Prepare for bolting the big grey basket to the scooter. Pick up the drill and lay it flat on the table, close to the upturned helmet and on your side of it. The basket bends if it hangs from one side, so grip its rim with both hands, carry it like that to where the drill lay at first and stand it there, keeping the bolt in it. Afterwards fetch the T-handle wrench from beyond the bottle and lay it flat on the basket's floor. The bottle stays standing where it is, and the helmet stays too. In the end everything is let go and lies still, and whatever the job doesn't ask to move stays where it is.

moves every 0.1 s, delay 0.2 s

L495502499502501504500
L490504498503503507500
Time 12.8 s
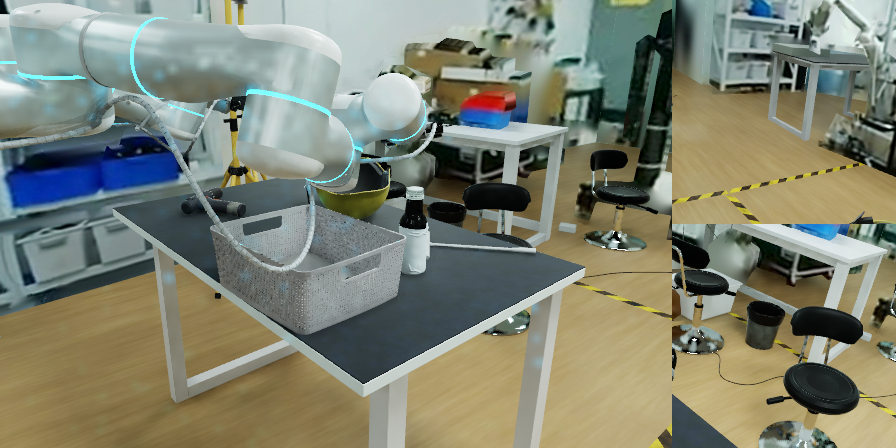C519 R548553563523528593596479483083e486517405 L469554650596527495499485401083e302513625

L481507495505506513500
L473511496507507517500
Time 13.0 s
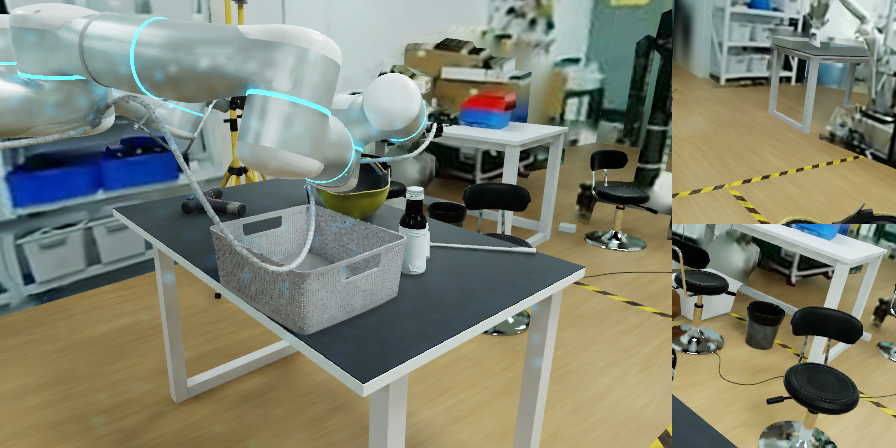C519 R548553563523528593596479483083e486517405 L468554650595530494498487401083e302508625

L466513498511508521500
L461516497511509524500
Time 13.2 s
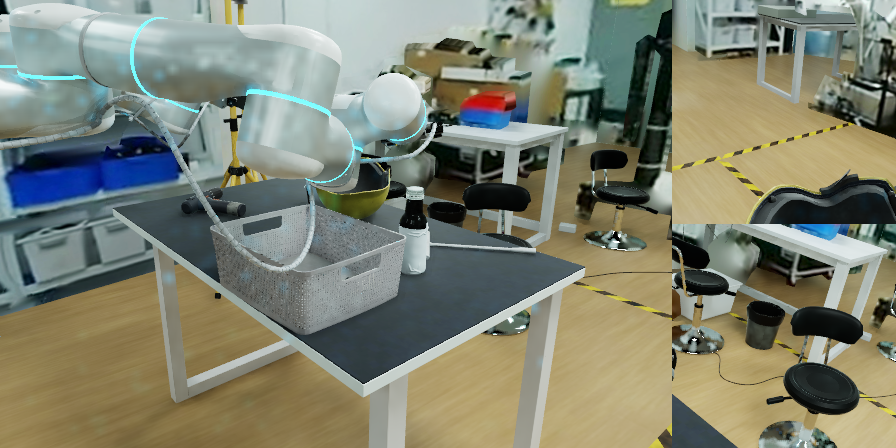C519 R548553563523528593596479483083e486517405 L465555648593536491495488401083e302500624

L459517498511510525500
L458518499512509525500
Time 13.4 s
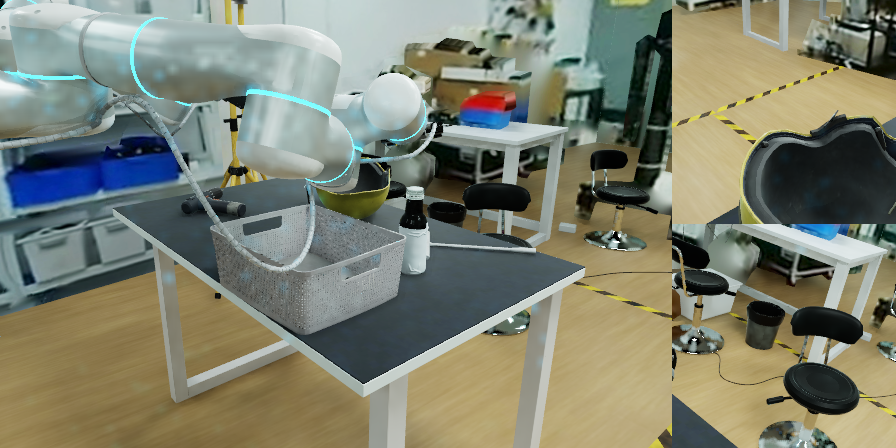C519 R548553563523528593596479483083e486517405 L457558647584554488489496401083e305479618

L458519502512509525500
L459521500511510525500
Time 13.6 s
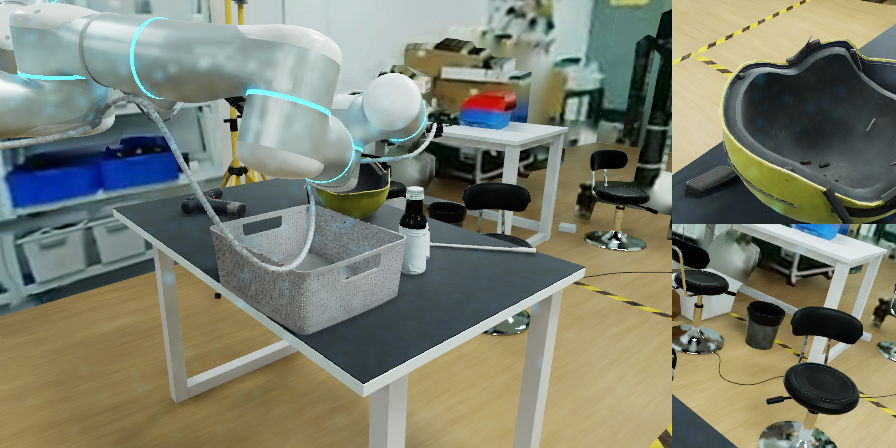C519 R548553563523528593596479483083e486517405 L449561646572568487481501402083e310462611

L459522502511509525500
L458522501511509525500
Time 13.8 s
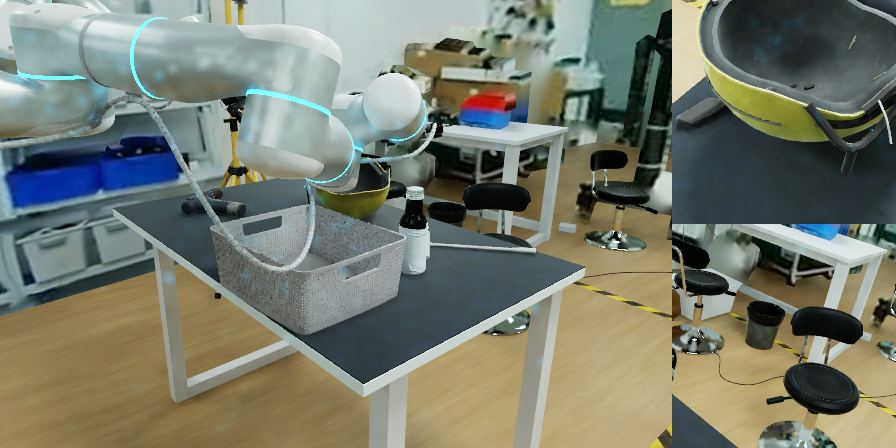C519 R548553563523528593596479483083e486517405 L443564645561578488475504403083e315452605

L457524501511510525500
L457525501510510525500e539483477
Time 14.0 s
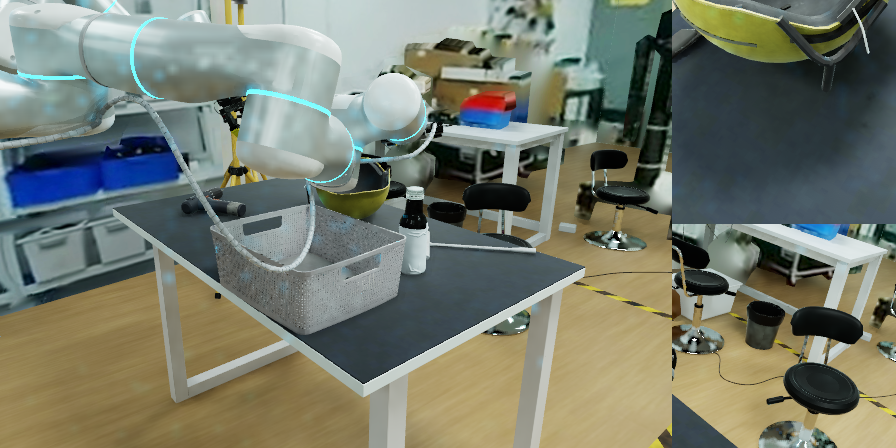C519 R548553563523528593596479483083e486517405 L432569645542591492466507406083e326441595

L457526502510510525500e536491484
L458524505510510524500
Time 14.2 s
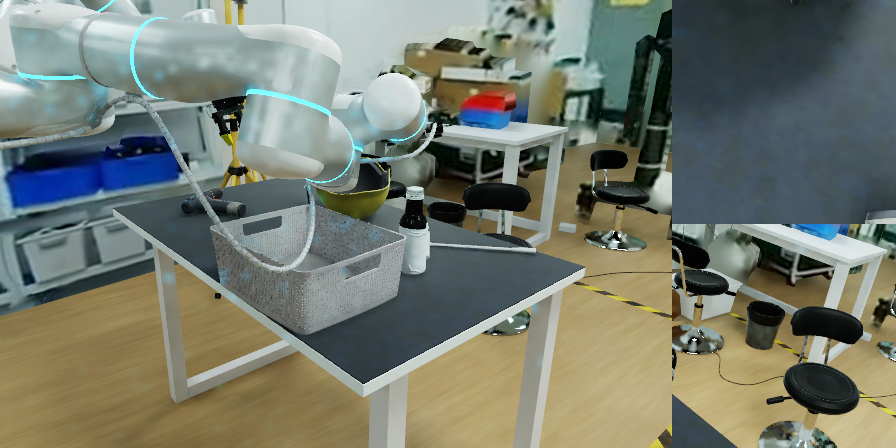C519 R548553563523528593596479483083e486517405 L423574645524597497458507410083e335435589

L461523505509509522500
L463525502508508521500e536502492
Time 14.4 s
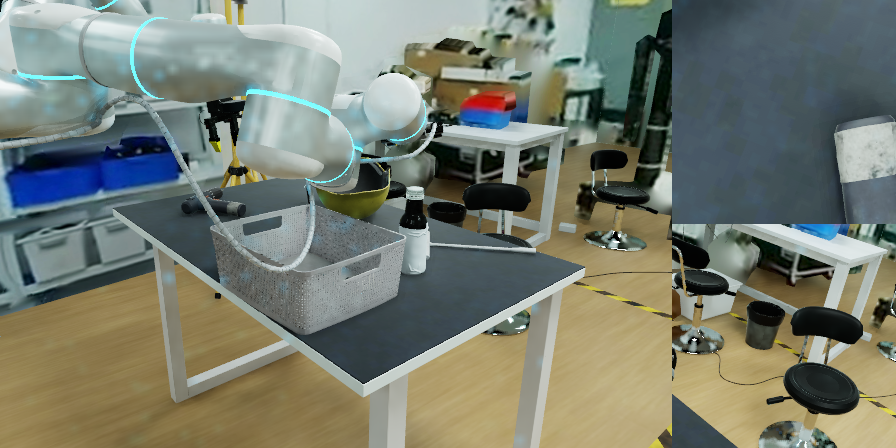C519 R548553563523528593596479483083e486517405 L414578646507600503450506414083e342434585

L471521500506506516500e519505501
L483514501504505510500
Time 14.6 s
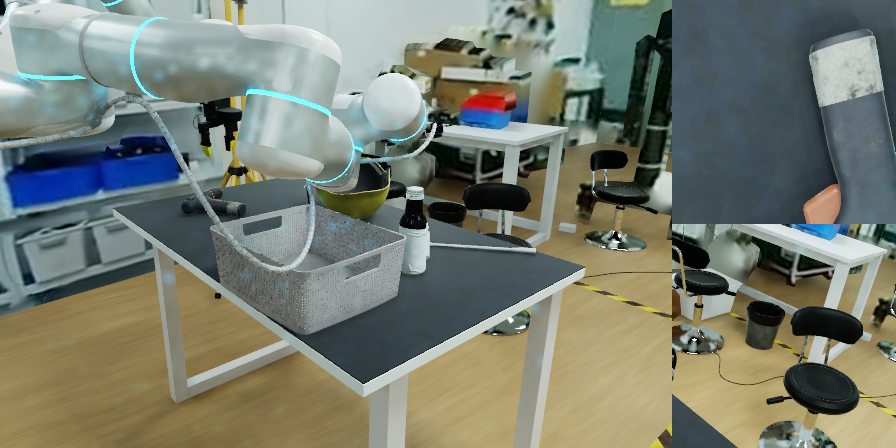C519 R548553563523528593596479483083e486517405 L406583647492599510444504417083e351433582

L493506502502502505500
L498503500e500502503
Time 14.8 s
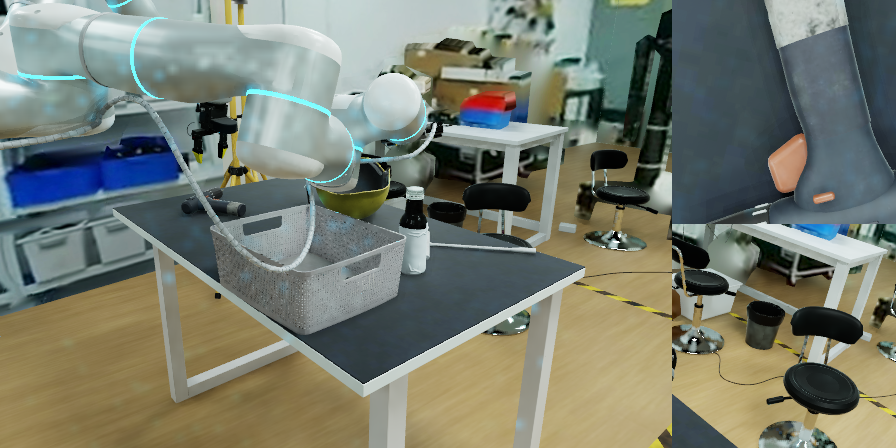C519 R548553563523528593596479483083e486517405 L401586647483597514440501420083e354433582

Le495501504
L502499501
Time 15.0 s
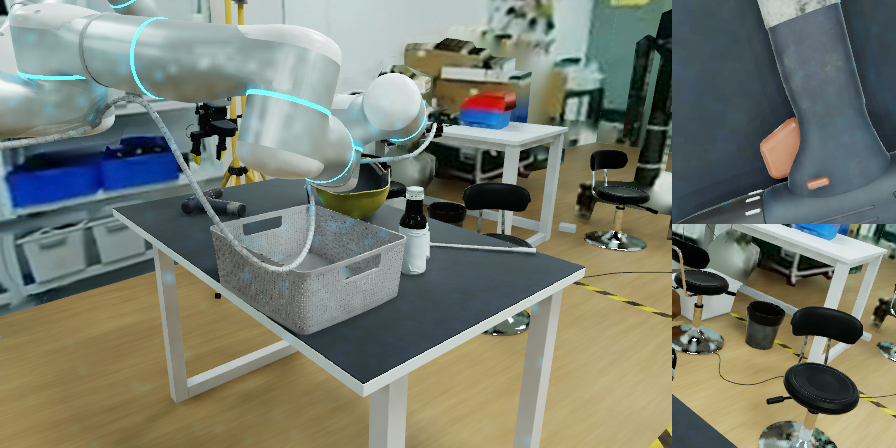C519 R548553563523528593596479483083e486517405 L399588647480597515440500420083e356434581

L501499501
hold
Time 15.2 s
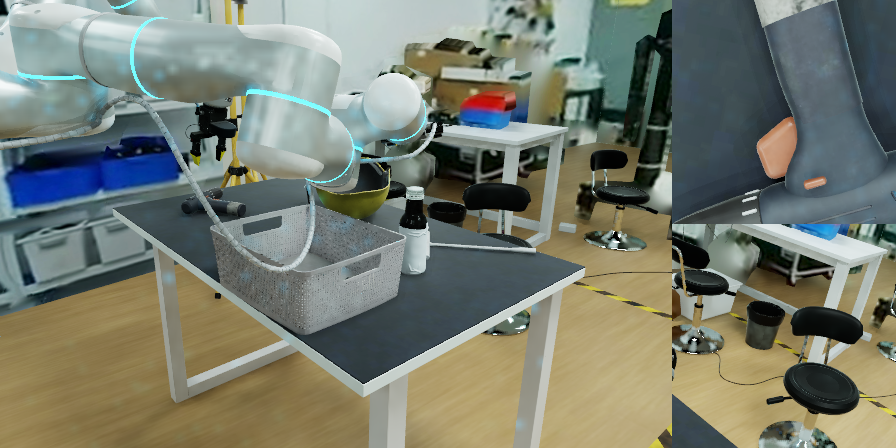C519 R548553563523528593596479483083e486517405 L399588647479597515440500420083e355434582

hold
L502508498
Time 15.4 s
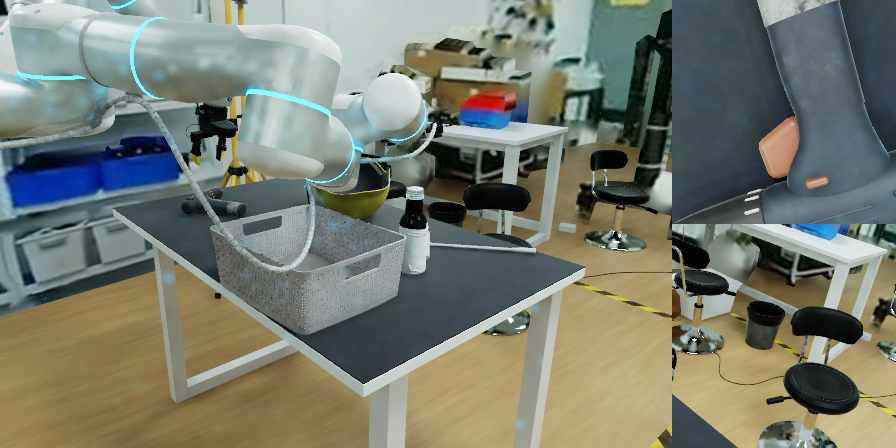C519 R548553563523528593596479483083e486517405 L400588647480597515440500420083e355434582

L504516495500500499500
L506532487498501499500e496518527
L507544482497501499500e496525536
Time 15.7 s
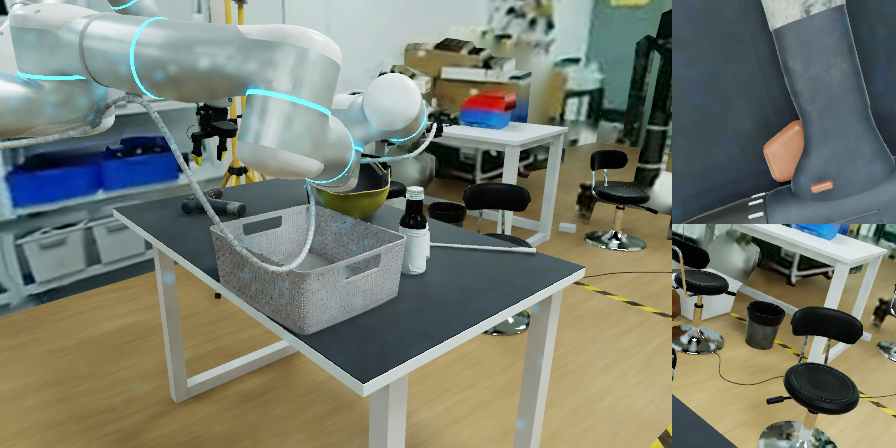C519 R548553563523528593596479483083e486517405 L401589647481597516440501420083e355435584

L510547483497501498500
L507546486
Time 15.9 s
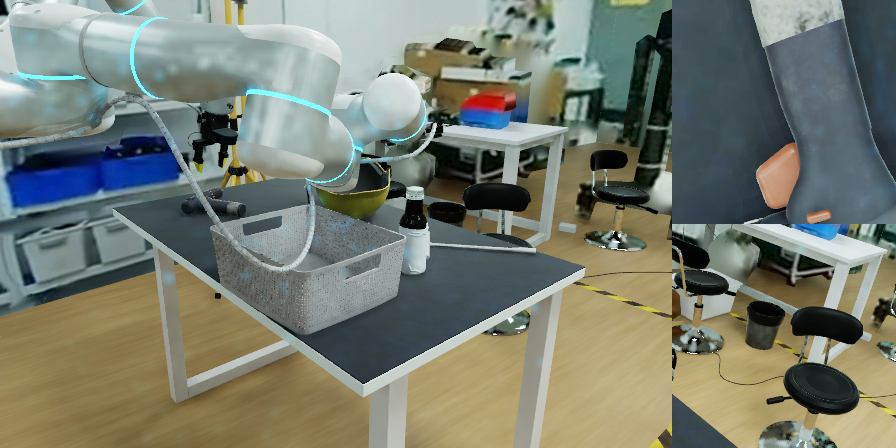C519 R548553563523528593596479483083e486517405 L401593645481597516440501420083e355437587

L500540489498501501500e505527526
L498533492e497524525
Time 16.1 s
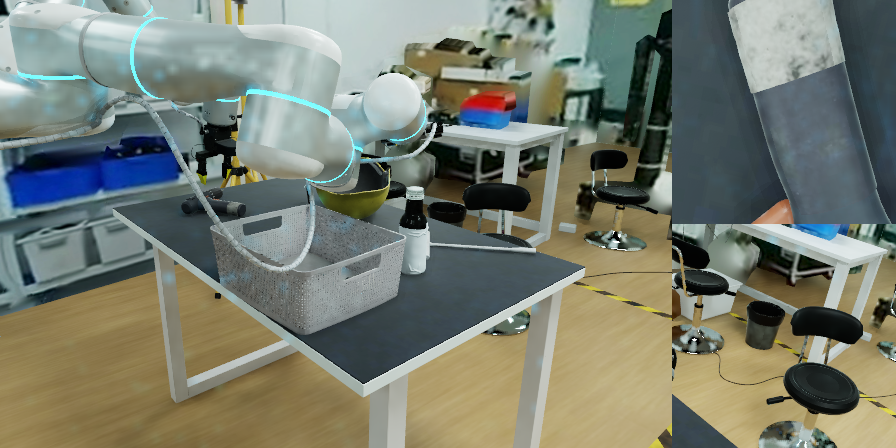C519 R548553563523528593596479483083e486517405 L405604642484598514440502420083e356444595

L500523500
L498521502
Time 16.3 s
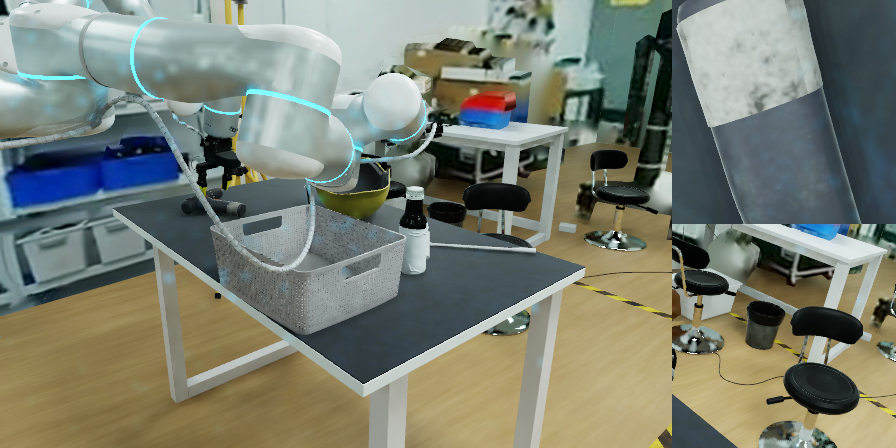C519 R548553563523528593596479483083e486517405 L404610639483598513439500421083e358447598

L496520501
L495518500e499514512
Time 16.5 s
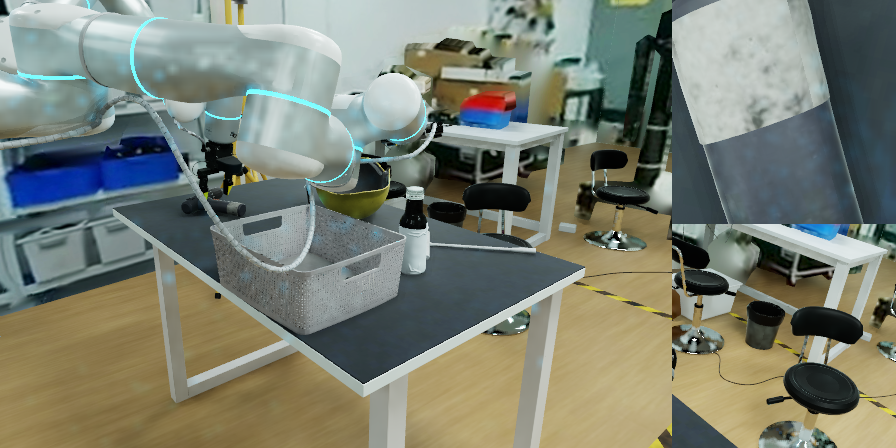C519 R548553563523528593596479483083e486517405 L405614639484598513439500421083e357451602

L496514501e496512511
L498510502
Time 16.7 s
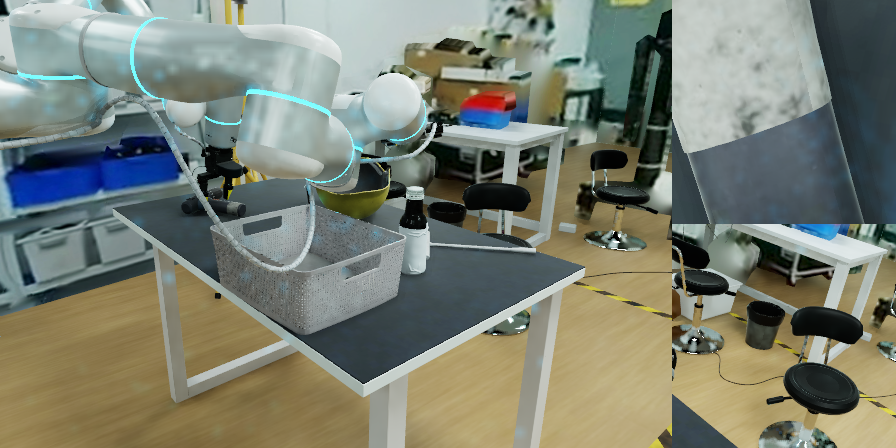C519 R548553563523528593596479483083e486517405 L405618640484598513439500421083e359454603

L498508502
L498507500
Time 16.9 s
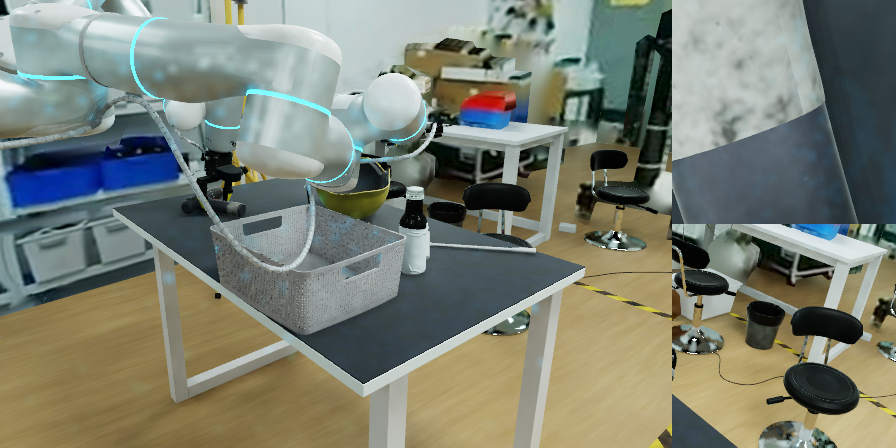C519 R548553563523528593596479483083e486517405 L404621640484598513439500421083e358456606

L498504500500500500460
L498502500500500500460
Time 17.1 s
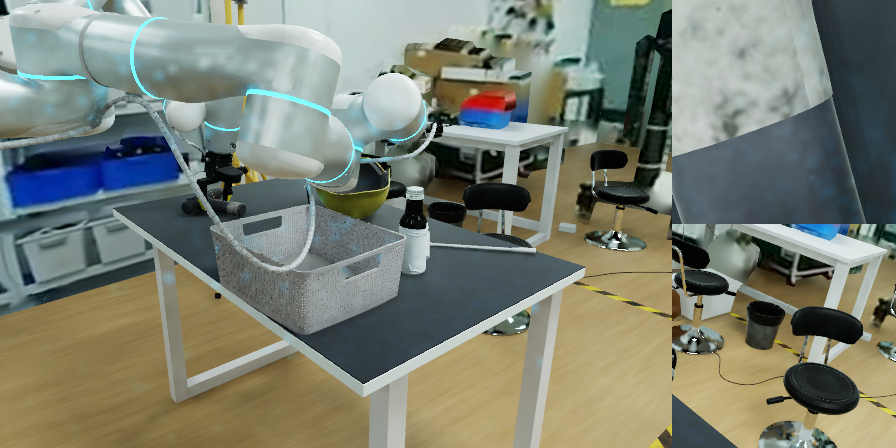C519 R548553563523528593596479483083e486517405 L404622640484598513439500421083e358457607

L499501500500500500460
L499501500500500500460
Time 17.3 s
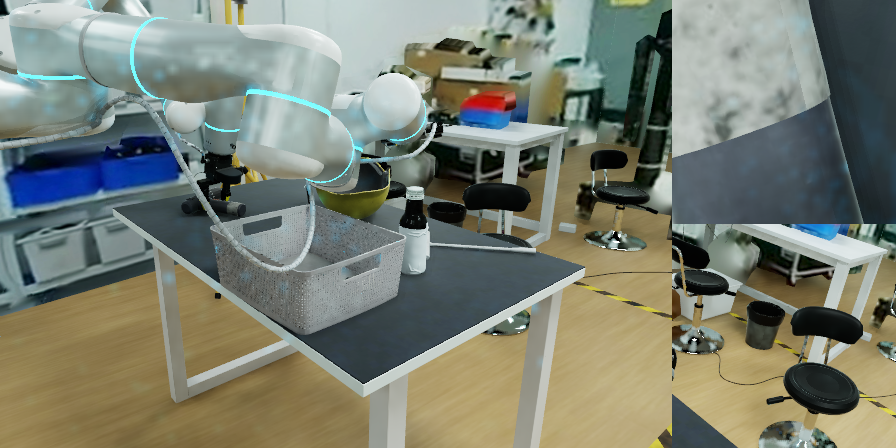C519 R548553563523528593596479483083e486517405 L404623640484598513439500421061e358458607

L499501500500500500460
L499501500500500500460
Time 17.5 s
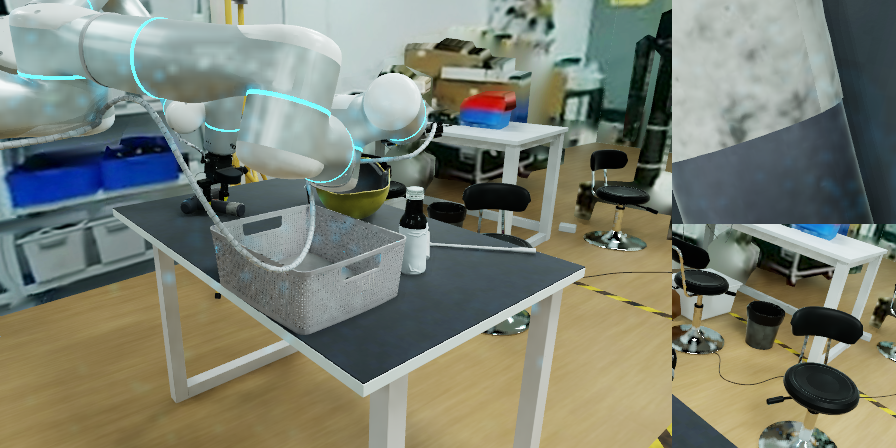C519 R548553563523528593596479483083e486517405 L404623640484598513439500421054e358458607

hold
hold
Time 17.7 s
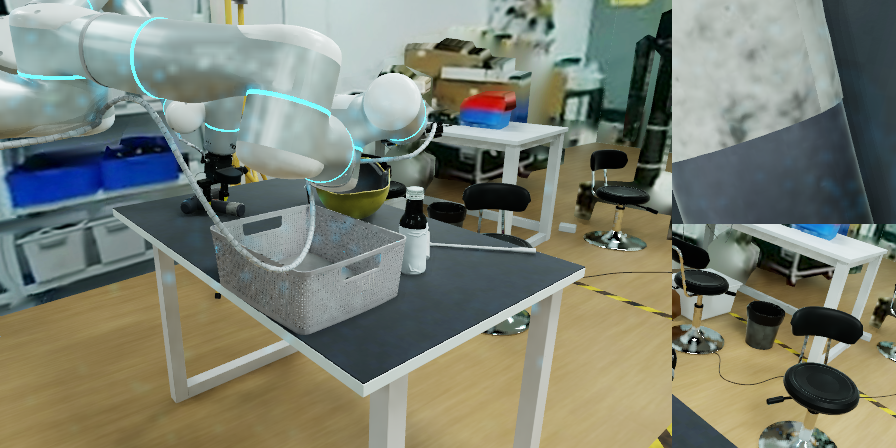C519 R548553563523528593596479483083e486517405 L404623640484598513439500421054e358458607

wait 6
L499494500
L499487500
L500475501
L501466503
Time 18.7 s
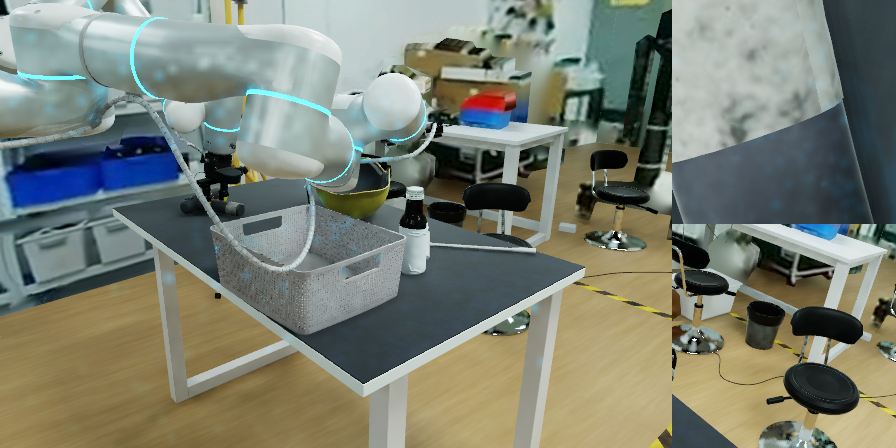C519 R548553563523528593596479483083e486517405 L403622639483598512439499421054e358457606

L512462495
L523462486e482480487
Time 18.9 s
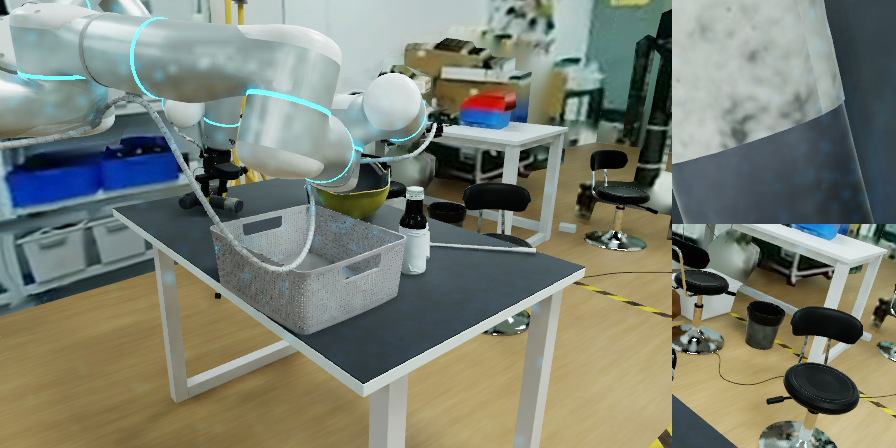C519 R548553563523528593596479483083e486517405 L403617639483598512439499421053e356453604

L541478471500499498490e497493494
L555492462500499497490
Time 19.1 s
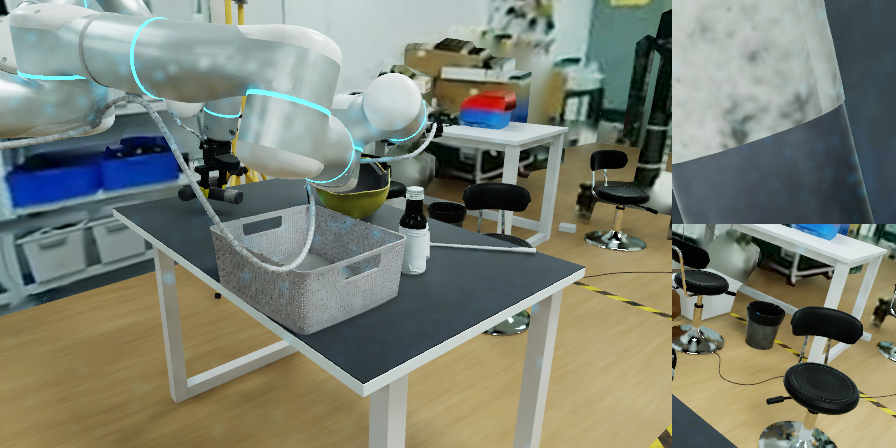C519 R548553563523528593596479483083e486517405 L404610638482598512440499420053e353449602

L558502455500500498490
L556506452e528515505
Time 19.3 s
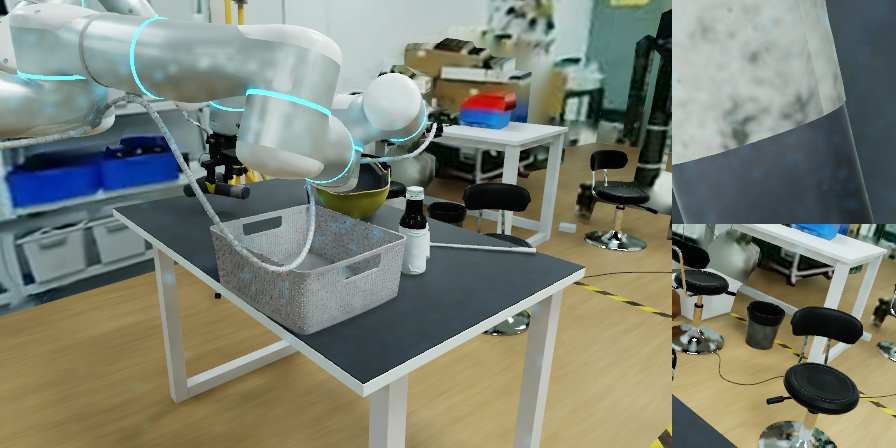C519 R548553563523528593596479483083e486517405 L412607632483598512442500419053e353448600

L556507451499501500490e525520509
L561505453499500499490
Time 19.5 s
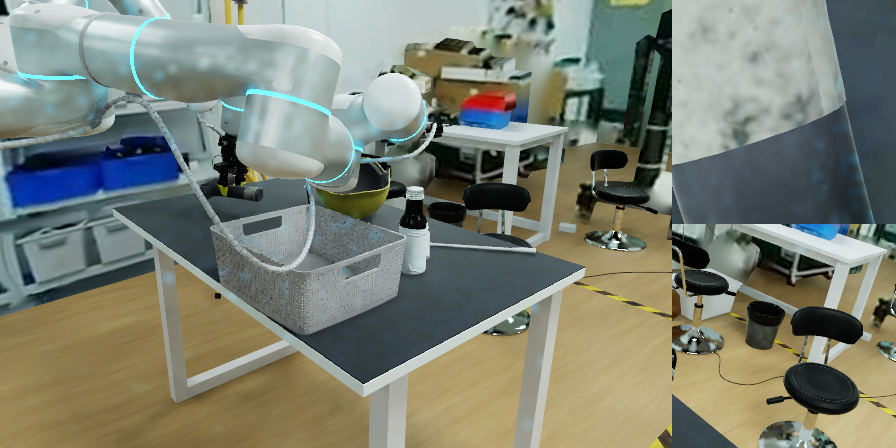C519 R548553563523528593596479483083e486517405 L422607623483598512443500418053e359449600

L562504454
L558506453500501499490e532526505
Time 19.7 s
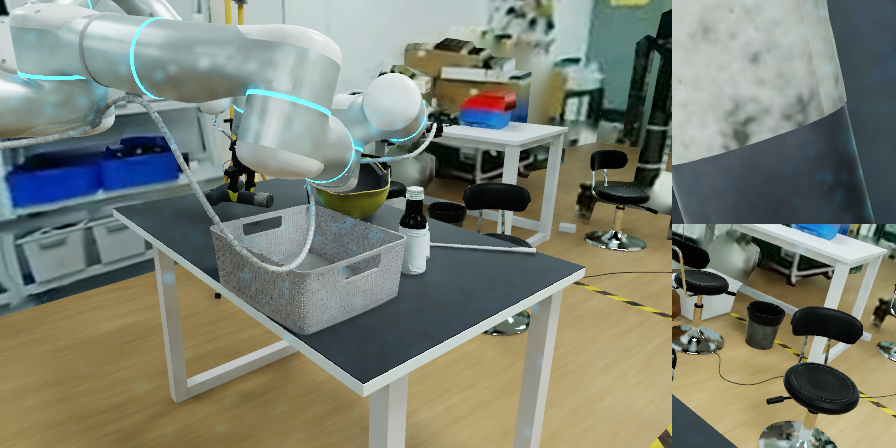C519 R548553563523528593596479483083e486517405 L432609614482598512444500417053e364453601

L553506455500500499490e526530510
L552505458
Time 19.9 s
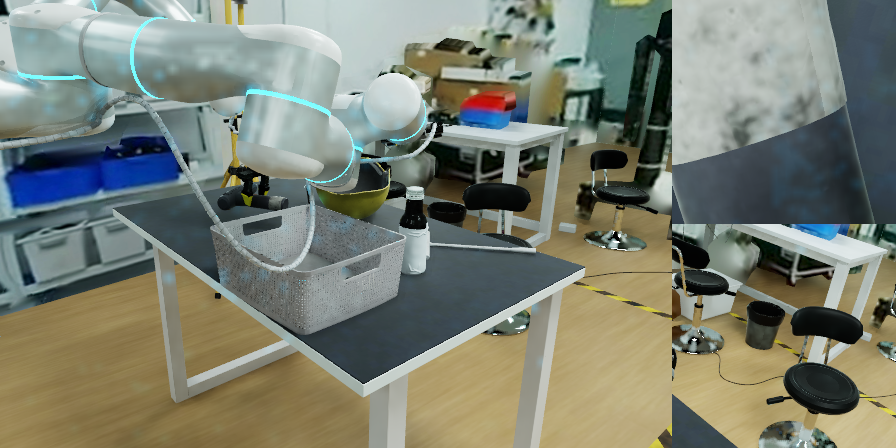C519 R548553563523528593596479483083e486517405 L442610606482598512445500417053e371456601

L545503466499500498490
L536504471e519525506
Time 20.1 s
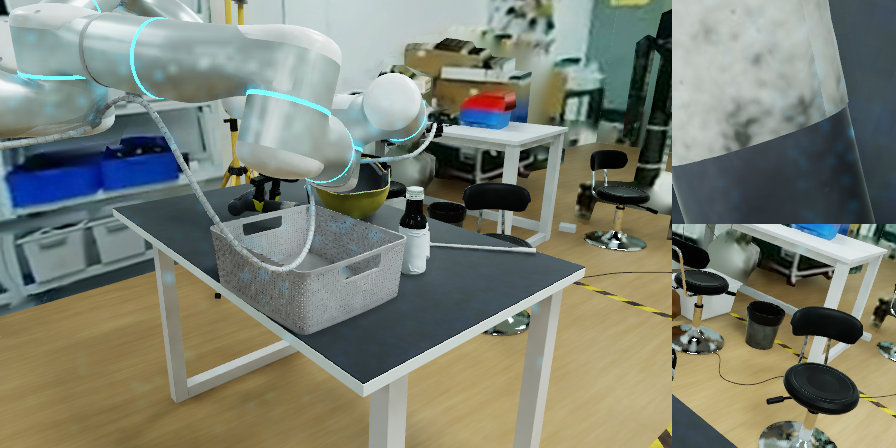C519 R548553563523528593596479483083e486517405 L452611597482598512446500416053e376462602

L526503479e511524509
L524501482
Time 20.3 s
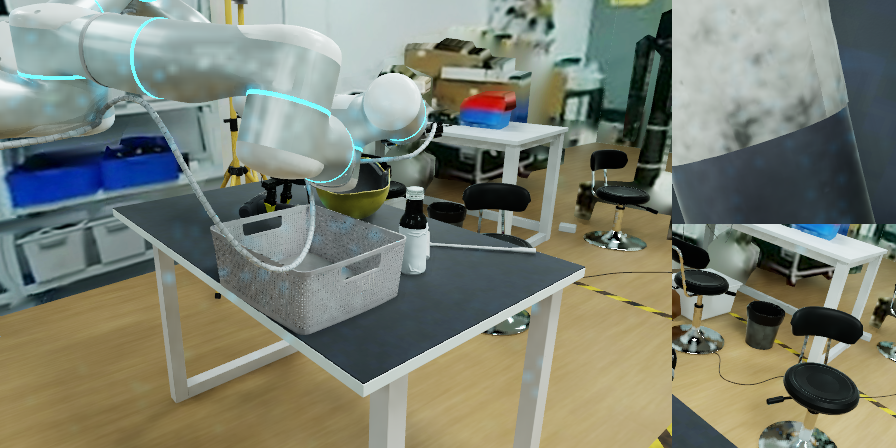C519 R548553563523528593596479483083e486517405 L459611591482598512446501416053e380466602

L514500490
L507500496
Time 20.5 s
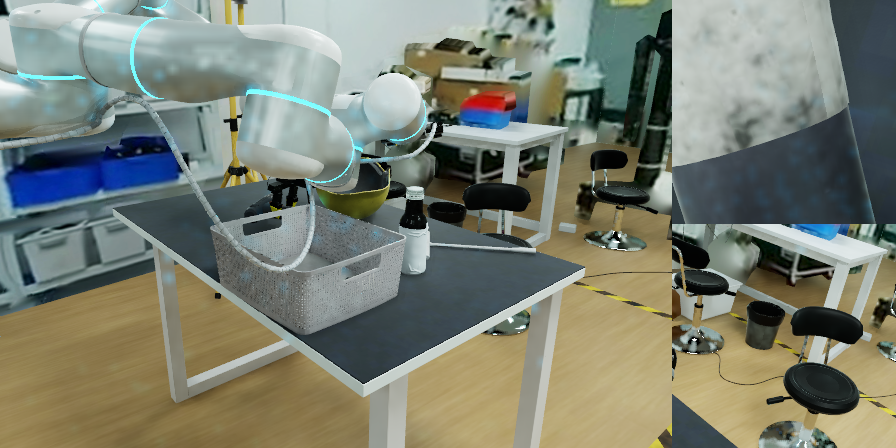C519 R548553563523528593596479483083e486517405 L463612588482598512446500416053e382470604

hold
hold
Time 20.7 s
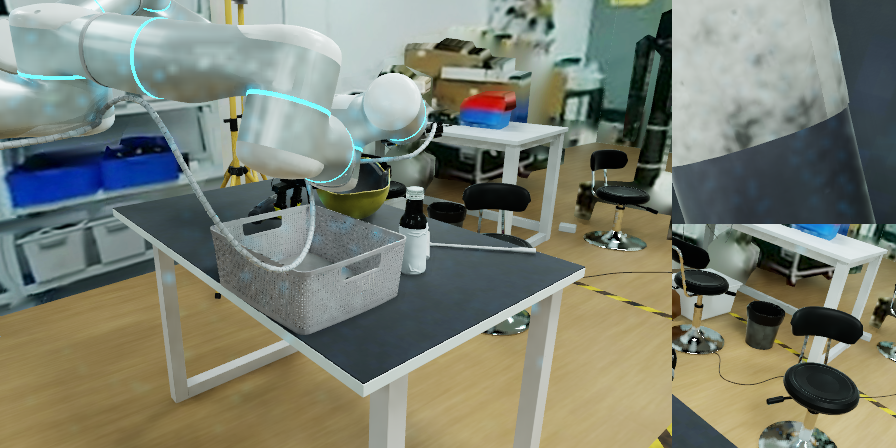C519 R548553563523528593596479483083e486517405 L465612586483598511446500416053e383471603

hold
hold
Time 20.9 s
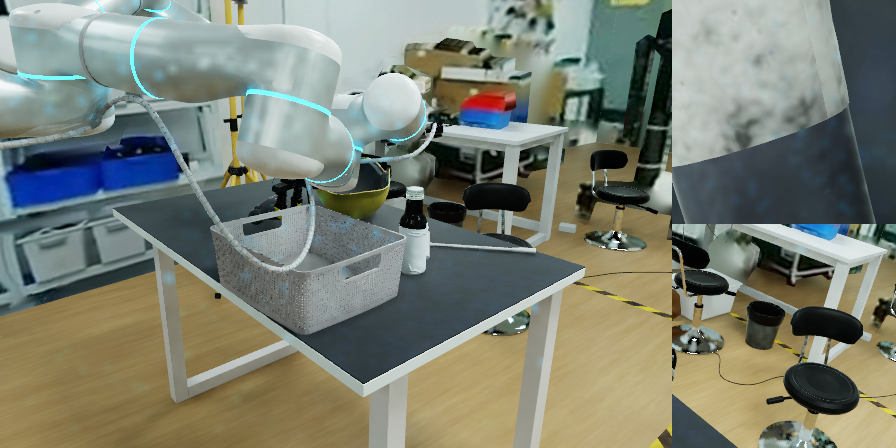C519 R548553563523528593596479483083e486517405 L466612586483598511446500416053e384471603

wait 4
L500508500
L500517500
L498521500
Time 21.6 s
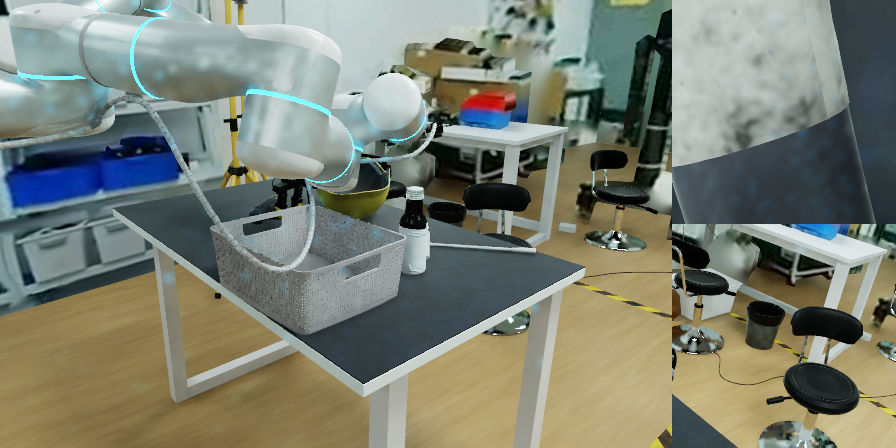C519 R548553563523528593596479483083e486517405 L466612586483598512446501416053e384471603

L497521500e505517506
L498516500e502515507
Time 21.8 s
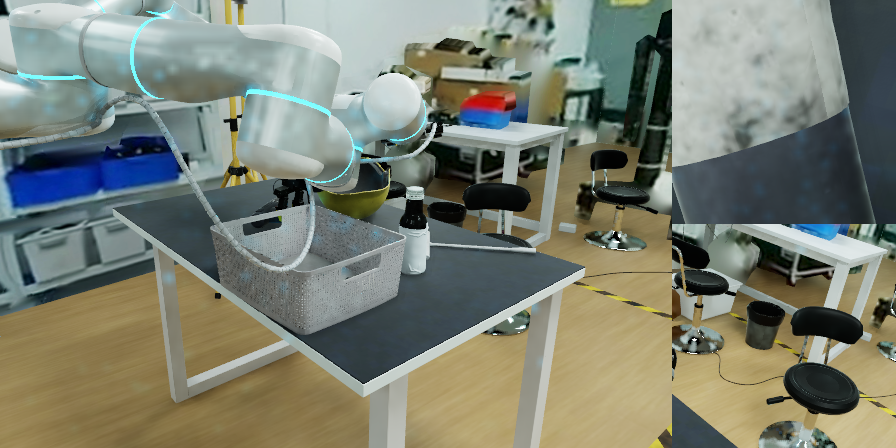C519 R548553563523528593596479483083e486517405 L466615586484598512446501416053e385473603

L499513499
L499510500
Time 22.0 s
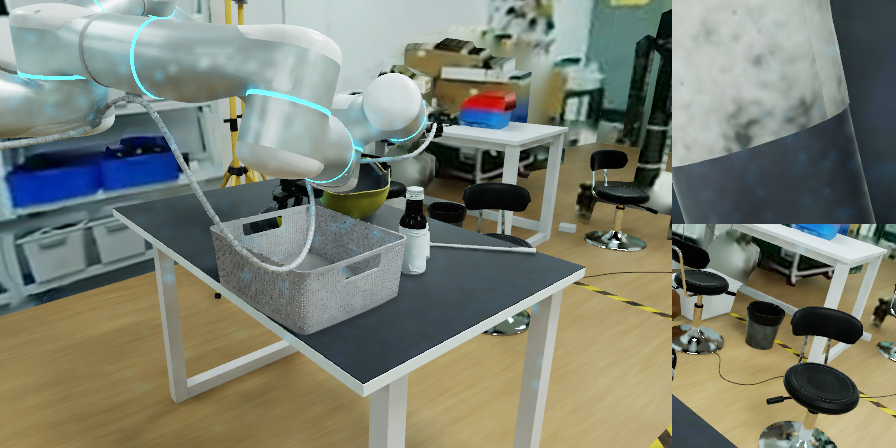C519 R548553563523528593596479483083e486517405 L466618586483598512445501416053e386475604

L500507500
L500504499499499500522
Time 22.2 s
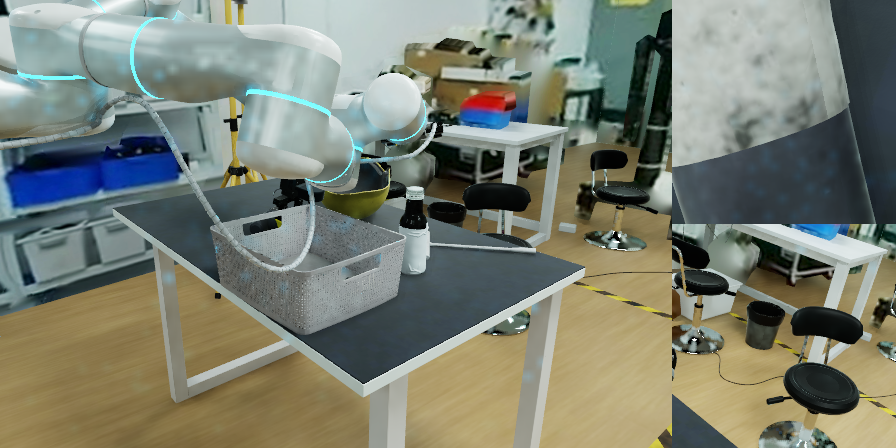C519 R548553563523528593596479483083e486517405 L466621586483598512446501416053e387477605

L501501499499499500522
L500501500500500500518
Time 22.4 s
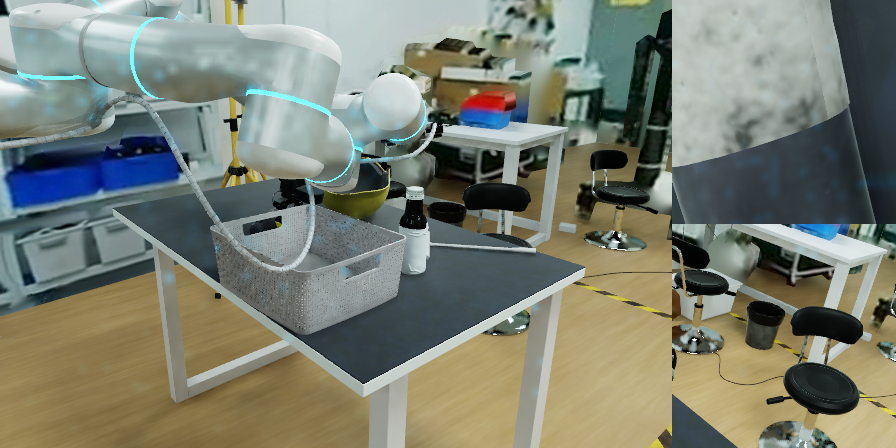C519 R548553563523528593596479483083e486517405 L466622586483598512446501416053e387478605

L498502499
L498502498
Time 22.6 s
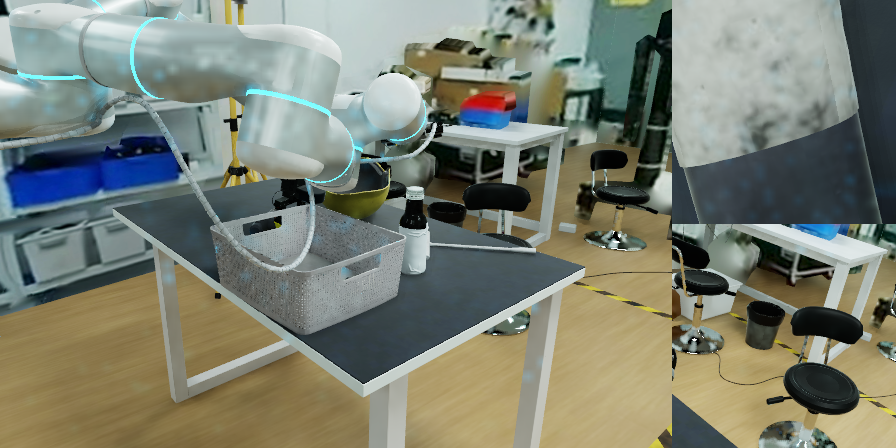C519 R548553563523528593596479483083e486517405 L466622586483598511446500416071e387478605

L498502498
L499501499
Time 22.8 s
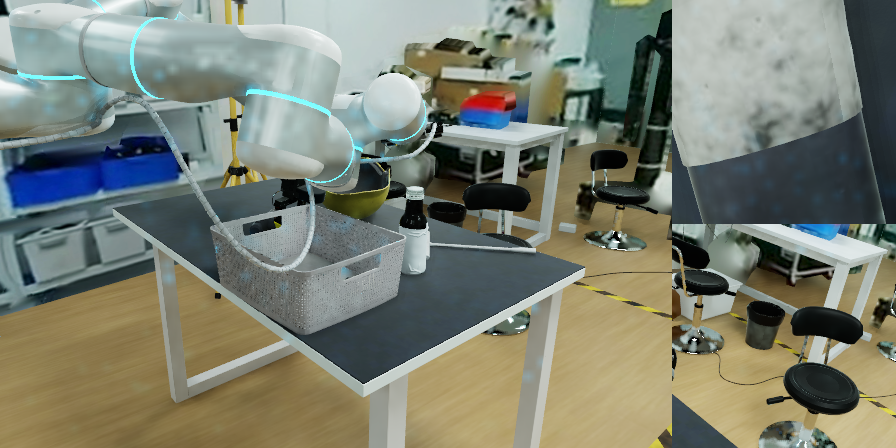C519 R548553563523528593596479483083e486517405 L466622586483598511446501416074e387478605

hold
hold
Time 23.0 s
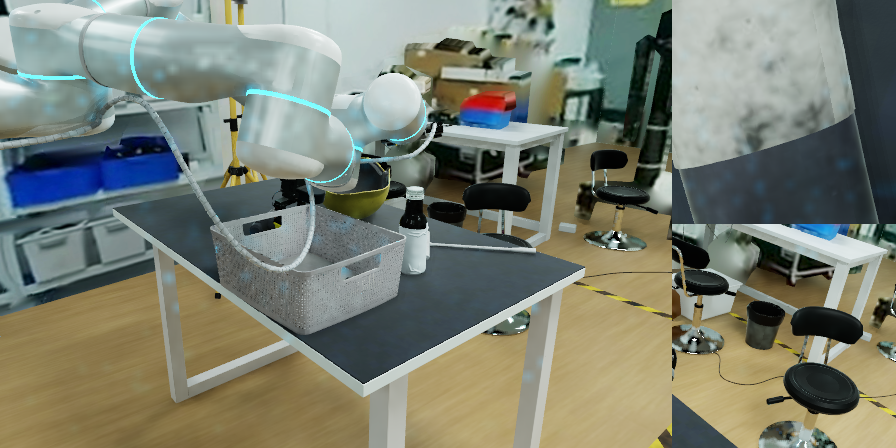C519 R548553563523528593596479483083e486517405 L466622586483598511446500416074e387478605

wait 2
R498498497498498496468 L499491500
R496495495496495492468 L499482500
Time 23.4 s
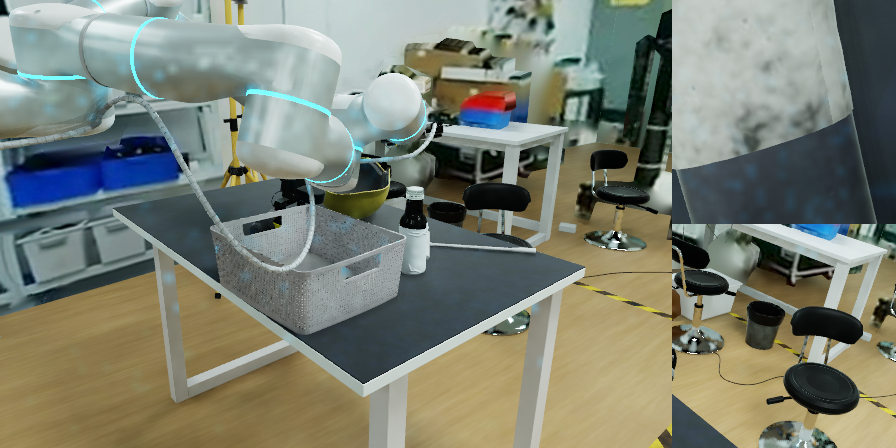C519 R548553563523528593596479483083e486517405 L466622586483598511446500416074e387478605

R494495489493492486482 L502464500
R492496484491489481500 L503450501
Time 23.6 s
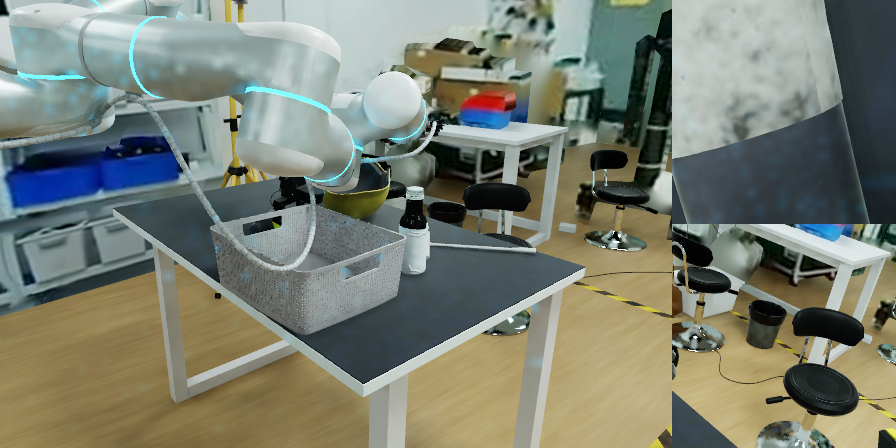C519 R547553563522529593596474486061e485516405 L465621586482598511446500416074e386477605

R490499480489488480500 L504439494499509498500
R490501477488487479500 L503435487498517497500
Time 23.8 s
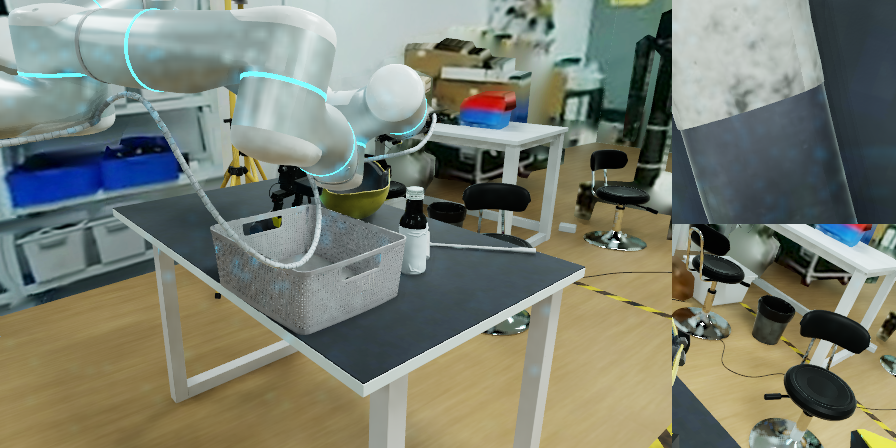C519 R545552561518532593592462495051e484511402 L464614585481598511446499416074e383474605

R488502476487486479500 L502446477498522496476
R489504474487486479500 L500458474498526496476
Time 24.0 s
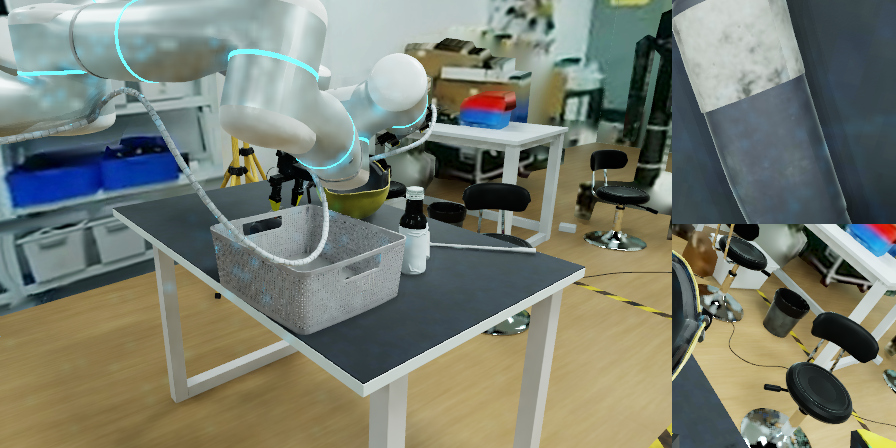C519 R542551558514537592585448508051e482505399 L464603584482598512438499421074e378470606

R488506472487485479500 L495471471497527498488
R487508471487485481500 L495478470497527498500
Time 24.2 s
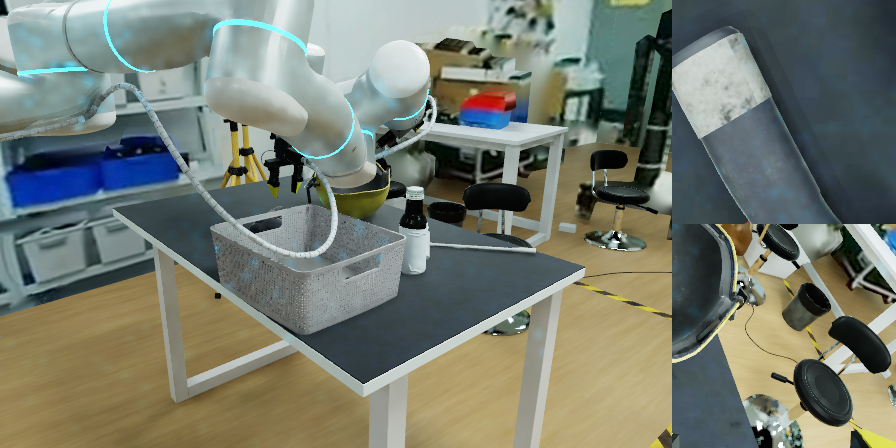C519 R539552554510543589574436522051e479499396 L465594579487598513425499434057e373466607

R487509469486484482500 L495484471498526498500
R486510468486483481500 L495487469497527498500
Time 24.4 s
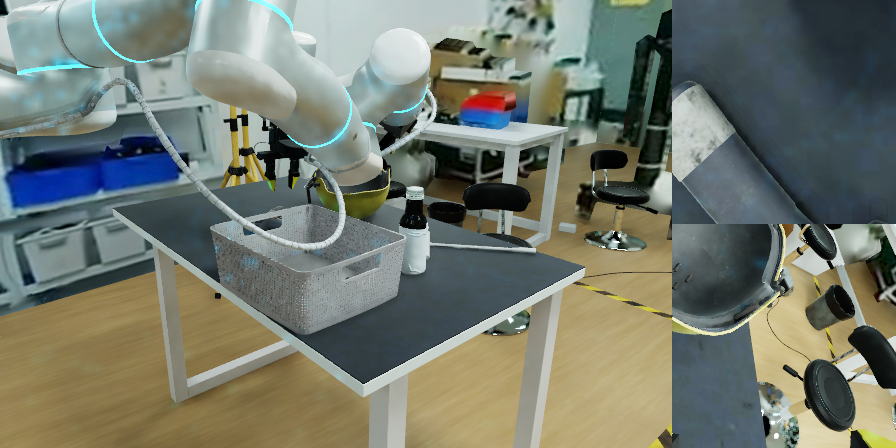C519 R536553549507551586560429537051e475493393 L464589574491599514413499451051e370465608

R488511465486484482500 L496488469497527498500
R487513463486484484500 L495488470497526498500
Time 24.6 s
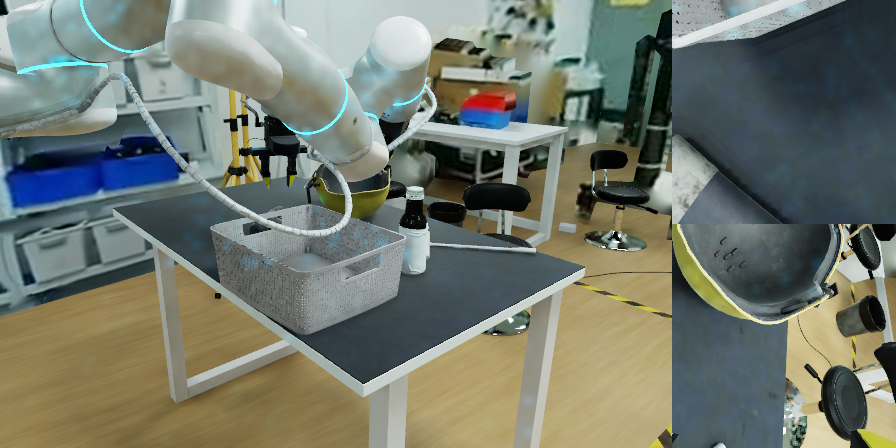C519 R533555545504557582548427548051e472488391 L463587570493599514407499464051e369464608

R487514460485482484500 L495489470497527498500
R487515458485482484500 L495489470497527497500
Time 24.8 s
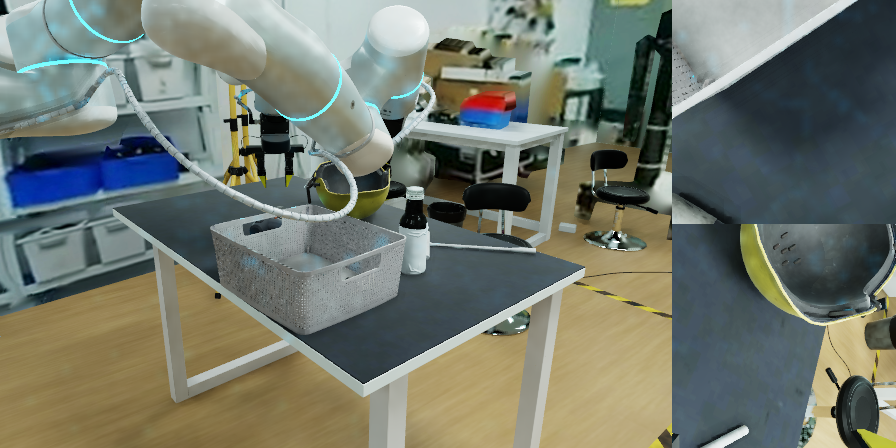C519 R529558537501566575525427564051e467482389 L462585562498599512401499489051e367465609

R488515455484482485500 L495489470497527498500
R487516453484482487500 L495490471498527498500
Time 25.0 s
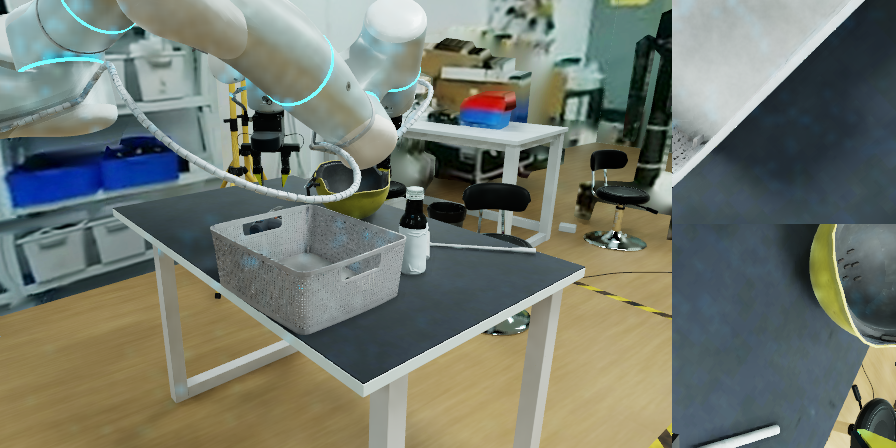C519 R526561531499572569511431572051e463478387 L461583558500599511400500505051e366466610

R488515449483481488500 L496490471498527498500
R487515446483481489500 L494490469497527498500
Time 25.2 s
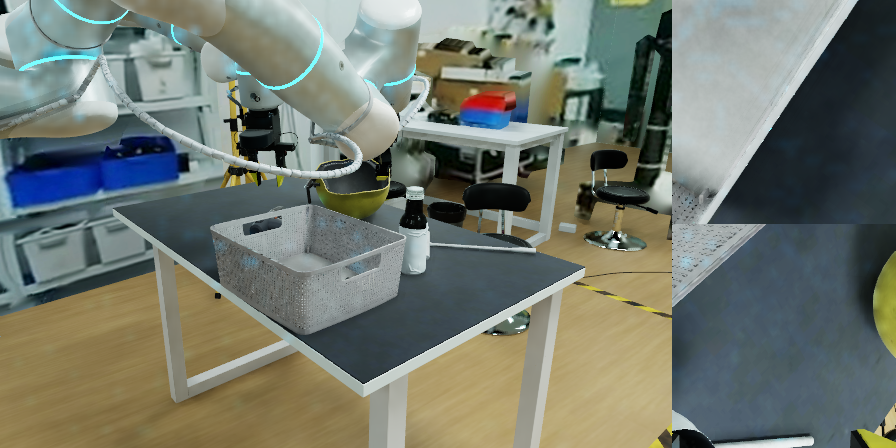C519 R522565520499582558488443581051e457471385 L460581551504600508405502530051e364467612

R489513443483481490500 L496490471497524498500
R488513441482481491500 L495492474497522499500
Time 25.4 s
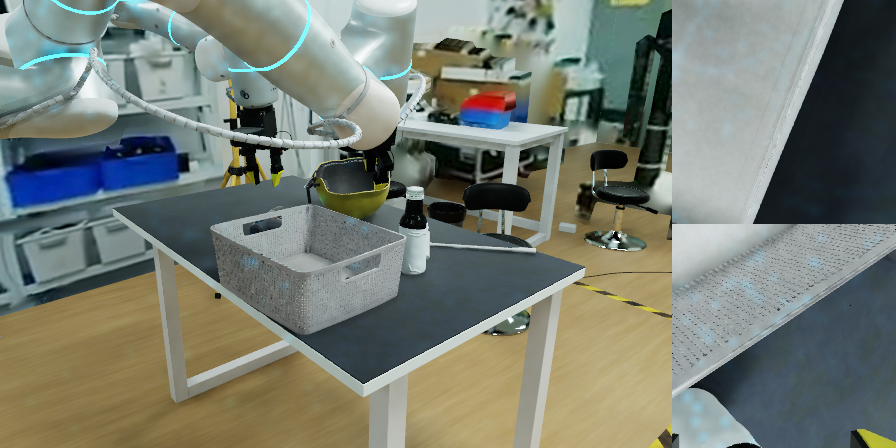C519 R520568512498587549474452584051e453467385 L459580547506600506411503545051e364468613

R490510441482482492500 L497494480498516499500
R489509443483484494500 L498495486498511499500e500499500
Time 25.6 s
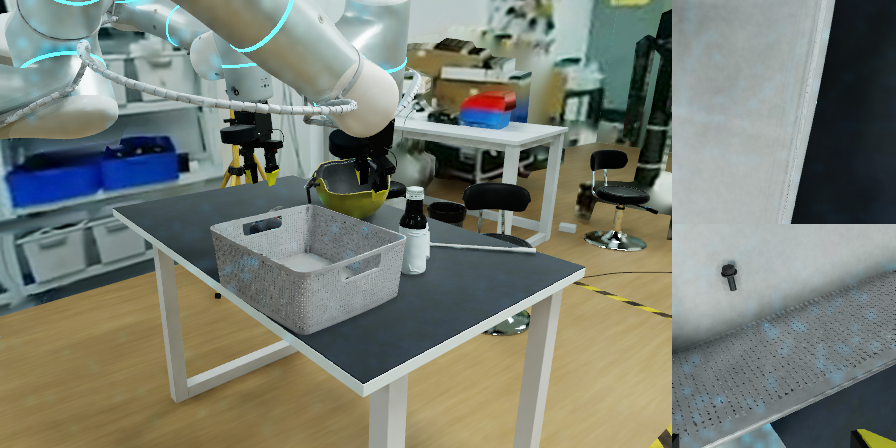C519 R517571501498593538458465584051e447462384 L458578541508600503420505560051e363469614

R492507455487488496500 L499497492499506499500e500497499
R494506466490492498500
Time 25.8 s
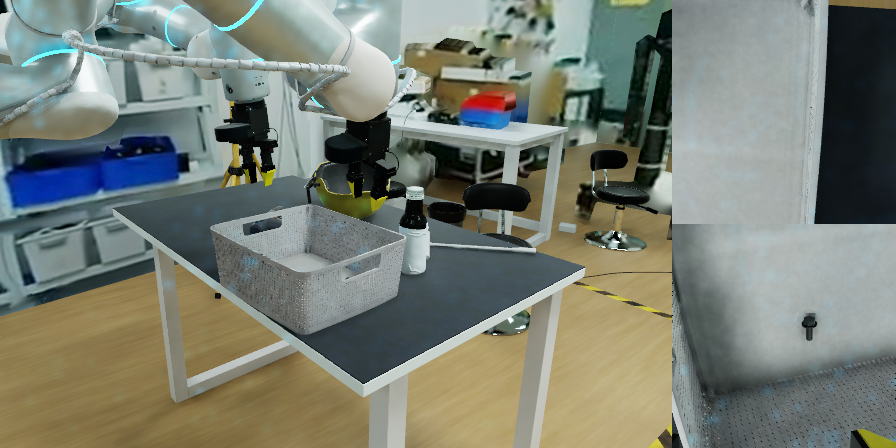C519 R514574486500598521441483579051e440456385 L457577536509600500430507572051e363471614

R497503482495496500500
R499501494 L501499501
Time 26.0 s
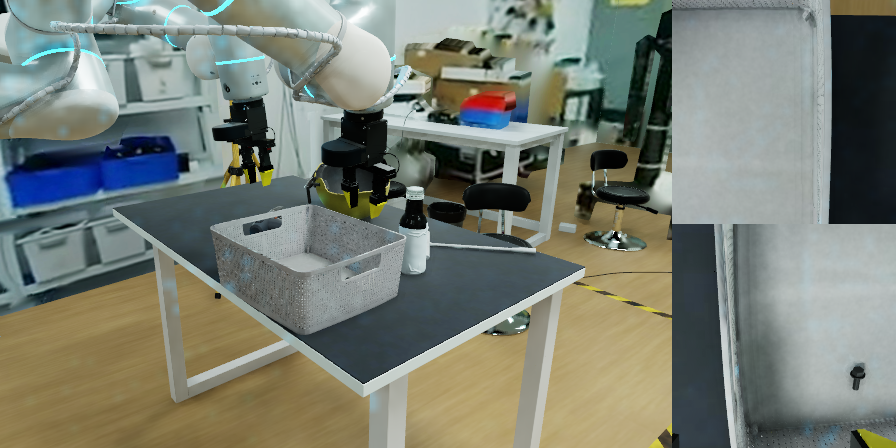C519 R513575479501599514435489576051e436453385 L457576535509600499433507574051e363470614

L501499501
hold
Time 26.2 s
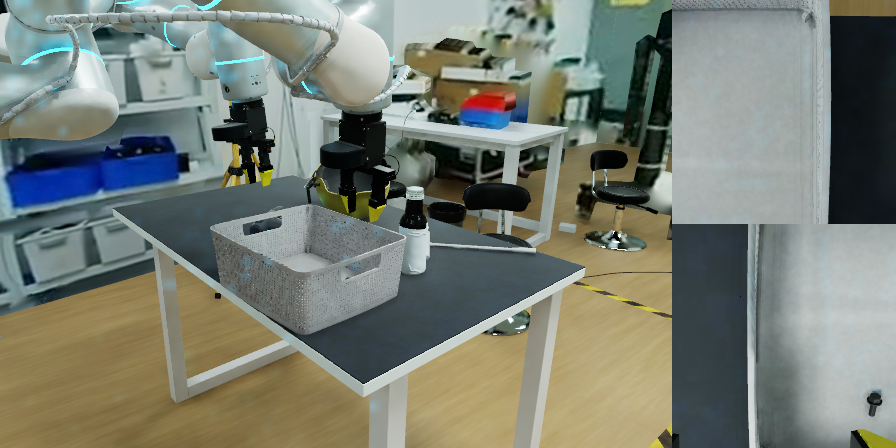C519 R512576475500599510433493573051e435451386 L457576535510600499433507574051e363470614

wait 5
R499508500 L501508501
R499517501 L501517501
R498527501 L498528502
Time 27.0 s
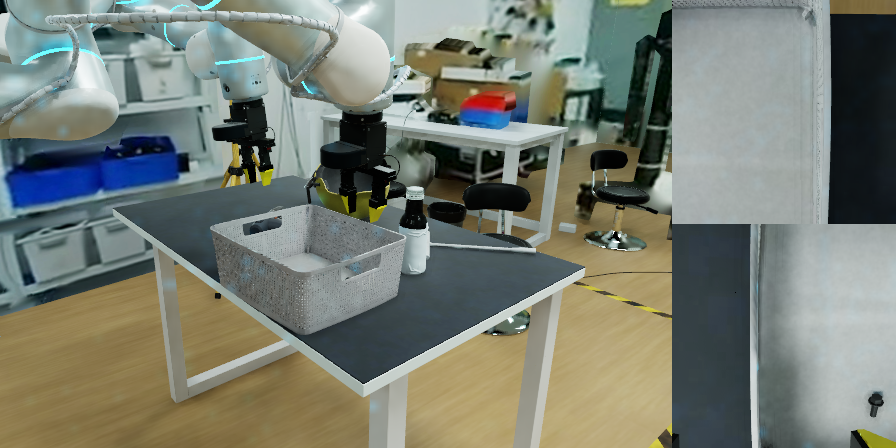C519 R512576475501599510433493574051e435452385 L458576535510599499433508574051e363470614

R498532501 L497534501
R497530500 L496532500
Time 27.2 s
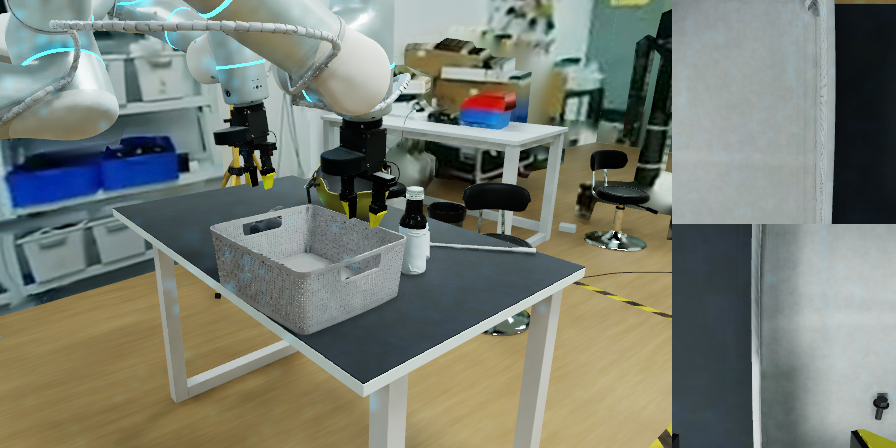C519 R513580475501599511433493574051e437453385 L458580536511599499433508573051e364471614

R498526500 L496529500
R499524500 L498526499
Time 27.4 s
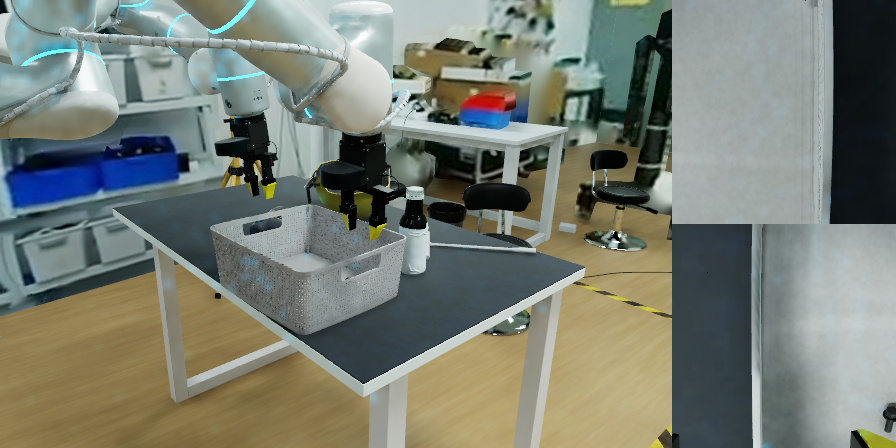C519 R512586475501599511433493574051e441456385 L458586536511599499433508573051e366472613

R499523500 L498525500
R499520500500500500469 L497522499500501501469
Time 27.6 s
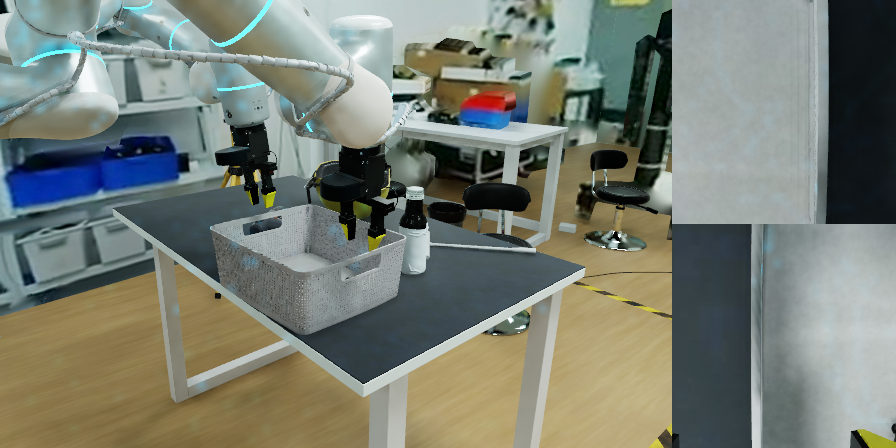C519 R512591475501599510433493574051e444458385 L458591536511599499433508573051e369473613

R499517501500500500469 L497519499500501501469
R499513500499500500483 L498515499500500501483
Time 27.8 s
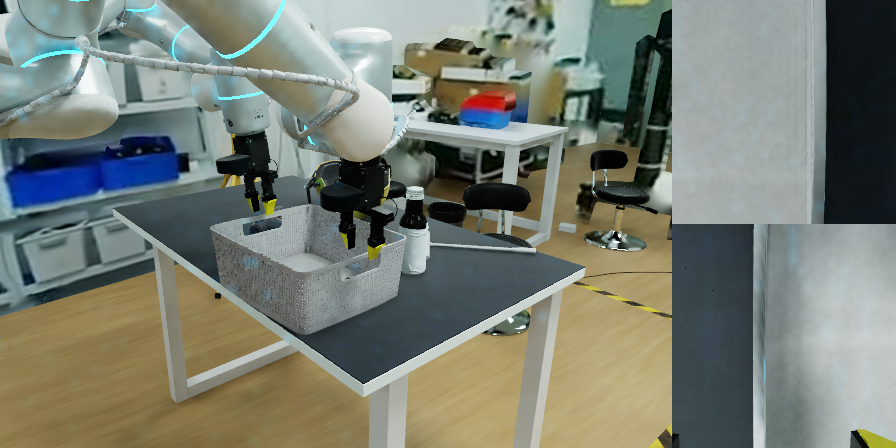C519 R512595475501599511433493574044e446460385 L458595536511599499433508574044e371474613

R499510500 L498512500
R500507501 L499509500
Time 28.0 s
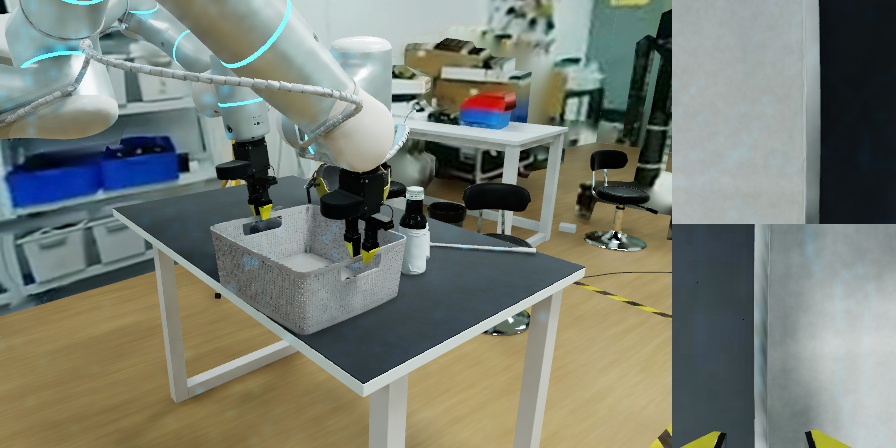C519 R512598475501599510433493574022e448461385 L458598536511599499433508574022e372475612

R500506501 L499507500
R500504501500500500480 L499505499500500501480
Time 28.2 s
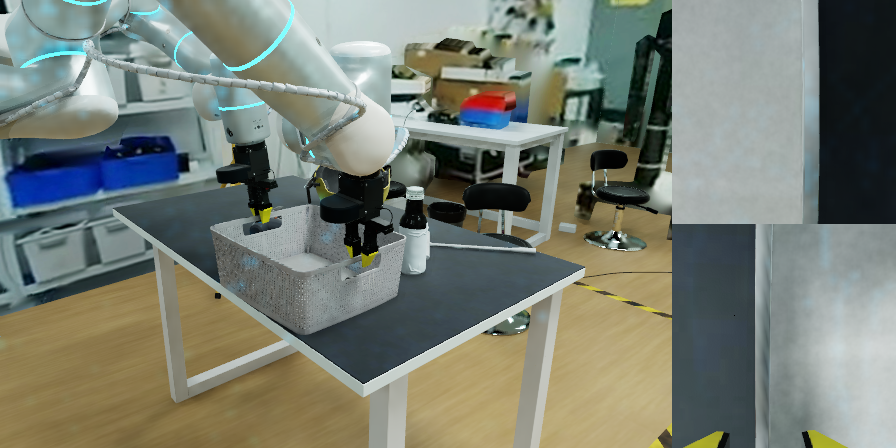C519 R512600475501599510433493574021e449462386 L458600536511599499433508574021e373475612

R500502501500500500480 L499503499500500501480
R500501501500500500493 L498502500500500501493
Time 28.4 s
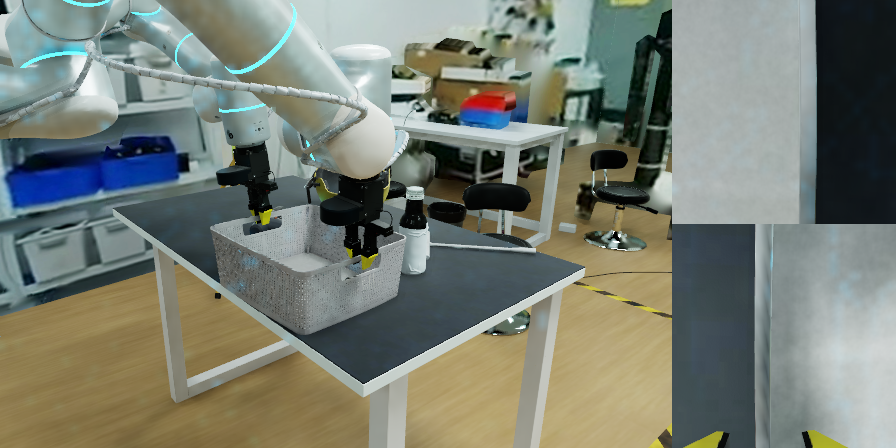C519 R512600475501600510433493574021e450462386 L458600536510599499433508574021e374475612

R501498499 L498503502
R501498499 L498503502
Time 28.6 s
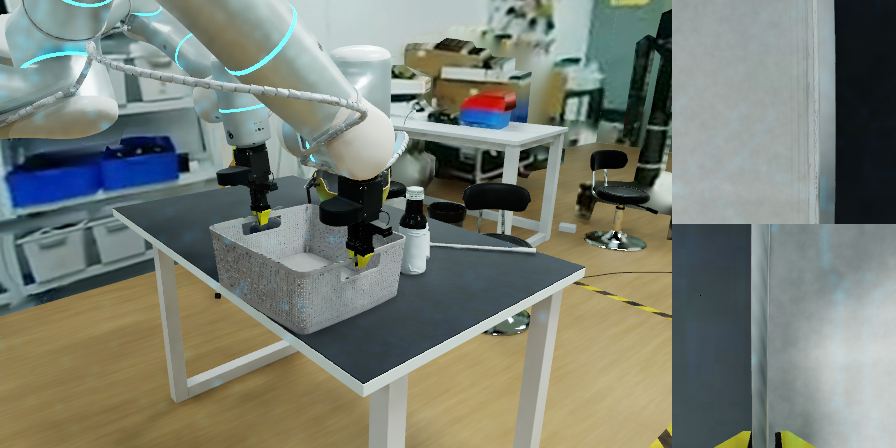C519 R512601475500599510433493574005e450463386 L458600535511599498433508574005e374476612

R501498499 L498503502
R501498500 L498502503
L498502503
L498502503
L498502503
L498503503
L498502503
L498502503
L498503503
R501491500 L498495503
R501484501 L498488502
R502472501 L499474502
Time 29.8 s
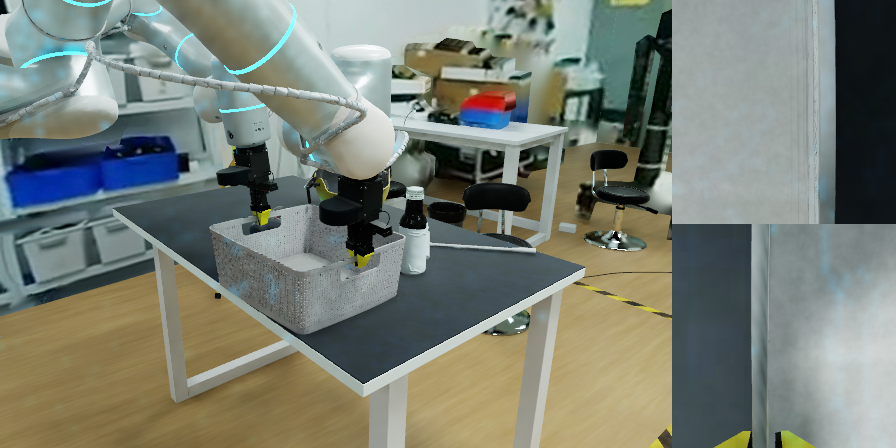C519 R511600475500600510433492574005e449462386 L458600535510599498433508574005e374476612

R502464501 L499466503
R500454506 L498456508
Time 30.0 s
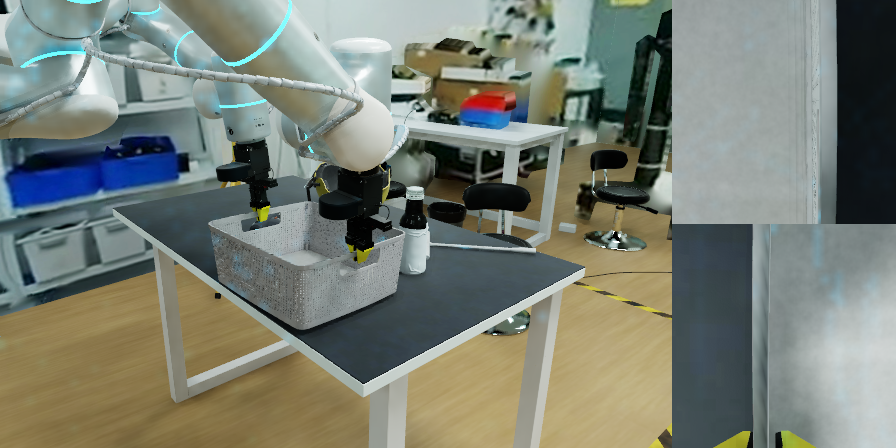C519 R511597475499600510433492574005e447460386 L458597535509600498433508574006e372475612

R497450512 L495451513
R486462530 L483463531
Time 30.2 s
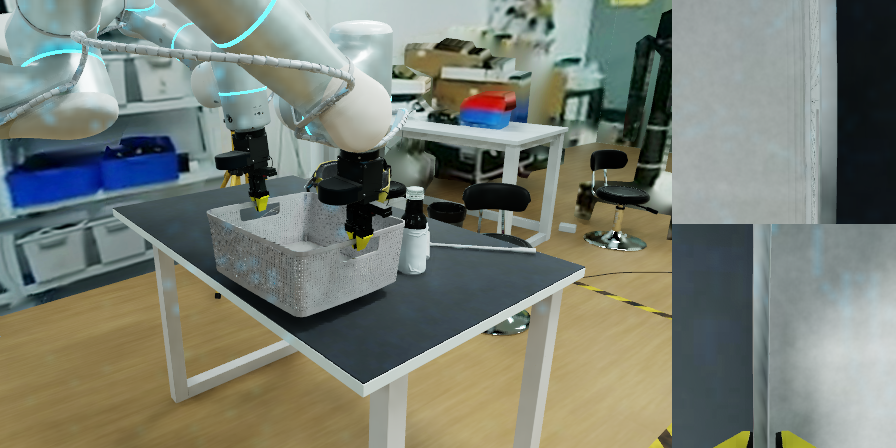C519 R510590475499600509433492574005e443456386 L457590535509600498433507574006e369473613

R475477546 L472478547
R464492556 L461493558
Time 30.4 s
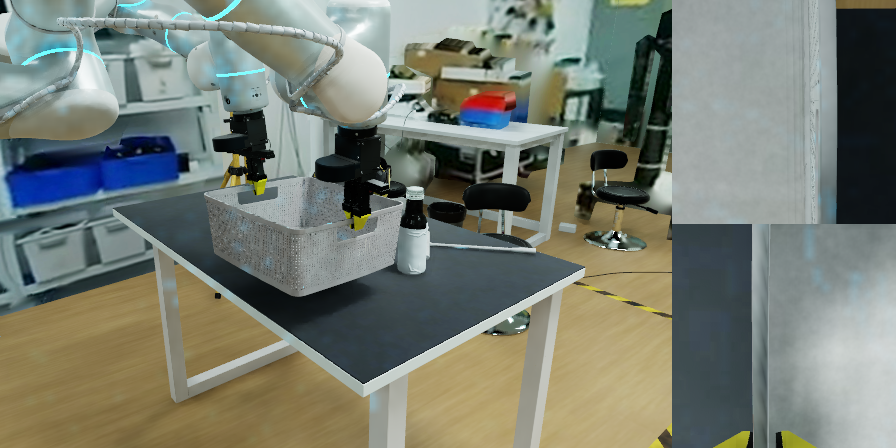C519 R509581478500600509434493575005e438451388 L456581538509600498434508575006e361471615

R462498559500497499496 L458500561
R460501560500497500496 L457503561e427492498
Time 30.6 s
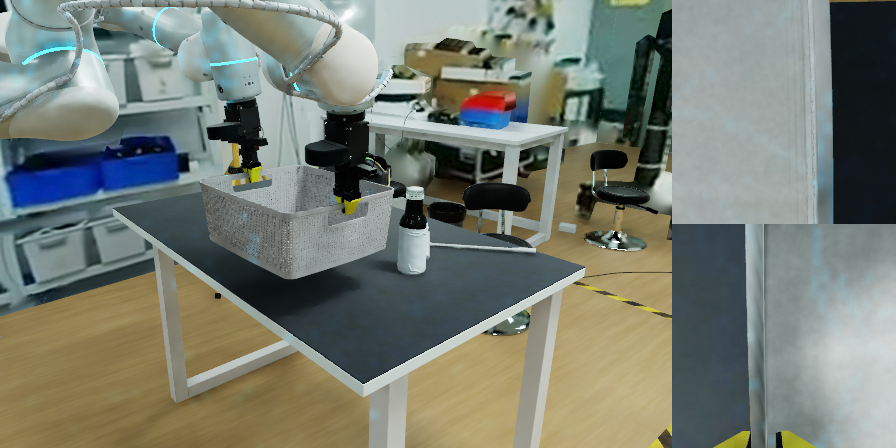C519 R504577487501600510435493576005e438448392 L451577547510599498435508575005e349469617

R460501560500497500496 L457503561e428494494
R460502560500497500496 L456503561501497501495
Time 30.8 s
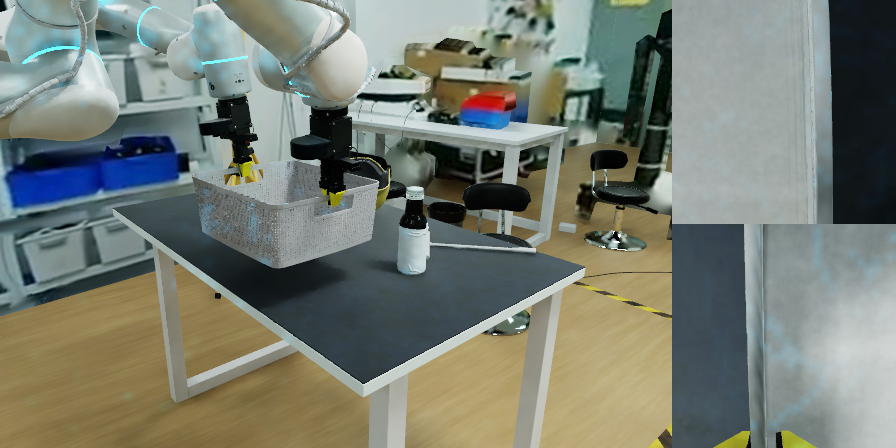C519 R497577498501599510435493576005e442445398 L444577558511599498435508575006e336468618

R461502559500497500496 L456503560500497501495
R461502559500497500496 L457502560500497500495
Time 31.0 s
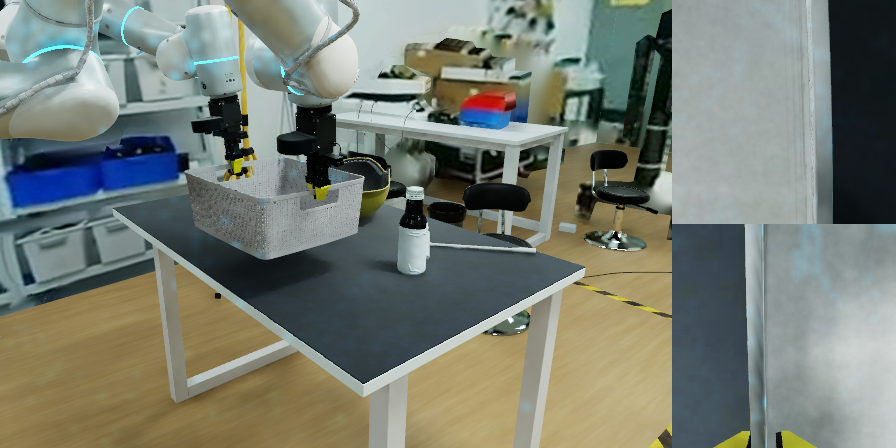C519 R489577509501600510435493576005e446442406 L436577570510599499435508576006e323467617

R461501559500497500496 L457502560500496500495
R460501559500497500496 L457503560500496501495e443503478
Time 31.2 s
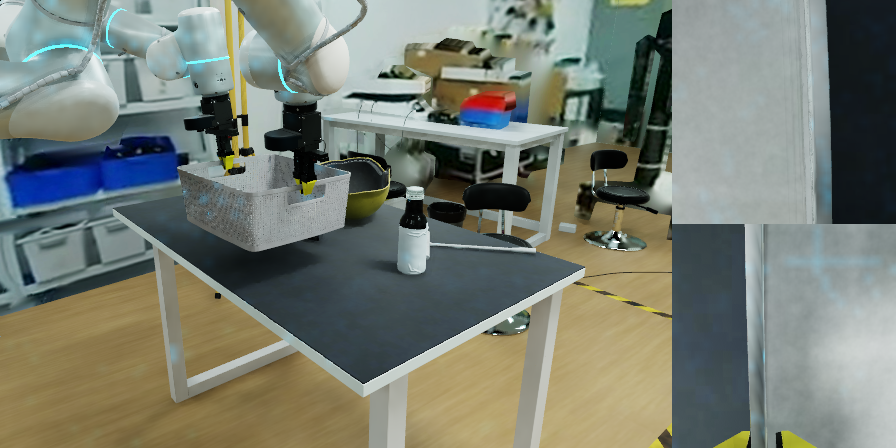C519 R482577520501600510435493576005e450440415 L429577581510599499435508576006e310468615

R460502559500497500496 L457503560500496501495e449502476
R461502560500497500496e522505550 L458502561500496500495
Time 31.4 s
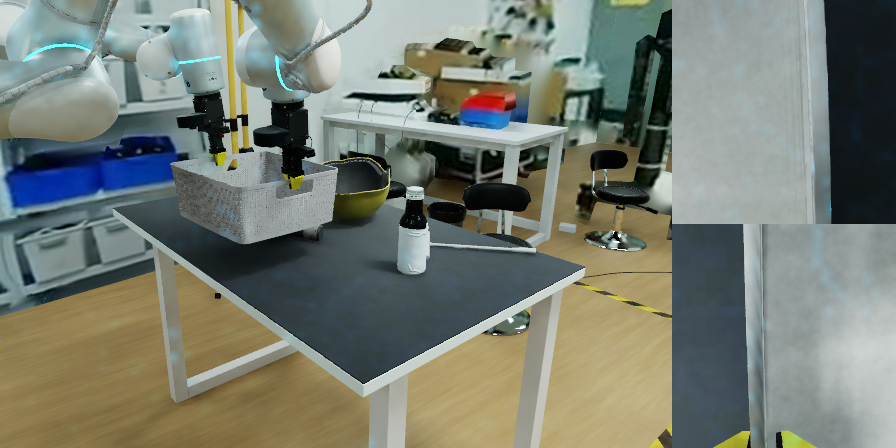C519 R475577531501600510435493576005e454438425 L422578592510599499435508576006e299470612

R462501561501497500496e523510548 L458502561500496500495
R464500562501497500496 L459501562500496500495
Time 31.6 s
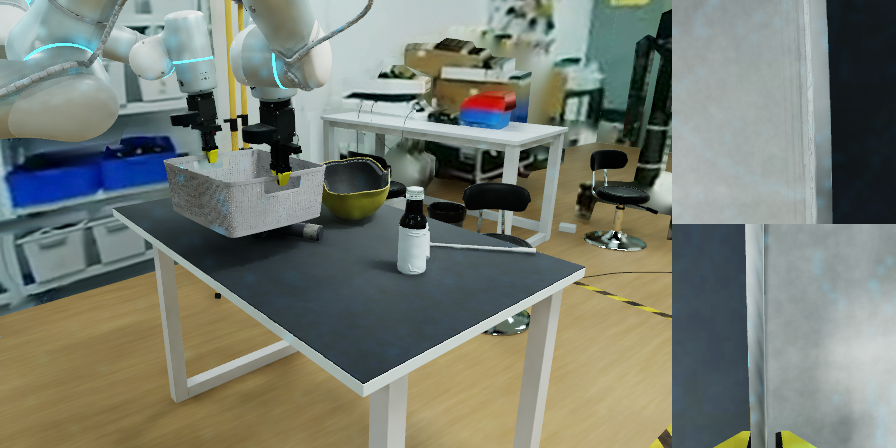C519 R469577540501600509435493576005e456437434 L416578600510600499435507576006e292470608

R464500561 L460501562500497500495
R465500562e520519550 L461502563500496500495e476505484
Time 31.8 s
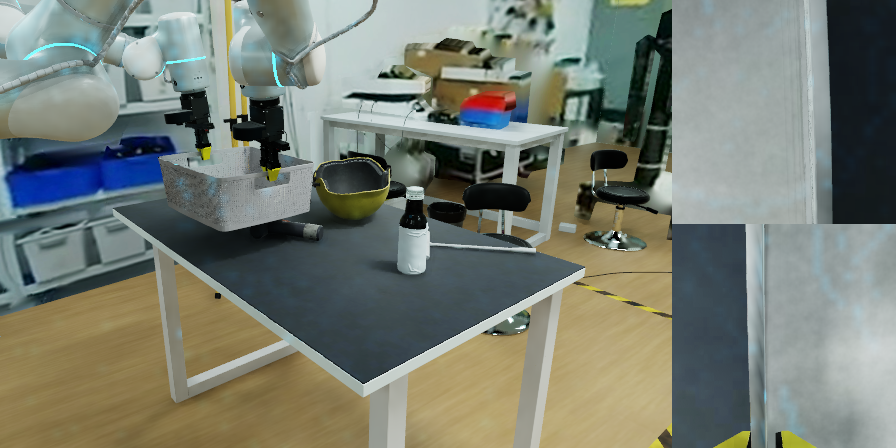C519 R462578551500600509435493576005e461439443 L409578611510599499435507576006e283472605

R466500562e523526547 L462502563500496500495e482504487
R467500566502497500496 L463501566500497501495
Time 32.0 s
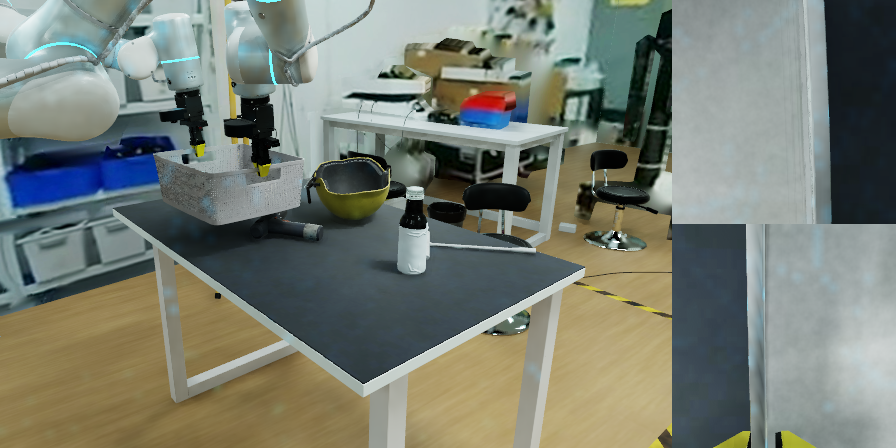C519 R453578565501600509435494576005e463441456 L400578625510599499436507576006e276474601

R469500566 L465501566500497501495
R473500566e513532553 L470502567500497500495
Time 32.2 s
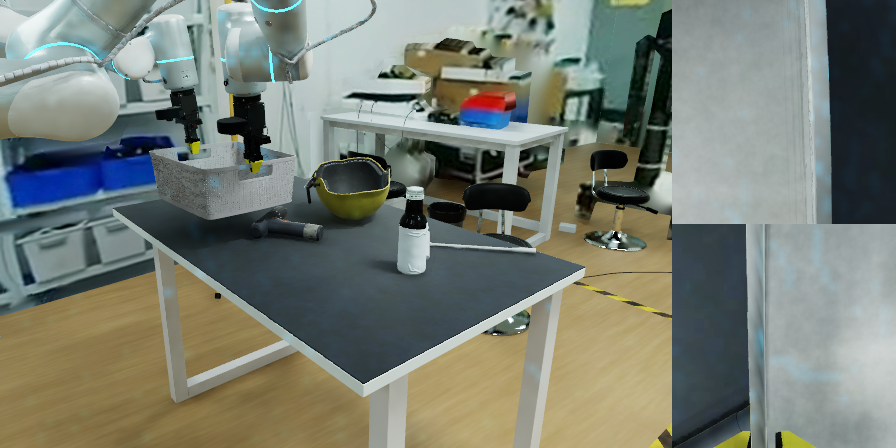C519 R447578577501600509434493575005e467445466 L394579637510599499435507576006e273475598

R476500567e516540550 L473502569500497500495
R482500568 L480501569500497500495
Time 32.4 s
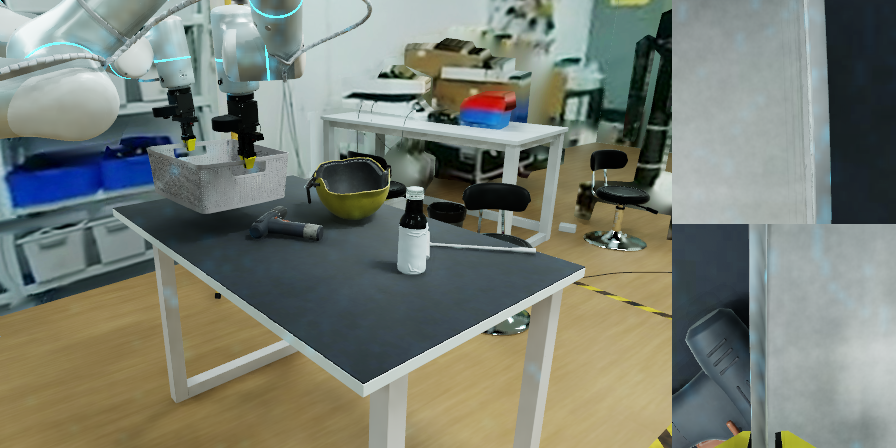C519 R441578589501600509434494575005e468449476 L388579649510600499435507576006e271477598

R488500565 L486500567501497500495
R493506553e507539538 L492506555e517506517
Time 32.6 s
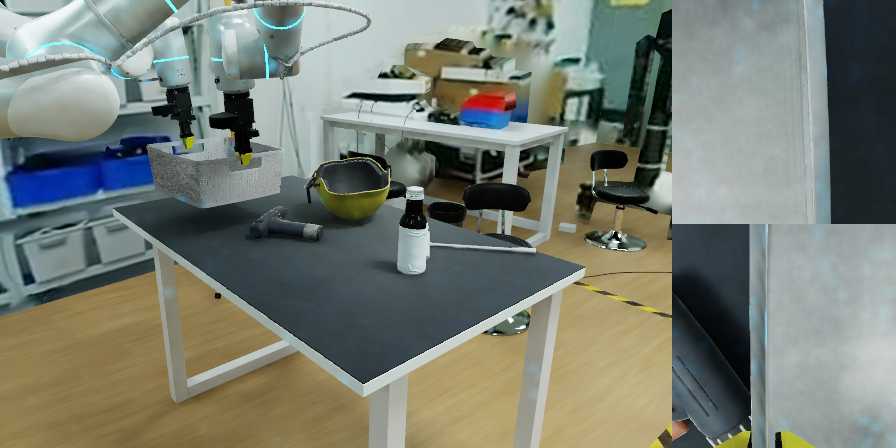C519 R438578598501600509434494574005e471455483 L384579658510599498435508576006e271479599

R495512543e510542531 L494512545e516507516
R495519524 L494519527
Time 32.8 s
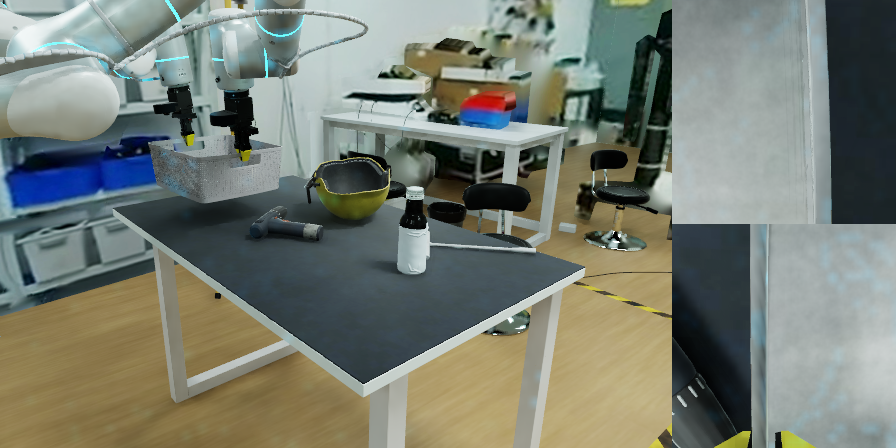C519 R435578613501600510433494574005e471462494 L382579673511599498434508575006e274482603

R497521510 L496522513
R500513503e506516504 L498514505
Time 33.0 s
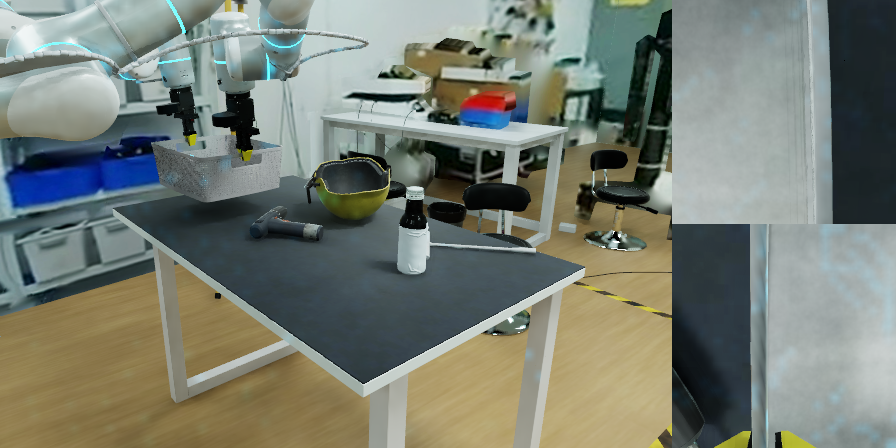C519 R435581620501599510433493574005e473469499 L381581680511599499434508574005e276483605

R500506501e506512501 L498507503
R500501501 L498501504
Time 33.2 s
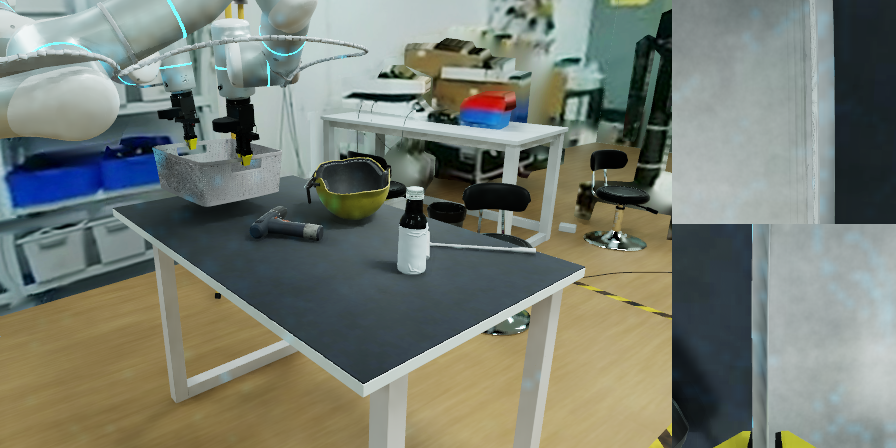C519 R434584621501599510433493574005e473472501 L381584681510599499433508574005e277485607

L498501503
L498501503
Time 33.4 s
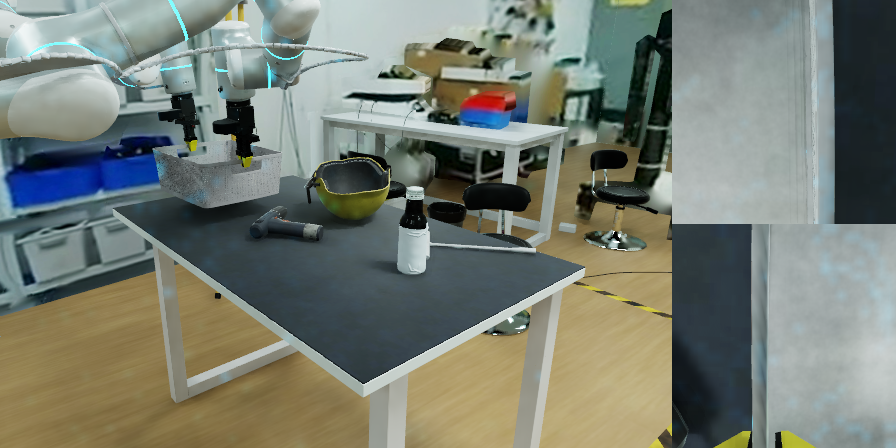C519 R434585621501599510433493574005e474474502 L381586681510599499433508574005e277485607

L498501503
L498501503
L498501503
R500509500 L498510503
R500518500 L498519503
R500526499e507522505 L497527501
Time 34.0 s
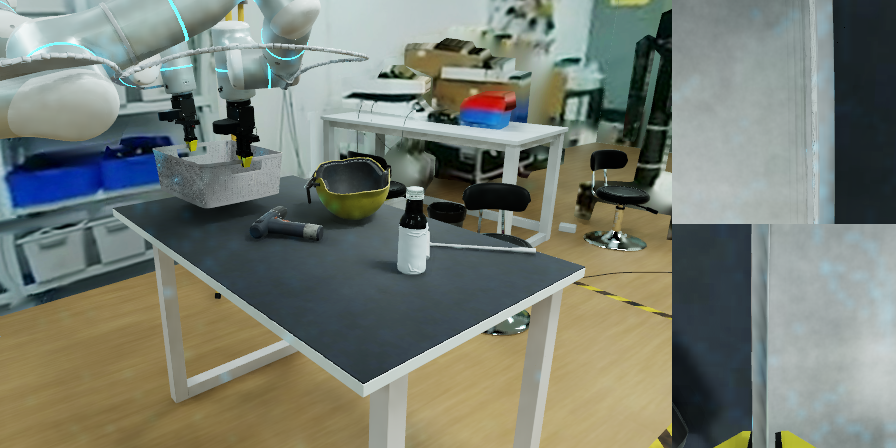C519 R434585622501599510433493574005e474475502 L381586682510599499433508574005e277486607

R500528500e509526505 L496529501
R499524500 L496524502
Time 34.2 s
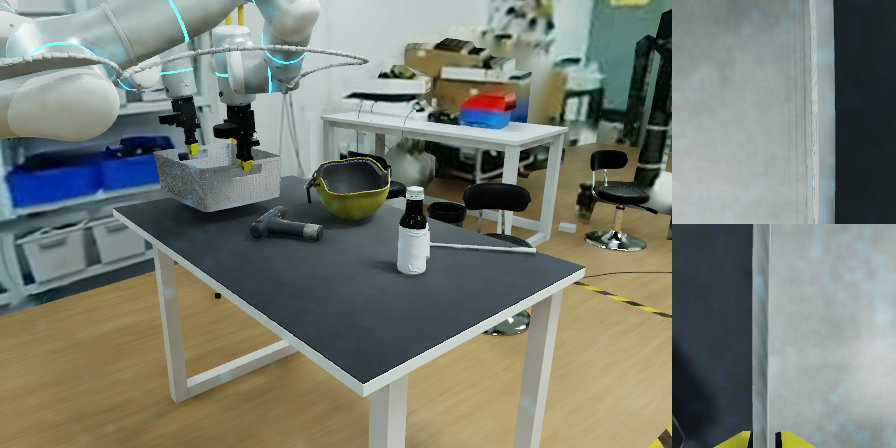C519 R434589622501599511433493574005e475477502 L381590682511599499433508574006e278488608

R499520500 L496520502
R501513500 L498514503
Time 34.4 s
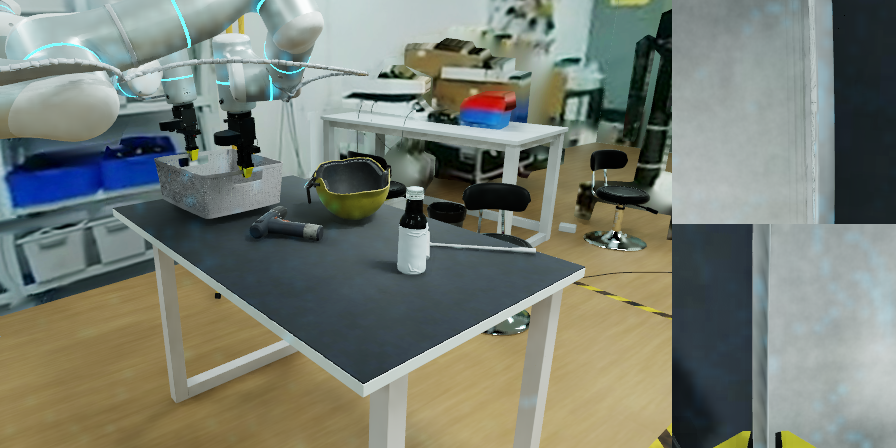C519 R434594622501599510433493574005e476481503 L381595682510599499434508574006e278490609

R501511500e504513501 L498511502
R501508500e505513500 L498508502
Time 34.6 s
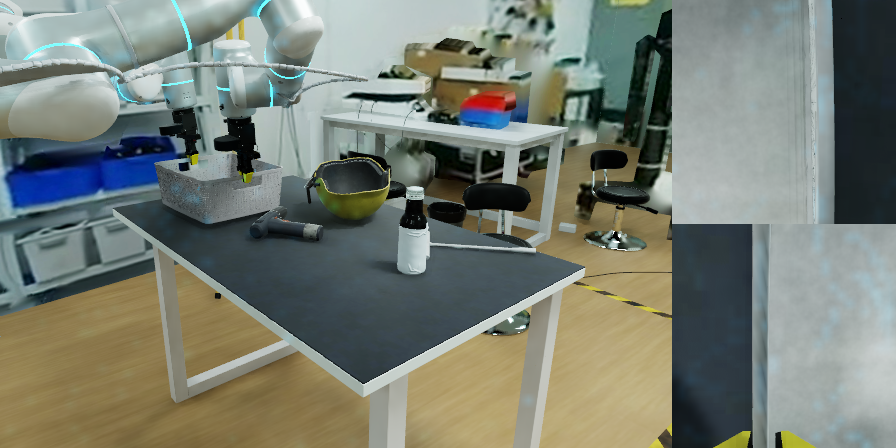C519 R434597621500599510433493574005e476483504 L381598681510599499434508574006e278492610

R499508500 L497507503
R500505500500500500530 L497505503500499500529
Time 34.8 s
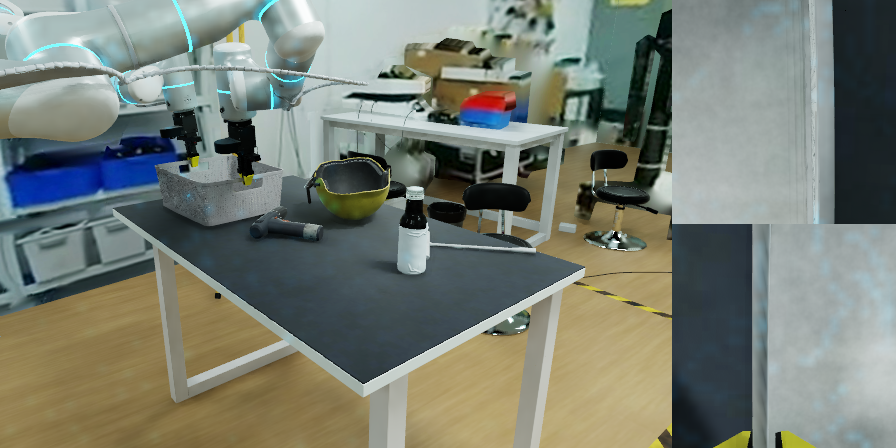C519 R434599621501599510433493574005e477485504 L381600681510599499433508574006e278493610

R501502500500500500530 L498503503500499500529
R500500501500500500521 L499501502500500500521
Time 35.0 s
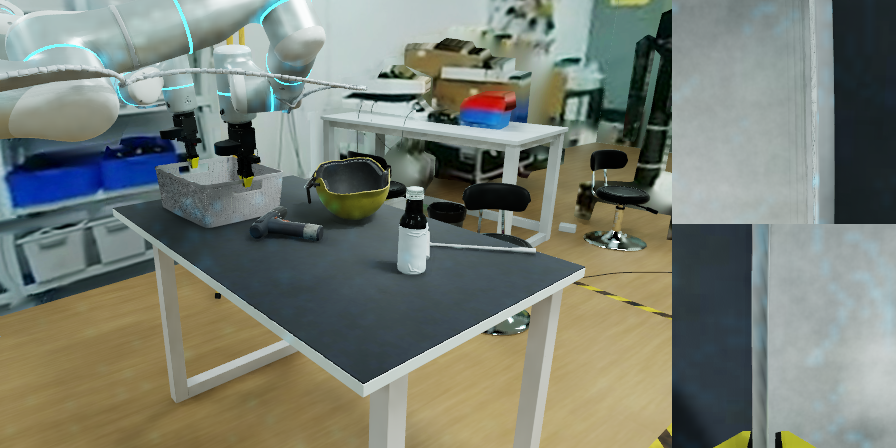C519 R434600621500599510433493574005e477486504 L381600681510599499433508574006e278493610

hold
hold
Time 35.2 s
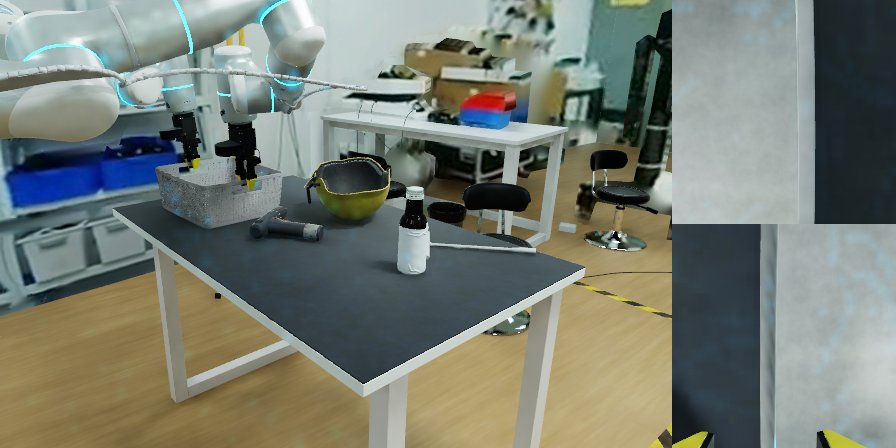C519 R435600621501600510433493574032e477486504 L380601682510600499433507574032e278493610

R498500501 L501501499
hold
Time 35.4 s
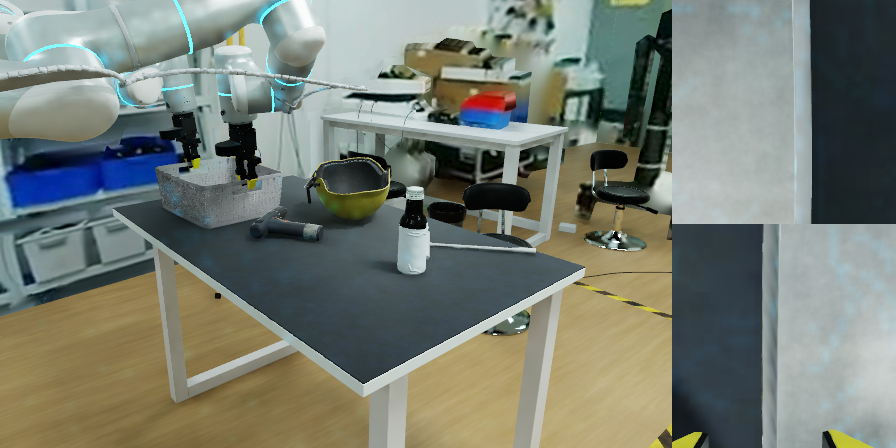C519 R435600621501600510433493574034e477486504 L380601682510600499433507574034e278493610

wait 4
R500491500 L500494500
R500481500 L500488500
R502462501 L500475500
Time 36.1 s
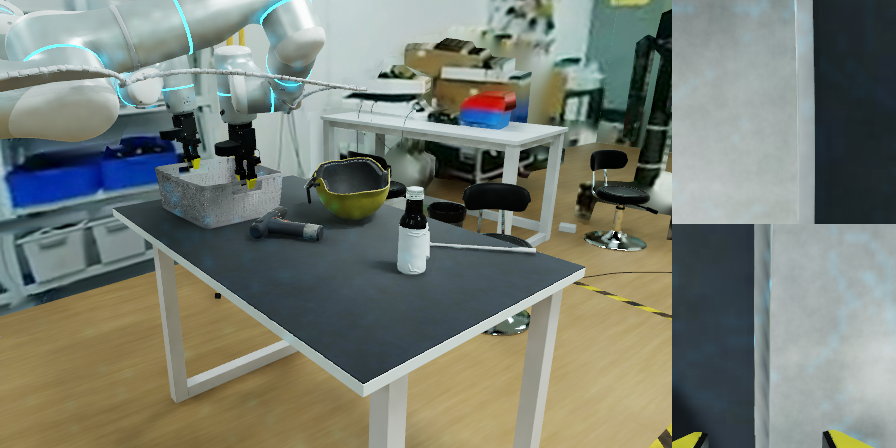C519 R434600621500600510433493574034e477486504 L380601682510599499433507574034e278493610

R503449500 L500467501
R524454492501505500500 L499456504
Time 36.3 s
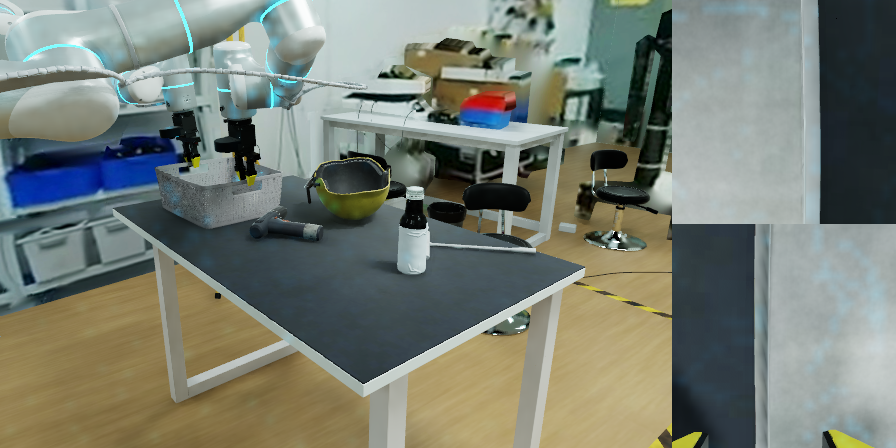C519 R434596621501600509433494574034e478485503 L380598682510600498433508574034e278492610

R545466482501510500500 L497450505
R563483472499512500500 L490450516
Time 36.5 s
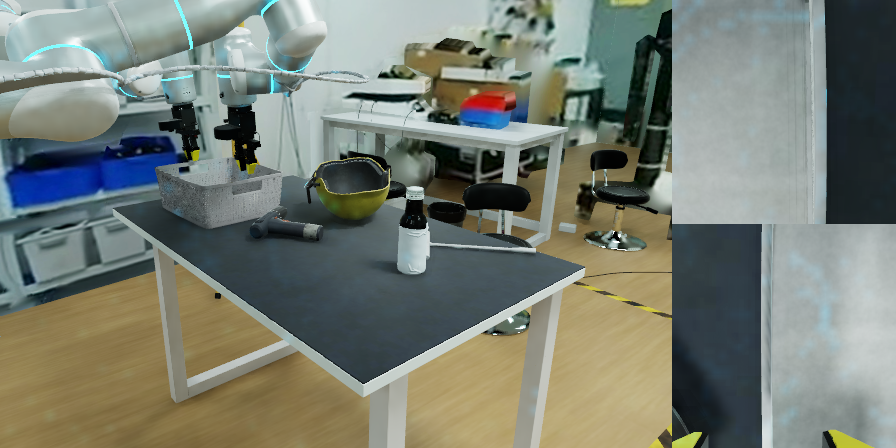C519 R436586621500600509434493575034e479482499 L380592682510600498433508574034e278488608

R567492469498512500500 L483455524
R568496468498513499500 L473467534e500485493
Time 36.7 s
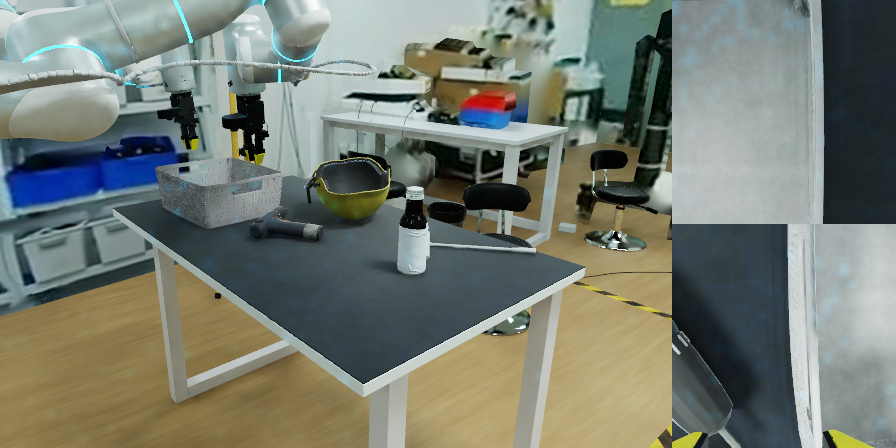C519 R445580617500600510439492579034e480478493 L379582683510600498434508575034e278484607

R567495469498513500500 L468475541e501491496
R568494469498513500500 L463485543
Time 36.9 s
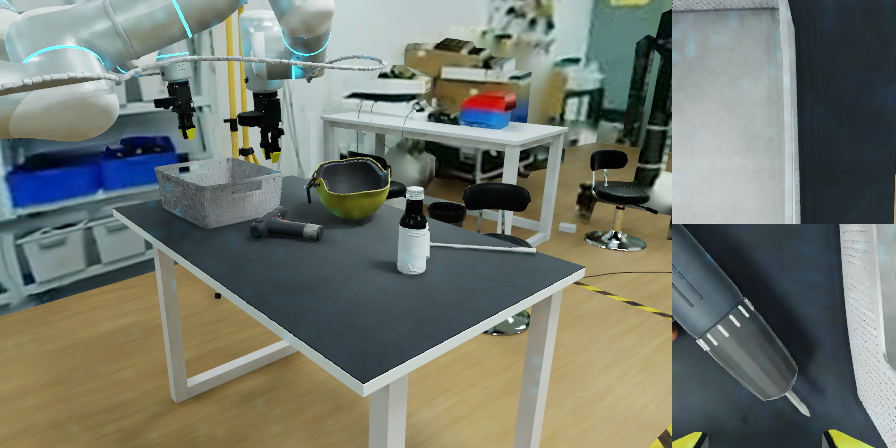C519 R457579611501600509446493584034e482474486 L376575687510599498435508575034e277481605

R570494470498513500500 L465488542
R568494469499513500500 L471490537
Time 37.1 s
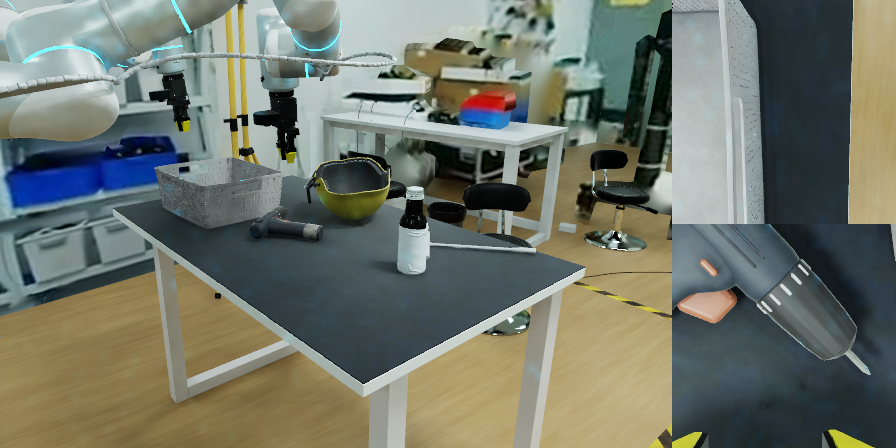C519 R466578607501600508451494587034e483472481 L372571693510599498435508575034e278479604

R568494469499514500500 L476491532
R567495469498513500500 L483492524
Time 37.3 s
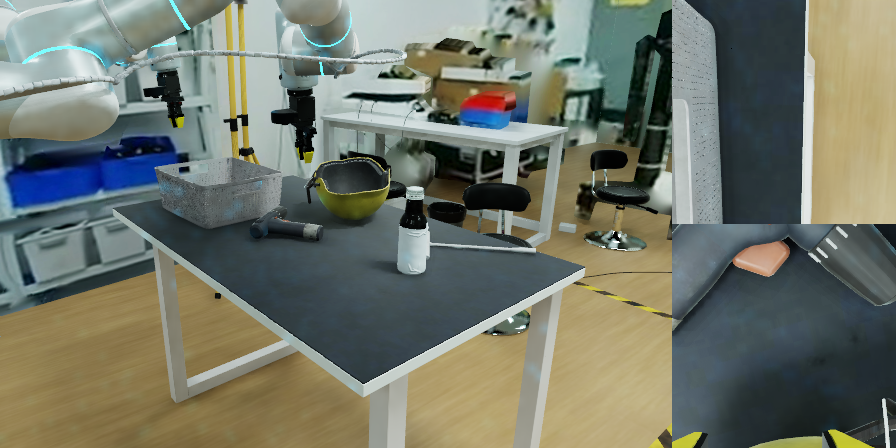C519 R479577602501600506459495591034e483470476 L365569701510600499434507575034e278480605

R567495469498513500500 L489494517
R567498470499513500500 L495496509
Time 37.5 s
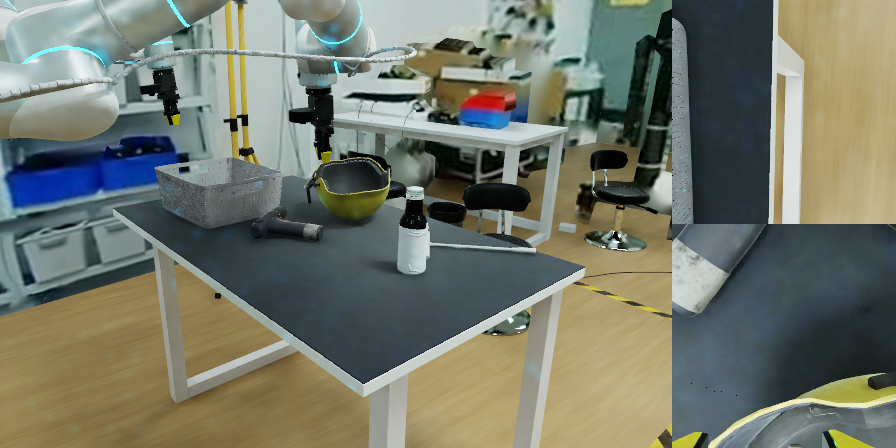C519 R495576595501600505469495595034e484469470 L358567708510600499434507575034e279481606

R568501469499513500500 L499498503
R566507468498513500500
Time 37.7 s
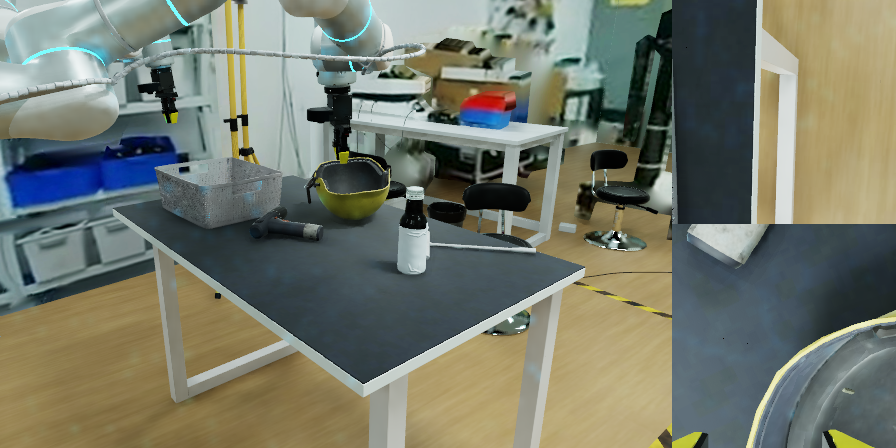C519 R507575589502600504477496597034e484468466 L356567711510600499433507574034e279481607

R566511469498513500500e501502497 L502499500
R564517470498513500500e503506501
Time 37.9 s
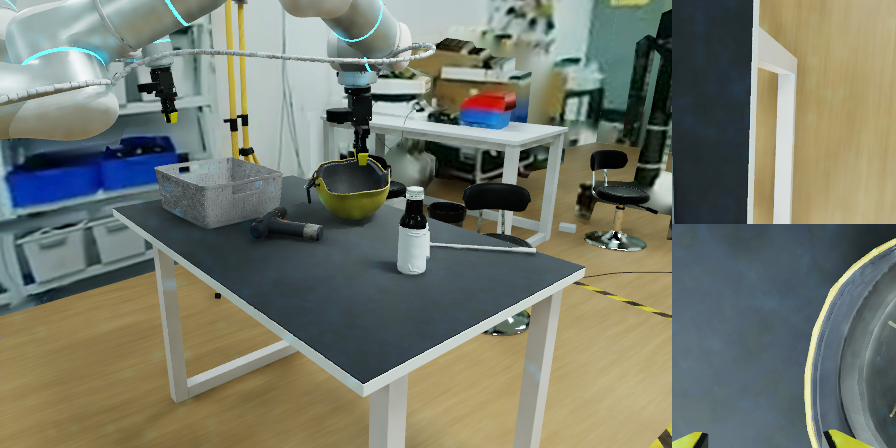C519 R516575585502600504483496599034e485468464 L356566711510600499433507574034e279481607

R563522469498513500500
R559527471498512500500
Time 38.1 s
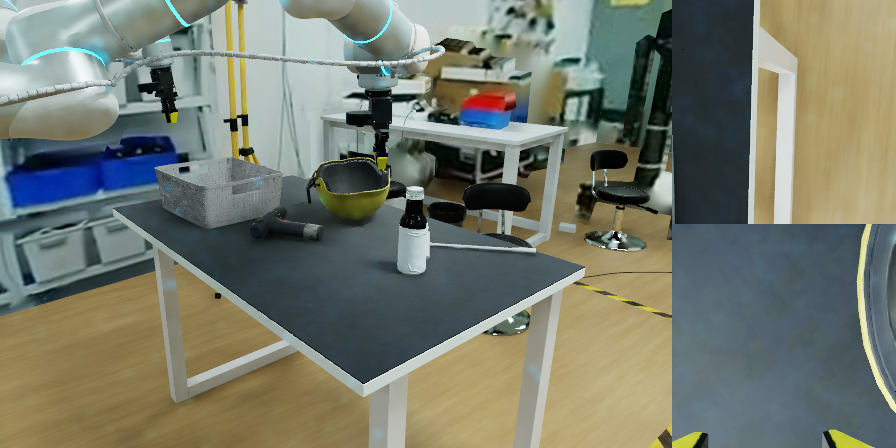C519 R532577578501600503494497600034e485470464 L356566711510600499433507574034e279481607

R560530472498511500500
R553532475498510500500
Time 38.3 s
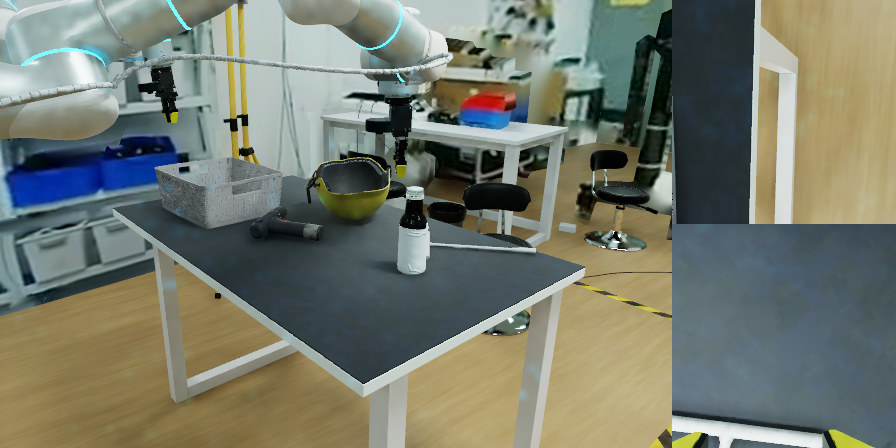C519 R544581573501600502503498600034e487473464 L357566711510600499433507574034e279481607

R548533476498510500500
R535526482499507500500
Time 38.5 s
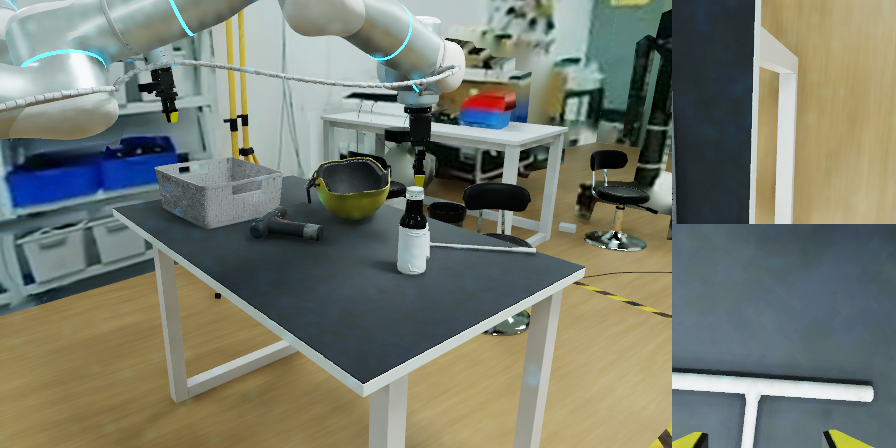C519 R552585569501600501508499600034e488476465 L357566711510600499433507574034e279481607

R526520487499505500500
R513510493
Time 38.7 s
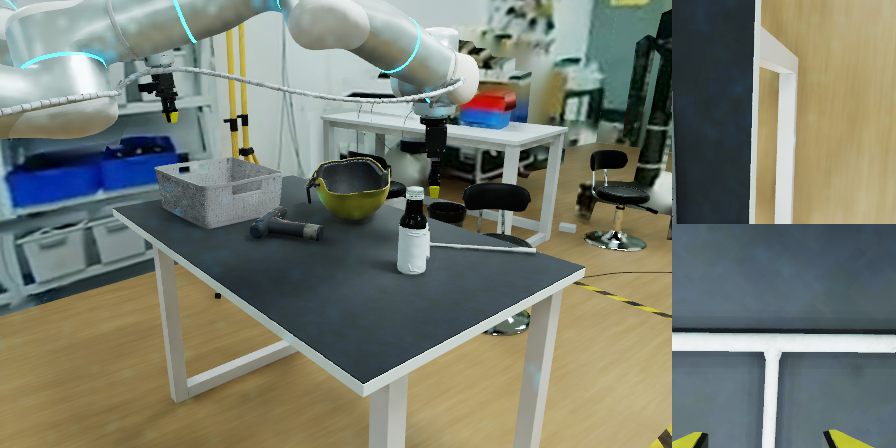C519 R563593564501600500516499599034e490482468 L357566711510600499433507574034e279481607

R505504496
hold
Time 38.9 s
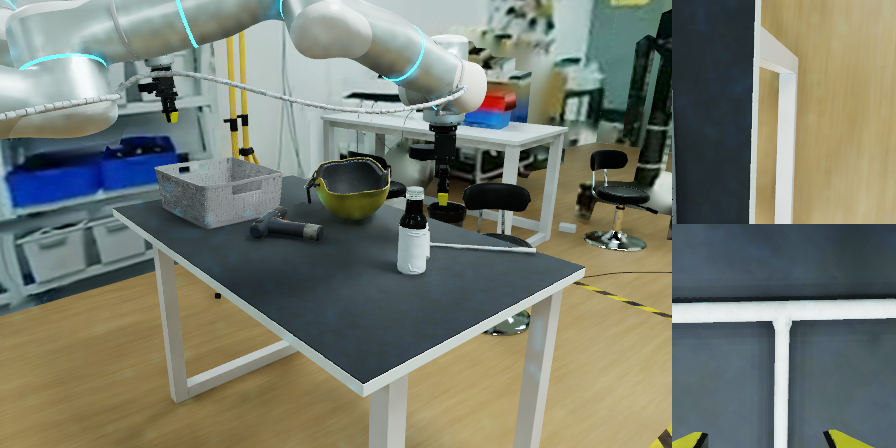C519 R568596562501600500519500598034e491485468 L357566711510600499433507574034e279481607

hold
hold
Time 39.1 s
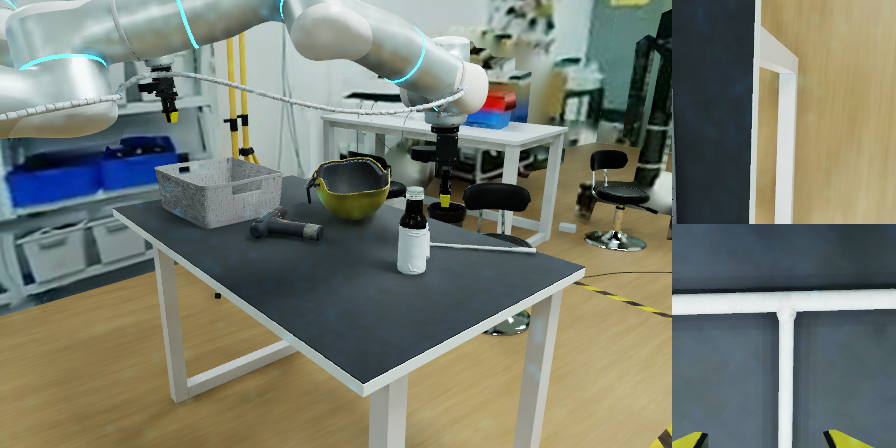C519 R568596562501600500520500598034e491486469 L357566711510600499433507574034e279481607

R504510501
R510519502
R518533503
R524542504
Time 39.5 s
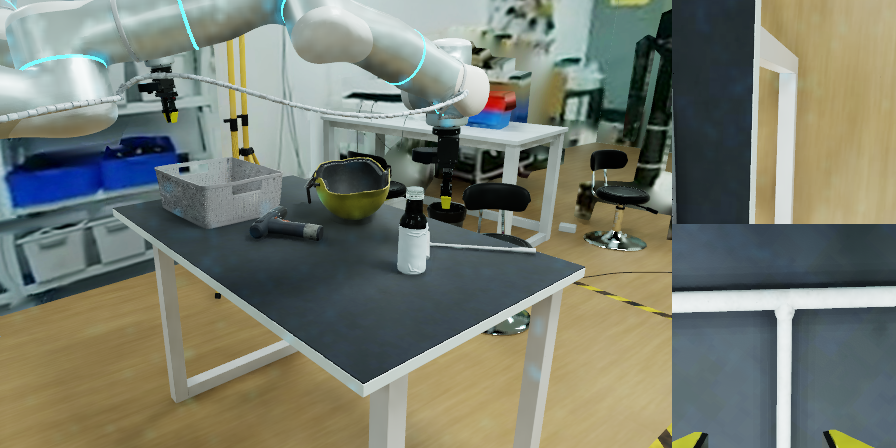C519 R569599562500600500519500598034e491488470 L357566711510600499433507574034e279481607

R520542501
R514537499
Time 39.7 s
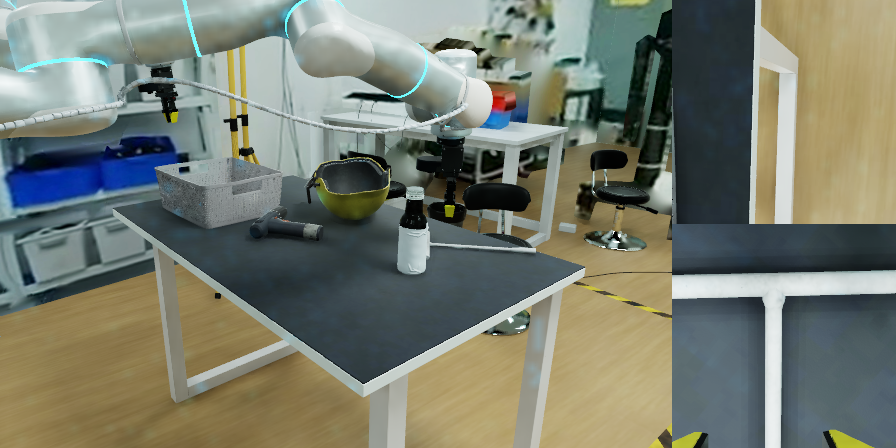C519 R573606563499600501519499598034e492494473 L357566711510599499433507574034e279481607

R509528498
R506522497
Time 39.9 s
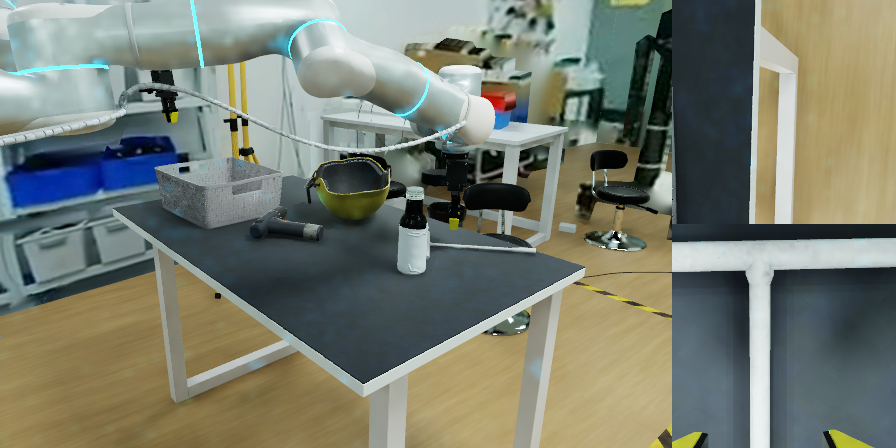C519 R576614564499600501519499598034e493502476 L357566711510599499433507574034e279481607

R504515497
R502511497
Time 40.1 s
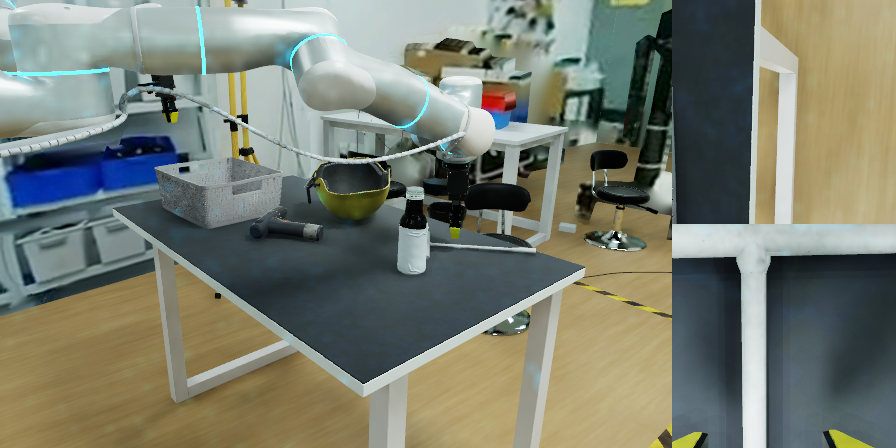C519 R577619564500600500520500598034e493507477 L357566711510599499433507574034e279481607

R502508498
R502506498
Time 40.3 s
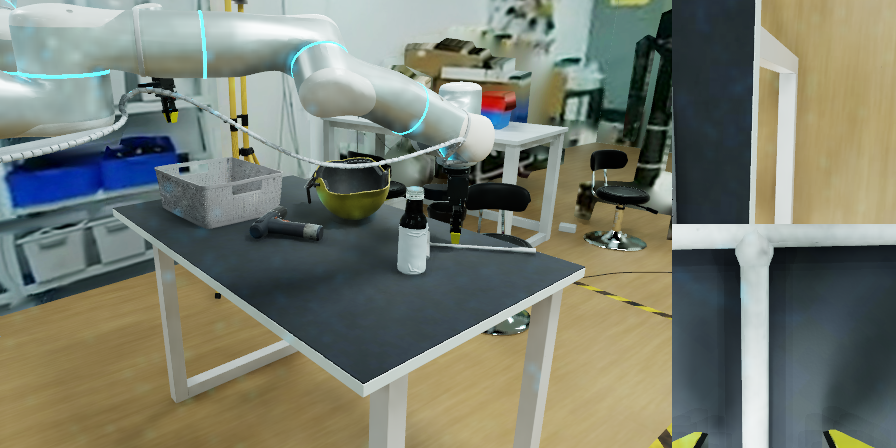C519 R577622564500600500520500598034e494509477 L357566711510599499433507574034e279481607

R502503499500499499466
R502501499500499499466
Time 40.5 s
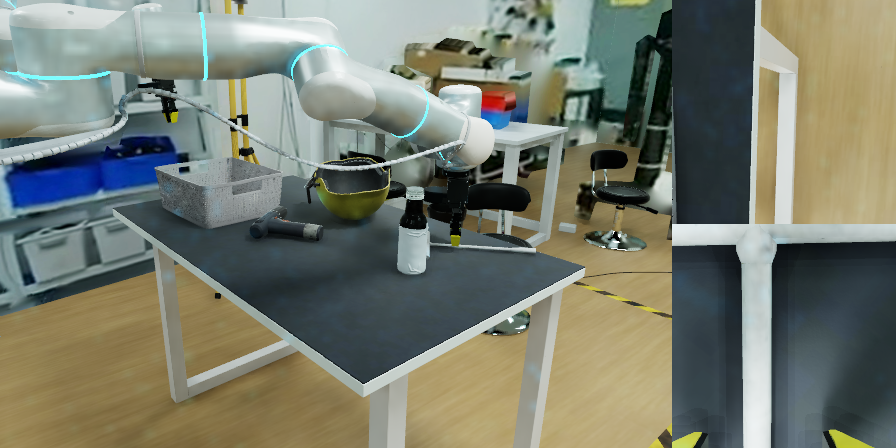C519 R577623564500600500520500598034e494510477 L357566711510599499433507574034e279481607

R500501499499500500481
R500501498499500500492
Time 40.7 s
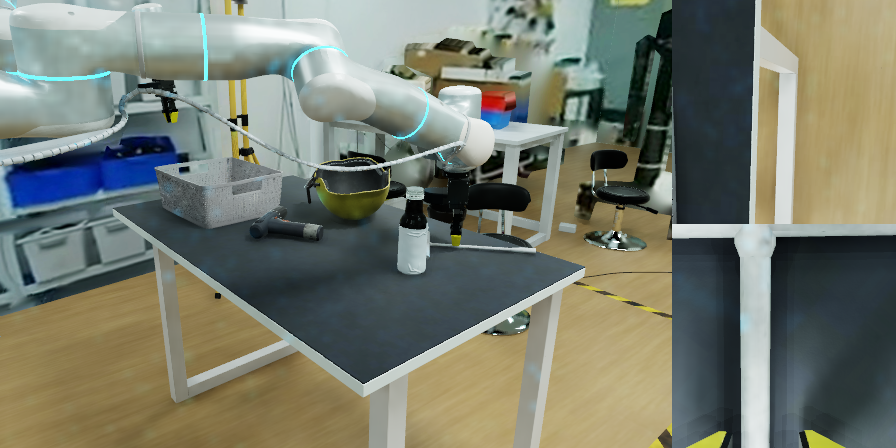C519 R577624564501600500519500598014e494510477 L357566711510599499433507574034e279481607

R500501499500500500492
R500501499500500500492
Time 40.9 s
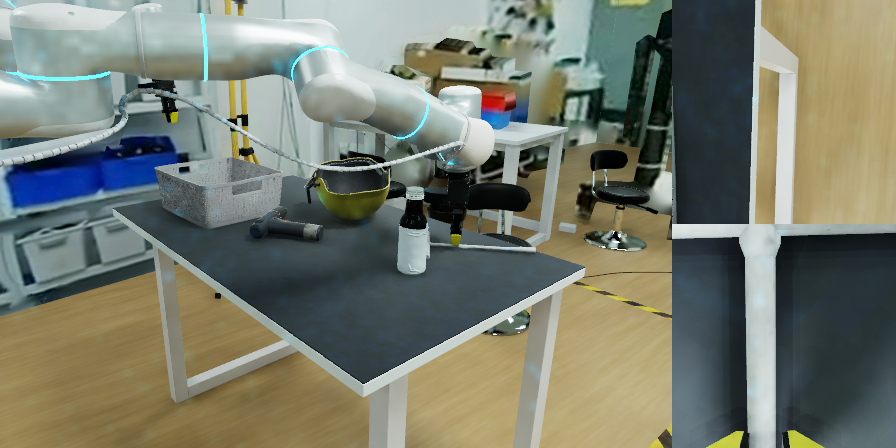C519 R578624564501600500519500598009e494511478 L357566711510599499433507574034e279481607

R500501498
hold
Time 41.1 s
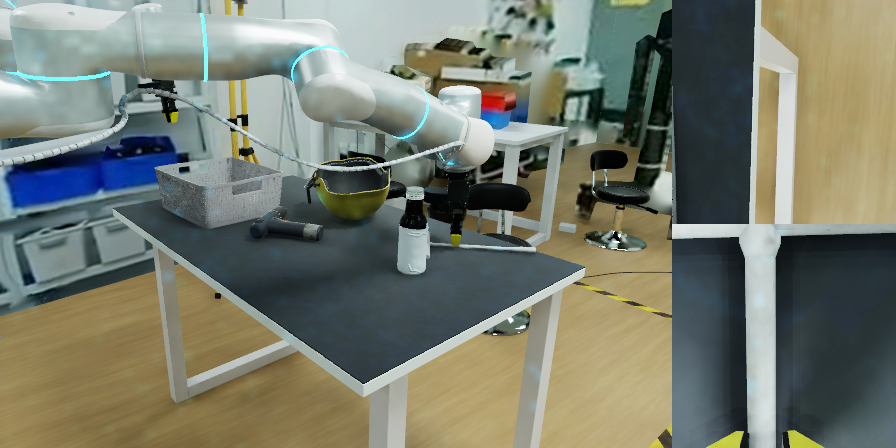C519 R578624564501600500519500598009e494511478 L357566711510599499433507574034e279481607

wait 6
R500493499
R500485499
R500470502
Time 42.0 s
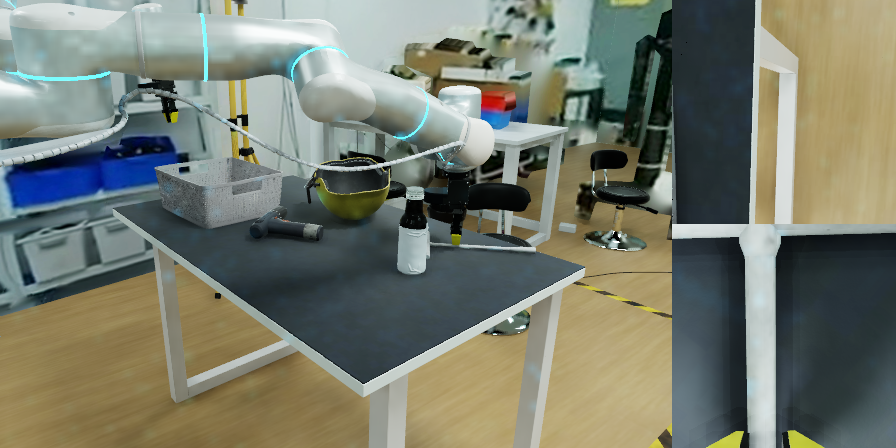C519 R577624563501600500519500598009e494510478 L357566711510599499433507574034e279481607

R498461503
R495449508501498500492
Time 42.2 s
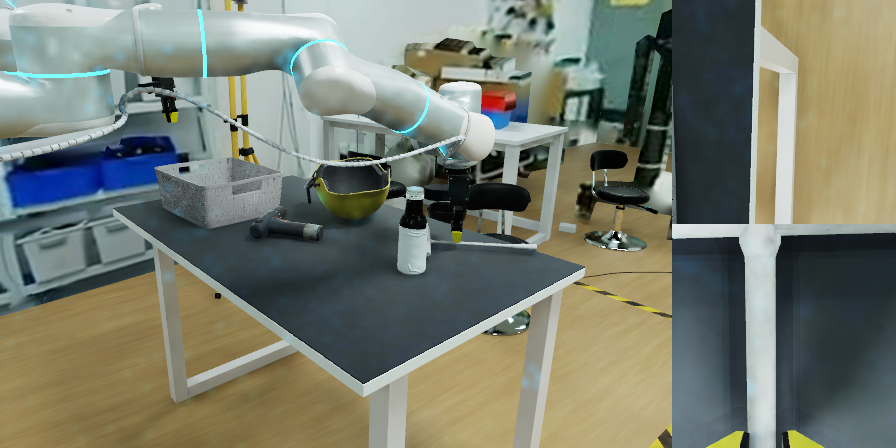C519 R578620563501600499519501598009e493507477 L357566711510599499433507574034e279481607

R490440511502496501492
R483434519503493501492
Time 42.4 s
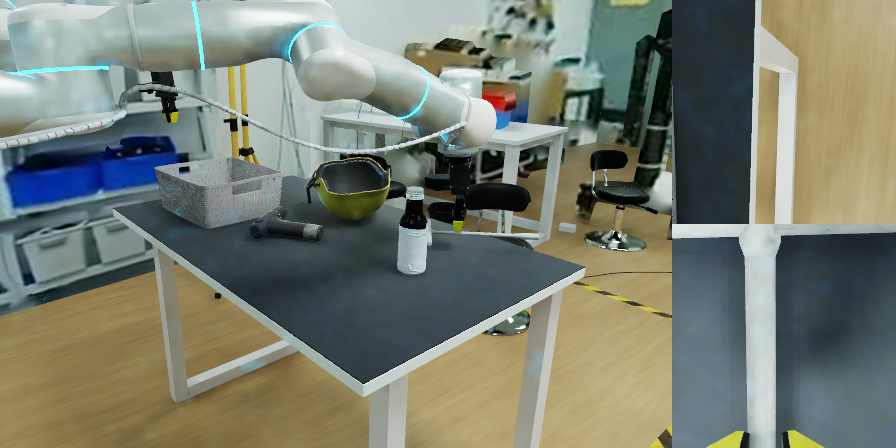C519 R578612562501600498518502598009e493500477 L357566711510599499433507574034e279481607

R478431522503490500492
R469435529502486500492
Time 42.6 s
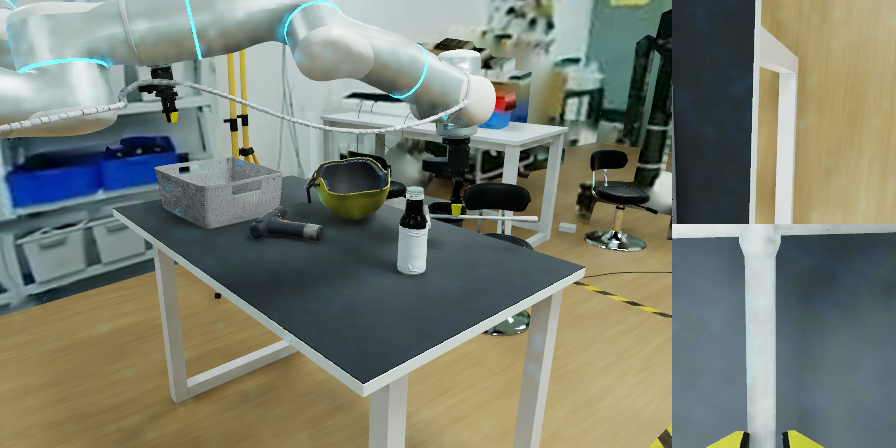C519 R575600563501600497514502599009e491492476 L357566711510599499433507574034e279481607

R462439533502484501492
R454449538503480501492
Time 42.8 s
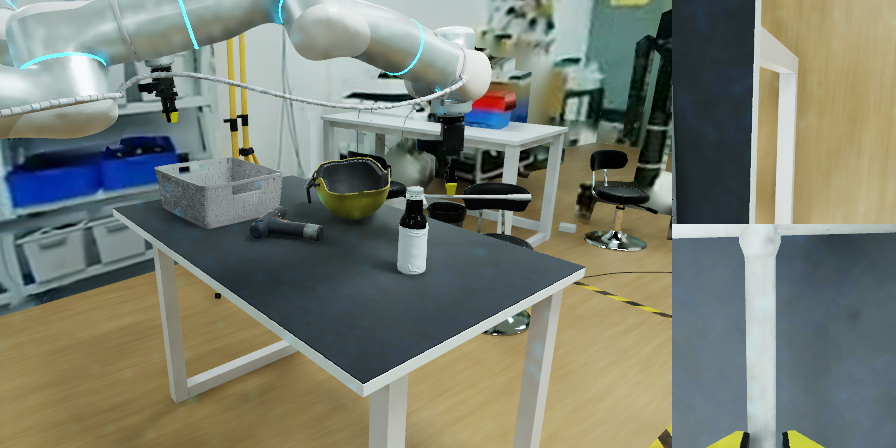C519 R571588567501600498506502600009e489484475 L357566711510599499433507574034e279481607

R450455540503478500492
R445465541502477500492e488478505
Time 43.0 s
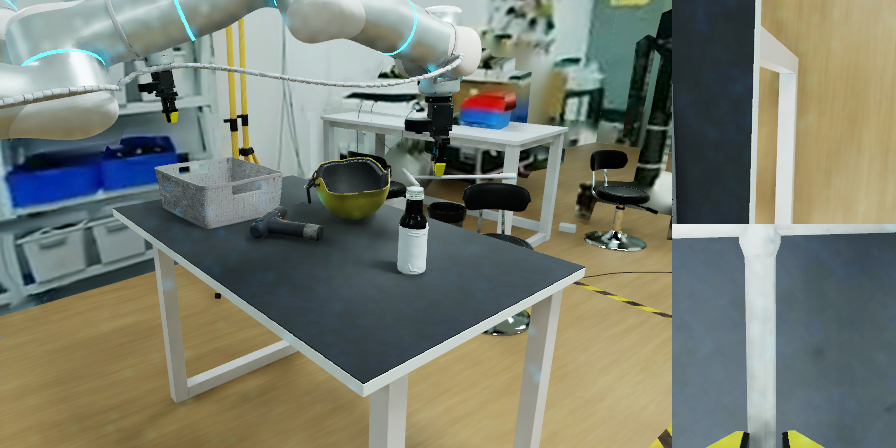C519 R563577573501600498493502600009e487477475 L357566711510599499433507574034e279481607

R443471544501475501492e489482510
R441478544501474501492
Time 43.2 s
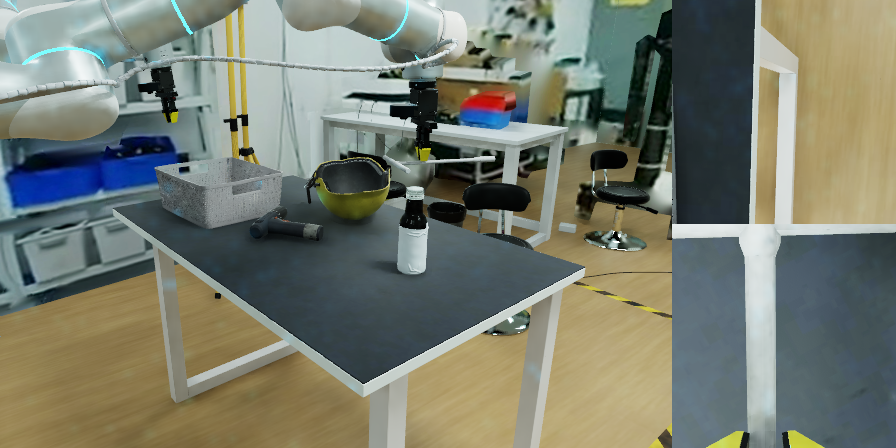C519 R556572578501600499481502598009e485474474 L357566711510599499433507574034e279481607

R441480545502475500492
R439483543501474501492
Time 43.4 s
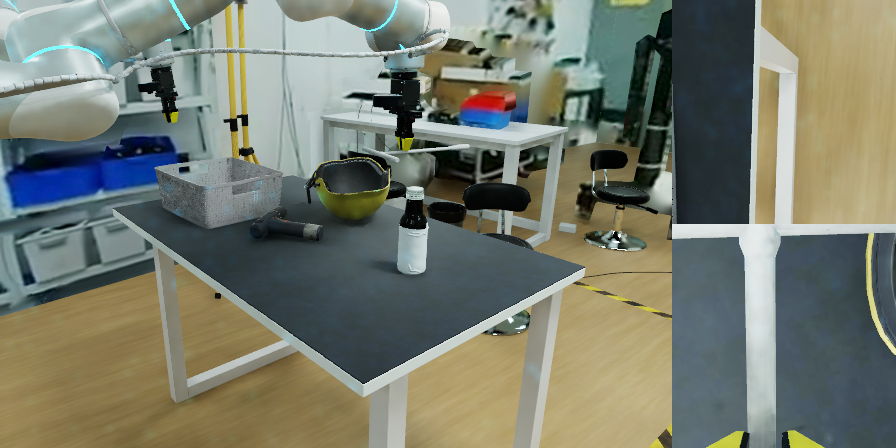C519 R542565588501600499459502591009e482470477 L357566711510599499433507574034e279481607

R438484542501474501492
R436489542501474501492
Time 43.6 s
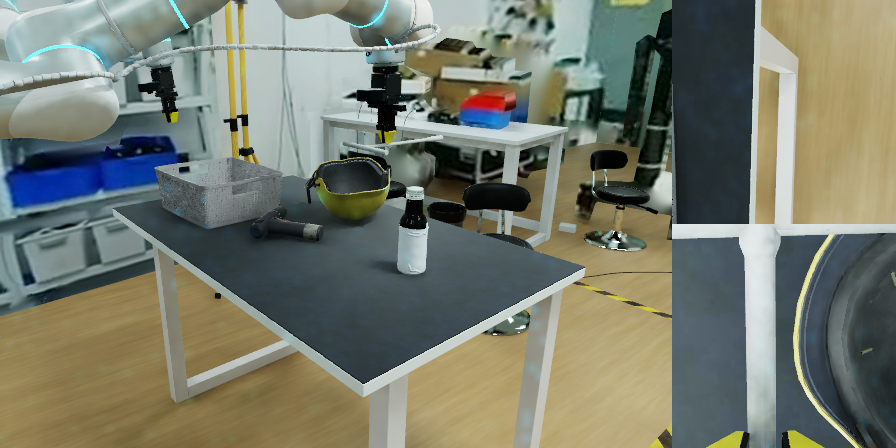C519 R531562596501600499442501582009e481469479 L357566711510599499433507574034e279481607

R433493540501473501492
R431498537501473501492
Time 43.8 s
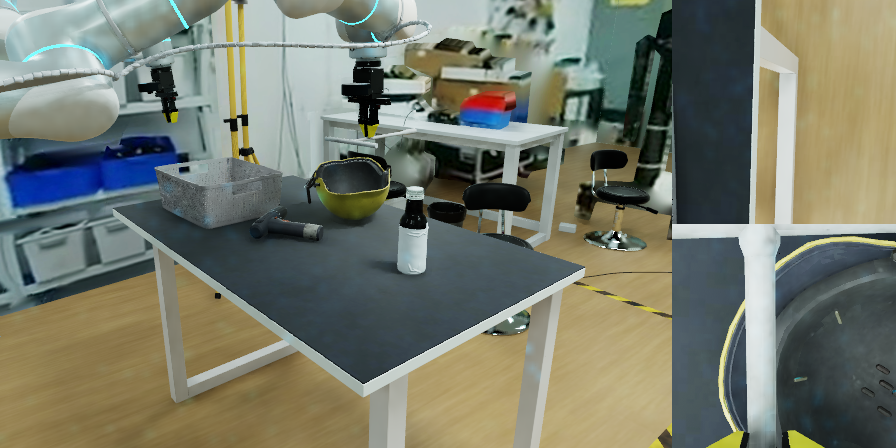C519 R519560603501600499428501569009e480468482 L357566711510599499433507574034e279481607

R430500534501473501492
R430505531501473501492
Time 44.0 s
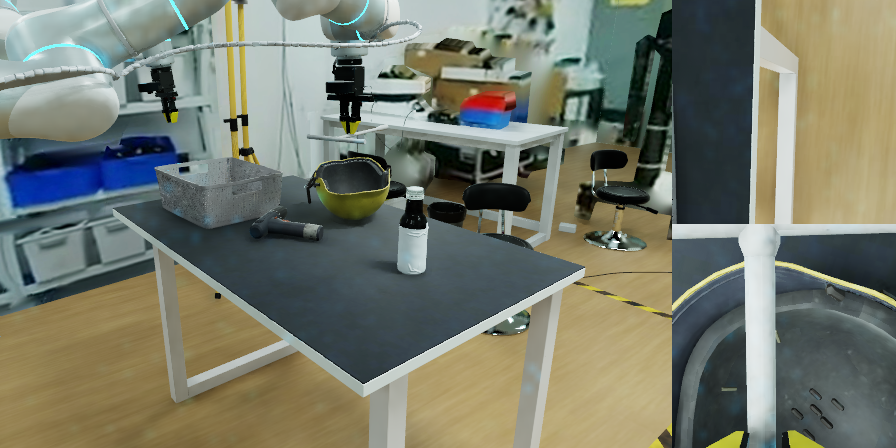C519 R507559610501600500416501554009e479469486 L357566711510599499433507574034e279481607

R430508529501474501492
R429513527501474501492
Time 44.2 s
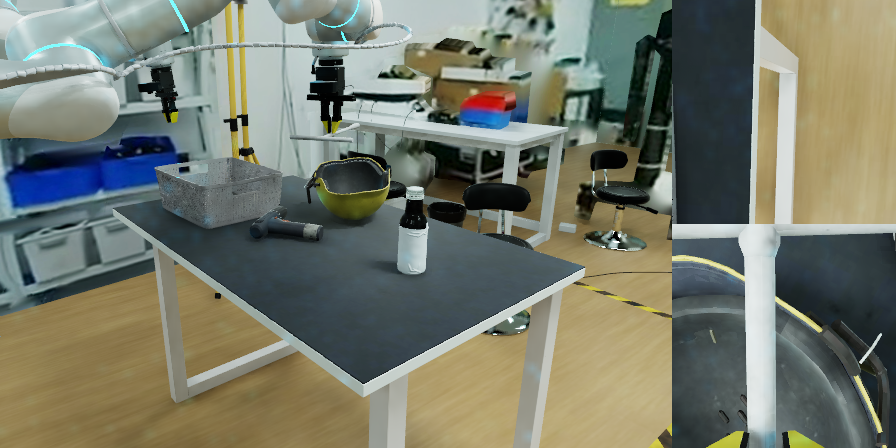C519 R497559615501600500408501540009e478470489 L357566711510599499433507574034e279481607

R428515525501474501492e500524524
R428517523500474501492e499528526
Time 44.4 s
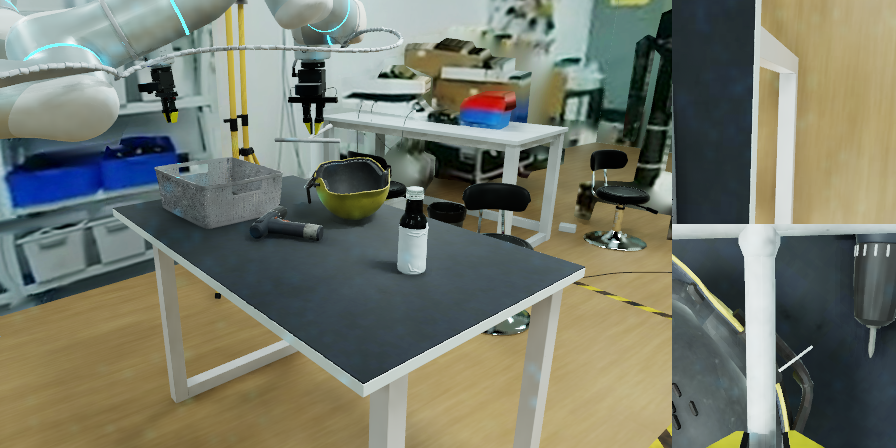C519 R484561620501600500403501522009e478472493 L357566711510599499433507574034e279481607

R424517524500474502492
R425517523501475502492
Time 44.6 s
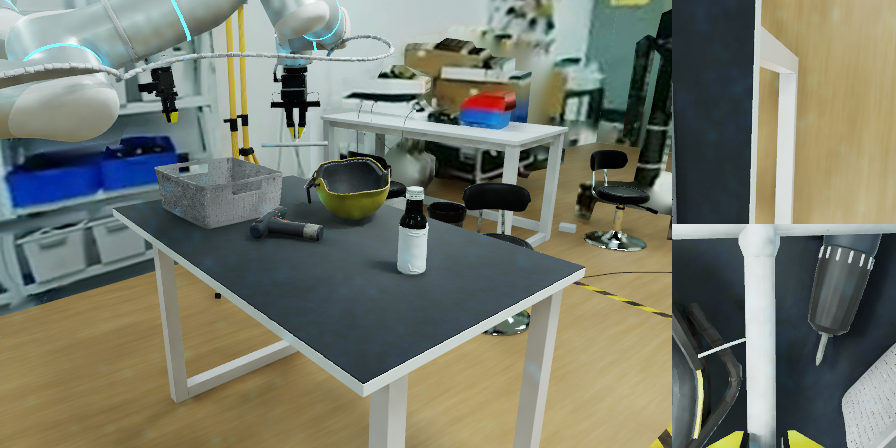C519 R468566625502600500400502499009e477477498 L357566711510599499433507574034e279481607

R426518521501474502492
R430517520500475502492
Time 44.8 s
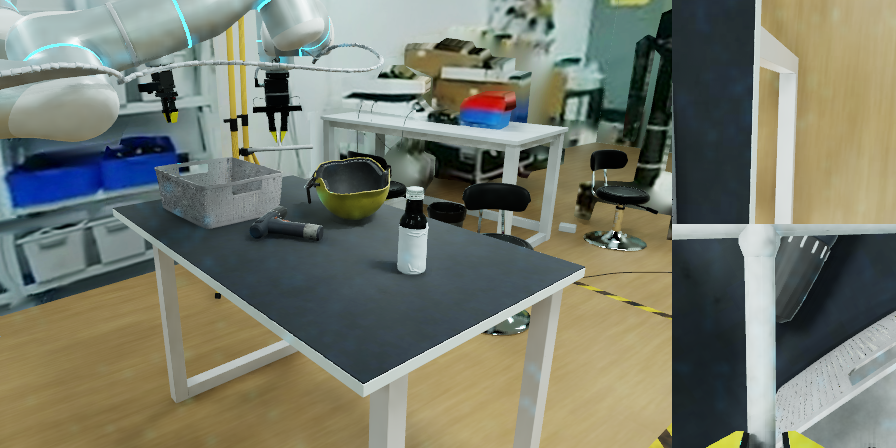C519 R455569630502600500402502480009e476482504 L357566711510599499433507574034e279481607

R432516520500477502492e487541533
R441512519501481502492e488539529
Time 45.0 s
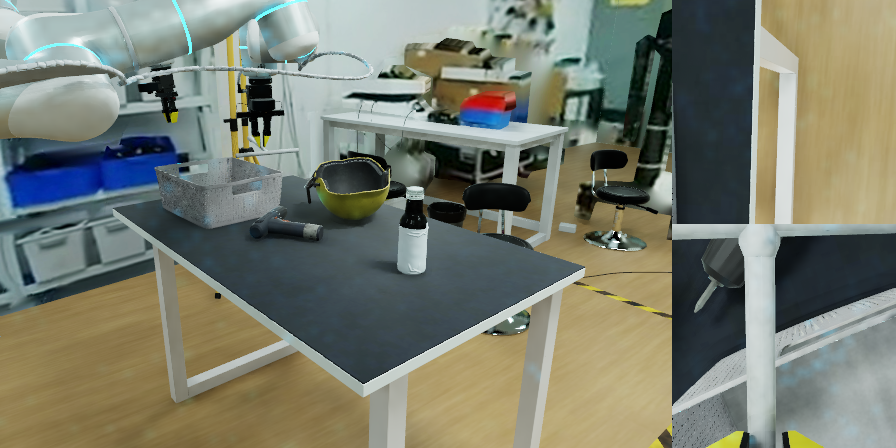C519 R442574633502600501408502462009e474487510 L357566711510599499433507574034e279481607

R446509518501484503492
R461507512500489502492
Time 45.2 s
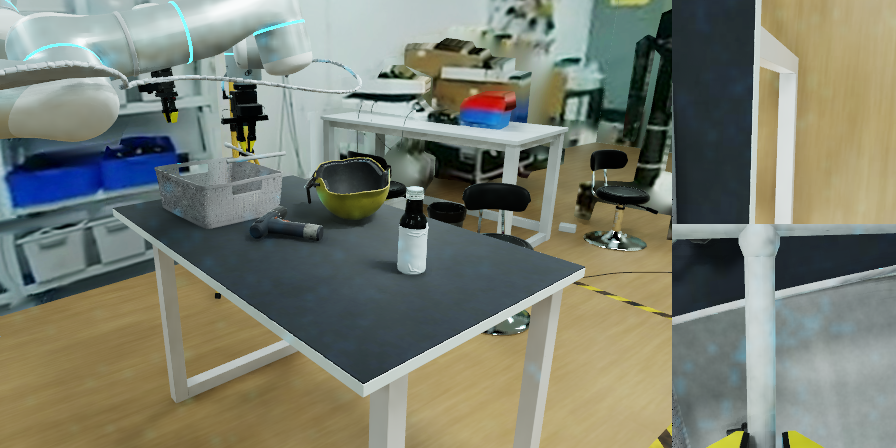C519 R433577635503600500413502450009e473492514 L357566711510599499433507574034e279481607

R471504510500492502492
R485500507501496502492
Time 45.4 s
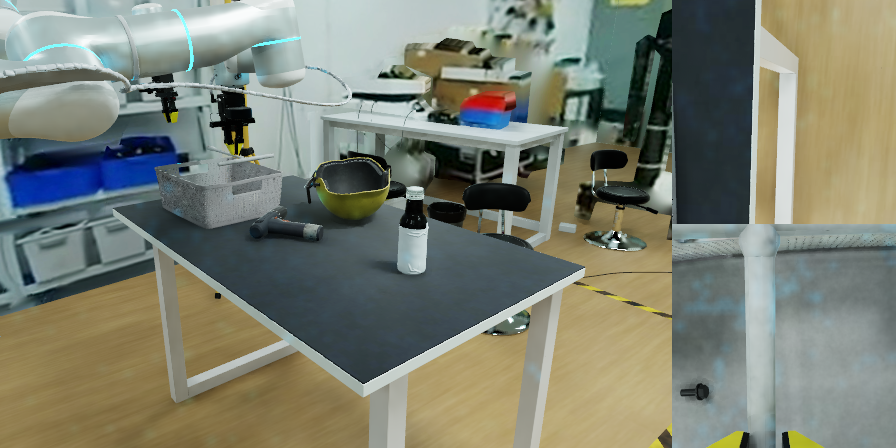C519 R421580639502600500421501438009e470500520 L357566711510599499433507574034e279481607

R494498504
R500498502
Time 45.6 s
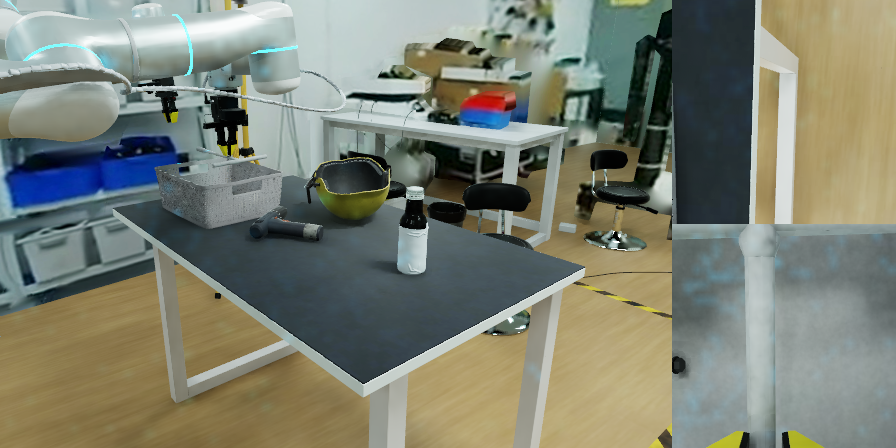C519 R417581640501600500425501434009e468502522 L357566711510599499433507574034e279481607

R501498501
R500498501
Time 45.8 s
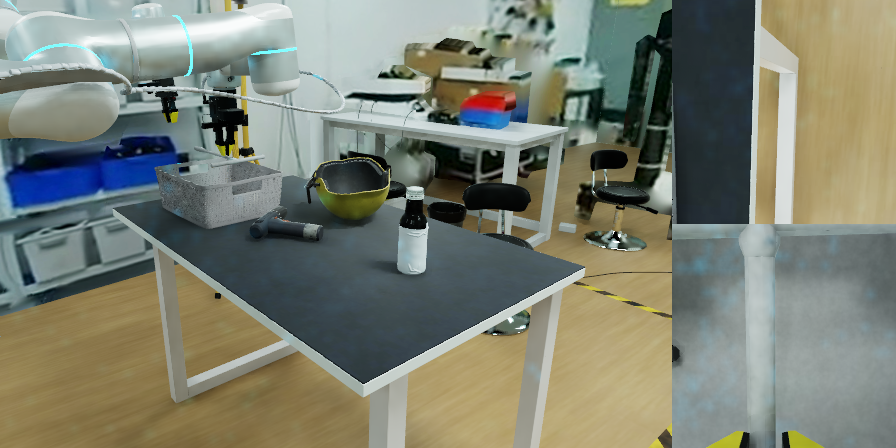C519 R416581641500600501425501434009e468503523 L357566711510599499433507574034e279481607

R500498502
R500498501
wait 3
R500509501
R500520501
R502541498
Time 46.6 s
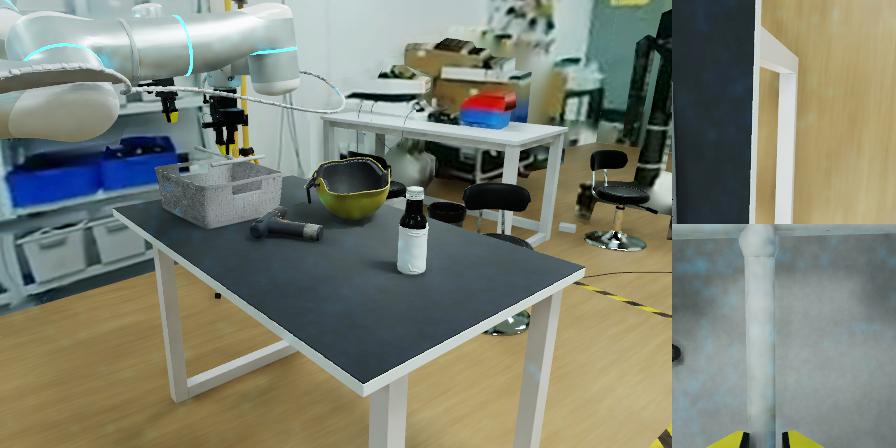C519 R416580641500600501425500434009e468503523 L357566711510599499433507574034e279481607

R500555497
R501563494
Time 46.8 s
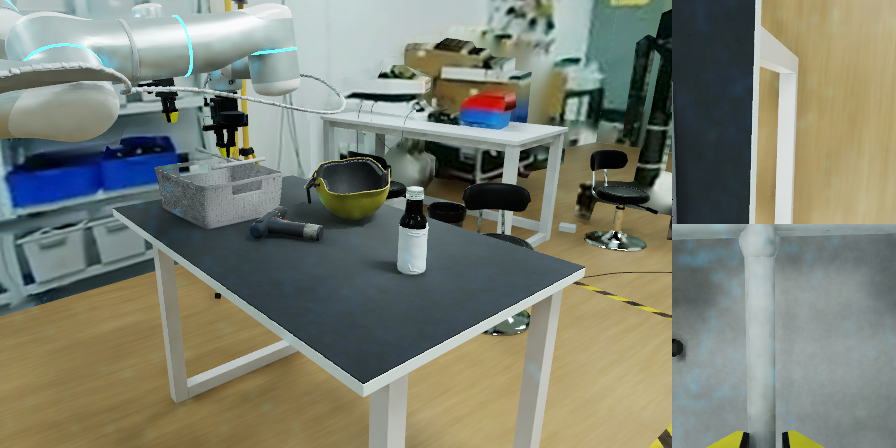C519 R416584642499600503424501435009e468504523 L357566711510599499433507574034e279481607

R500563494
R500553495
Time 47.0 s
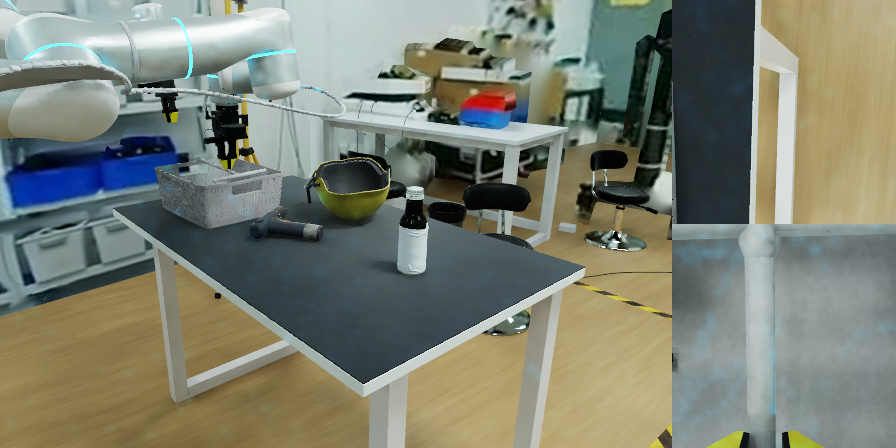C519 R416595642499600503424501435009e467506524 L357566711510599499433507574034e279481607

R500543496
R499531498
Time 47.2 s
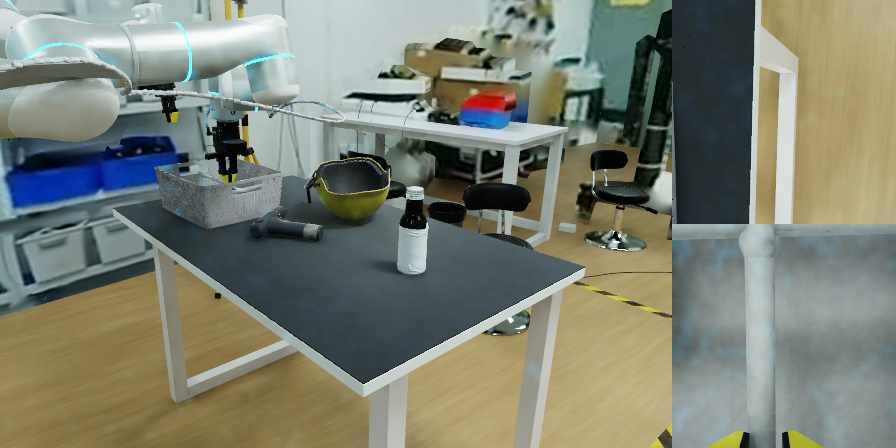C519 R416606642499600502424501435009e466509525 L357566711510599499433507574034e279481607

R500524498
R499518498
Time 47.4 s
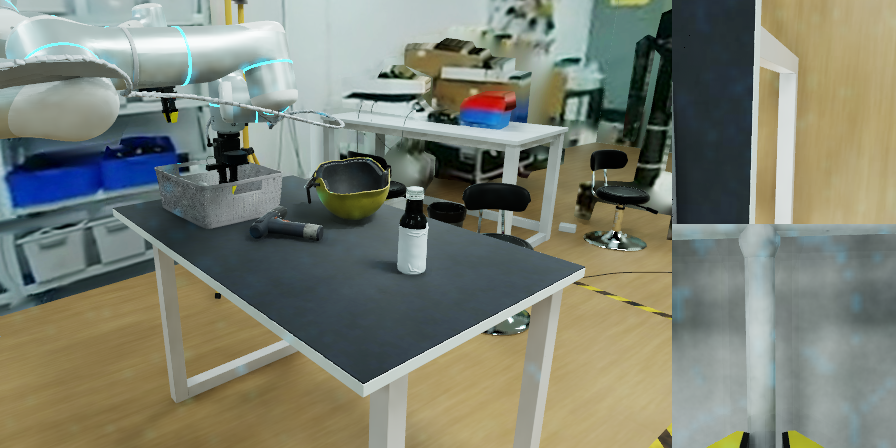C519 R416613642500600502424501434009e465511526 L357566711510599499433507574034e279481607

R499514498
R499511498
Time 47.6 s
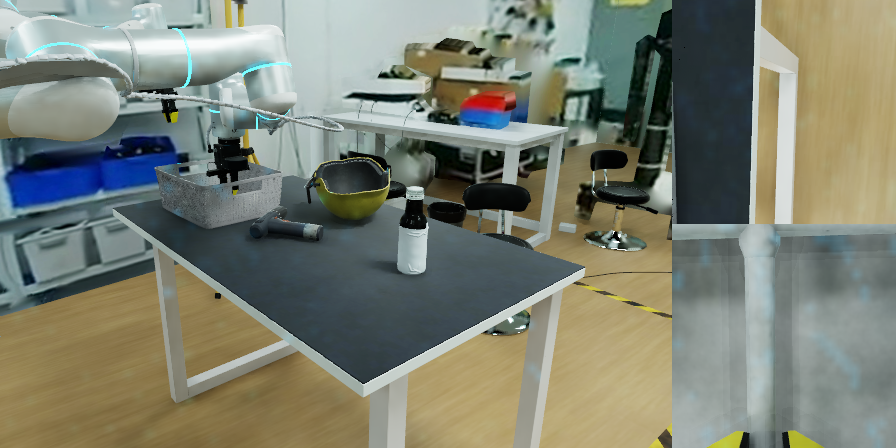C519 R416617642500600502424501435009e464513526 L357566711510599499433507574034e279481607

R499509498
R500506498499500500520
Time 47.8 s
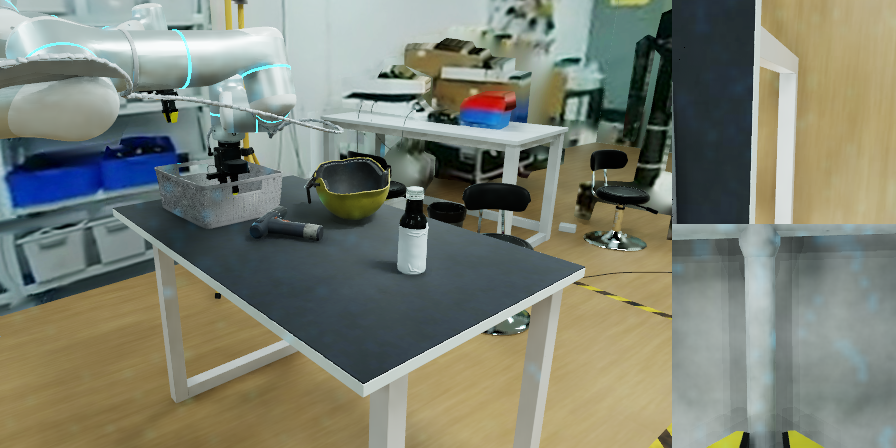C519 R416619641500600502424501435009e464514527 L357566711510599499433507574034e279481607

R499503498499500500520
R499502499499500500515
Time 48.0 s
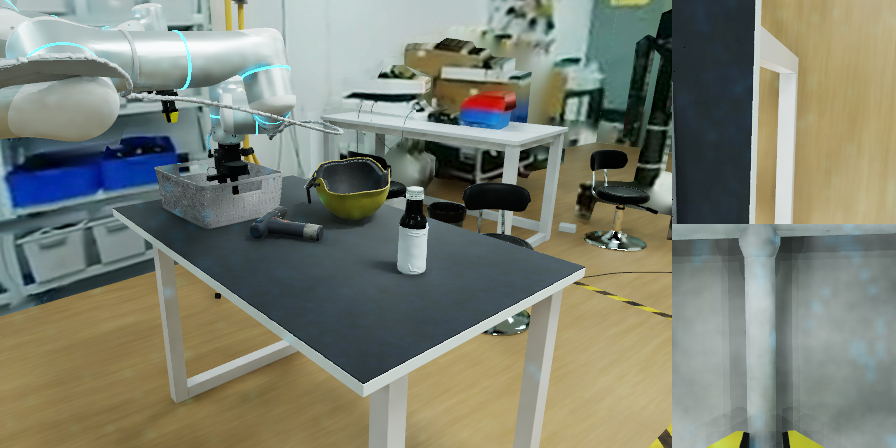C519 R416620641500600502424501435009e464514527 L357566711510599499433507574034e279481607

R499503499
R499503499
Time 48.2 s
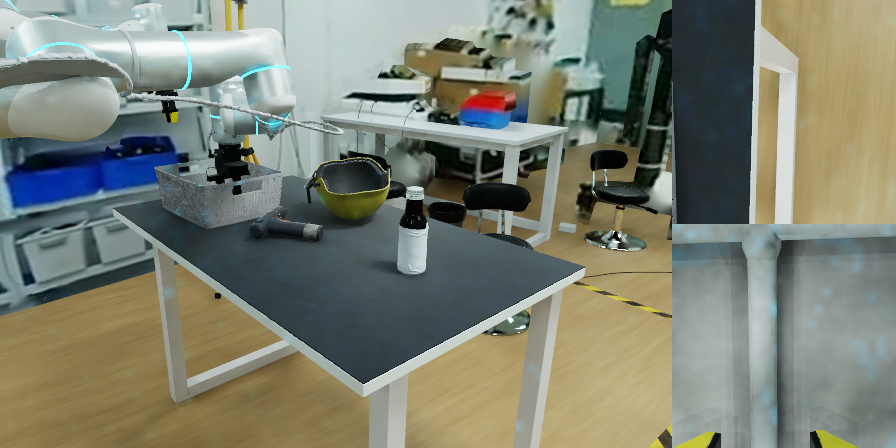C519 R416620641499600501424500435027e464514527 L357566711510599499433507574034e279481607

R499502498
hold
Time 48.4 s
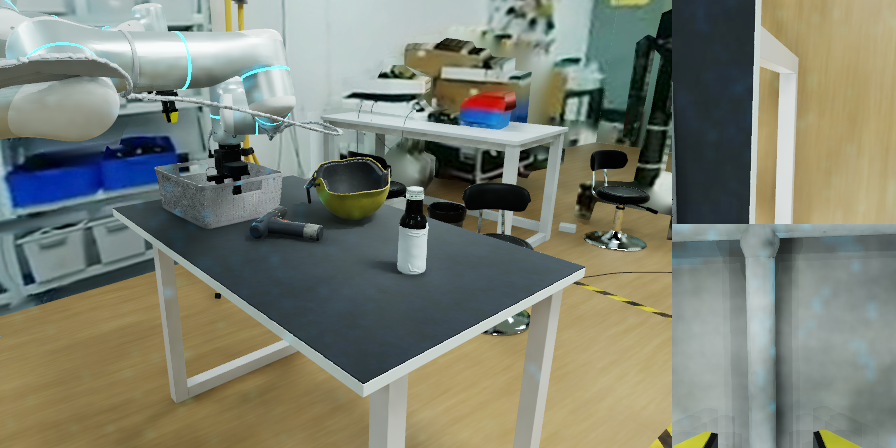C519 R416620641499600501424500435028e464515527 L357566711510599499433507574034e279481607

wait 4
R500492500
R500484500
R501468502
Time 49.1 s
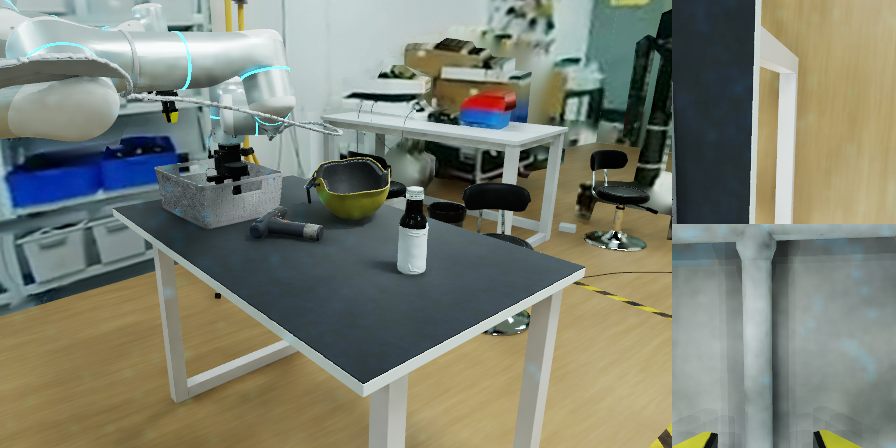C519 R416621641499600500424500435028e464515527 L357566711510599499433507574034e279481607

R502457503
R502444505
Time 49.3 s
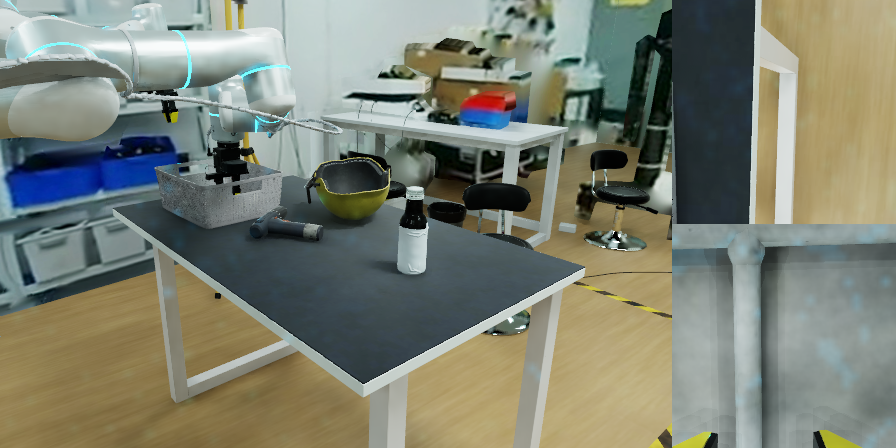C519 R416617640500600499425499434028e464513527 L357566711510599499433507574034e279481607

R502438504
R501434505
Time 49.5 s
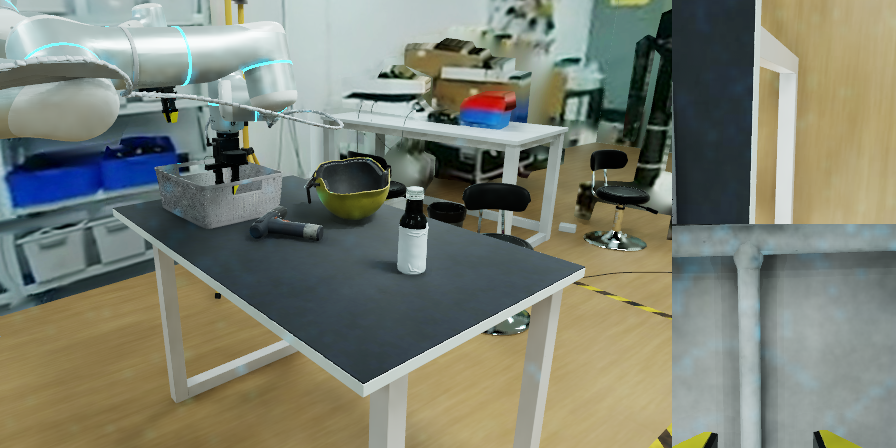C519 R416612640500600499424499434028e465511526 L357566711510599499433507574034e279481607

R500434505
R500441505
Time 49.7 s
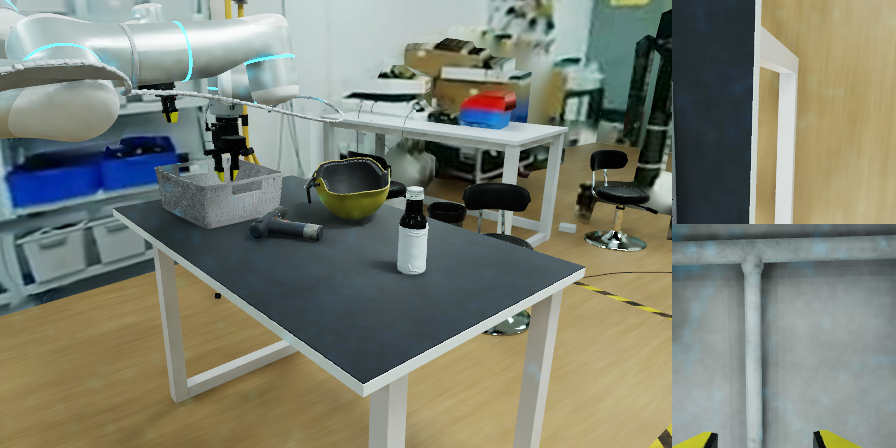C519 R416600640500600499424499434028e466508525 L357566711510599499433507574034e279481607

R499447505
R500460504
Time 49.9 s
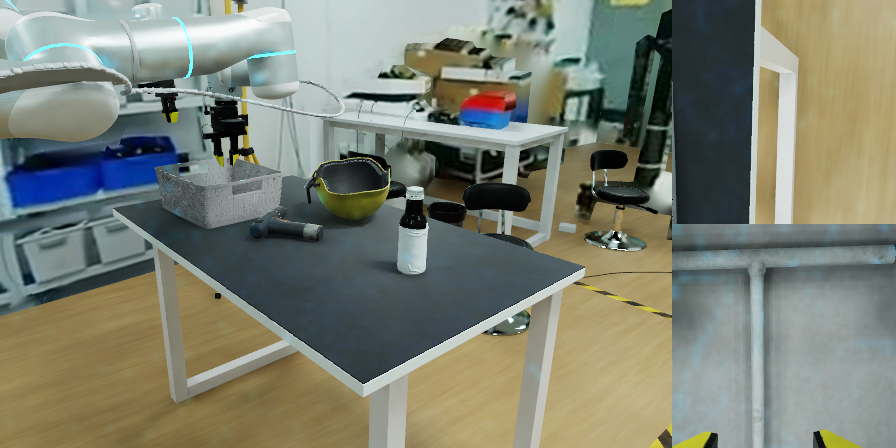C519 R416586640500600499424499434028e467504523 L357566711510599499433507574034e279481607

R499470504
R501484503
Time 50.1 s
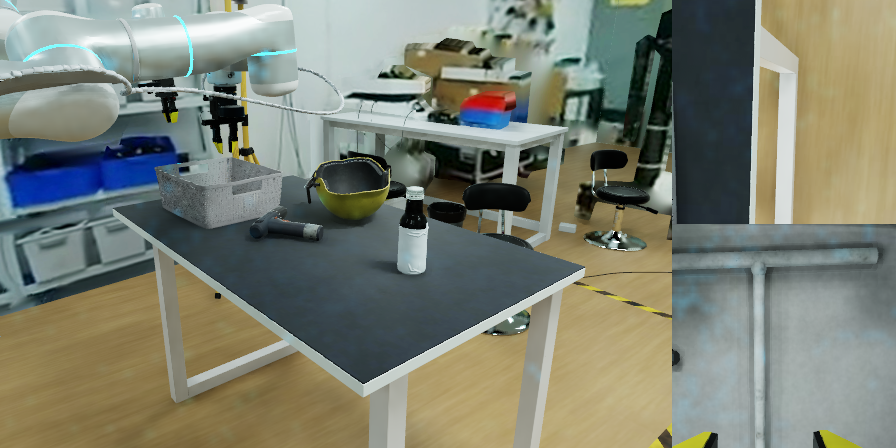C519 R416578640500600499425500434028e467503523 L357566711510599499433507574034e279481607

R501493503
R502498501
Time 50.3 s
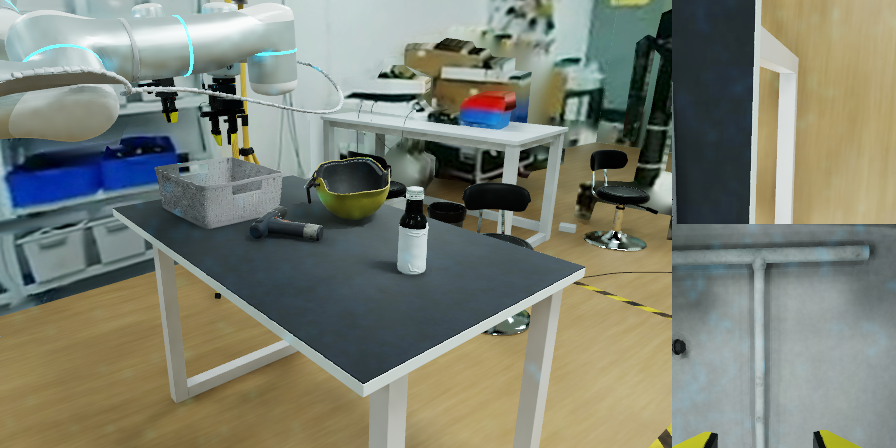C519 R415572641500600500425500434028e467503523 L357566711510599499433507574034e279481607

R502499501
R502499501
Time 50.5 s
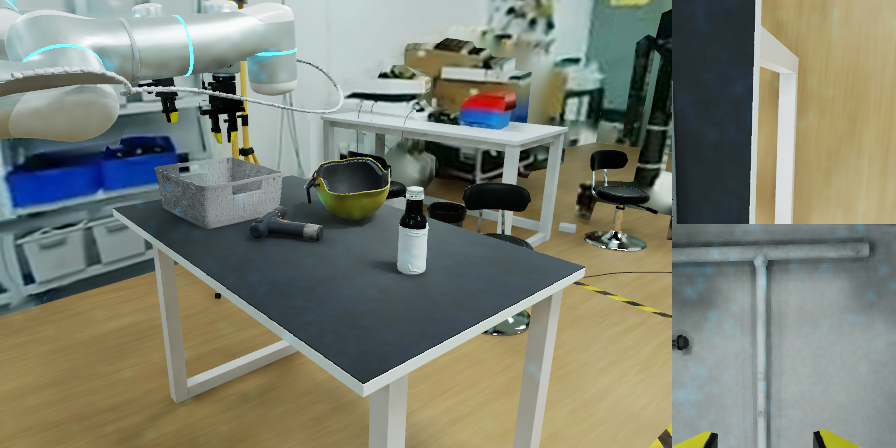C519 R415571641500600500425500434028e467503523 L357566711510599499433507574034e279481607

hold
hold
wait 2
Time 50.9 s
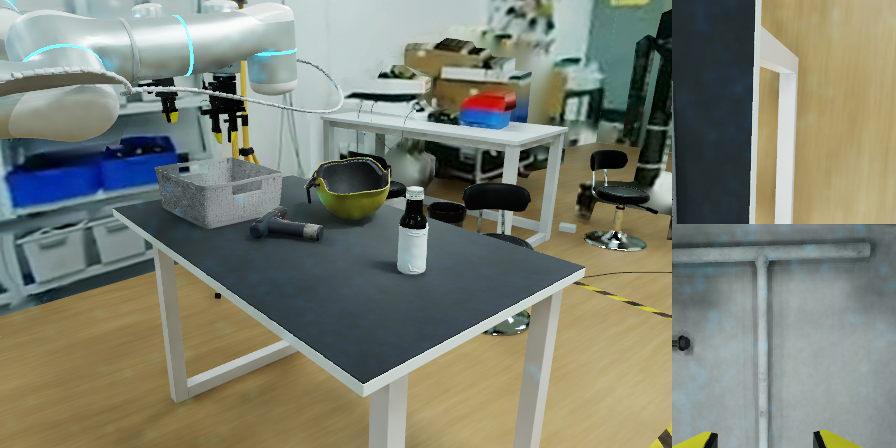C519 R416571641500600500424500435028e467503523 L357566711510599499433507574034e279481607

hold
hold
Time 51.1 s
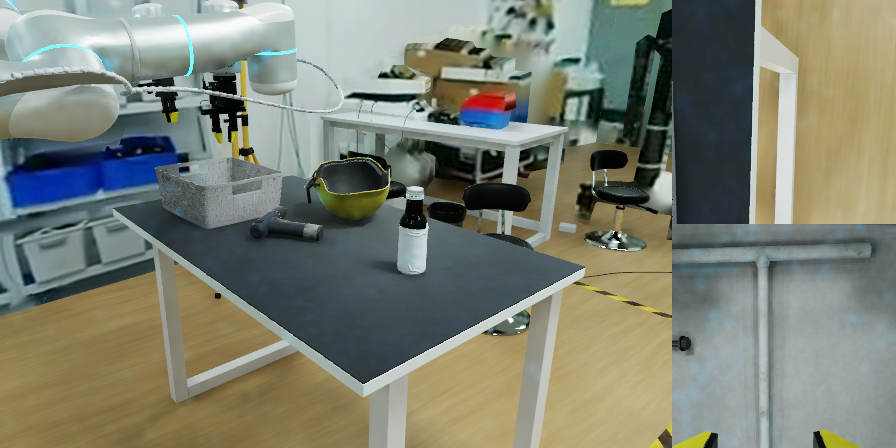C519 R416571641500600500424500435028e467503523 L357566711510599499433507574034e279481607

hold
hold
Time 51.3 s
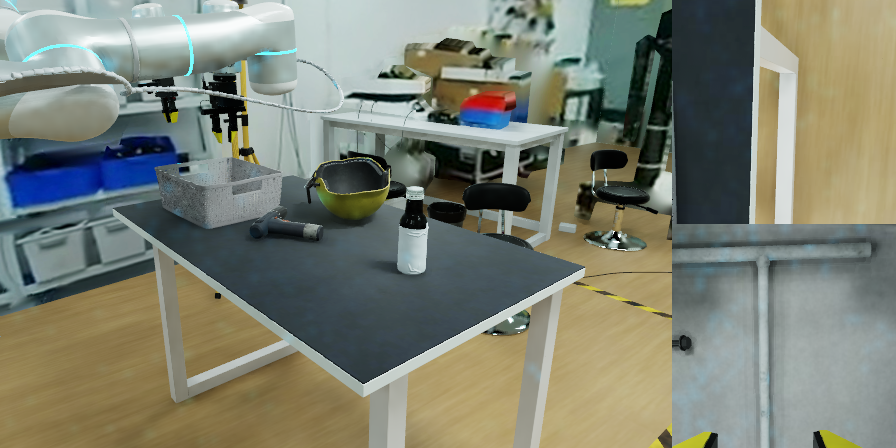C519 R416571641499600501424500435028e467503523 L357566711510599499433507574034e279481607

hold
hold
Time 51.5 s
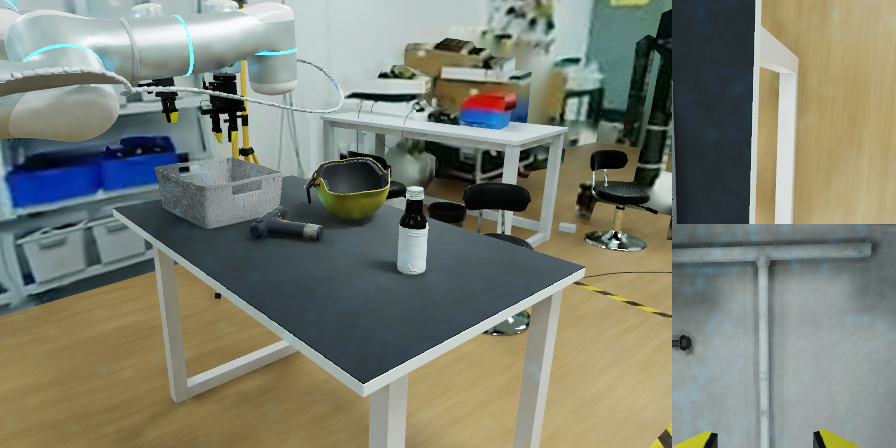C519 R416571641499600501424500435028e467503523 L357566711510599499433507574034e279481607

hold
hold
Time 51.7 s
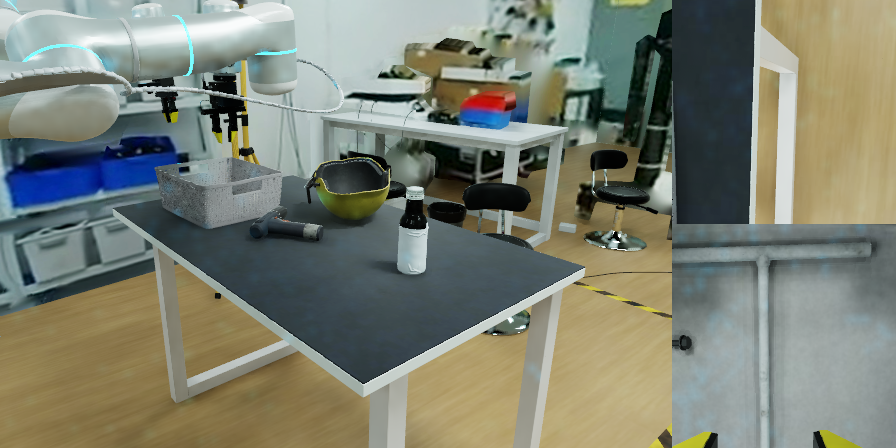C519 R416571641499600501424500435028e467503523 L357566711510599499433507574034e279481607

hold
hold
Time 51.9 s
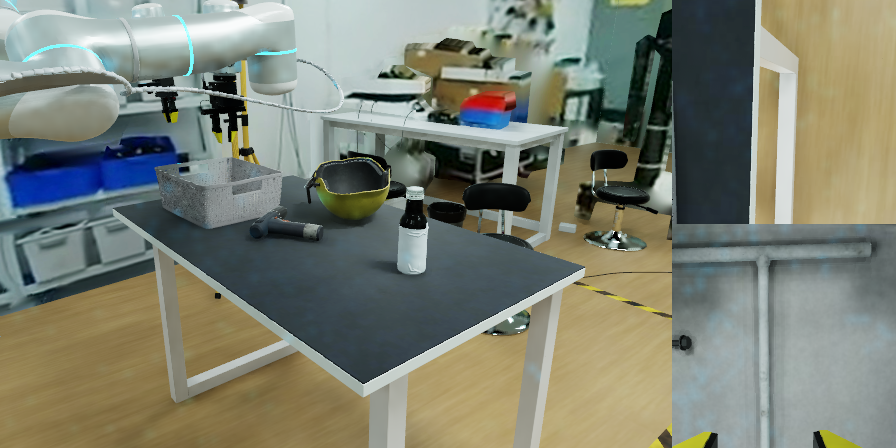C519 R416571641499600501424500435028e467503523 L357566711510599499433507574034e279481607

done
